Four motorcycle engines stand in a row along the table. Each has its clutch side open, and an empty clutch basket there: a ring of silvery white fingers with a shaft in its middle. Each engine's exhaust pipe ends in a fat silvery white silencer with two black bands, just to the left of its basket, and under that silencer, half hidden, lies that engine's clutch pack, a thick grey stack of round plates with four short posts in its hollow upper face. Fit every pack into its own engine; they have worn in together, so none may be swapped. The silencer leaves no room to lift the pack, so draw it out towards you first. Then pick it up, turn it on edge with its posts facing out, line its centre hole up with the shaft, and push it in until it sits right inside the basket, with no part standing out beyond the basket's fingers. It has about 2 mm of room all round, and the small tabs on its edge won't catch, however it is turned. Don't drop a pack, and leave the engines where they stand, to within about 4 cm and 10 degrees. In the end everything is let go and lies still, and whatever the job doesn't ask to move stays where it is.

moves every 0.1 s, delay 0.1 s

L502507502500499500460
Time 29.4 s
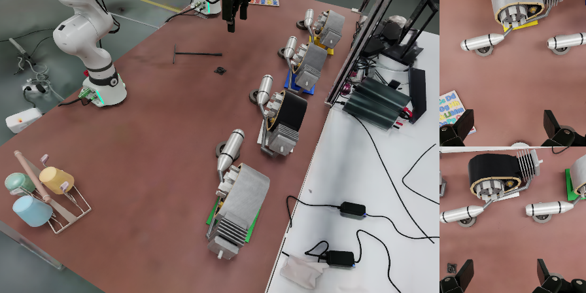C553 R523602442511599498452503412085e405554477 L624586658499600503452502412085e522549706

L504515504500499500460
L507528508499496500460
L510538512498493501463
L510542515497491501478
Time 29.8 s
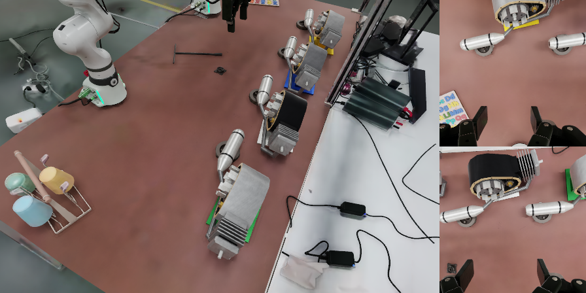C553 R523602442511599498452503412085e405554477 L626591659499600503453502412050e523549706

L508544515495486502489
L506544513493482502500
L503537511493483501500
L503536511493481502500
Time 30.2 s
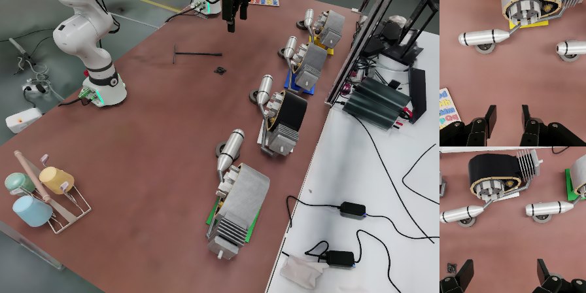C553 R523602442511599498452503412085e405554477 L630603663496600501462499408033e523549707

L502537510492479502500
L501528508493482501500
L502531509493481501500
L503533509492479502500
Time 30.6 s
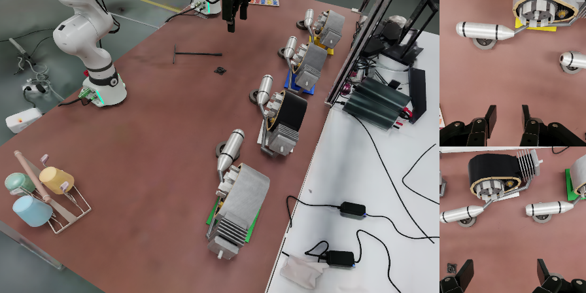C553 R523602442511599498452503412085e405554477 L633617666494600494481493402033e524549709

L501525506493482501500
L503529508493481502500
L505532508492479502500
L504525505494483501500
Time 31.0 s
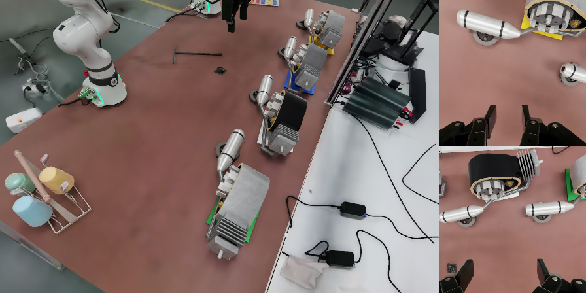C553 R523602442511599498452503412085e405554477 L634626669493599488499488401033e524549710

L505530507493481502500
L507533506493478502500
L510538507492475503500
L511542509491473503500
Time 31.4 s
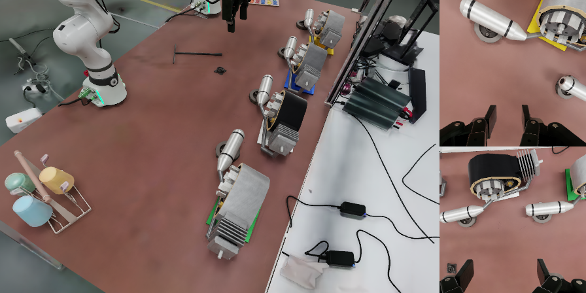C553 R523602442511599498452503412085e405554477 L636636672494598481519483403033e525549711

L511542509491473504500
L511541509491473504500
L511539508492473504500
L512538507492473503500
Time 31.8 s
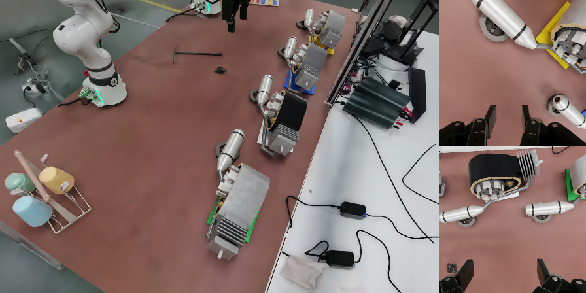C553 R523602442511599498452503412085e405554477 L639649675495596472544477413033e528550711

L511537506492473503500
L511536506492473504500
L510534507492472504500
L511533507492472504500
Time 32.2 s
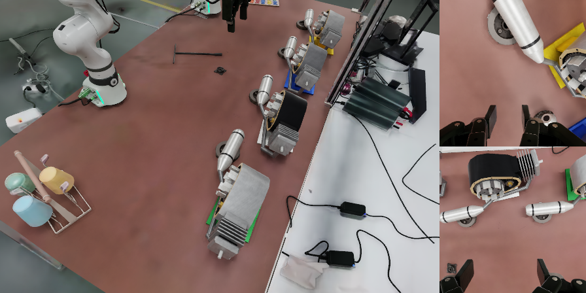C553 R523602442511599498452503412085e405554477 L643661677500593464566473429033e532552711

L511532507492473503500
L511532507492473503500
L510531506492473504500
L510531506492473504500
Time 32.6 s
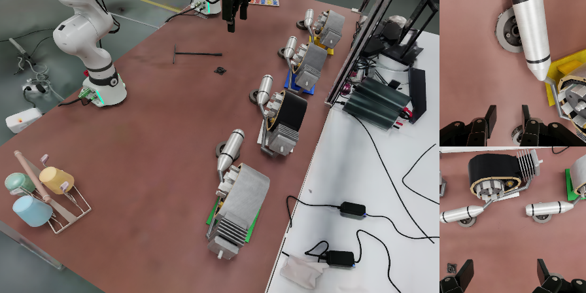C553 R523602442511599498452503412085e405554477 L646671678507590458583471452033e536554710

L510529506492473504500
L510529506492472504500
L509527505493472504500
L509526504493473504500
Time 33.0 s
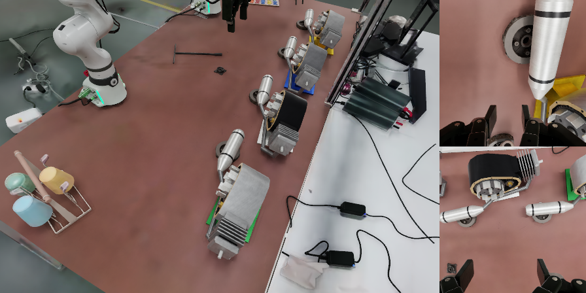C553 R523602442511599498452503412085e405554477 L648681680515587454593472478033e541556710

L509525502493473504500
L509524501492473504500
L508524502492473504500
L508523502492473505500
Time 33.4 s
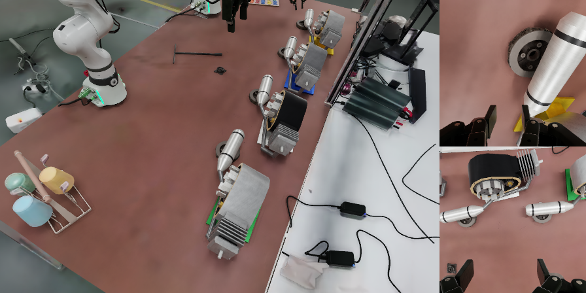C553 R523602442511599498452503412085e405554477 L651689681524585453597476505033e545558708

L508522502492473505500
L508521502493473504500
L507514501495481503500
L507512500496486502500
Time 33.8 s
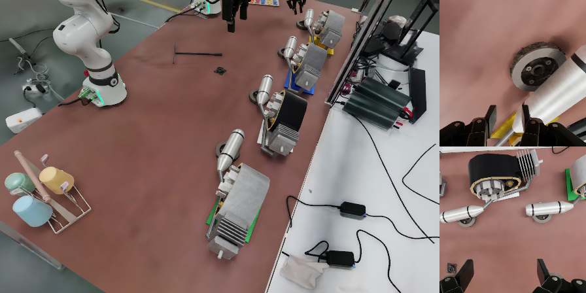C553 R523602442511599498452503412085e405554477 L652695681531583453594481529033e549561707

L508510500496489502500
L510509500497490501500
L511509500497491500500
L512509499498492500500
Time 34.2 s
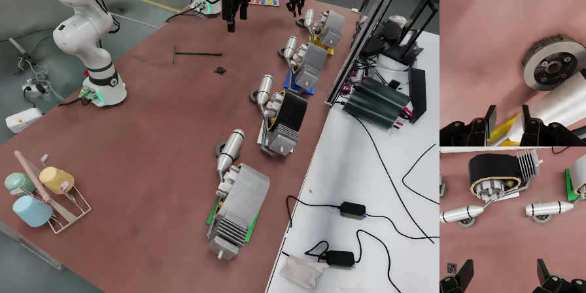C553 R523602442511599498452503412085e405554477 L652700682534582455590485541033e551563706

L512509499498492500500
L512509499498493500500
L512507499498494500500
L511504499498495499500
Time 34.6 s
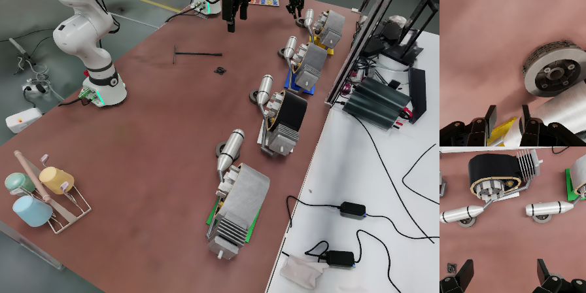C553 R523602442511599498452503412085e405554477 L653703681536582456588487546033e553564706

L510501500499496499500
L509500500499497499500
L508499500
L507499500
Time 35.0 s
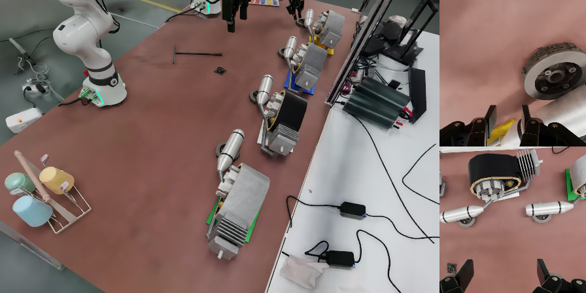C553 R523602442511599498452503412085e405554477 L654704681537582456587487548033e554565706

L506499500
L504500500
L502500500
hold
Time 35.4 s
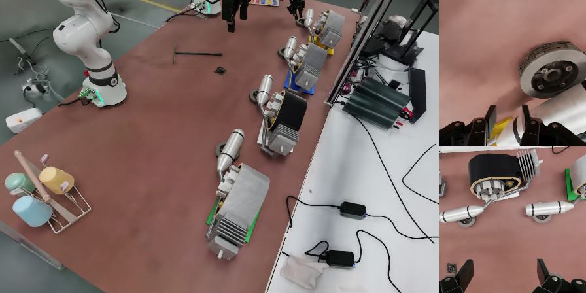C553 R523602442511599498452503412085e405554477 L655703681538581456586487550033e555566706

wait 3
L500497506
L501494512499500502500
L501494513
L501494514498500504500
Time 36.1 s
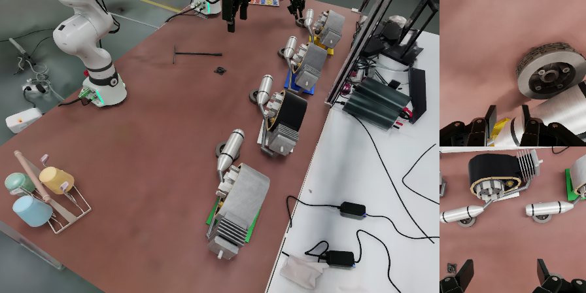C553 R523602442511599498452503412085e405554477 L656703683539581456585487551033e555566707

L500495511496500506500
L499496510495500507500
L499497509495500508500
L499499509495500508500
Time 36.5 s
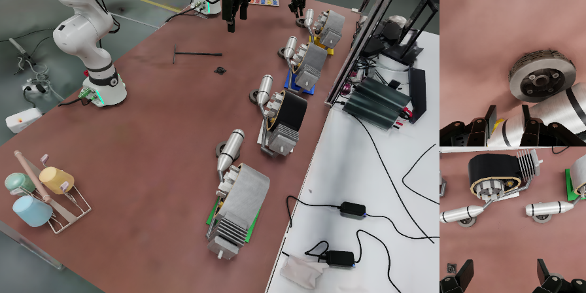C553 R523602442511599498452503412085e405554477 L658702686536581455585491552033e555566709

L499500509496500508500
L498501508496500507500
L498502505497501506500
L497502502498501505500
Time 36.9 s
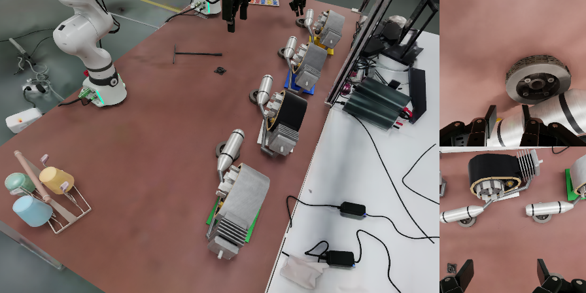C553 R523602442511599498452503412085e405554477 L658702689533581452585496553033e556566710

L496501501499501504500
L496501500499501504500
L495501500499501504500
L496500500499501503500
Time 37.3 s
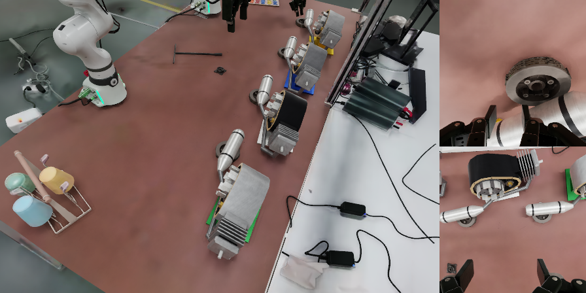C553 R523602442511599498452503412085e405554477 L658702689531581451585498552033e556567710

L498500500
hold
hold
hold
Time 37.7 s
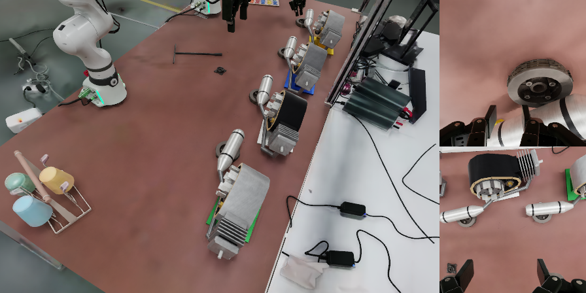C553 R523602442511599498452503412085e405554477 L658702690529582450586501552033e556567711

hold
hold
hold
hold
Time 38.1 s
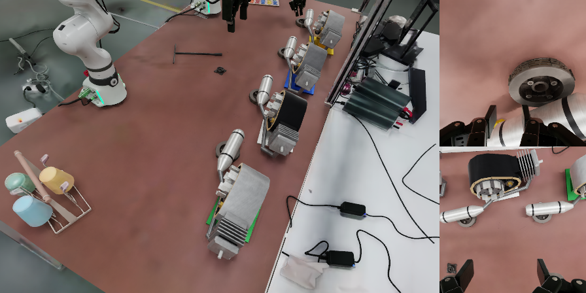C553 R523602442511599498452503412085e405554477 L658702689529582451586501552033e556567710

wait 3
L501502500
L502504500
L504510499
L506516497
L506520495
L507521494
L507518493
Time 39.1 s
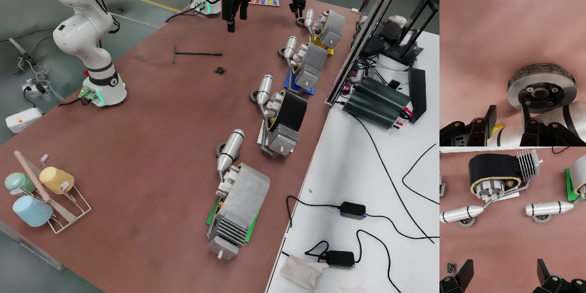C553 R523602442511599498452503412085e405554477 L658705689528582451586501552033e558568710

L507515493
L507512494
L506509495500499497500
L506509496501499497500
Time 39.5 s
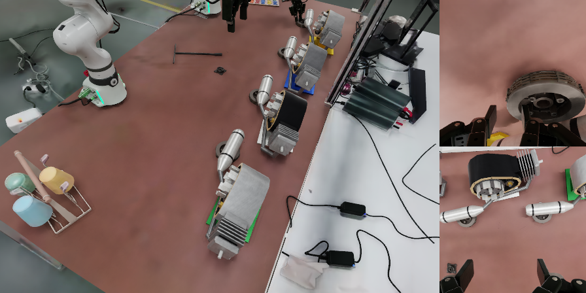C553 R523602442511599498452503412085e405554477 L659710688527583450586503551033e562572709

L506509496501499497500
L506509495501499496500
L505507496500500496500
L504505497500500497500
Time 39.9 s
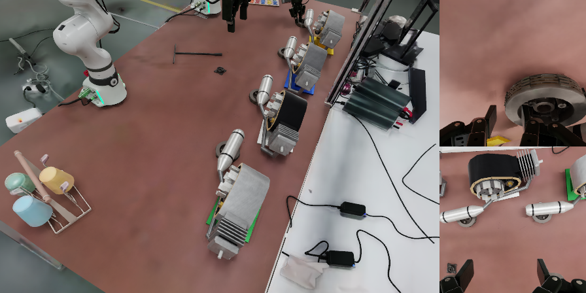C553 R523602442511599498452503412085e405554477 L659713687527583451586503552033e563574708

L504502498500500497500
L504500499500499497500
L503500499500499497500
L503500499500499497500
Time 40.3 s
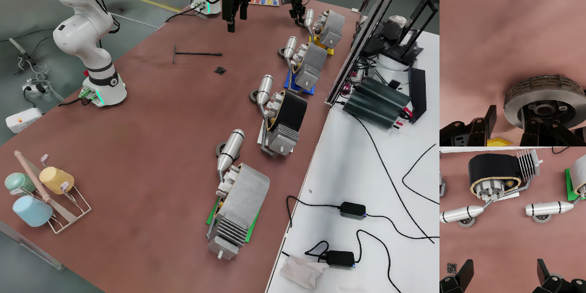C553 R523602442511599498452503412085e405554477 L660714687527583451586502552033e564574708

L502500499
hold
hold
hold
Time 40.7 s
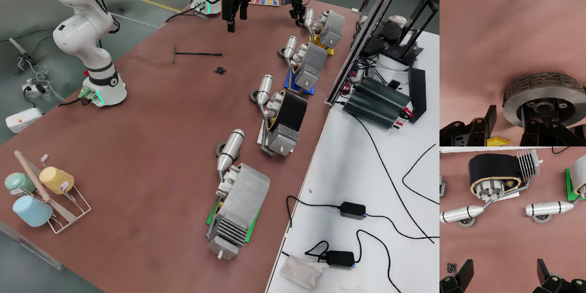C553 R523602442511599498452503412085e405554477 L661714686529582451585500552033e564575708

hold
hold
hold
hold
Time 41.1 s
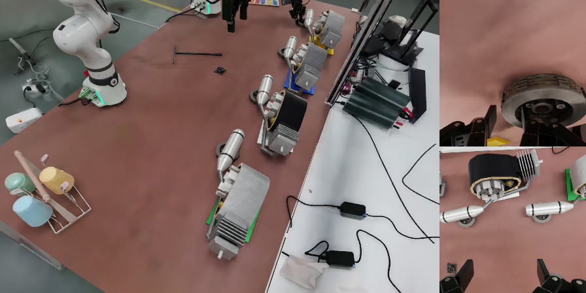C553 R523602442511599498452503412085e405554477 L661714687530582451585500552033e564575709

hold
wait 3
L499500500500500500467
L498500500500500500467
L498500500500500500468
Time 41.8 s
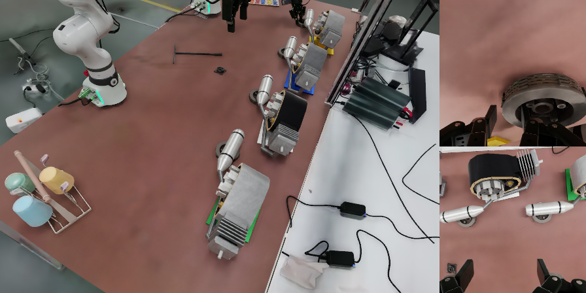C553 R523602442511599498452503412085e405554477 L661714686530582451585500552025e564575709

L497500500500501500482
L496499500500501500484
L496498500500501500484
L495494500500501500484
L494491501
L491491501
L488491502
L484491503
L479491505
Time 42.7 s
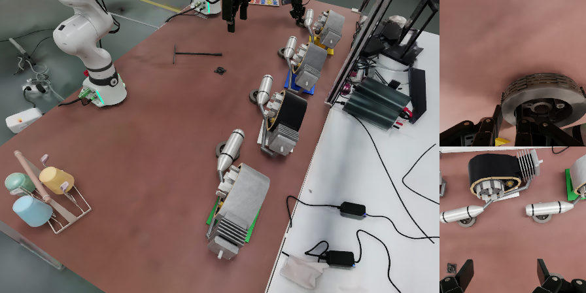C553 R523602442511599498452503412085e405554477 L661714686530582451585500552017e564574709

L472491507
L466491509
L462491510
L460491510
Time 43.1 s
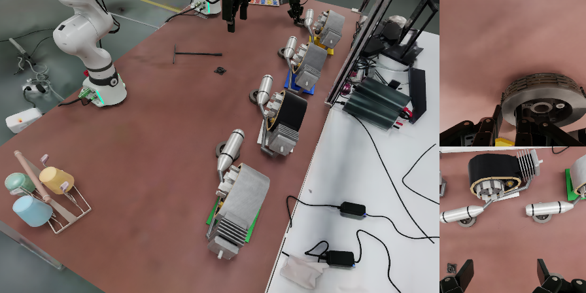C553 R523602442511599498452503412085e405554477 L657714688530582451585500552017e563573709

L463483509501502500490
L466476508502504499490
L471471507505510497490
L477466507508516494490
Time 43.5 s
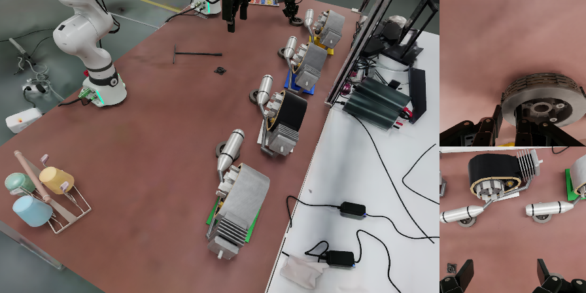C553 R523602442511599498452503412085e405554477 L649714690529582451586500551017e559569710

L483463507510520492490
L487463507511522490490
L488465506511523490490
L489467505512523490490
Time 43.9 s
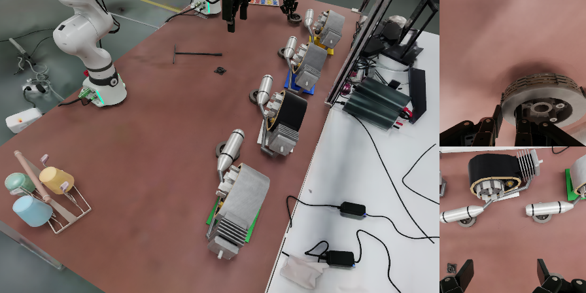C553 R523602442511599498452503412085e405554477 L643709692525585454594489532017e554564711

L490468504512523490490
L491468502512523490490
L492468500512524490490
L492468499512524490490
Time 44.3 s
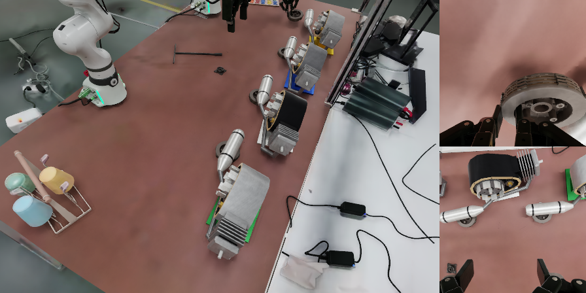C553 R523602442511599498452503412085e405554477 L642705693523588458597478508017e550561711

L494468498512524490490
L494468497512523490490
L496469495513523490490
L497469493513523490490
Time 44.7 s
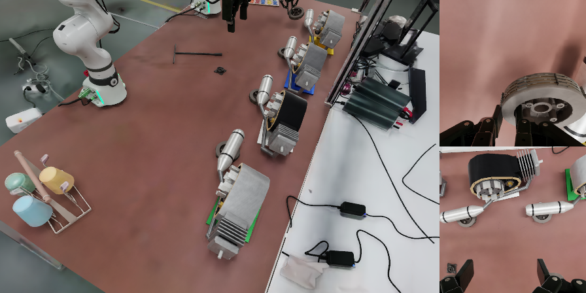C553 R523602442511599498452503412085e405554477 L641701692521590462595471485017e546559710

L498469491512523489490
L499469489512523489490
L499470488512523489490
L500471487512523490490
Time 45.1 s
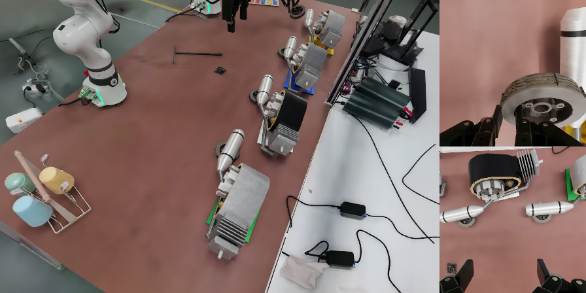C553 R523602442511599498452503412085e405554477 L641697688521592468583466457017e543557708

L502471485512523490490
L503471483512523489490
L505472482512523489490
L505472480512523489490
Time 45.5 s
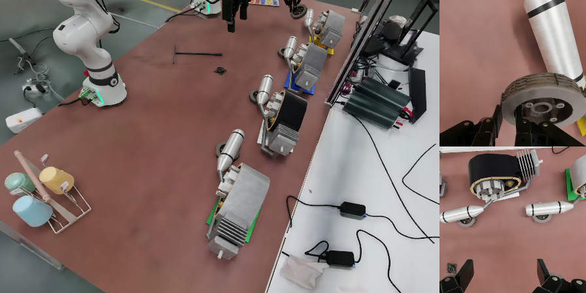C553 R523602442511599498452503412085e405554477 L642693683522594474567466435017e541556706

L506473478512523489490
L507473477512523489490
L509474477511523489490
L511474476511523488490
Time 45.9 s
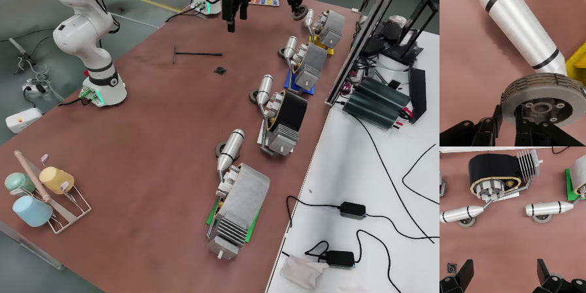C553 R523602442511599498452503412085e405554477 L643691676525595479546469417017e539556704

L514474476511523488490
L516475475511523488490
L519476474512523489490
L522478474512523489490
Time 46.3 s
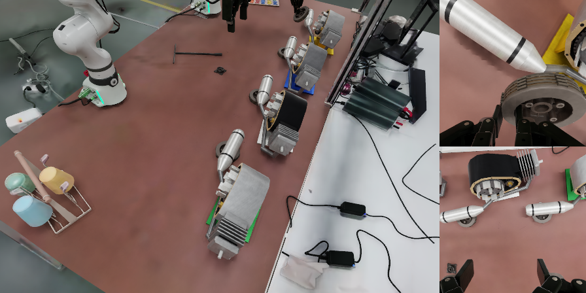C553 R523602442511599498452503412085e405554477 L644689669528594482525475407017e539556702

L525480473511523488490
L528483473511522488490
L530487474512522488490
L531489475511521489490
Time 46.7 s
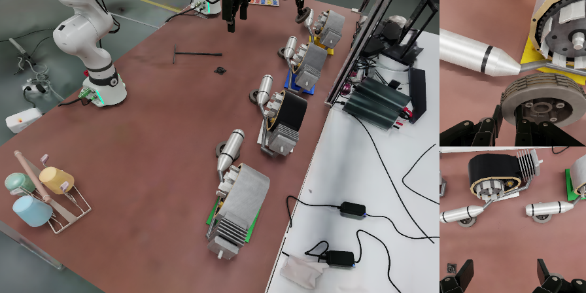C553 R523602442511599498452503412085e405554477 L647685660533593485497486401017e539556699

L528489481508516491490
L528490485506512492490
L527491488505508493490
L526491490504506494490
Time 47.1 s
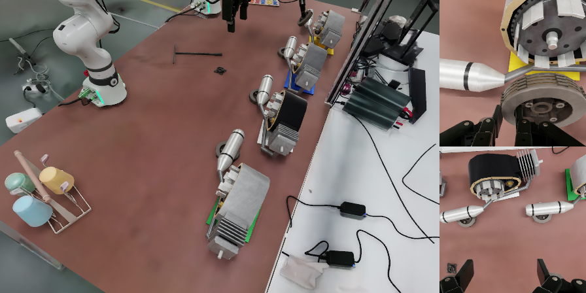C553 R523602442511599498452503412085e405554477 L652686654537592486480494402017e541559696

L525490490503505494490
L523490490503505494490
L522490490503504494490
L521489491503504495490
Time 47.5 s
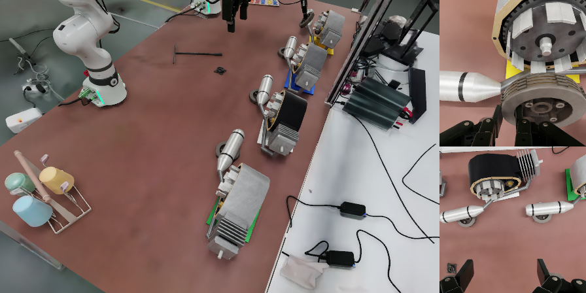C553 R523602442511599498452503412085e405554477 L655687652538592487475496403017e544561695

L521489491502504495490
L520488492502503495490
L518488494502502496490
L515488496501501496490
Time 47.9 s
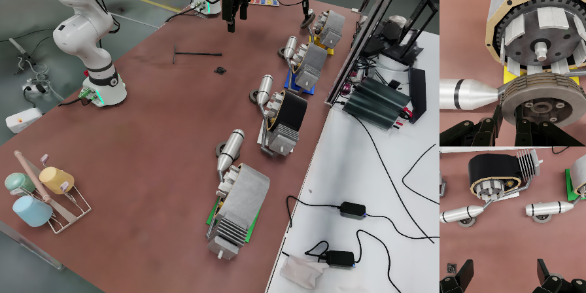C553 R523602442511599498452503412085e405554477 L657687650539591487472498404017e545562693

L514488497501501496490
L512487497501501496490
L512487497501501496490
L511488498501500497490
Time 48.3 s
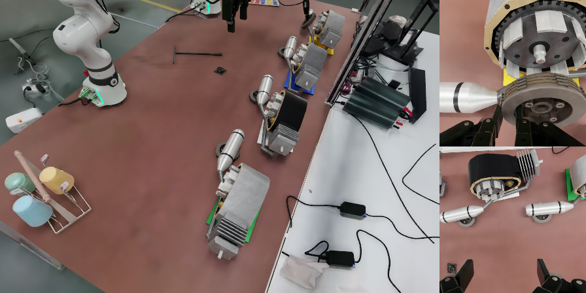C553 R523602442511599498452503412085e405554477 L658687650539591487471499404017e545562693

L507492498
L503496499
hold
L498501500
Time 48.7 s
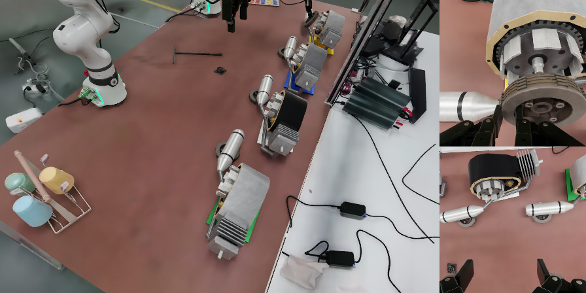C553 R523602442511599498452503412085e405554477 L661684649542590488470501405017e545562693

L498502501
L499502501
L499501501
hold
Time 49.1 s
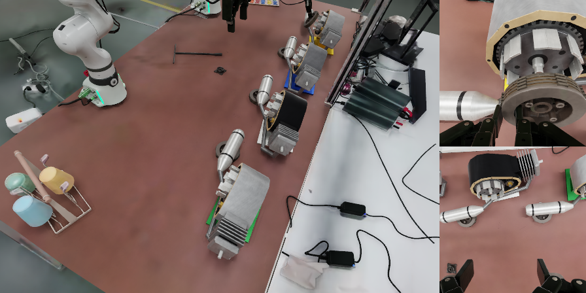C553 R523602442511599498452503412085e405554477 L661684649542590488471500404017e545562693

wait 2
L500500500
L502500499
L507500498
L511501496
L514502495
L516503495
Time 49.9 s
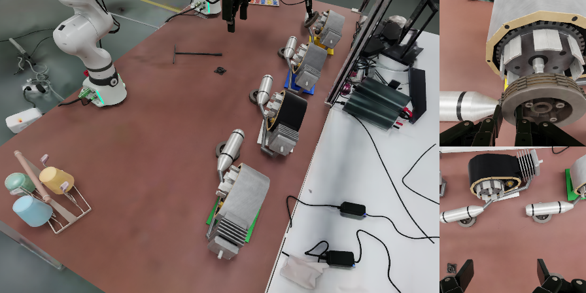C553 R523602442511599498452503412085e405554477 L661684649541590488471500404017e546563692

L517504495
L517504496
L515501497
L513497498
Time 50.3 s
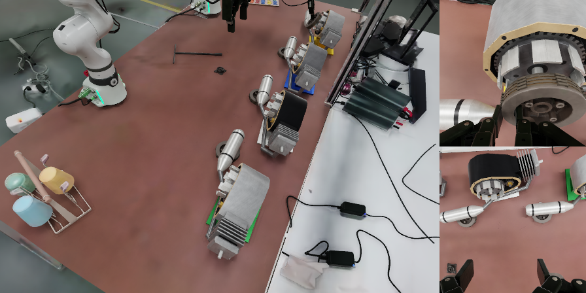C553 R523602442511599498452503412085e405554477 L665685647542590488471501404017e548565691

L511494498
L510492498
L509491498
L509492498499500499490
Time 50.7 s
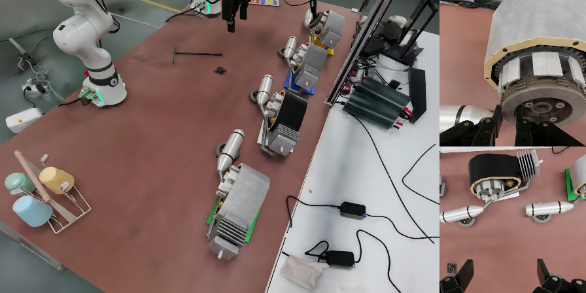C553 R523602442511599498452503412085e405554477 L667683647542590489472501404017e549565691

L509497498497500494490
L508501499496500490490
L508504498495500486490
L506506498495500484490
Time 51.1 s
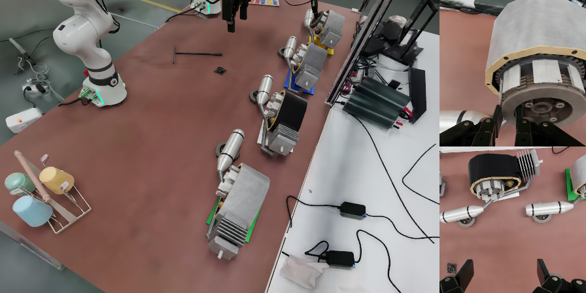C553 R523602442511599498452503412085e405554477 L670683646546588487472501404017e549566690

L503504499496500488490
L499502500497500493490
L499499500498500496490
L500499500499500497490
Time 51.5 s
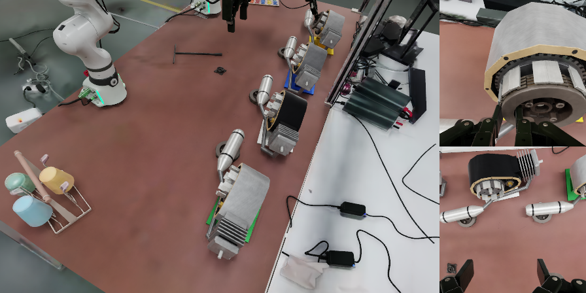C553 R523602442511599498452503412085e405554477 L671684646554583485472501404017e550568688

L500499500499500497490
L500499500499500497490
L499499500
L499499500
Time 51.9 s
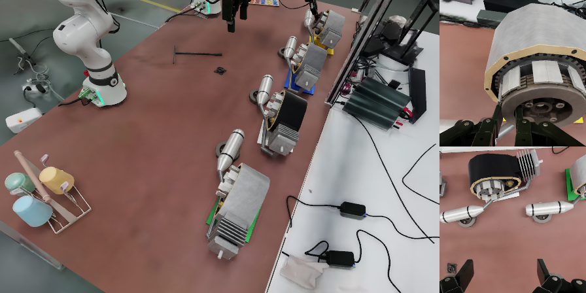C553 R523602442511599498452503412085e405554477 L671684646555582484472501404017e550568688

L499499501
hold
hold
hold
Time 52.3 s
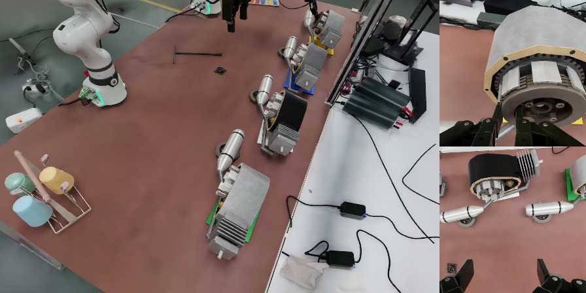C553 R523602442511599498452503412085e405554477 L671684645556581484472500404017e550568688

L499500501500500501514
L499500501500500501512
L499500500500500501512
L499500501500500501505
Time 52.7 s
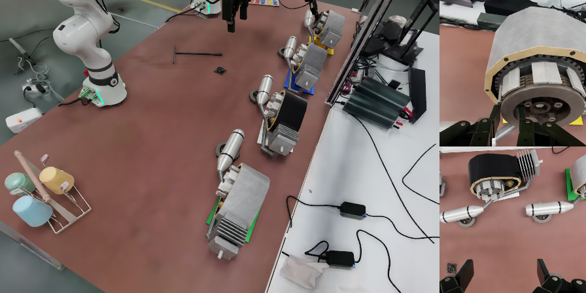C553 R523602442511599498452503412085e405554477 L671683645557581483472500404026e550568688

L498503502
L498504502
L498504502
L497504501
L497504501
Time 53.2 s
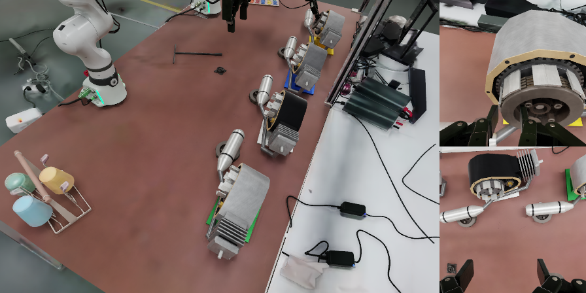C553 R523602442511599498452503412085e405554477 L672683646557580483472500404028e550568688

L497503500
L498502499
L498501499
hold
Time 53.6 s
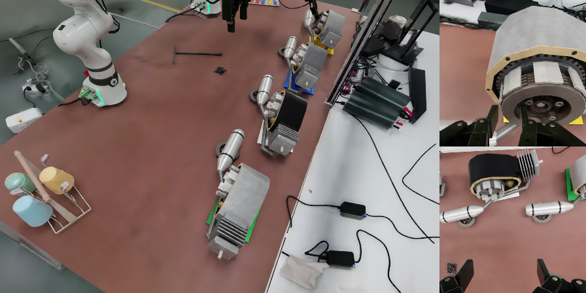C553 R523602442511599498452503412085e405554477 L671684646556581484472500404028e550568688

L494498501
L489497503
L486496504
L483495503
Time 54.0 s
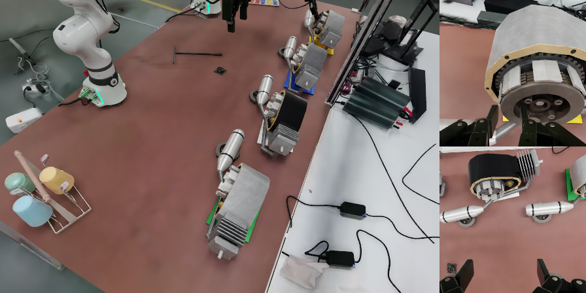C553 R523602442511599498452503412085e405554477 L670684646556581484472500404028e550567688

L484498494501501499540
L487501486501501499540
L490504480500501499540
L493506477500500499538
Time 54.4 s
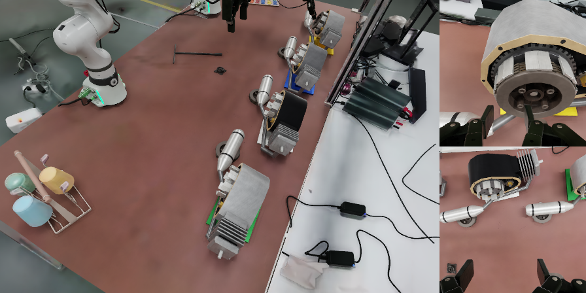C553 R523602442511599498452503412085e405554477 L667683645555582483471500404040e548566688

L498508480500499499526
L503510483500499499515
L506510489
L512509493
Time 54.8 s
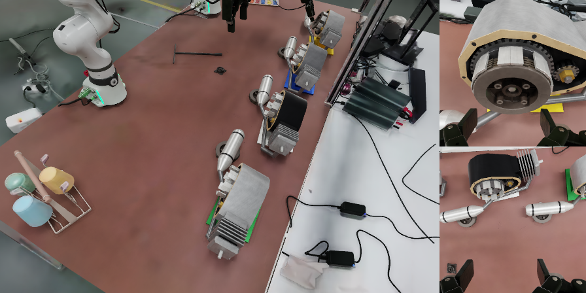C553 R523602442511599498452503412085e405554477 L663684638554582482469499405078e546566685

L517508494
L518507494500498498500
L519507494
L520508495
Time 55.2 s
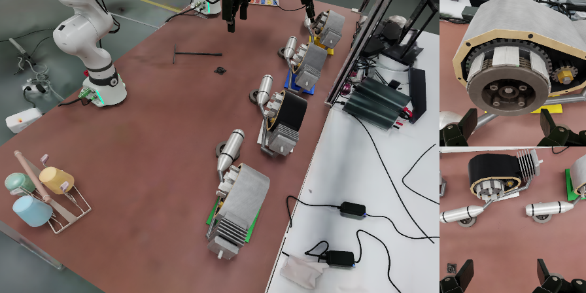C553 R523602442511599498452503412085e405554477 L664685637554582482469500405078e547567684

L519508496
L518508496
L517507496
L516507496
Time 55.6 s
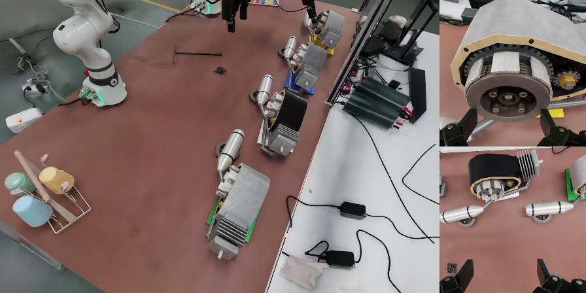C553 R523602442511599498452503412085e405554477 L666686636555582482469500405078e548568684

L516507496
L514507496
L513507496
L511507495
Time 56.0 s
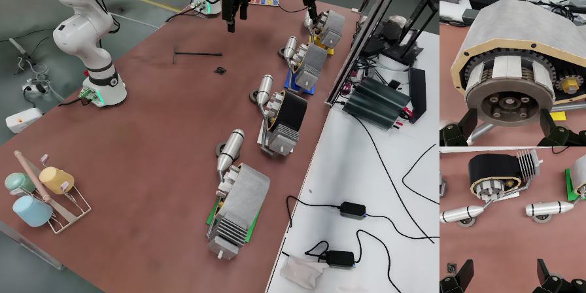C553 R523602442511599498452503412085e405554477 L668686636555582483470500405078e549569683

L510506495
L510506495
L510506495
L510506495
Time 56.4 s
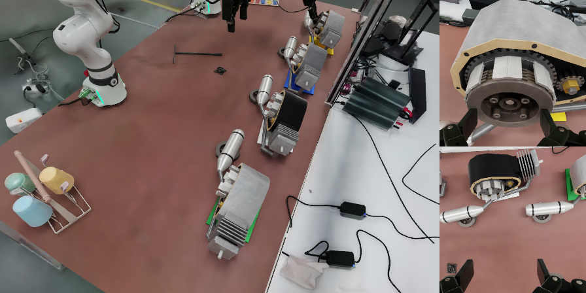C553 R523602442511599498452503412085e405554477 L668686636555582483470500405078e549570683

L509505495
L506503497
L502501498
L500500500500500500500
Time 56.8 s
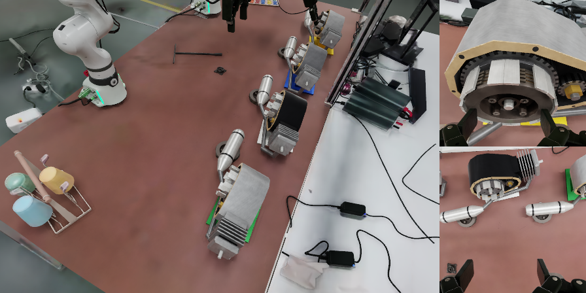C553 R523602442511599498452503412085e405554477 L670688635555582483471500404078e550571682

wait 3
L492498502
L485496503
L470493504504505500500
L456489504507509501500
L457488506507509501500
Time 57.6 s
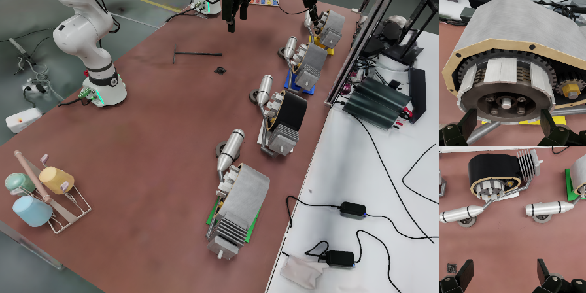C553 R523602442511599498452503412085e405554477 L669688634555582483470501405078e550571681

L455484507511513501500
L455483509514517501500
L454484509518521502500
L452485507519522503500
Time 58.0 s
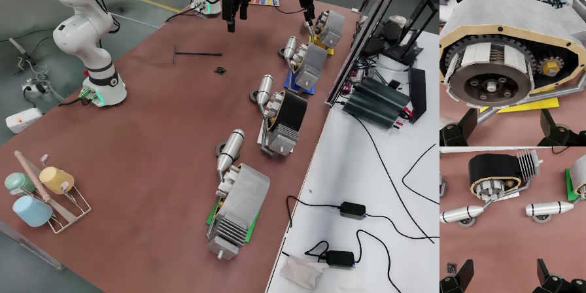C553 R523602442511599498452503412085e405554477 L661687632553583485460510409078e544568680

L451486505519523503460
L451487503519523503460
L451489502519523503460
L451490501519523503470
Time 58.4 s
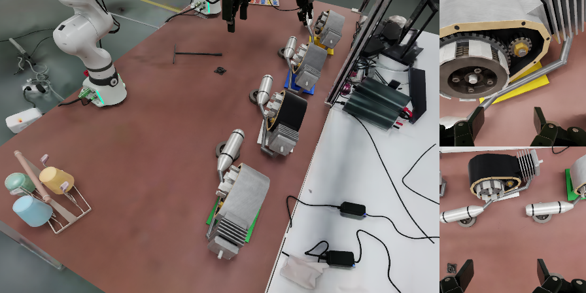C553 R523602442511599498452503412085e405554477 L653685629550586490442525423056e539564680

L451491500519523504484
L452492499519523504500
L452492498519523503500
L453492498519524503500
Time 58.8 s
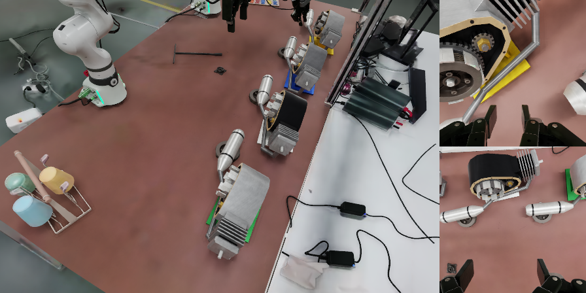C553 R523602442511599498452503412085e405554477 L643684625547588496427536442033e534562679

L454493497519524503500
L454494497519524503500
L455495496519523503500
L456496495519523503500
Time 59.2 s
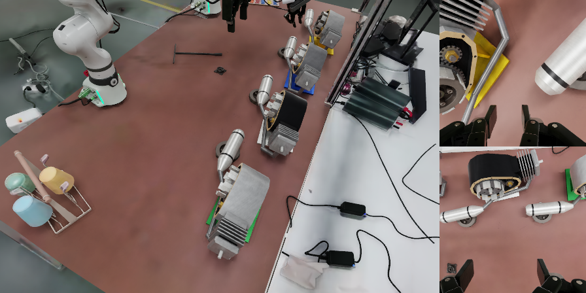C553 R523602442511599498452503412085e405554477 L633685619545589502416543467033e529561679

L458497493519523503500
L460497492519524503500
L464498492519524502500
L466499492519524502500
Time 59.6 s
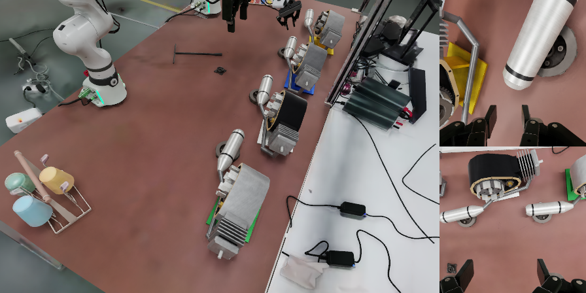C553 R523602442511599498452503412085e405554477 L622686614544589508411545493033e526560677

L469502492520524502500
L472504492520524502500
L477508492520524501500
L481512492520524501500
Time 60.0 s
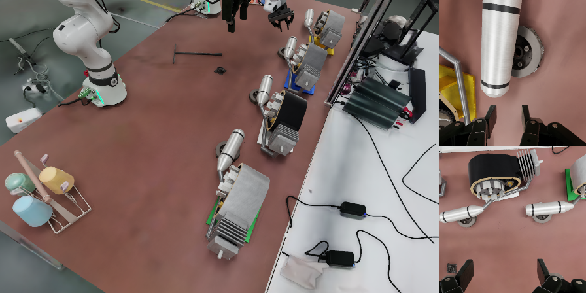C553 R523602442511599498452503412085e405554477 L613688609544588514411541520033e524561675

L485517493520523501500
L489520493521523501500
L494513497516517500500
L499513499512513499500
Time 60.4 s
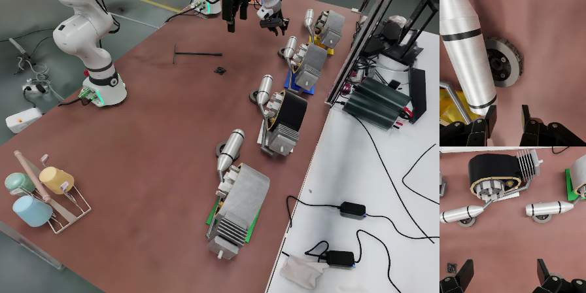C553 R523602442511599498452503412085e405554477 L607694604546586520417534545033e523564670

L502511501509510499500
L503510503507509499500
L503509504507508500500
L502507503506507500500
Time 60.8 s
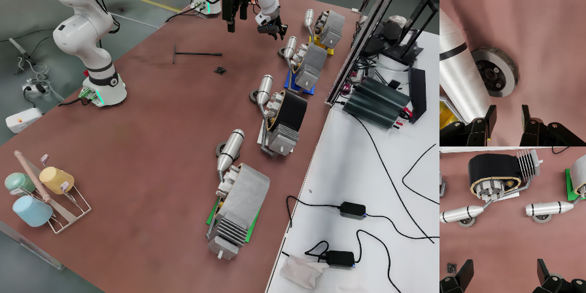C553 R523602442511599498452503412085e405554477 L607699603548585522421531553033e524568665

L501506503505507500500
L501505503505507500500
L501505503505507499500
L502504503505506499500
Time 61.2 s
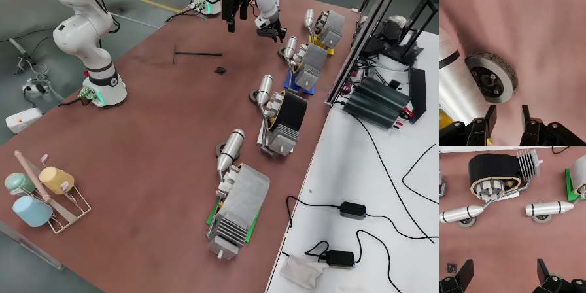C553 R523602442511599498452503412085e405554477 L607702602549584523423529556033e525570663

L501502504504505500500
L501499505503505500500
L501496506503505500500
L501495506503504500500
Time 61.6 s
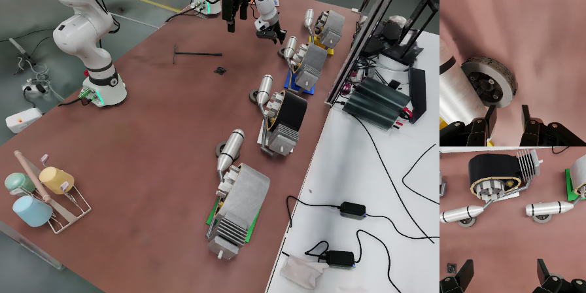C553 R523602442511599498452503412085e405554477 L607704601549584523424529558033e525572661

L501495506502504500500
L500495507502504500500
L500495507502503500500
L499496507
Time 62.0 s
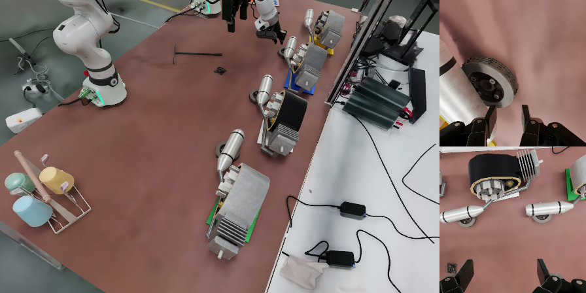C553 R523602442511599498452503412085e405554477 L608704601550583523425528560033e525572661

L498496506
L497496506
L496496505
L495497504
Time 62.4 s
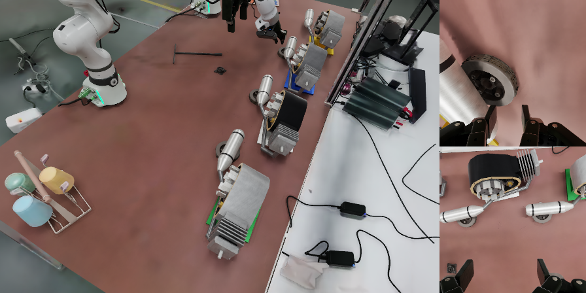C553 R523602442511599498452503412085e405554477 L609704602550583524426528561033e526572662

L496497503
L497498502
hold
hold
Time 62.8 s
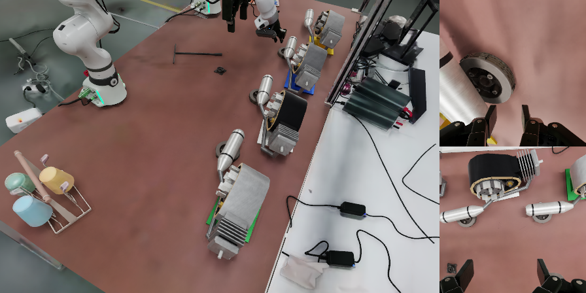C553 R523602442511599498452503412085e405554477 L608703603550583523426527561033e525571663

hold
L501502499
L501502499
L501501499
L501501499
L501501499
L501501499
L501501499
L502503498
L504504498
L507508497500501499500
L509512496
L510519494
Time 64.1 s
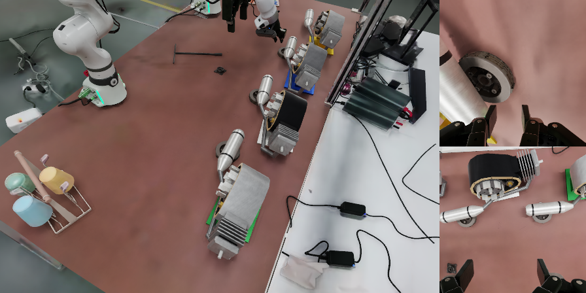C553 R523602442511599498452503412085e405554477 L608703603550583524426527561033e525571663

L511524492
L511521490
L511521489
L511519488
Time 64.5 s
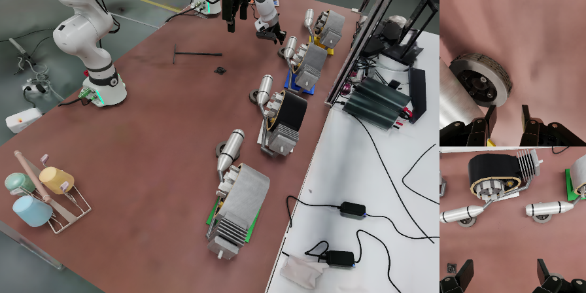C553 R523602442511599498452503412085e405554477 L609707604550583524426526562033e527573661

L510516488
L510515488
L510515489
L509514489
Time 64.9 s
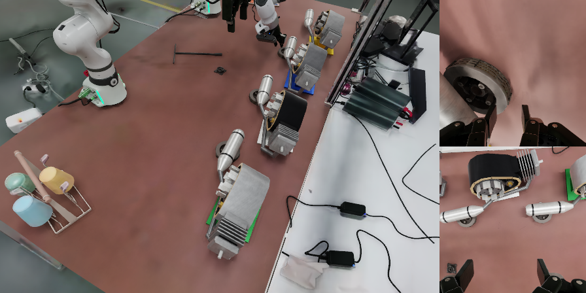C553 R523602442511599498452503412085e405554477 L610710604550583525426525563033e528575659

L509514489
L509515489
L509514489
L508512490
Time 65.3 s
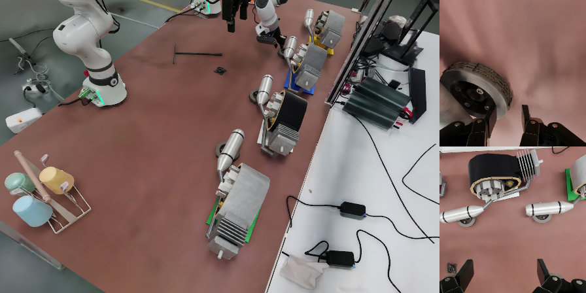C553 R523602442511599498452503412085e405554477 L611713604550583525426525563033e528577658

L507509490
L500500500500500500500
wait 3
L499498500
L499497500
L498493500
L498489499
L500490496499500499500
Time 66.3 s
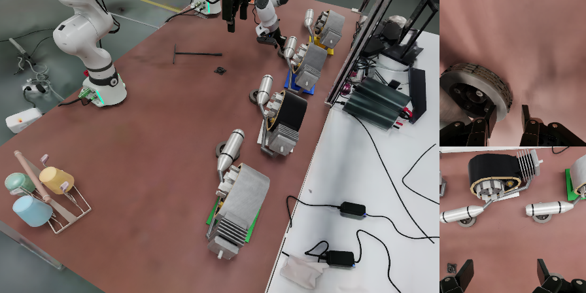C553 R523602442511599498452503412085e405554477 L611713603550583525426525563033e529577658

L502493493498500499500
L503499495
L503503495
L504505495
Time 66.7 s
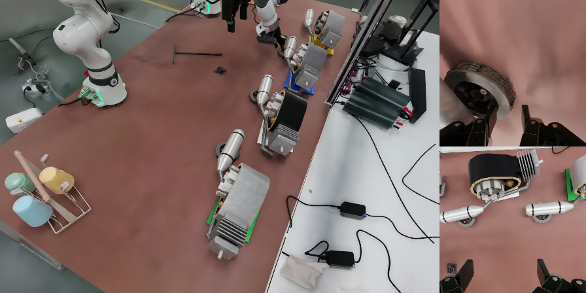C553 R523602442511599498452503412085e405554477 L611712603550583524427526563033e529577658

L505508495
L505511495
L506512494
L505512493
L506510492
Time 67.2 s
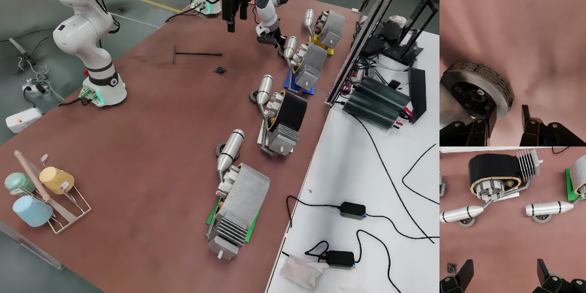C553 R523602442511599498452503412085e405554477 L611713603550583524426525563033e529577658

L506508491
L506507491
L506507491
L506507491
L505507492
L504507494
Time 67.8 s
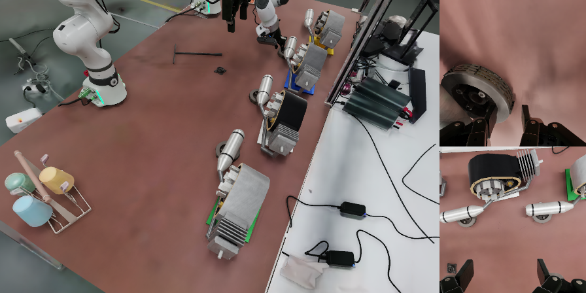C553 R523602442511599498452503412085e405554477 L611713603550583524427526563033e529578658

L503504497
hold
L501497500
L501496500
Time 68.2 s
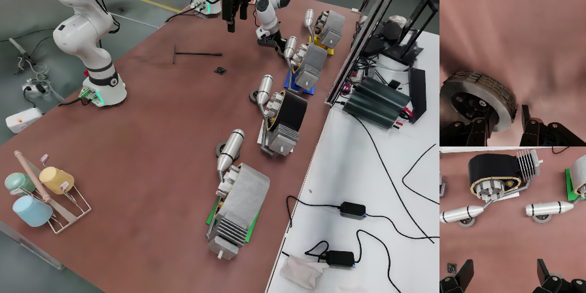C553 R523602442511599498452503412085e405554477 L612716601550583523427527562033e530580656

L501496500
L501496500
L501496500
L501496500
L501496500
L501496500
L501496500
L501496501500500500467
L500496501500500500467
L500496501500500500467
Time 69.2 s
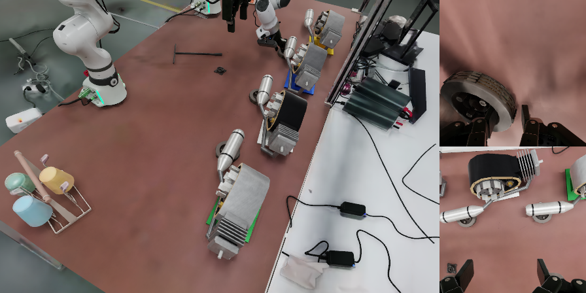C553 R523602442511599498452503412085e405554477 L613716601550583523427527562027e530580656

L495500504501500500479
L493501504503500503479
L492500505505500505479
L489500506510500512490
L488499505513499517490
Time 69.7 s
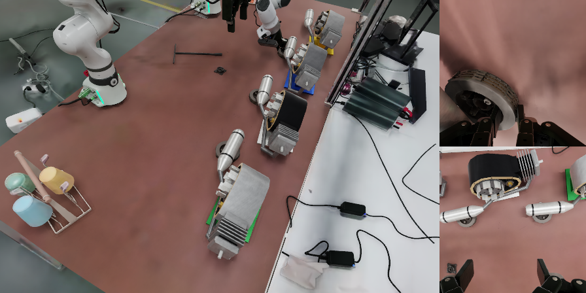C553 R523602442511599498452503412085e405554477 L613715601550583524426525563021e530580656

L487498503514500519490
L489499501512500518490
L490500500508500513490
L491500499505499508490
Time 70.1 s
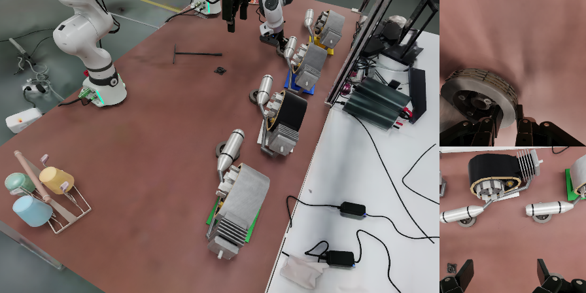C553 R523602442511599498452503412085e405554477 L611712603538586535424507565019e533580658

L488503499503499506490
L485504500502499505490
L482504501501500504490
L479504503501500504490
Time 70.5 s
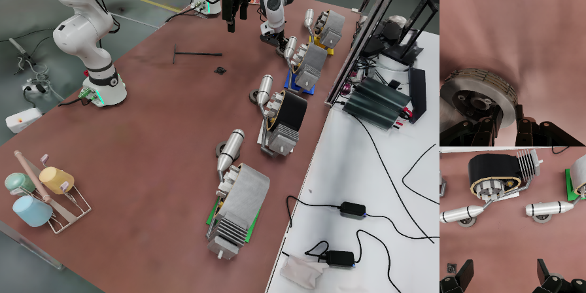C553 R523602442511599498452503412085e405554477 L610712603535586538424503565018e534581658

L471504506501499504490
L465503510501499504490
L459502513501499504490
L455500515500499503490
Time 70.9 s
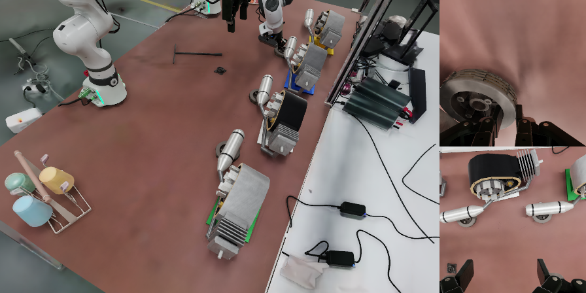C553 R523602442511599498452503412085e405554477 L607713604535586538424502565017e533580658

L457490514499497502490
L462480512497495501490
L468474507492489500490
L473471503488484498490
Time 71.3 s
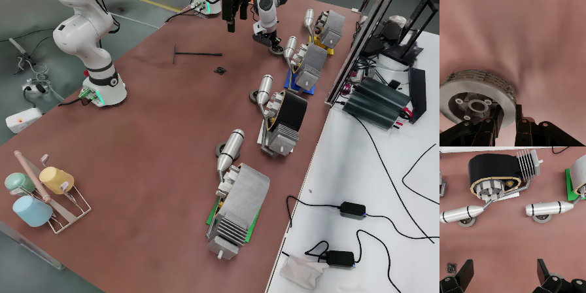C553 R523602442511599498452503412085e405554477 L599712606533586538423502564017e530577659

L475472499485480498490
L476474497484478498490
L477477494484477498490
L478478492484477498490
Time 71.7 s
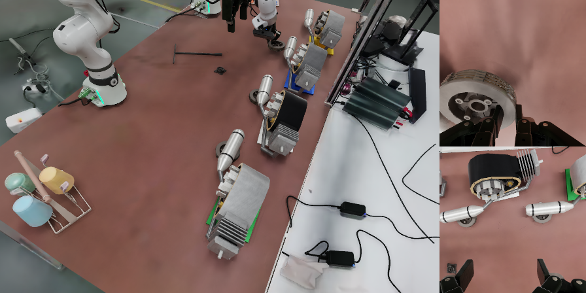C553 R523602442511599498452503412085e405554477 L595705604530590532413512547017e528571664

L480479488484477497490
L480479485483477497490
L481479482483477497490
L482479479483477497490
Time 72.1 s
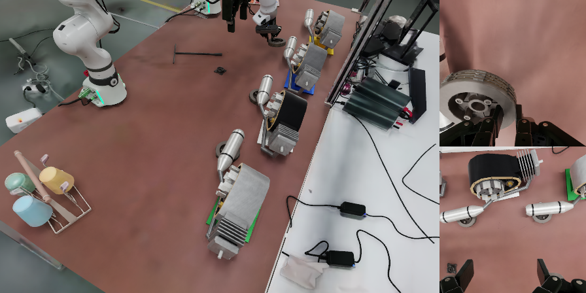C553 R523602442511599498452503412085e405554477 L592700599528593524405522524017e526567667

L484479477483477498490
L486479475483477498490
L488480472484477497490
L490480469484476497490
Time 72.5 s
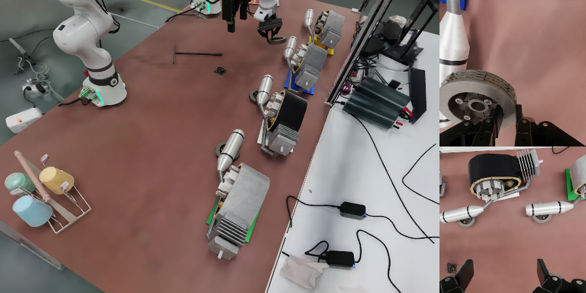C553 R523602442511599498452503412085e405554477 L590695591527595514404527498017e525565669

L492481465484476497490
L494481460483477497490
L497482457483477497490
L499483455484477497490
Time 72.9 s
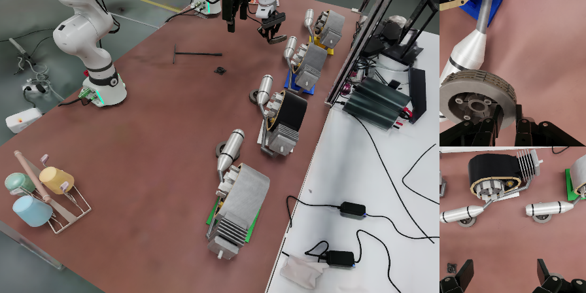C553 R523602442511599498452503412085e405554477 L588690582528596505409529472017e523565669

L501486453484477497490
L503490450484477496490
L505494448484477496490
L507497447484477496490
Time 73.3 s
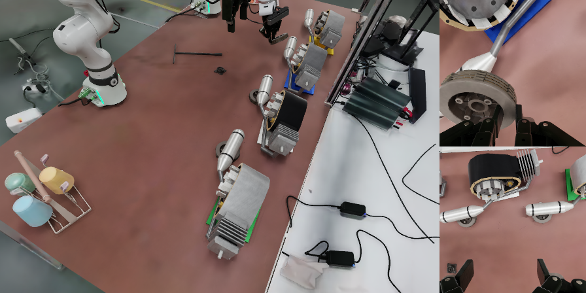C553 R523602442511599498452503412085e405554477 L588685572532595498417526450017e521565667

L509498447484477496490
L511498447484478496490
L513498448484478496490
L514499449483478496490
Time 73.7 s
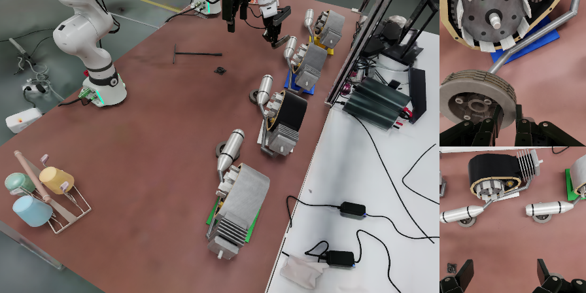C553 R523602442511599498452503412085e405554477 L590683557538592490435519427017e520571661

L516500452483478496490
L516501456485479497490
L513502465488484497490
L514503470491488498490
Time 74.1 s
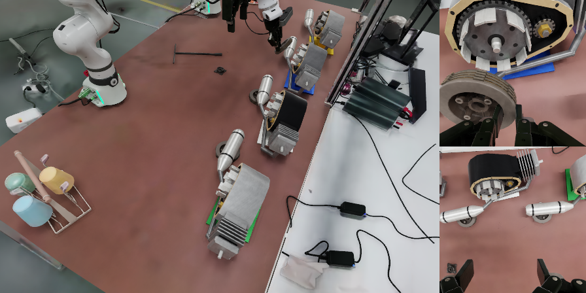C553 R523602442511599498452503412085e405554477 L594682547543589486451510413017e519576655

L513504475493492498490
L513504478494494499490
L512503480495495499490
L510503482496495499490
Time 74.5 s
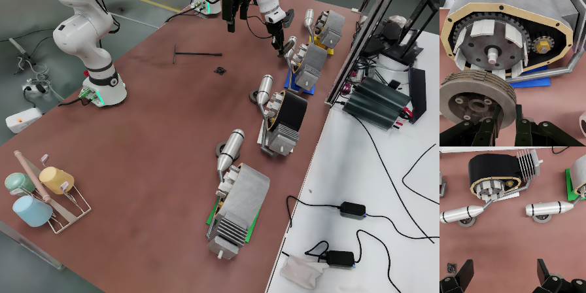C553 R523602442511599498452503412085e405554477 L597683541547587484460505408017e519582651

L509503483496496500490
L509504484497496500490
L509504485497496500490
L509504487497496500490
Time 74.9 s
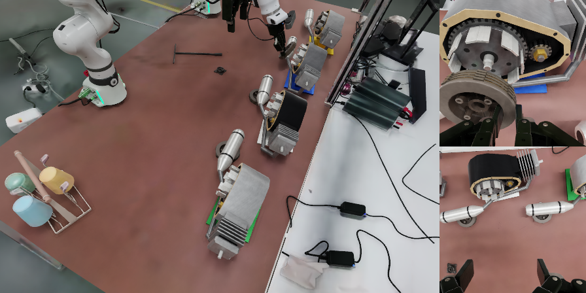C553 R523602442511599498452503412085e405554477 L599684538548586483463502407017e520585649

L507503490498497500490
L505503492
L503502494
L503502494
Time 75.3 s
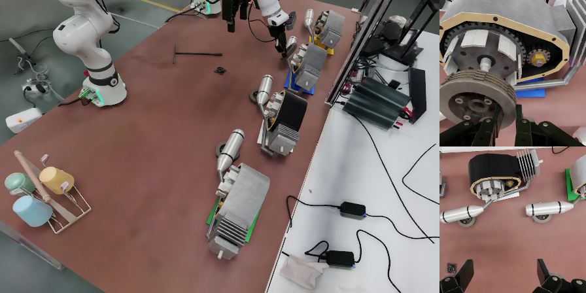C553 R523602442511599498452503412085e405554477 L600684536549586483464501407017e520587648

L503501495
L503502496
L502502497
L501501498
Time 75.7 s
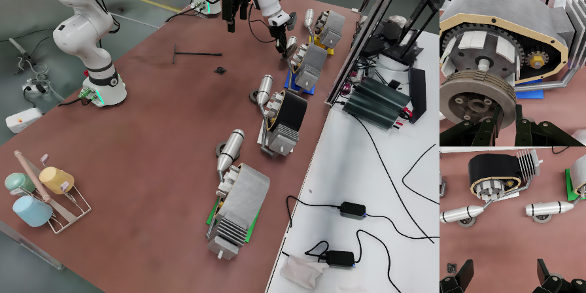C553 R523602442511599498452503412085e405554477 L601684535548586482465500406017e520588648

hold
hold
hold
hold
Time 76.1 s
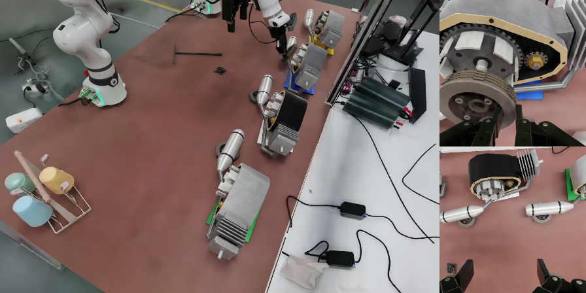C553 R523602442511599498452503412085e405554477 L601685535548586483466500406017e520589647

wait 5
L501500501
L502500501500498500490
L506501500501497499490
L510501499501495498490
L513501496501496498490
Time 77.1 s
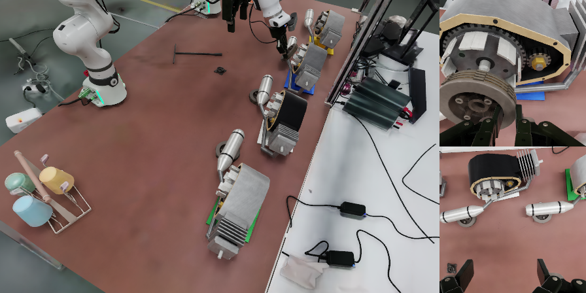C553 R523602442511599498452503412085e405554477 L602684536549586484468501405017e521589647

L514503493501498498490
L514504491
L514505491
L512502492
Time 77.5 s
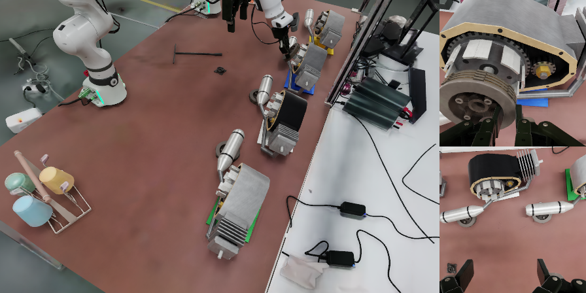C553 R523602442511599498452503412085e405554477 L605684535550585486471502404017e522592646

L510498493
L508495493
L507492494
L506493494500502499490
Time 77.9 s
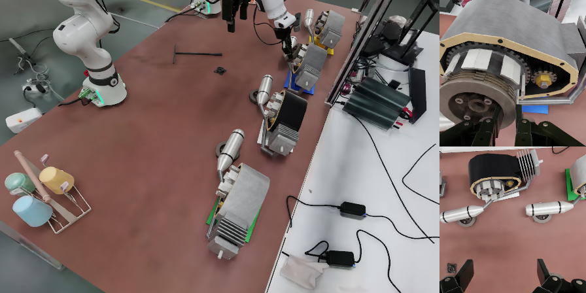C553 R523602442511599498452503412085e405554477 L608684534551585487472502404017e523594645

L507494494500502498490
L508499495499502493490
L509502495497502489490
L510505495496502485490
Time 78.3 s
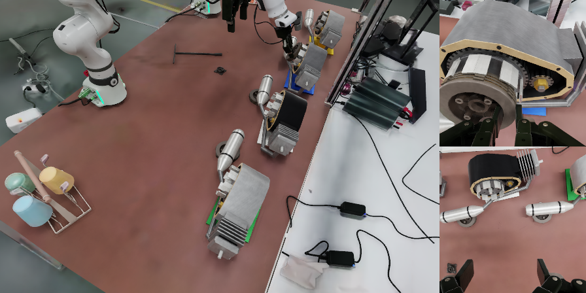C553 R523602442511599498452503412085e405554477 L608682533551585486472501404017e523594645

L508508497496502483490
L505506500497502487490
L502503501499502492490
L501500502500502495490
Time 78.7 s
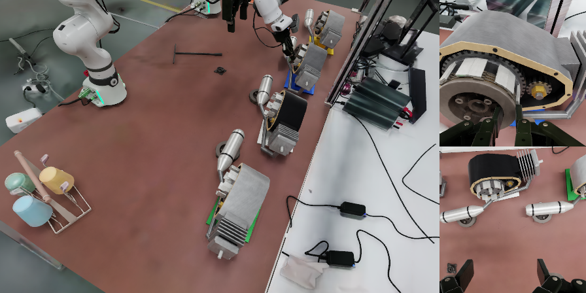C553 R523602442511599498452503412085e405554477 L611684531562577483473500404017e519597643

L501500502500502497490
L502500503500502497490
L502500503500502497490
L501500503
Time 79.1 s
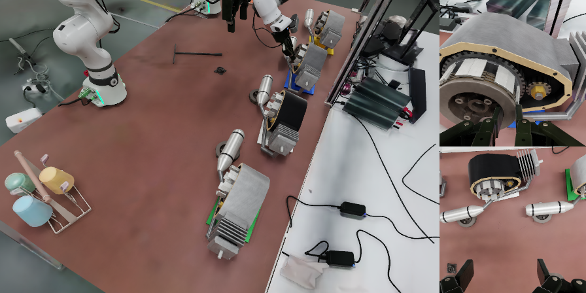C553 R523602442511599498452503412085e405554477 L611684531563575482472501404017e518597643

L500500503
L500500503
L500499503
L500499502
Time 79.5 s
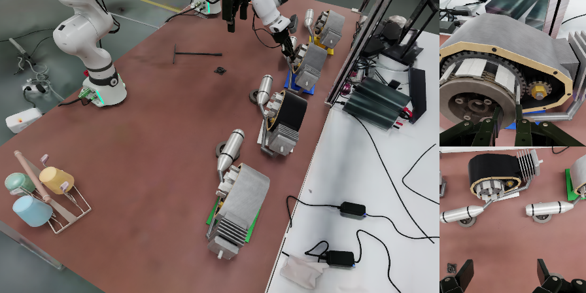C553 R523602442511599498452503412085e405554477 L611684531564574481471501404017e518597643

L500498502
L500498502
L500498502500500501514
L500498501500500500512
L499499500500500500512
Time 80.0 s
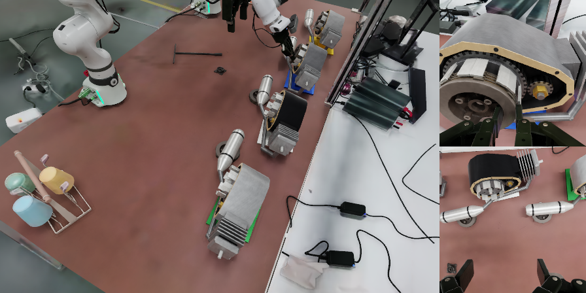C553 R523602442511599498452503412085e405554477 L611684532564574481471501404017e518596643

L499501500500500501505
L497506500
L496510501
L496511501
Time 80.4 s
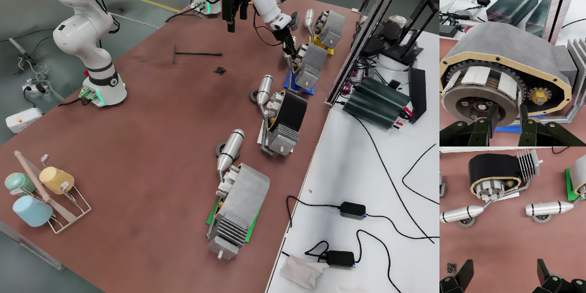C553 R523602442511599498452503412085e405554477 L612681532565574481471501404028e518595643

L496509500
L497506498
L498504497
L500502498
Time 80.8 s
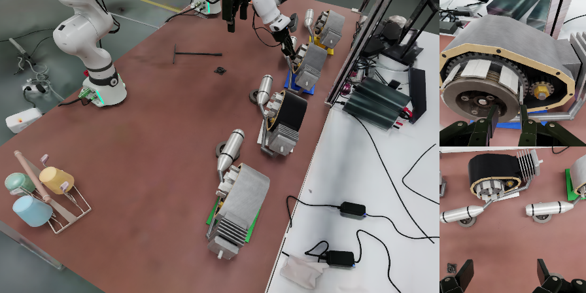C553 R523602442511599498452503412085e405554477 L611683533564574482471502404028e518595643

L501501498
L502501499
L497500500
L492498502
L488497504
L485496506
L489497512
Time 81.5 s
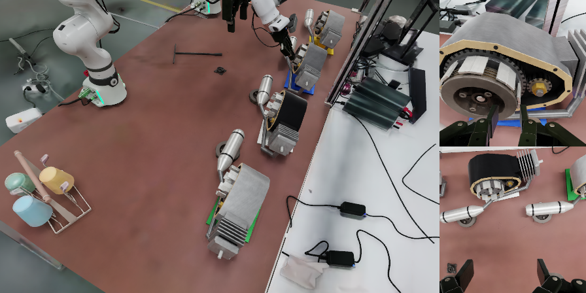C553 R523602442511599498452503412085e405554477 L610684532564575481470502405028e517595643

L496497519499500500500
L503498524499501499540
L508499528499502499540
L509500529499503499540
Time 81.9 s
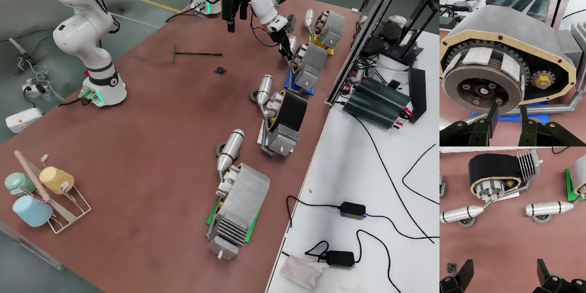C553 R523602442511599498452503412085e405554477 L609686535563575481470501405034e516593644

L508500528499504500538
L504498522499503500526
L505496515499503500515
L506495508
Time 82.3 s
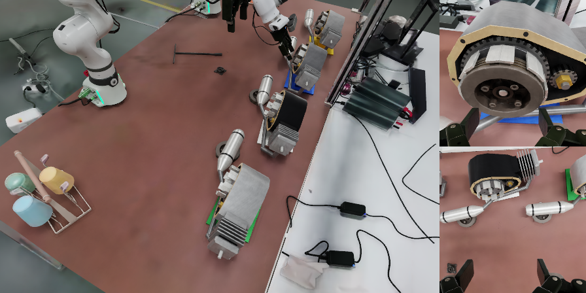C553 R523602442511599498452503412085e405554477 L612688541563575478468500405076e517591645

L508495504
L508496502
L506496500500503499500
L506497498500503499500
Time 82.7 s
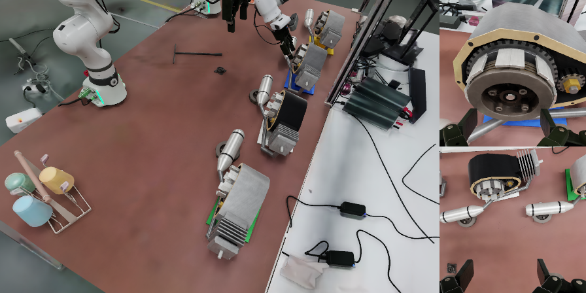C553 R523602442511599498452503412085e405554477 L614688542562575478468499405078e518590646

L507498497501503499500
L507498496501503499500
L508498495501503499500
L508498493500503499500
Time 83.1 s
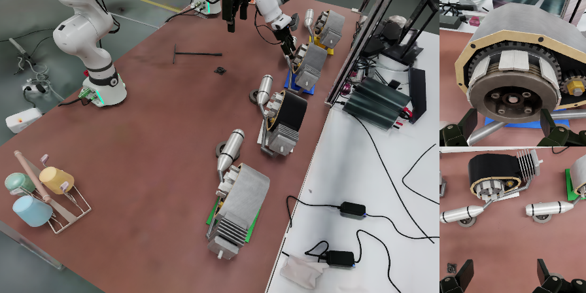C553 R523602442511599498452503412085e405554477 L615688543562575478468499405078e518590646

L508498492500503499500
L507498492500503499500
L506498493500503498500
L506498493500503498500
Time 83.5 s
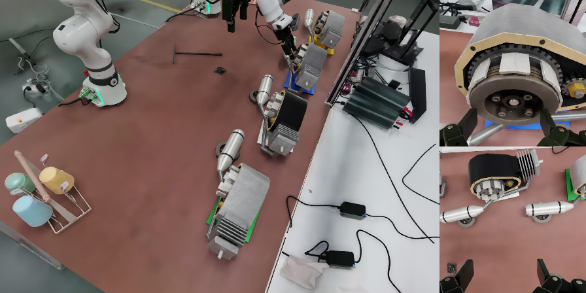C553 R523602442511599498452503412085e405554477 L616688543562576478467499405078e520590646

L506498493500502498500
L506498493500502498500
L505498494
L504499495
L503499496
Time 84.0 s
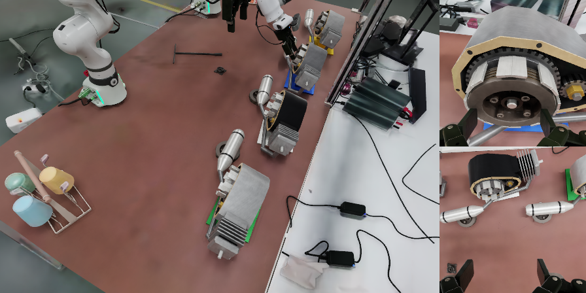C553 R523602442511599498452503412085e405554477 L617688542562575477466499406078e520591646

L502499498
hold
hold
R502506505500500500460 L498499500
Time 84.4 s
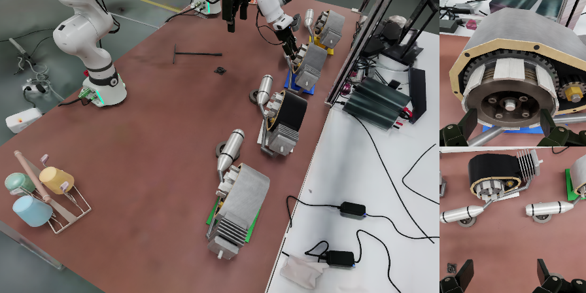C553 R523602442511599498452503412085e405554477 L617688541562575477466499406078e520591646

R503513510500499500460 L495498501
R506525518499497501460 L490495504
R509535525498494501464 L485493507
R511541529497493502480 L480491510
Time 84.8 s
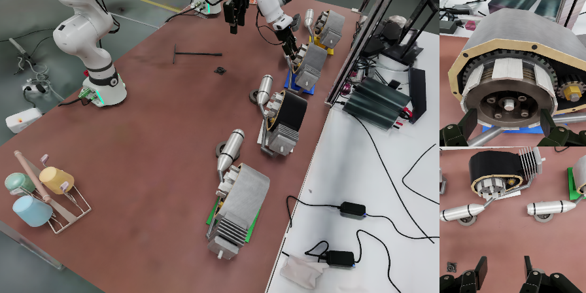C553 R524605444510600498454503411049e405554477 L617688541563574476465500406078e520591646

R511544529495490503488 L473486522501499504500
R511543527493487503500 L466480533503497508500
R511542525492485503500 L461475542504497511500
R511542524491482504500 L460471551505497513500
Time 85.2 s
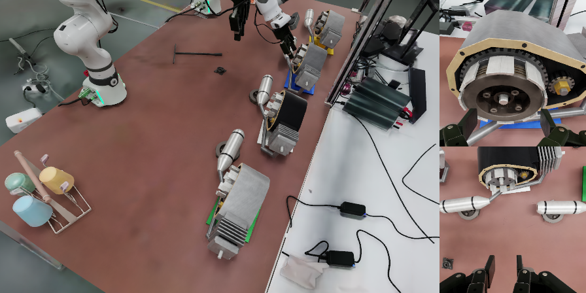C553 R527617454506600497462499407033e407554478 L614685541562575475463499407078e519588647

R511541523491481504500 L459470556506498516500
R511538521491482504500 L461473557506498516500
R511538520492481504500 L464474559506498517500
R511538520492481504500 L466475559506498517500
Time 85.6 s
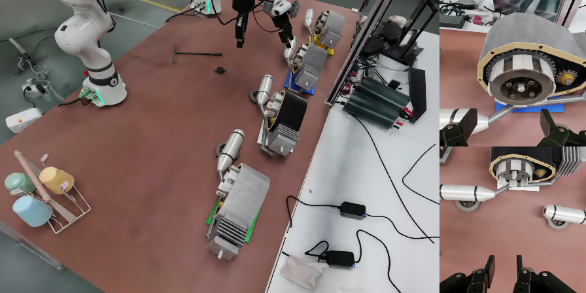C553 R530629462502600490479491403033e411555479 L609675550555581479464500407078e518576656

R511536518492482503500 L467478557506499516500
R511536518492481503500 L469477556505499516500
R511536519492481504500 L470477556505499515500
R511534518492481504500 L471478554504499515500
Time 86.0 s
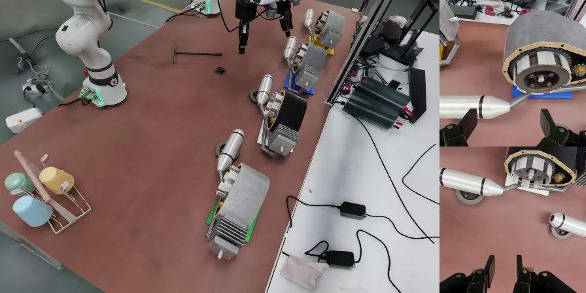C553 R533640469500599484496484401033e416557480 L607667562547587483465501406078e519566666

R512534518492481504500 L472477555503499513500
R512534518492480503500 L472477555503500511500
R512532516493481503500 L473478553502500510500
R512535518492479504500 L471488542502500509500
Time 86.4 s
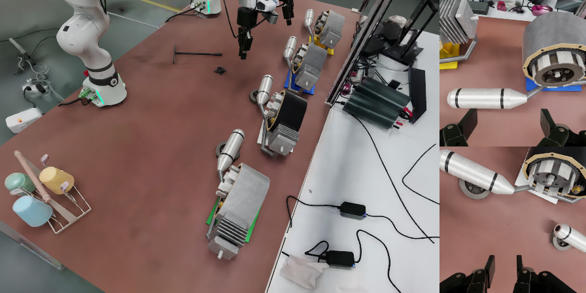C553 R535650475498597478514478403033e421560481 L608658573542590486465501406078e519559676

R513537519491477505500 L471497530501500508500
R511530515493482504500 L471505521501500508500
R512532517493480504500 L472509516501500507500
R514533516492478505500 L474509514501500507500
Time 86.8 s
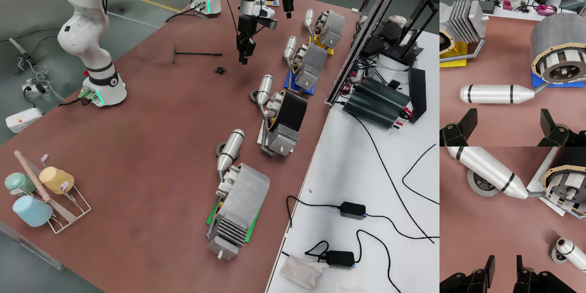C553 R537660480497596471533473410033e427564483 L607653578540590486465500406078e518555682

R516536518491475505500 L475508514501500507500
R517539520490474506500 L479506514501500506500
R518540521490473506500 L485503512501500504500
R519539519490473506500 L491502508
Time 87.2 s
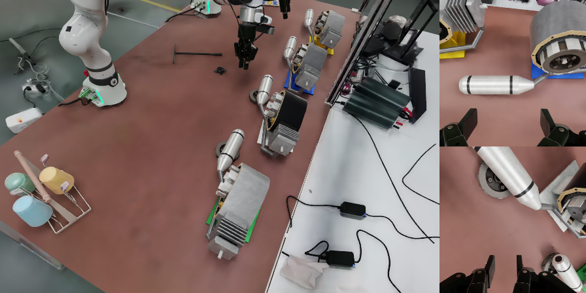C553 R540670485499593462554469422033e432568485 L602655580536592486465499406078e517555683

R519536517491472507500 L495501504
R519534516491472507500 L499502500
R519532514491473507500 L501502498
R519531514490473506500 L502501497
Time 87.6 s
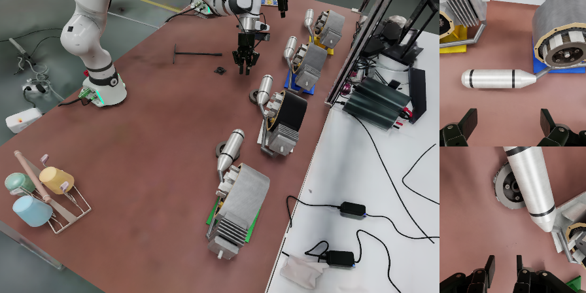C553 R543682489503589454575468442033e438573488 L600655583534593486465499406078e517553686

R518531512490473506500 L502501497
R517530512491472507500 L502501497
R516529510491472507500 L502501497
R516526507491473507500 L503501497
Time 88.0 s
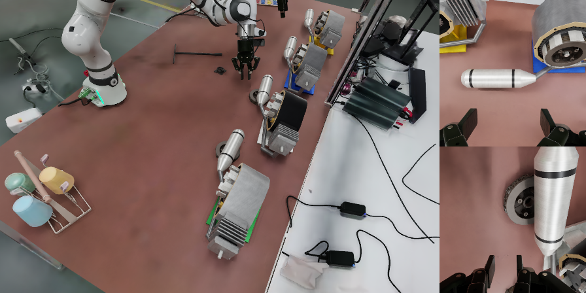C553 R546691492509585447589470467033e443578491 L600655583534593486465499406078e517553686

R513518505493480504500 L503501498
R511516504494485503500 L503501498
R511513503495488502500 L503501498
R510512502496489502500 L503501498
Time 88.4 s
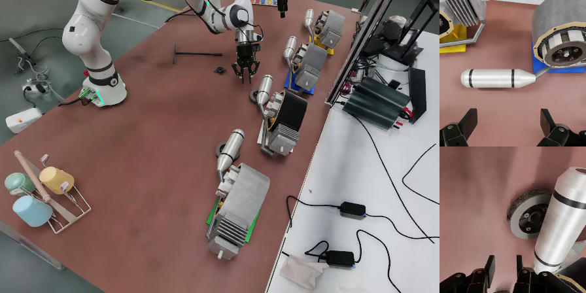C553 R548698493514582444595474485033e445582492 L600655583534593486465499406078e517553686

R511512502497490501500 L503501498
R511512502497491501500 L503500498
R510511503497492501500 L503499498
R510511503497492501500 L503499498
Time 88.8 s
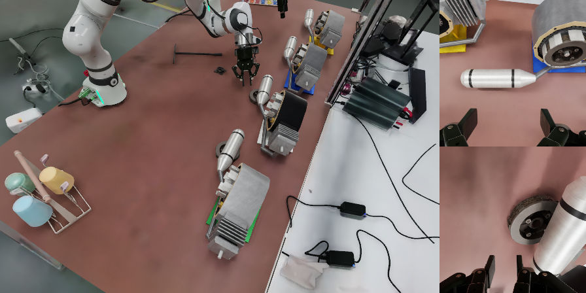C553 R549701493516581443597475492033e447583492 L600656582534593487465499406078e517554685

R510511504497492500500 L502499499
R509508504498493500500
R508505504499494500500
R508502503499495500500
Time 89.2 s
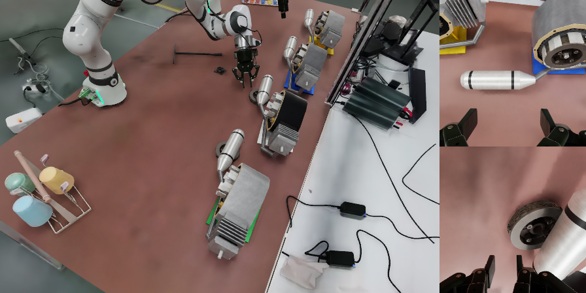C553 R550703493517580443597477496033e448585492 L601655582535593487465499406078e517554685

R507501503499496499500
R507501503499496499500
R506501503499496499500
R505502502499497500500
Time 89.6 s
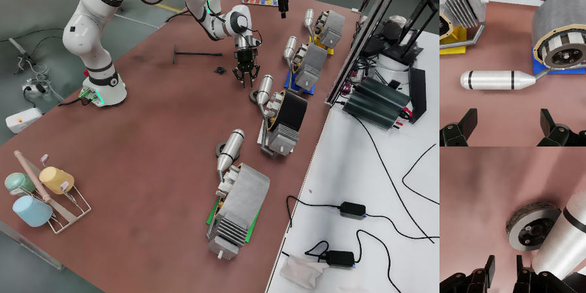C553 R551703493518580443597476498033e448585493 L601655582535593487465499406078e517554685

R503502502
R502501501
hold
hold
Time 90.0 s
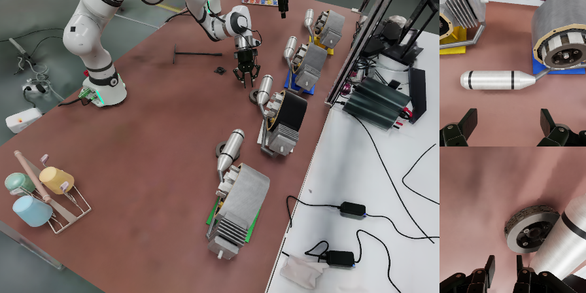C553 R552704494519580443597476500033e448586493 L601655582535593487465499406078e517554685

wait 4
R500501500
R501502500
R504507498
R506511497
R507516495
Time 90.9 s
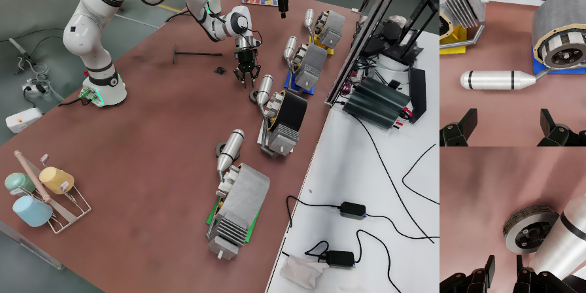C553 R553704494519580443597476500033e449586493 L601655582535593487465499406078e517554685

R507519494
R506515496
R505514497
R505512497
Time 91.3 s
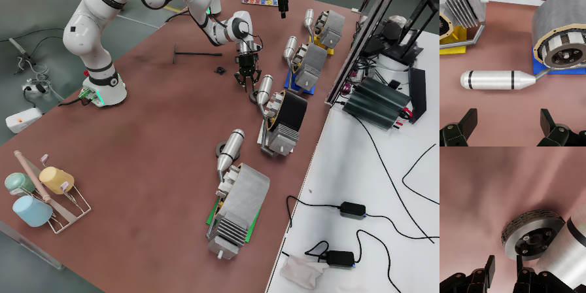C553 R554709492519580443597477500033e450589493 L601655582535593487465499406078e517554685

R504508498
R504508498
R504508498
R503507498
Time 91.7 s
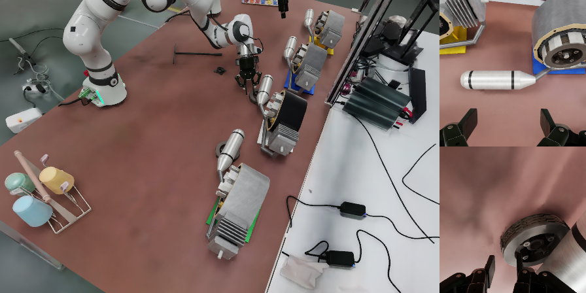C553 R555712491519580443597477500033e452592493 L601655582535593487465499406078e517554685

R503508498
R503508498
R503507498
R503505499
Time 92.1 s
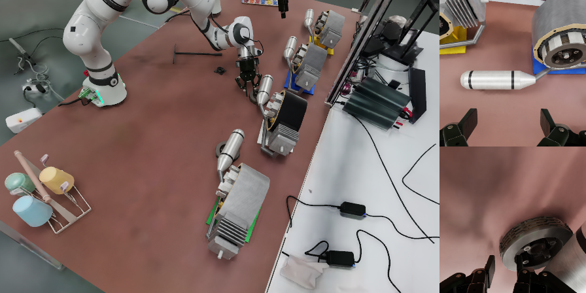C553 R555714490519580443597477501033e453593493 L601655582535593487465499406078e517554685

R502503499
R502501500
hold
hold
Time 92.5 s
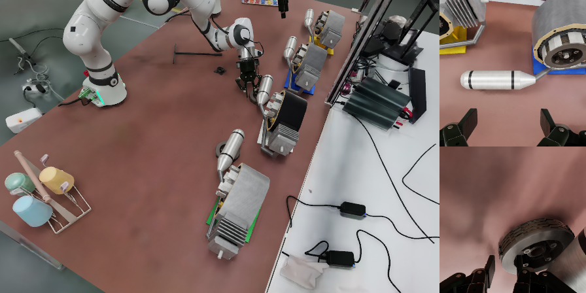C553 R556715490519580443597477501033e453594493 L601655582535593487465499406078e517554685

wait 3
R499501500500501499467
R499501500500501499467
R499501500500500499468
R496502500500500500482
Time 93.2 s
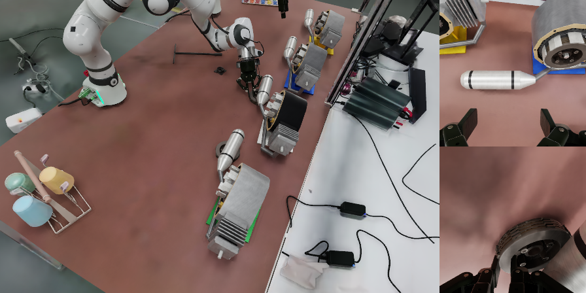C553 R556715490520580443597476501018e453594493 L601655582535593487465499406078e517554685

R495501501500501503481
R493501501500501507481
R491501501500501515490
R488500502500501523490
R487498503500501523490
R488497504501501520490
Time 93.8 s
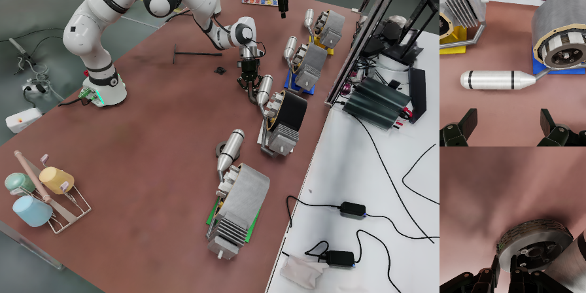C553 R556714490512580442599486501018e454596493 L601655582535593487465499406078e517554685

R487496505502501514490
R485496505502501510490
R481497506503501508490
R478497507503501508490
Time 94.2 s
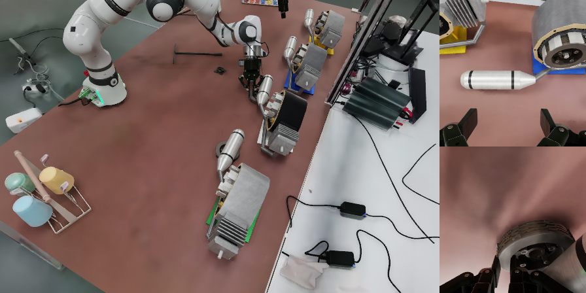C553 R556713490506580441600494501017e456599494 L601655582535593487465499406078e517554685

R472497509503501508490
R466497510502501507490
R459496511502501507490
R454494512502501506490
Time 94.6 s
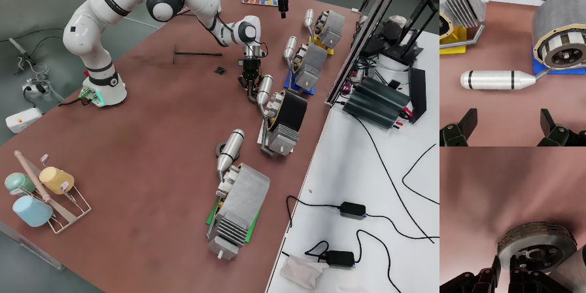C553 R554714491505581441600495502017e455599494 L601655582535593487465499406078e517554685

R451489512502502505490
R451484511502503504490
R456477510505508501490
R462469509507513497490
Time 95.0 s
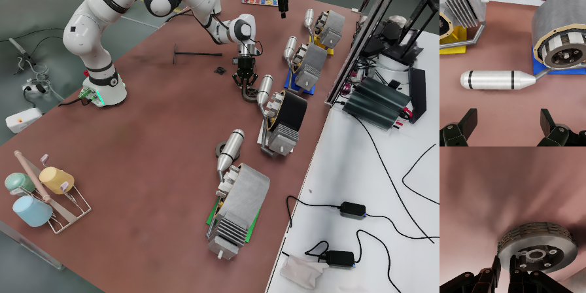C553 R547714494503581441600497502017e454595494 L601655582535593487465499406078e517554685

R471465506510517493490
R477462504511520490490
R481462502511522489490
R481463501511523489490
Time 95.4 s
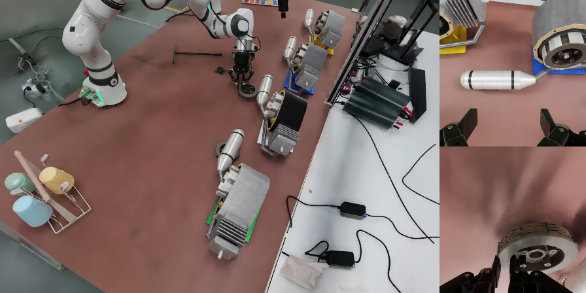C553 R541710497501585448598490485017e450588492 L601655582535593487465499406078e517554685

R483465501511523489490
R484466501512523488490
R485466499512523488490
R485466496512523488490
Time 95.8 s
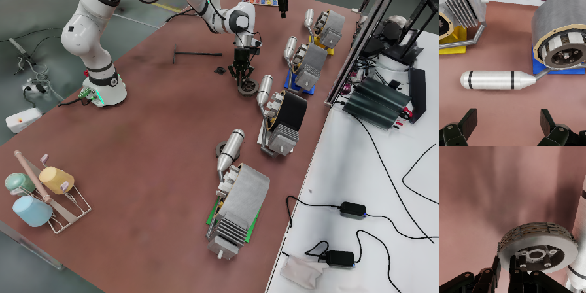C553 R541704497501590456590480461017e446582489 L601655582535593487465499406078e517554685

R486465493512523488490
R488466491512523488490
R489466489511523488490
R490467487511523488490
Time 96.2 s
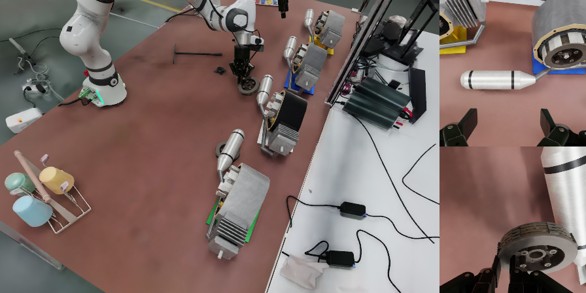C553 R541699494505594465575474440017e441576485 L601655582535593487465499406078e517554685

R491468485511523488490
R493469483511523488490
R494470480511523487490
R496471478511523487490
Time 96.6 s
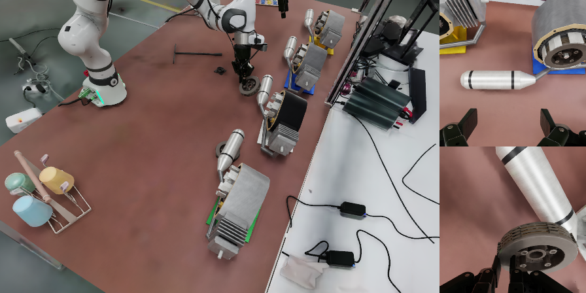C553 R542694490510596473556472422017e437572482 L601655582535593487465499406078e517554685

R497472476511523487490
R498472475511523487490
R500473474511523487490
R501473473511522487490
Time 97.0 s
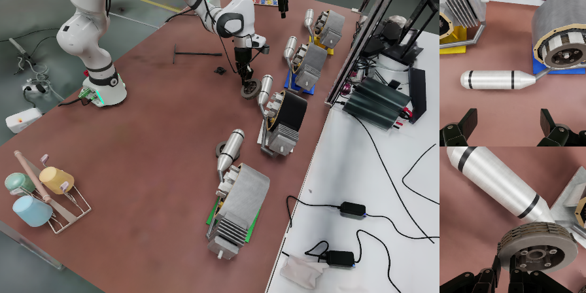C553 R545691482518596479533474409017e433569479 L601655582535593487465499406078e517554685

R503475473511522487490
R504476472512523486490
R506477473512523486490
R507478473511523486490
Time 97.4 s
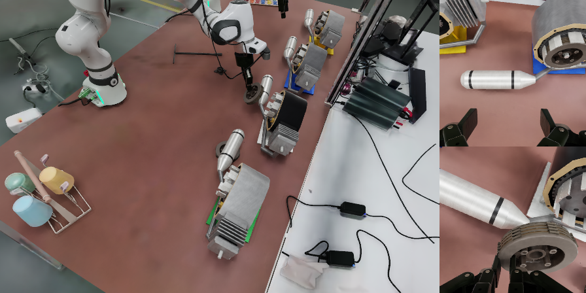C553 R548688473527595484508481402017e431567476 L601655582534593487465499406078e517554685

R510479474511523487490
R511480477510522487490
R508481484508516490490
R509484489507511492490
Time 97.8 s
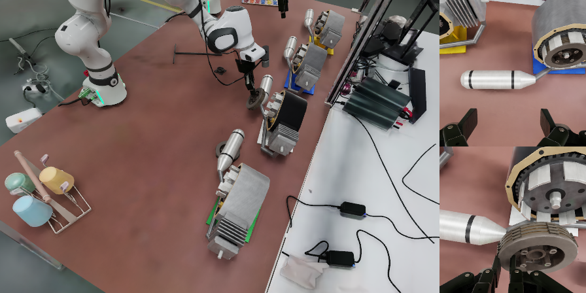C553 R552687464535592486484491402017e430567473 L601655582534593487465499406078e517554685

R509487492506508494490
R511489493505507495490
R511490493504506496490
R512490493503505496490
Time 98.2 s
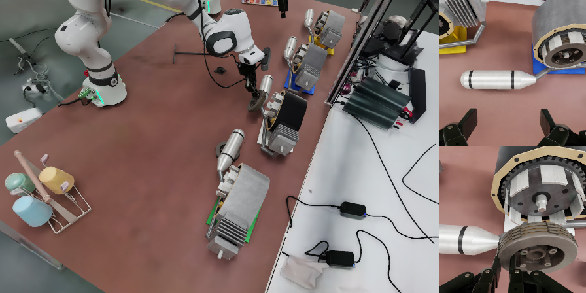C553 R554687461538591486476495403017e431568472 L601655582534593487465499406078e517554685

R514489494503504496490
R515488494503504496490
R516488494503504496490
R515487494503504496490
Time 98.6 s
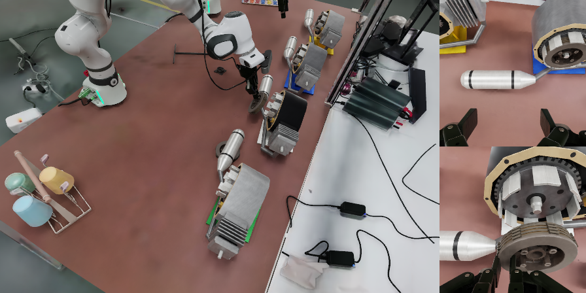C553 R555688459539591486473497404017e432569472 L601655582534593487465499406078e517554685

R512487496503503496490
R510486498502502497490
R508486499502502497490
R507485499502501497490
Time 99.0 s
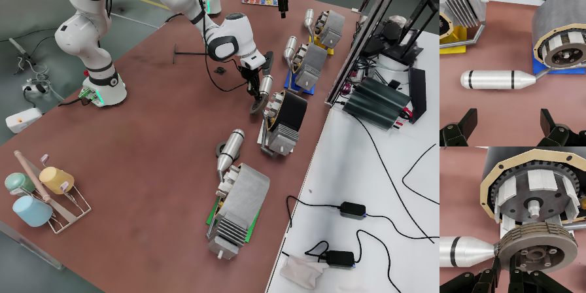C553 R557688458540591486471498404017e433570471 L601655582534593487465499406078e517554685

R507485499502501497490
R505487499
R502490499
R499493500
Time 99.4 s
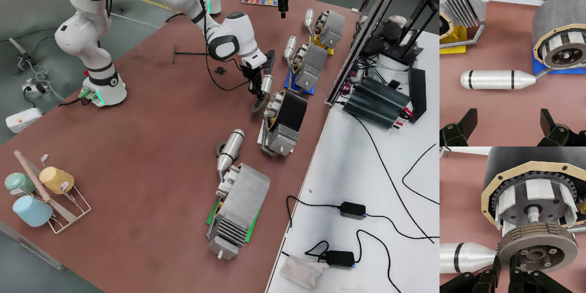C553 R559686458542590487469501405017e433570471 L601655582534593487465499406078e517554685

R497496500
R496497501
R496499501
R495500502
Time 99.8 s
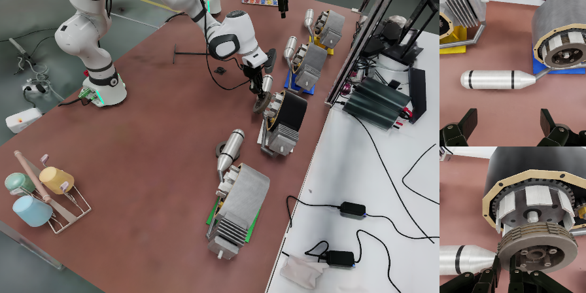C553 R560685457543590487470501405016e433569471 L601655582534593487465499406078e517554685

R495501501
R495501501
R496501500
R498500500
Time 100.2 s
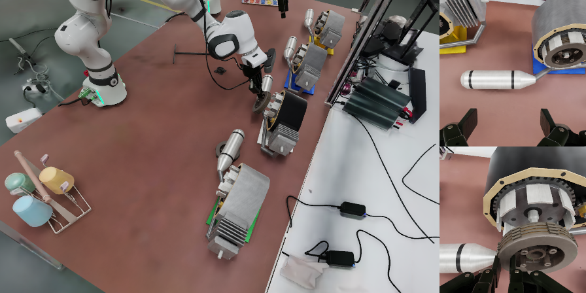C553 R559685458542590487470501405016e432569471 L601655582534593487465499406078e517554685

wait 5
R502501500500501501490
R503501499
R507501499500502503490
R512501498500503504490
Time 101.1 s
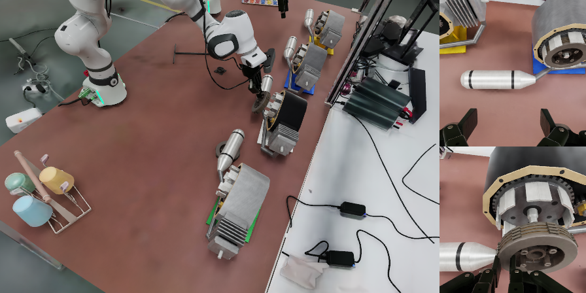C553 R559685458542590487470501405016e432569471 L601655582534593487465499406078e517554685

R516501497499503503490
R521503497
R523506497
R523509497
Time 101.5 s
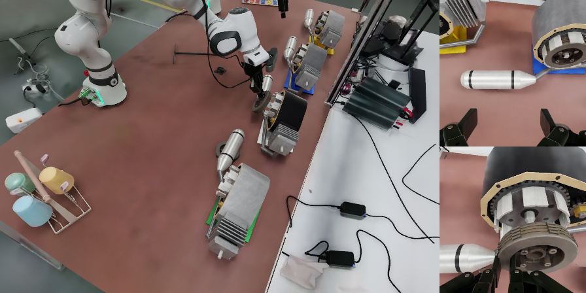C553 R560683457539591486468499405016e432569471 L601655582534593487465499406078e517554685

R521507498
R520503498
R518499499
R517497499
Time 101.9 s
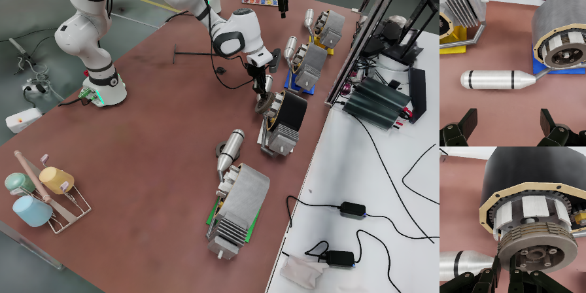C553 R563683456539591486468499405016e434571471 L601655582534593487465499406078e517554685

R516498500499500499490
R516500499499500497490
R516505498498500493490
R518507497496500489490
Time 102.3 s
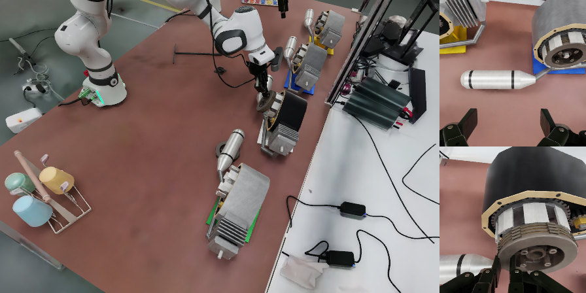C553 R564681456540591486467500405017e434571471 L601655582534593487465499406078e517554685

R518510497495500486490
R517511496494500485490
R513508498496500489490
R510506499497500493490
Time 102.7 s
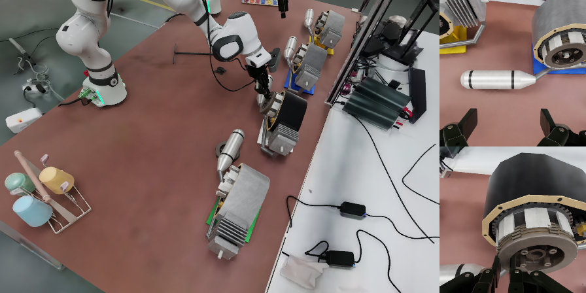C553 R567683455549585483467501405016e436572473 L601655582534593487465499406078e517554685

R508504499498500497490
R507503500498500498490
R507503500498500498490
R507503500498500498490
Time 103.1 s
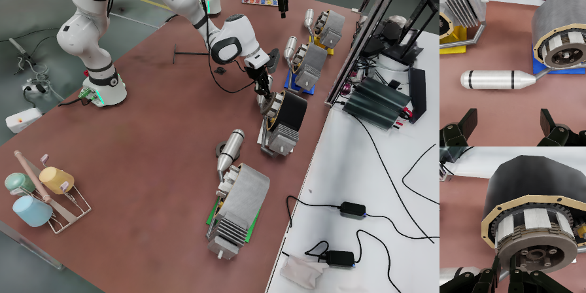C553 R567684455552584483467501405016e436572474 L601655582534593487465499406078e517554685

R507503500
R506503500
R506503500
R505502499
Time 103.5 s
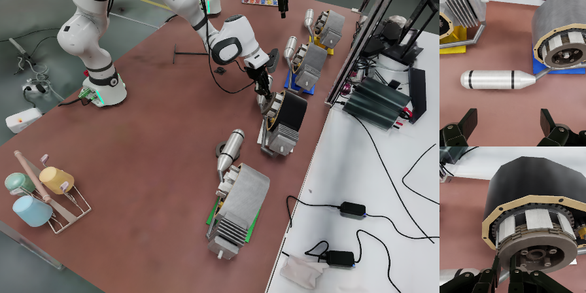C553 R568684455553583482467500405016e437573474 L601655582534593487465499406078e517554685

R504501499
R502500499
hold
hold
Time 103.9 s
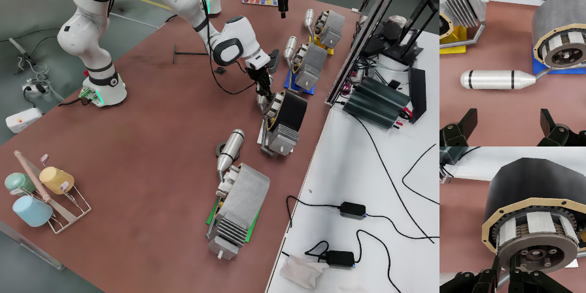C553 R569685455553583481467500405016e438574474 L601655582534593487465499406078e517554685

hold
R499499500500500500514
R499499500500500500512
R499499500500500500512
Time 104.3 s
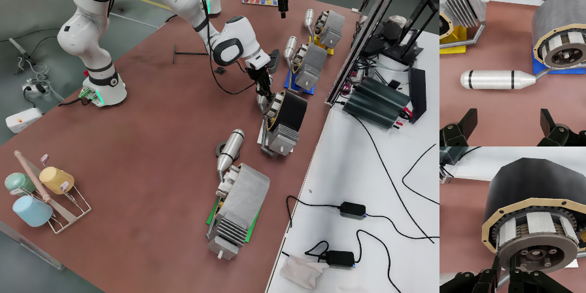C553 R569685455553583481467500405019e438574474 L601655582534593487465499406078e517554685

R499500501500500500505
R497503502
R494506502
R494507501
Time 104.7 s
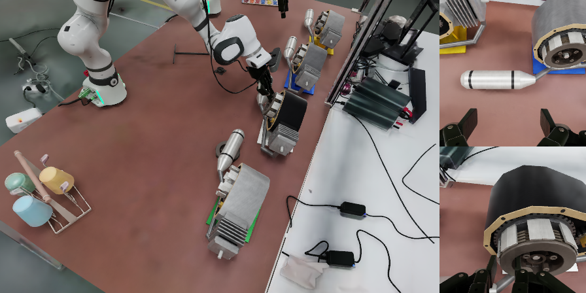C553 R571683455554582481468500405028e438573474 L601655582534593487465499406078e517554685

R494507501
R494507501
R494506500
R496504500
R498502500
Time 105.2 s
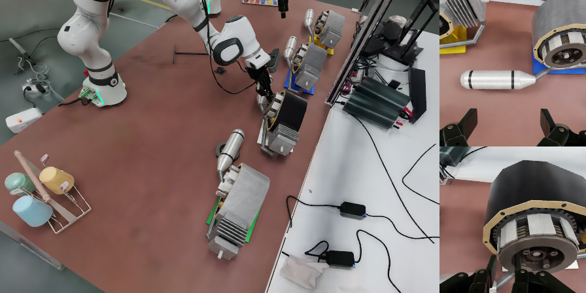C553 R569684455554582482468500405028e438573474 L601655582534593487465499406078e517554685

hold
R495498501
R489496502
R487496501
R486495499
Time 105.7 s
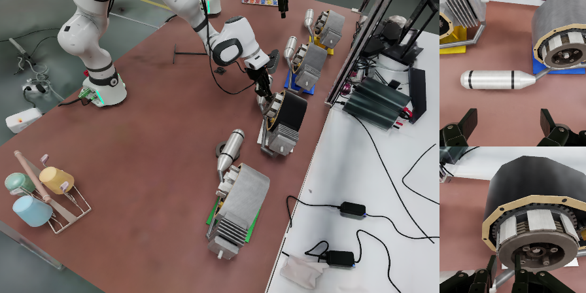C553 R568685455553583481467500405028e438573474 L601655582534593487465499406078e517554685

R487496492500500499540
R489497485500499499540
R491500480501498498540
R492501477501497498537
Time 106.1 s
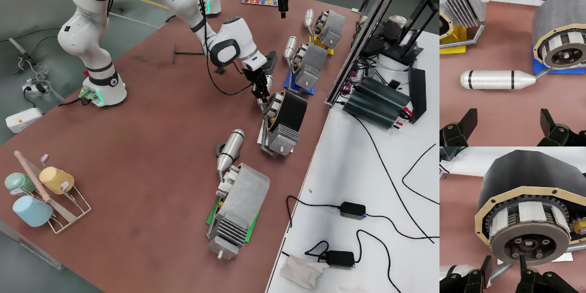C553 R565686453552583481466499406047e436572474 L601655582534593487465499406078e517554685

R495500483501497498524
R498501486501496498511
R502501490501495498500
R504501494501495498500
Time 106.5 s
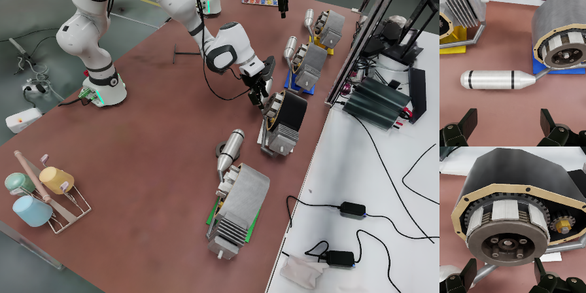C553 R563687446552583481467499406078e436572471 L601655582534593487465499406078e517554685

R508502496501496498500
R511503497501497498500
R511502499501497498500
R514502499501497498500
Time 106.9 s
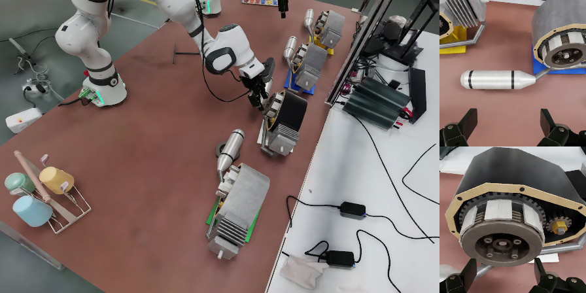C553 R563688445553583481468499405078e436573469 L601655582534593487465499406078e517554685

R517501498501498498500
R518501497501498498500
R518501497501498498500
R516502497
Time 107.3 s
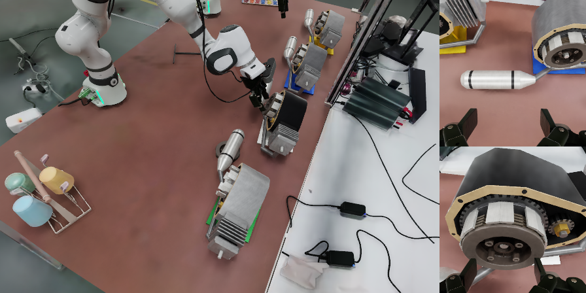C553 R564688445553583482468499405078e437574469 L601655582534593487465499406078e517554685

R515502497
R513501497
R512501497
R511500498
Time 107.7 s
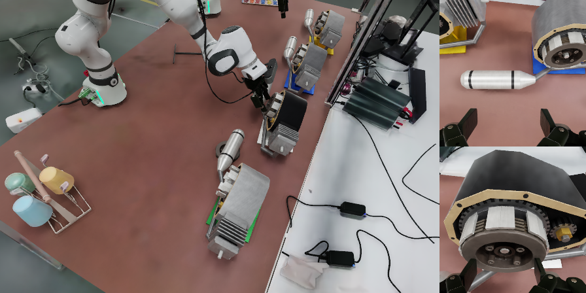C553 R566688445553582482468500405078e438575469 L601655582534593487465499406078e517554685

R510500498
R510500498
R510500498
R509501498
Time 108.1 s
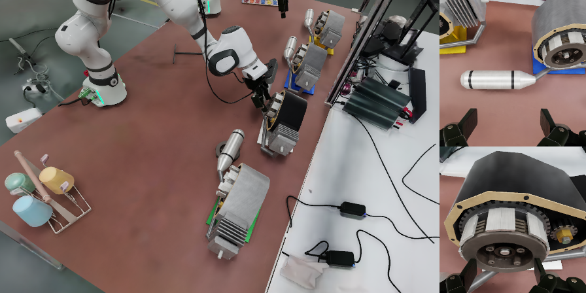C553 R566688444554582482469500405078e438575468 L601655582534593487465499406078e517554685

R507501498
R504501500
R503501500
R503501500
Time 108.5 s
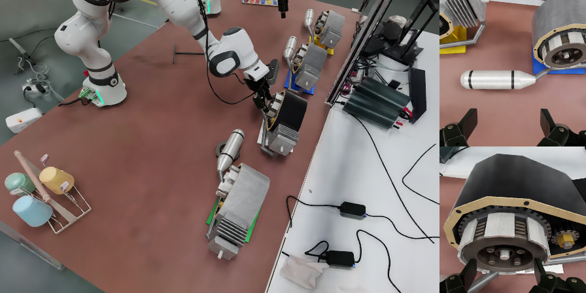C553 R568688444554582483470500405078e438576467 L601655582534593487465499406078e517554685

R503501500
R503501500
R503501500
R503501500
R503501500
R503501500
R503501500
R495498502
R488496503
R474493504504505500500
R459490505507510500500
R452488504512515500500
R449485503515519500500
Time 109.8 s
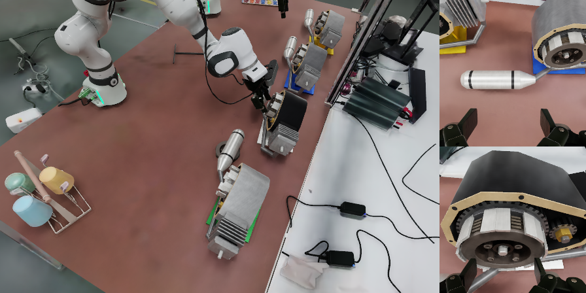C553 R565689444554583484466504406078e437574467 L601655582535593487465499406078e517554685

R451484500516522500500
R453486499516523500500
R454489498517523501460
R455491497517523502460
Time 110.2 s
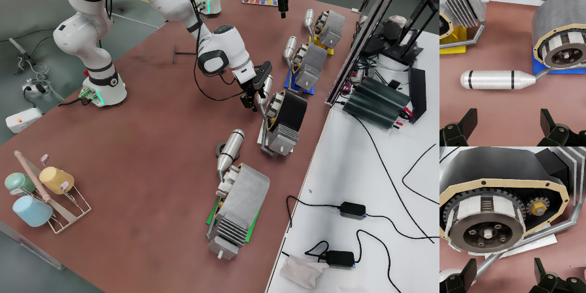C553 R557686443552585487448519417078e431569466 L601655582535593487465499406078e517554685

R455492495517523502460
R455492493516524502471
R455493492516524503488
R455494492516523503495
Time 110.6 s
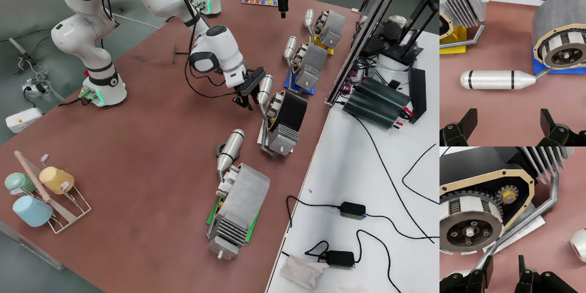C553 R549685440550586491432533435035e425566464 L601655582535593487465499406078e517554685

R455494491517523503500
R455494490516523503500
R455496488516523503500
R455497488515523503500
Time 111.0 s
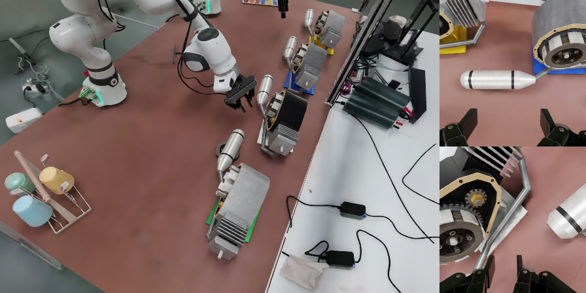C553 R542684436548588496419543459033e420564461 L601655582535593487465499406078e517554685

R455498488515522503500
R455499488515522503500
R456500487515522504500
R456502486515521504500
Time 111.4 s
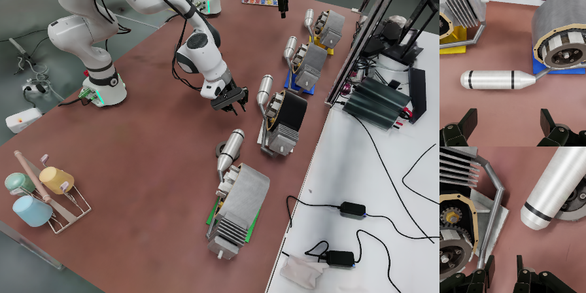C553 R534685431548588501413548487033e415562459 L601655582535593487465499406078e517554685

R458503486515521504500
R459504486515521504500
R460505487515521504500
R461506487515521504500
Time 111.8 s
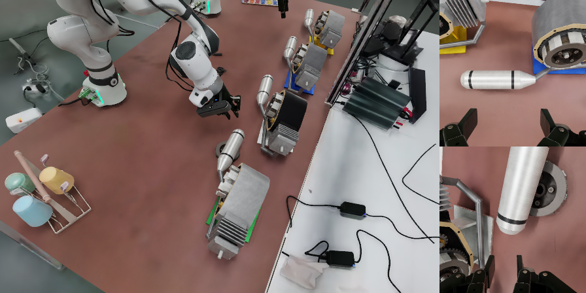C553 R528686426548587506413547511033e412561457 L601655582535593487465499406078e517554685

R463508488515522503500
R464509489515522504500
R467512490515522504500
R469514491516522504500
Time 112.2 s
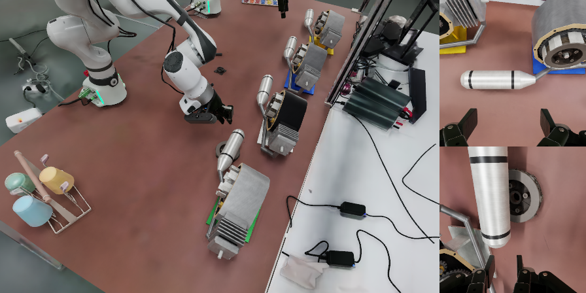C553 R520689420550586510419543540033e410561454 L601655582535593487465499406078e517554685

R473518492517523504500
R477521492518523504500
R482524494514519503500
R487524496511514503500
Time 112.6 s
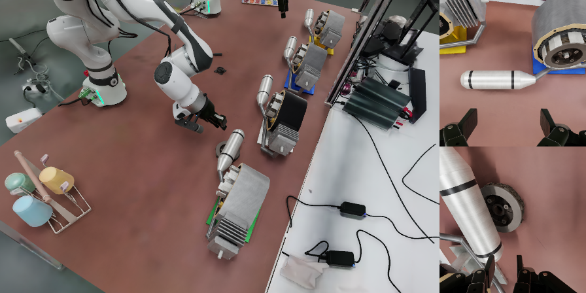C553 R515693416552585513429534562033e409562451 L601655582535593487465499406078e517554685

R491522497508510503500
R495518497505508502500
R496515496504507502500
R495513495503506502500
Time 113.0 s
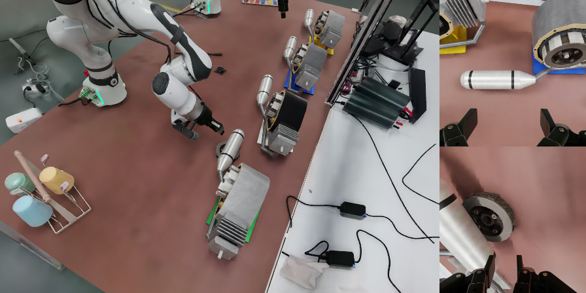C553 R514698416553584516435528570033e410565447 L601655582535593487465499406078e517554685

R494513495502506502500
R493513495502506503500
R492512495501506503500
R492510496501505503500
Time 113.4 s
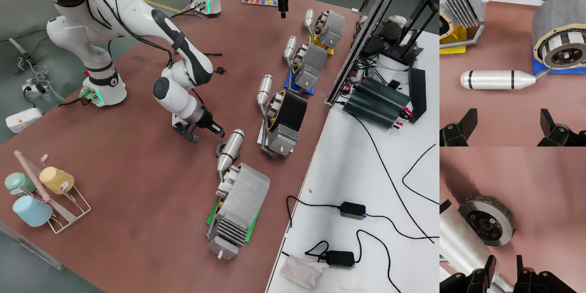C553 R515701415553583517437526573033e410567444 L601655582535593487465499406078e517554685

R491507496500504503500
R491505497500503502500
R490504497500503503500
R490504497500503503500
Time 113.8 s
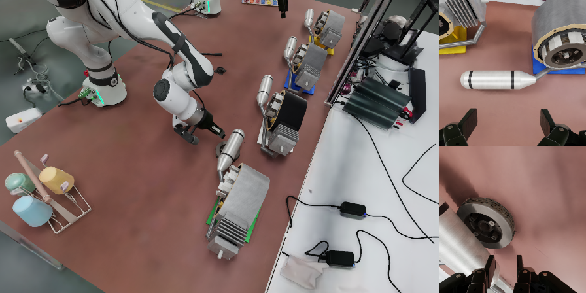C553 R515702415553583517438525574033e411568443 L601655582535593487465499406078e517554685

R490504498500503503500
R491504499500502503500
R492503501
R493503502
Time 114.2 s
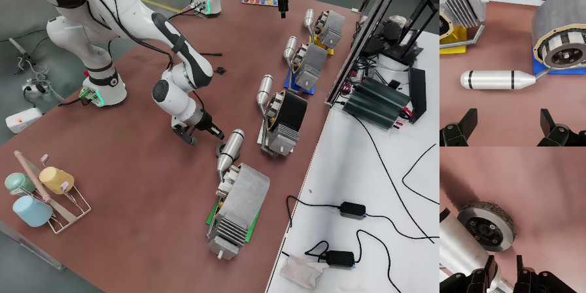C553 R514703414553583516439524576033e411568443 L601655582535593487465499406078e517554685

R495502503
R497500503
R498498502
R498497501
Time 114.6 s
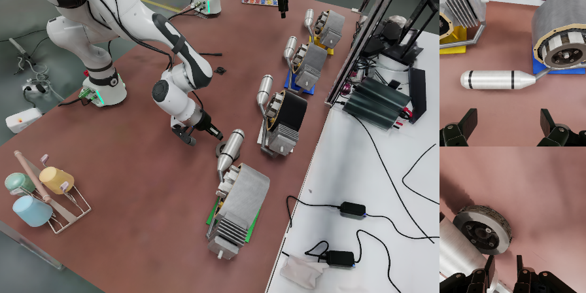C553 R513704414552584516439523576033e411568443 L601655582535593487465499406078e517554685

R498497499
R498497499
R498498500
R499498501
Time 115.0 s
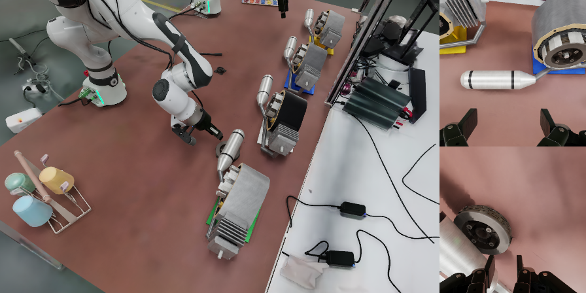C553 R513704414552584516439524576033e411567443 L601655582535593487465499406078e517554685

hold
hold
hold
hold
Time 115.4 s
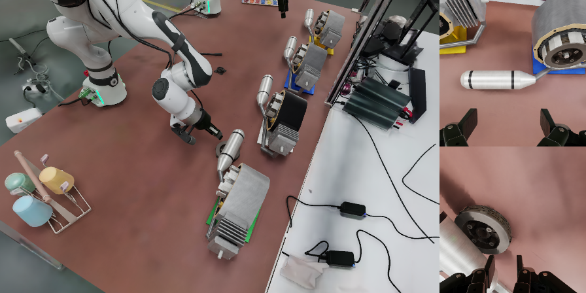C553 R513703414551584515439524575033e411567444 L601655582535593487465499406078e517554685

hold
R502502501
R503503500500501499500
R505507499
R507512498
R509518498
R510524496
R511522495
R513523493
R514521492
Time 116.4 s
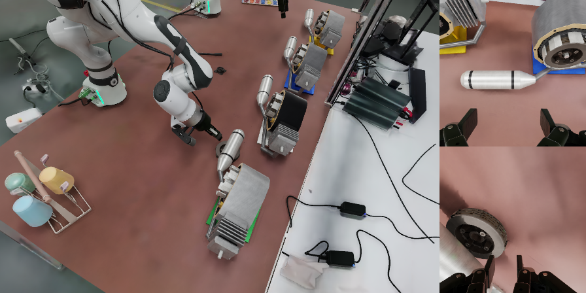C553 R513707415550585516439522576033e412569442 L601655582535593487465499406078e517554685

R514518491
R513518491
R513517491
R512516492
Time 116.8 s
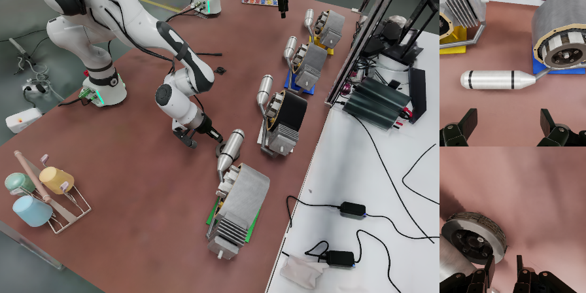C553 R514710415551585516439522576033e414571440 L601655582535593487465499406078e517554685

R512517492
R512517492
R511517492
R511514492
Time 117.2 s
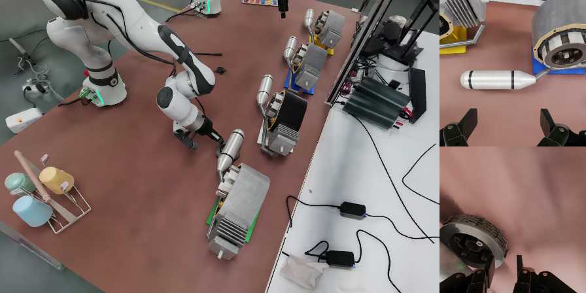C553 R514712415551585516439522576033e414573438 L601655582535593487465499406078e517554685

R510512492
R509510493
R509509493
R508509493
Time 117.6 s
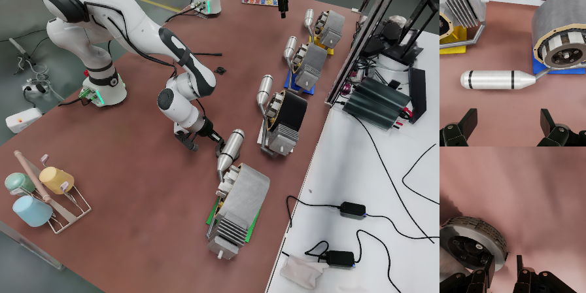C553 R515713414551585516439522576033e415574437 L601655582535593487465499406078e517554685

R508508495
R506507497
R504505499
R502501500
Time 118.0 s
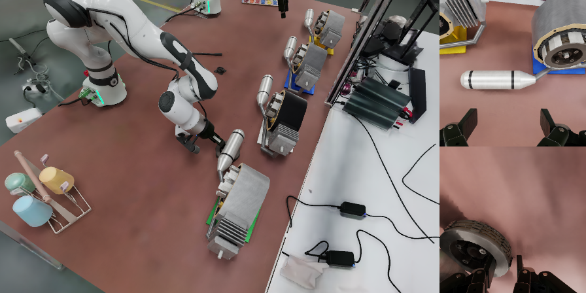C553 R517716413552584515439524576033e416576435 L601655582535593487465499406078e517554685

R500497500
R499495501
R499495501
R498496501
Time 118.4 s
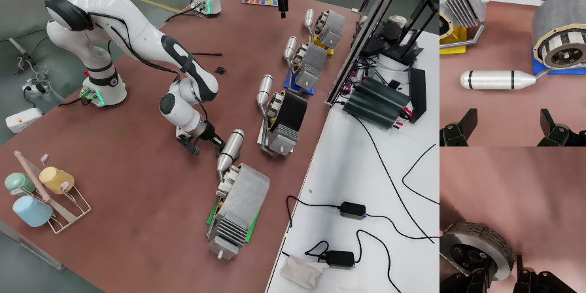C553 R517716412552584515440524576033e417578434 L601655582535593487465499406078e517554685

R498496501
R498496501
R497496501
R497497501
R497498501
R497499502
R497500502
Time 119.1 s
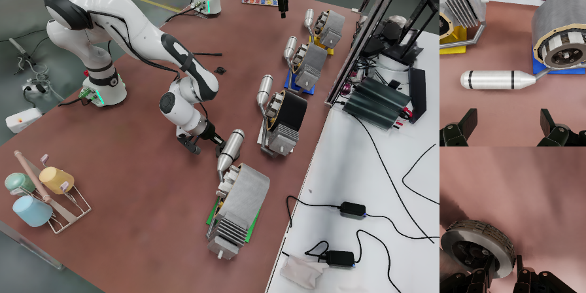C553 R518716412553584514440525576033e417577434 L601655582535593487465499406078e517554685

R497500502
R497500502
R498500501
hold
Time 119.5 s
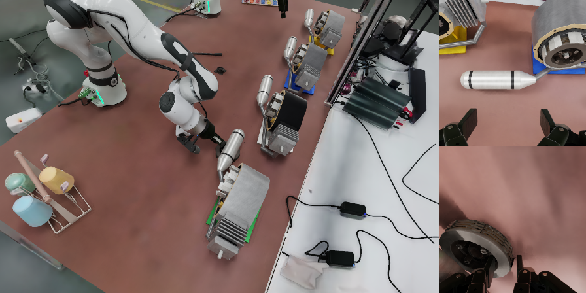C553 R517715412552584514440525576033e416577435 L601655582535593487465499406078e517554685

hold
hold
hold
R500500500501500500467
R500500500501500500467
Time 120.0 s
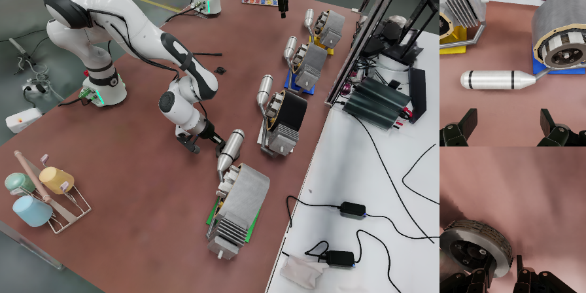C553 R517716413552584514439525576033e416577435 L601655582535593487465499406078e517554685

R500500500501500500467
R498502502501500500481
R497501502503500503481
R496501503506500505481
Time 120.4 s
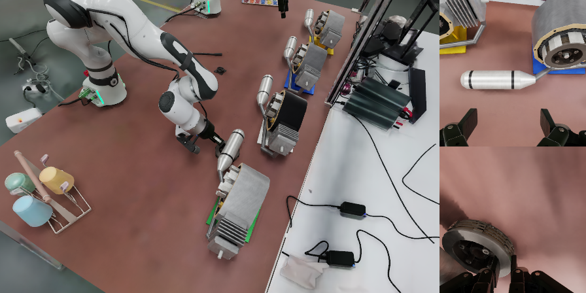C553 R517715412552584514440525576019e416577435 L601655582535593487465499406078e517554685

R495501504512500510490
R494501504515500514490
R495499503513500514490
R497497502509499511490
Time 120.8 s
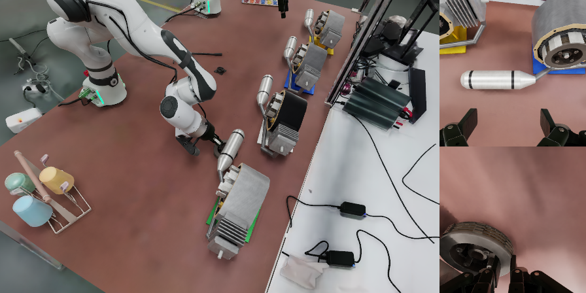C553 R515714414546585526439509579017e417575438 L601655582535593487465499406078e517554685

R498496501504499507490
R498496501501499504490
R496497501
R494498502
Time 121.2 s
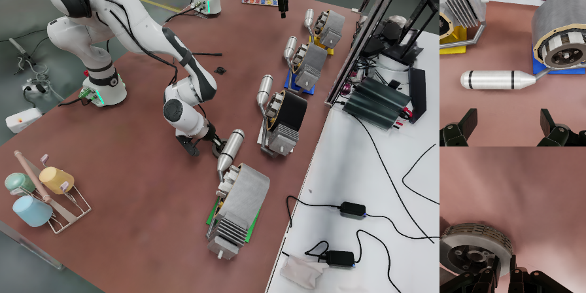C553 R514713415541586531439500579017e419574440 L601655582535593487465499406078e517554685

R488498504499498502490
R483498506
R477497508
R473497510
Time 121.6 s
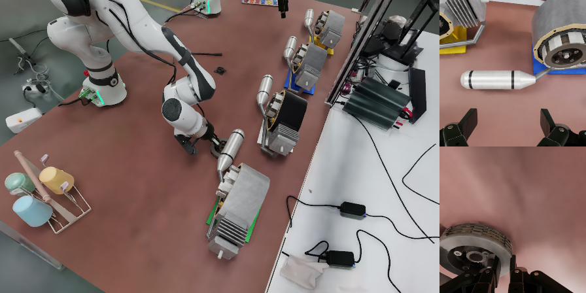C553 R512714416540586532439499579017e418573441 L601655582535593487465499406078e517554685

R472493510
R473489511
R477481507495494498490
R482473503491489497490
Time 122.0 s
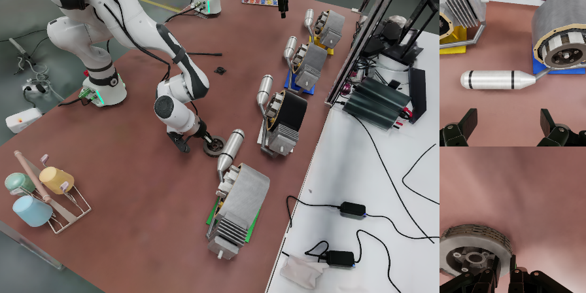C553 R503714419538587533439497579017e415569443 L601655582535593487465499406078e517554685

R488468497487483496490
R491466493484479495490
R492468489482476496490
R492470487482474496490
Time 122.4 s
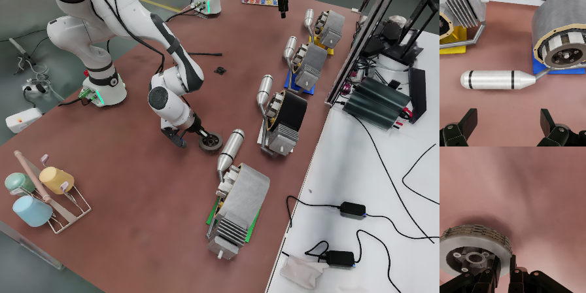C553 R497709420535589529429505570017e411565448 L601655582535593487465499406078e517554685

R492473483481474496490
R493473479481474496490
R493474475481474497490
R494473472481474497490
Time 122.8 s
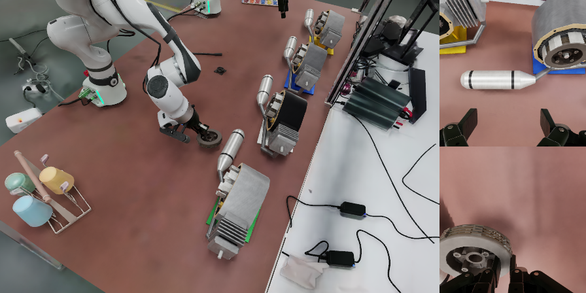C553 R494703417532592523415517550017e408561453 L601655582535593487465499406078e517554685

R496473469481474496490
R497473467481474496490
R498473464480474496490
R499473461480474496490
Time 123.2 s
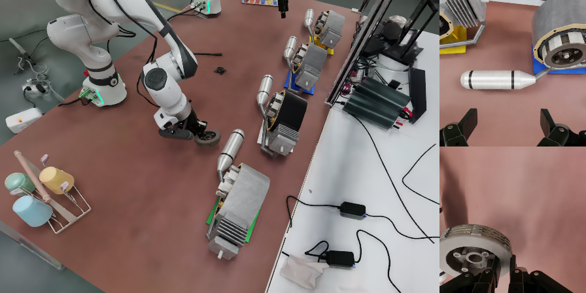C553 R491699410529594516406524525017e406559456 L601655582535593487465499406078e517554685

R501473458480474496490
R504474455479474496490
R507474451479474496490
R510474448479474495490
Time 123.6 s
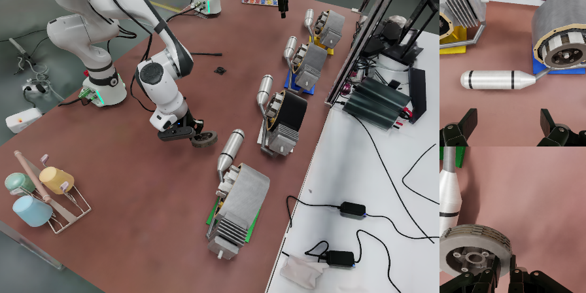C553 R488694402528596509404528498017e403558457 L601655582535593487465499406078e517554685

R512475445479475495490
R513476443479475495490
R514477442479475495490
R516479442480474495490
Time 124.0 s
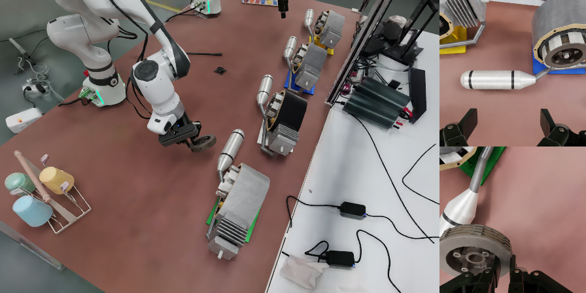C553 R486690390530596500408528471017e402557456 L601655582535593487465499406078e517554685

R518482441480474496490
R521485439480474496490
R524487439479475495490
R526489439480475495490
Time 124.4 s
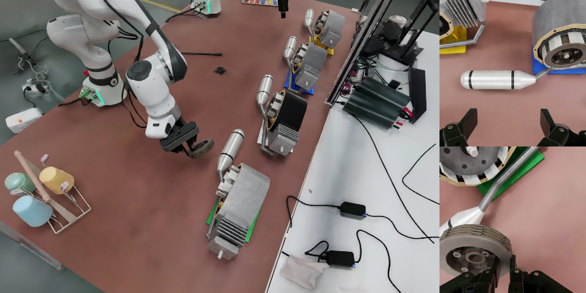C553 R486686378533594492419524446017e401558454 L601655582535593487465499406078e517554685

R528490441480475495490
R529490443480474495490
R532491445480475495490
R532491449481476495490
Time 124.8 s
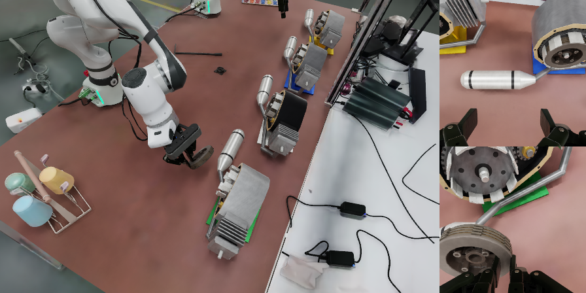C553 R487685367537592487433517428017e402561449 L601655582535593487465499406078e517554685

R530492457484482496490
R530493463487486496490
R530494467489490496490
R530494470491492496490
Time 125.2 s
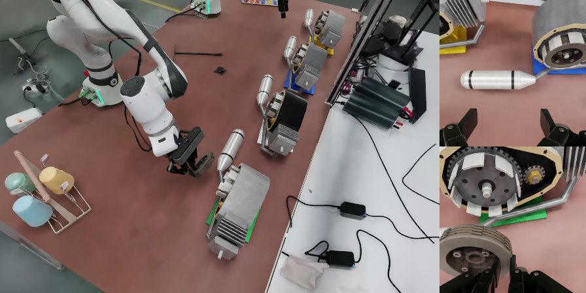C553 R491685357542589483449508414017e402565442 L601655582535593487465499406078e517554685

R528494472492493497490
R526494473492494497490
R525493474492494497490
R525493475492494497490
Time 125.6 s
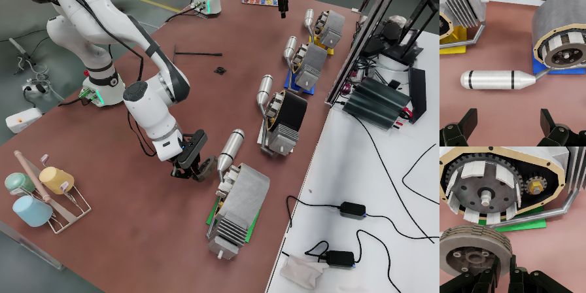C553 R494686354543588483453506412017e403567439 L601655582535593487465499406078e517554685

R525494475492494497490
R524494477493495497490
R522493479493496496490
R520493482494497497490
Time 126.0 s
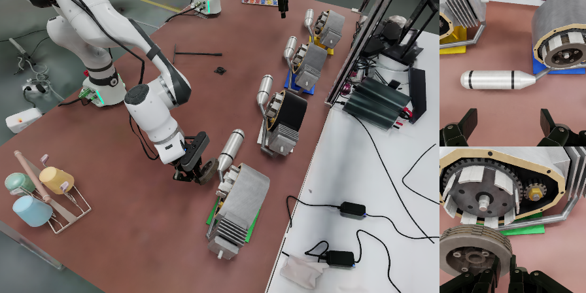C553 R496686351544588482456504410017e403568437 L601655582535593487465499406078e517554685

R519492483494497497490
R518491484494497497490
R518491484494497497490
R516493486495498497490
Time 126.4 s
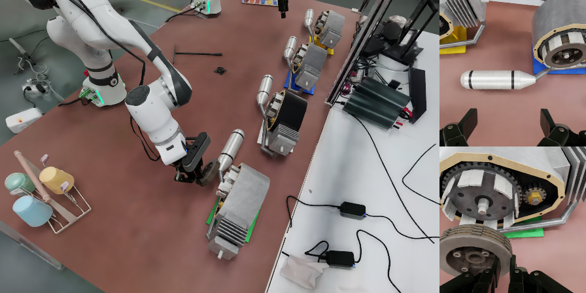C553 R497686350544588481457503410017e404569436 L601655582535593487465499406078e517554685

R511497490497499498490
R505500494
R501501498
hold
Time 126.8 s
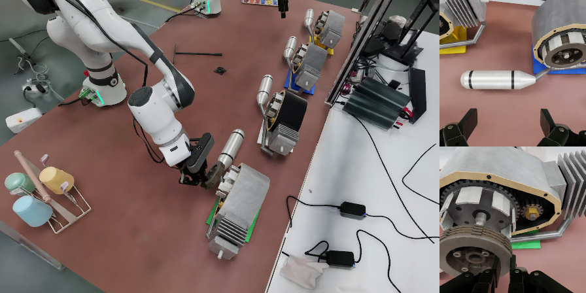C553 R501685347547586479458500409017e405571434 L601655582535593487465499406078e517554685

R498499502
R498498502
R498498502
R498498502
R498498502
R498498502
R498498502
R498498502
R499498501
R500499501
R504499499501500502490
R508500497
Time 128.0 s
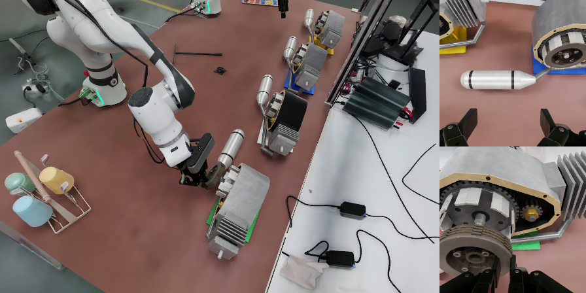C553 R501685346547585478459500409017e405571434 L601655582535593487465499406078e517554685

R512501496502501503490
R514503495502502502490
R516505494502502502490
R517507493
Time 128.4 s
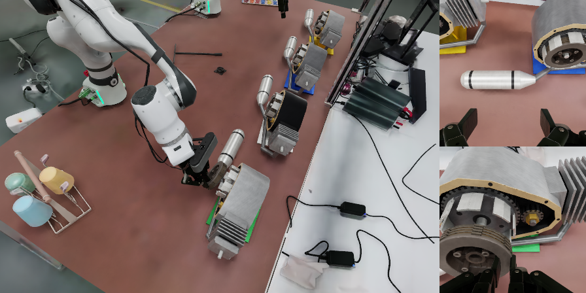C553 R502683346546586478459499409017e406571435 L601655582535593487465499406078e517554685

R515506492
R513504492
R512501492
R511499492
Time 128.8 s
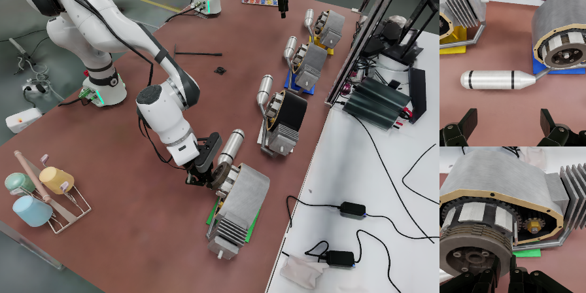C553 R506682345546586478459498409017e407572434 L601655582535593487465499406078e517554685

R511500493502501499490
R511501494501501498490
R513505494499501493490
R514507493497501489490
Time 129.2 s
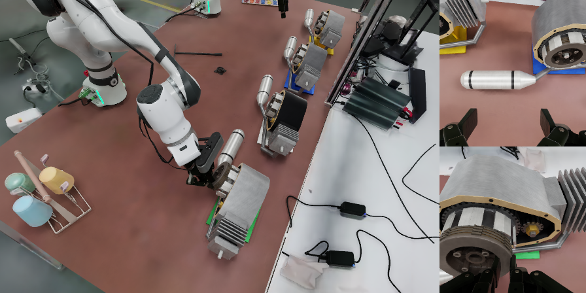C553 R506681344546586478459498409017e407573434 L601655582535593487465499406078e517554685

R515509493496501486490
R514510494496502485490
R511508495498502489490
R509506496500502493490
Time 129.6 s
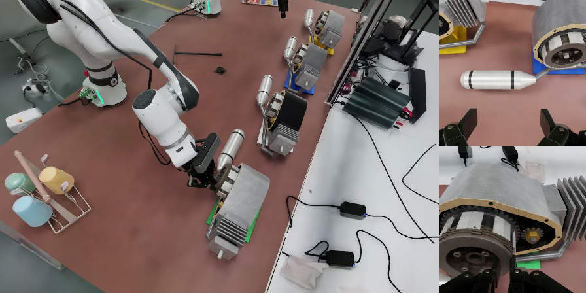C553 R509683343554580474459498409017e405575430 L601655582535593487465499406078e517554685

R506505498501501496490
R506504499501501497490
R506504499501501497490
R506504499501501497490
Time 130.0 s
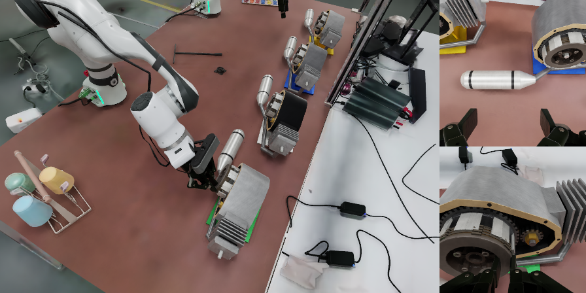C553 R509683342557578473459498409017e404576429 L601655582535593487465499406078e517554685

R505504499
R504503499
R502502498
R502501498
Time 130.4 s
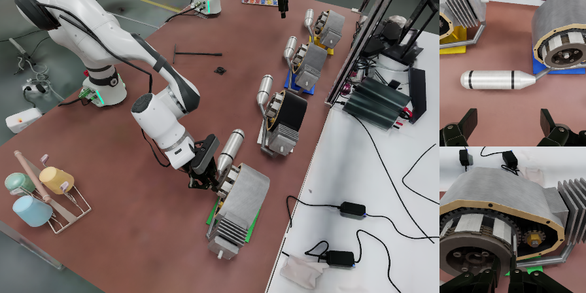C553 R510684343558577473458500409017e404577428 L601655582535593487465499406078e517554685

R501500498
hold
hold
hold
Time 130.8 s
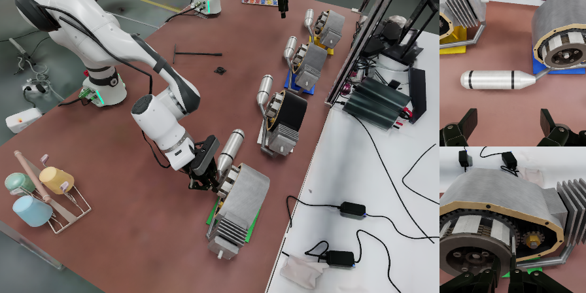C553 R510684342558577473458500409017e404577427 L601655582535593487465499406078e517554685

hold
hold
R500501501501500500514
R500501501501500500511
R500501501500500501511
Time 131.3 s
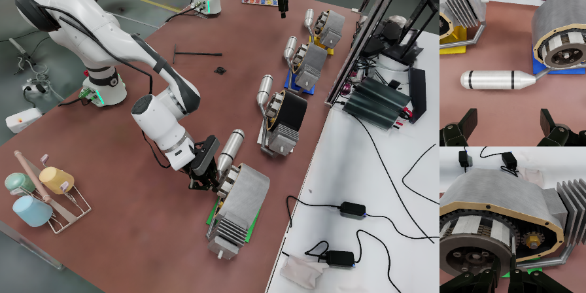C553 R511684342558576473458500409020e404577427 L601655582535593487465499406078e517554685

R499501501500500501505
R500500500500500500500
R500500500
hold
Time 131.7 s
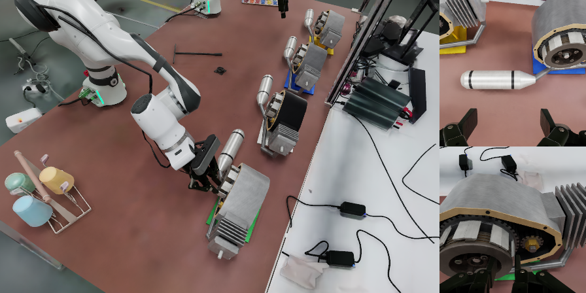C553 R511682341559576473458500409028e404577427 L601655582535593487465499406078e517554685

hold
R499502501
R498503501
R498503501
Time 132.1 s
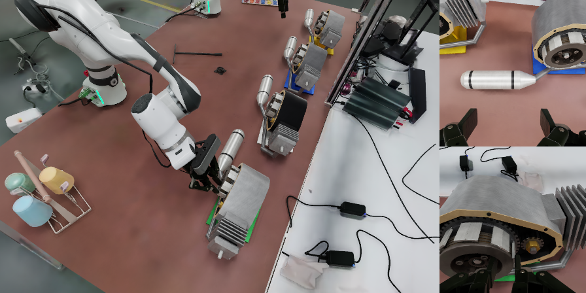C553 R512682341559576473458500409028e403577427 L601655582535593487465499406078e517554685

R498503501
R496502501
R494502502
R490501504
R485499506
R486500509
R487502513
R492506518500500501540
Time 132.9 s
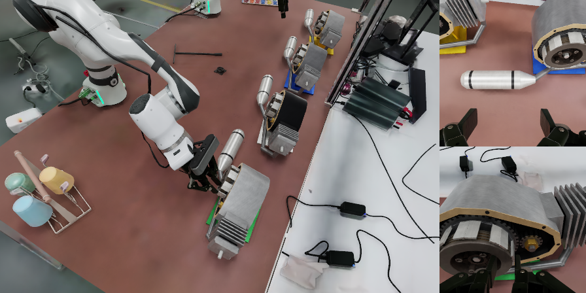C553 R511682341560575473458501409028e403577427 L601655582535593487465499406078e517554685

R496509524499500501540
R500511527499499501540
R502513529499499502537
R503513527499499502524
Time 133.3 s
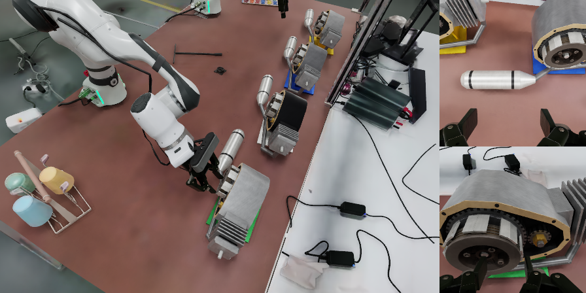C553 R511684346560575474458502409060e402577427 L601655582535593487465499406078e517554685

R504512523499500501511
R503510519
R503509512
R503508506
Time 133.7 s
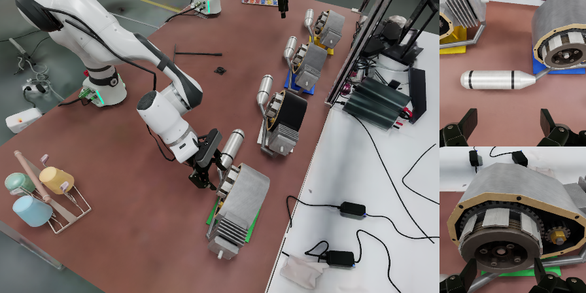C553 R514686351560576475459502409078e404577428 L601655582535593487465499406078e517554685

R502507503
R503507501
R506507499
R507507498
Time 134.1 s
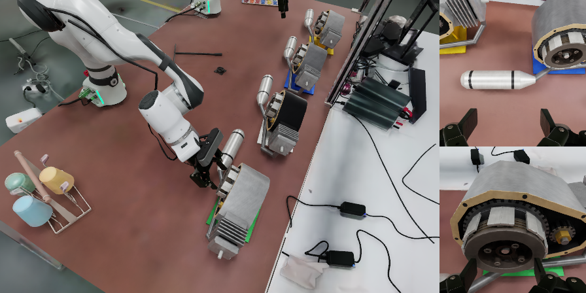C553 R514687352560576475460501408078e405577428 L601655582535593487465499406078e517554685

R508507498
R508507498
R508507498
R506506498
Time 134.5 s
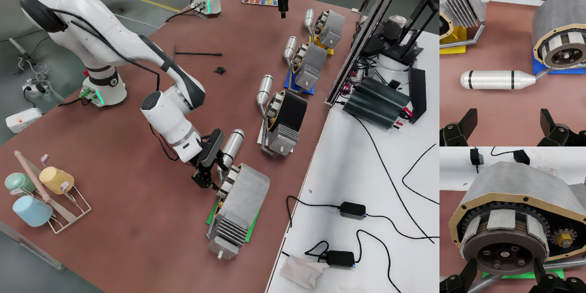C553 R516688351560576474460501408078e406578428 L601655582535593487465499406078e517554685

R505506499
R504506500
R504506500
R503506500
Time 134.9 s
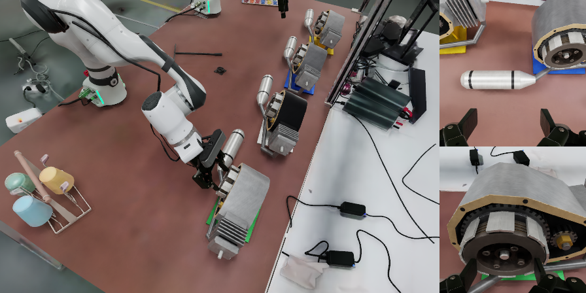C553 R516688351560576474460501409078e406578428 L601655582535593487465499406078e517554685

R503505500
R503504500
R503503500
R503503500
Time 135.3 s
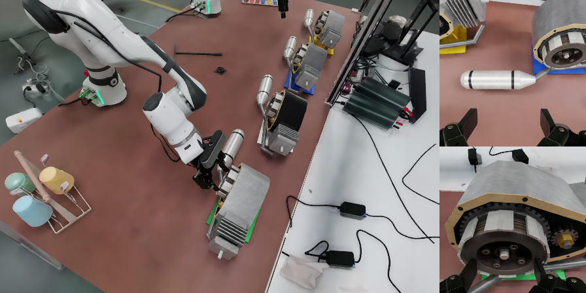C553 R516688351560576474459501409078e407578428 L601655582535593487465499406078e517554685

R503503500
R503503500
R503503500
R503503500
R503503500
R503503500
R503503500
R503503500
R500502501
R498501503
R491498506
R485496509
R474489517501500503500
R463482525502500506500
R461479526502499507500
R457470536505499512500
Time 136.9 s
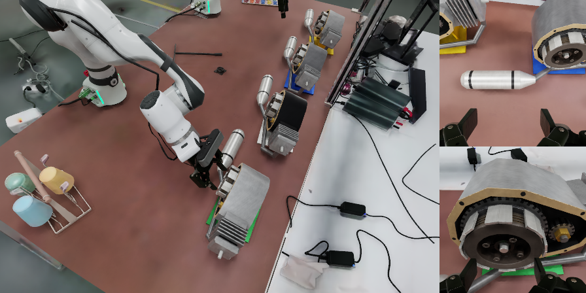C553 R513687352559576473458501409078e405576430 L601655582535593487465499406078e517554685

R454464543507499515500
R453457548507500518500
R454451550506500519500
R458449551505500519500
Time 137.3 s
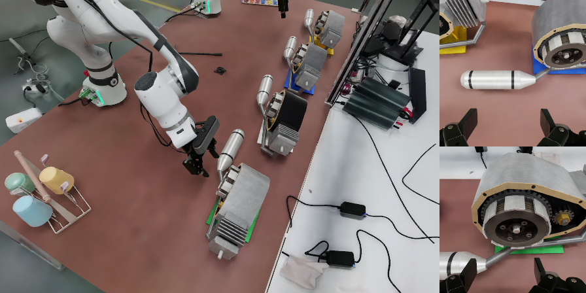C553 R506678361551584480459503409078e403566442 L601655582535593487465499406078e517554685

R461450550504500518500
R464453548503500516500
R467455545502500513500
R471471531500501510500
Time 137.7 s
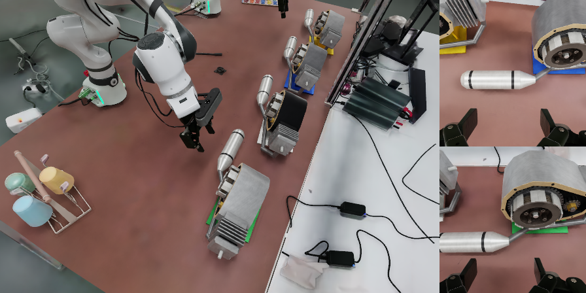C553 R502662375539591486459504409078e400556458 L601655582535593487465499406078e517554685

R474485519499501507500
R476498509499501506500
R478506504499500505500
R480506503499500505500
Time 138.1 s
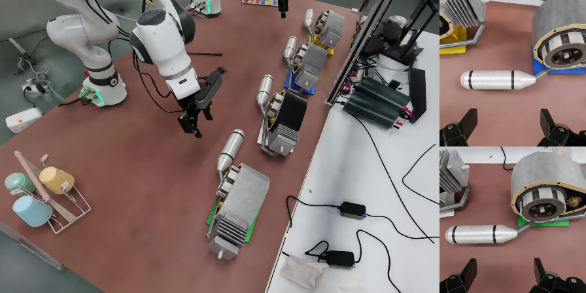C553 R499655381536592487459503409078e397553466 L601655582535593487465499406078e517554685

R482504502499500505500
R485502503499500504500
R489498503
R493497502
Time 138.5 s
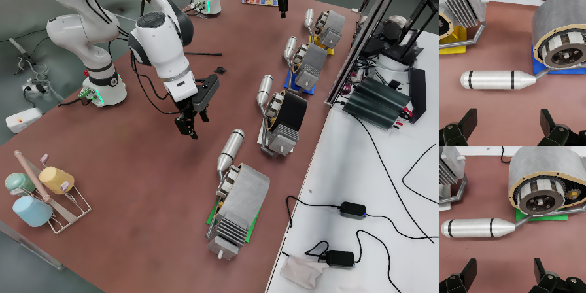C553 R496658381533593487459502409078e397553467 L601655582535593487465499406078e517554685

R496497501
R498498500
hold
R501501498
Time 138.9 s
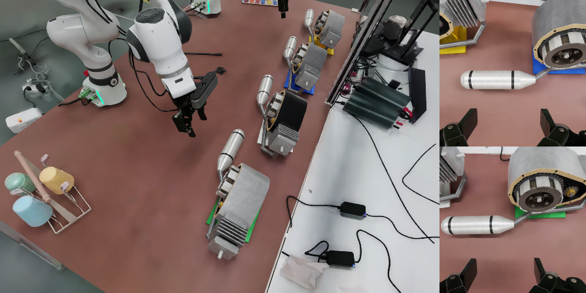C553 R495656382532594486459500409078e396553469 L601655582535593487465499406078e517554685

R501502498
R502502499
R502502499
R503502500
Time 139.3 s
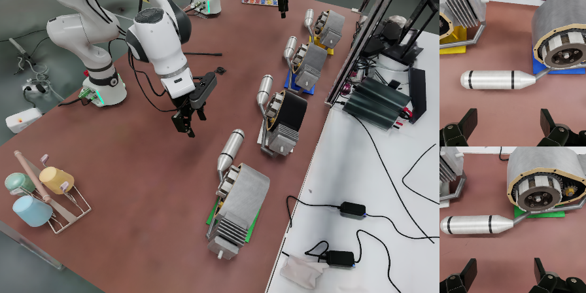C553 R494656382532594486458500409078e396553469 L601655582535593487465499406078e517554685

R503501500
R503501499
R503501499
R503501499
R503501499
R503501499
R502501499
R502500498
R502499498
R502499498
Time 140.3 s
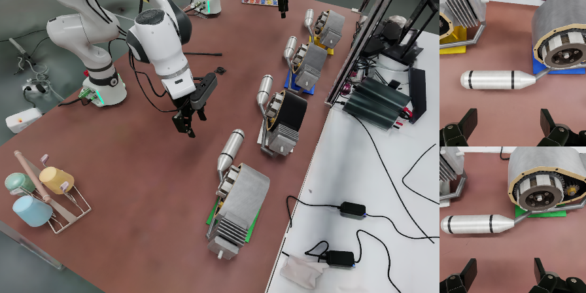C553 R494657382532594486459501409078e396553468 L601655582535593487465499406078e517554685

R502499498
R501499499
hold
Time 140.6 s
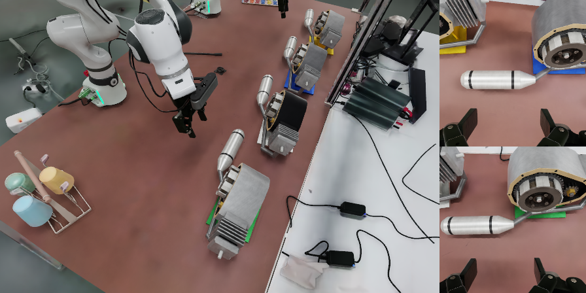C553 R495657381532594486459501409078e396553468 L601655582535593487465499406078e517554685

done
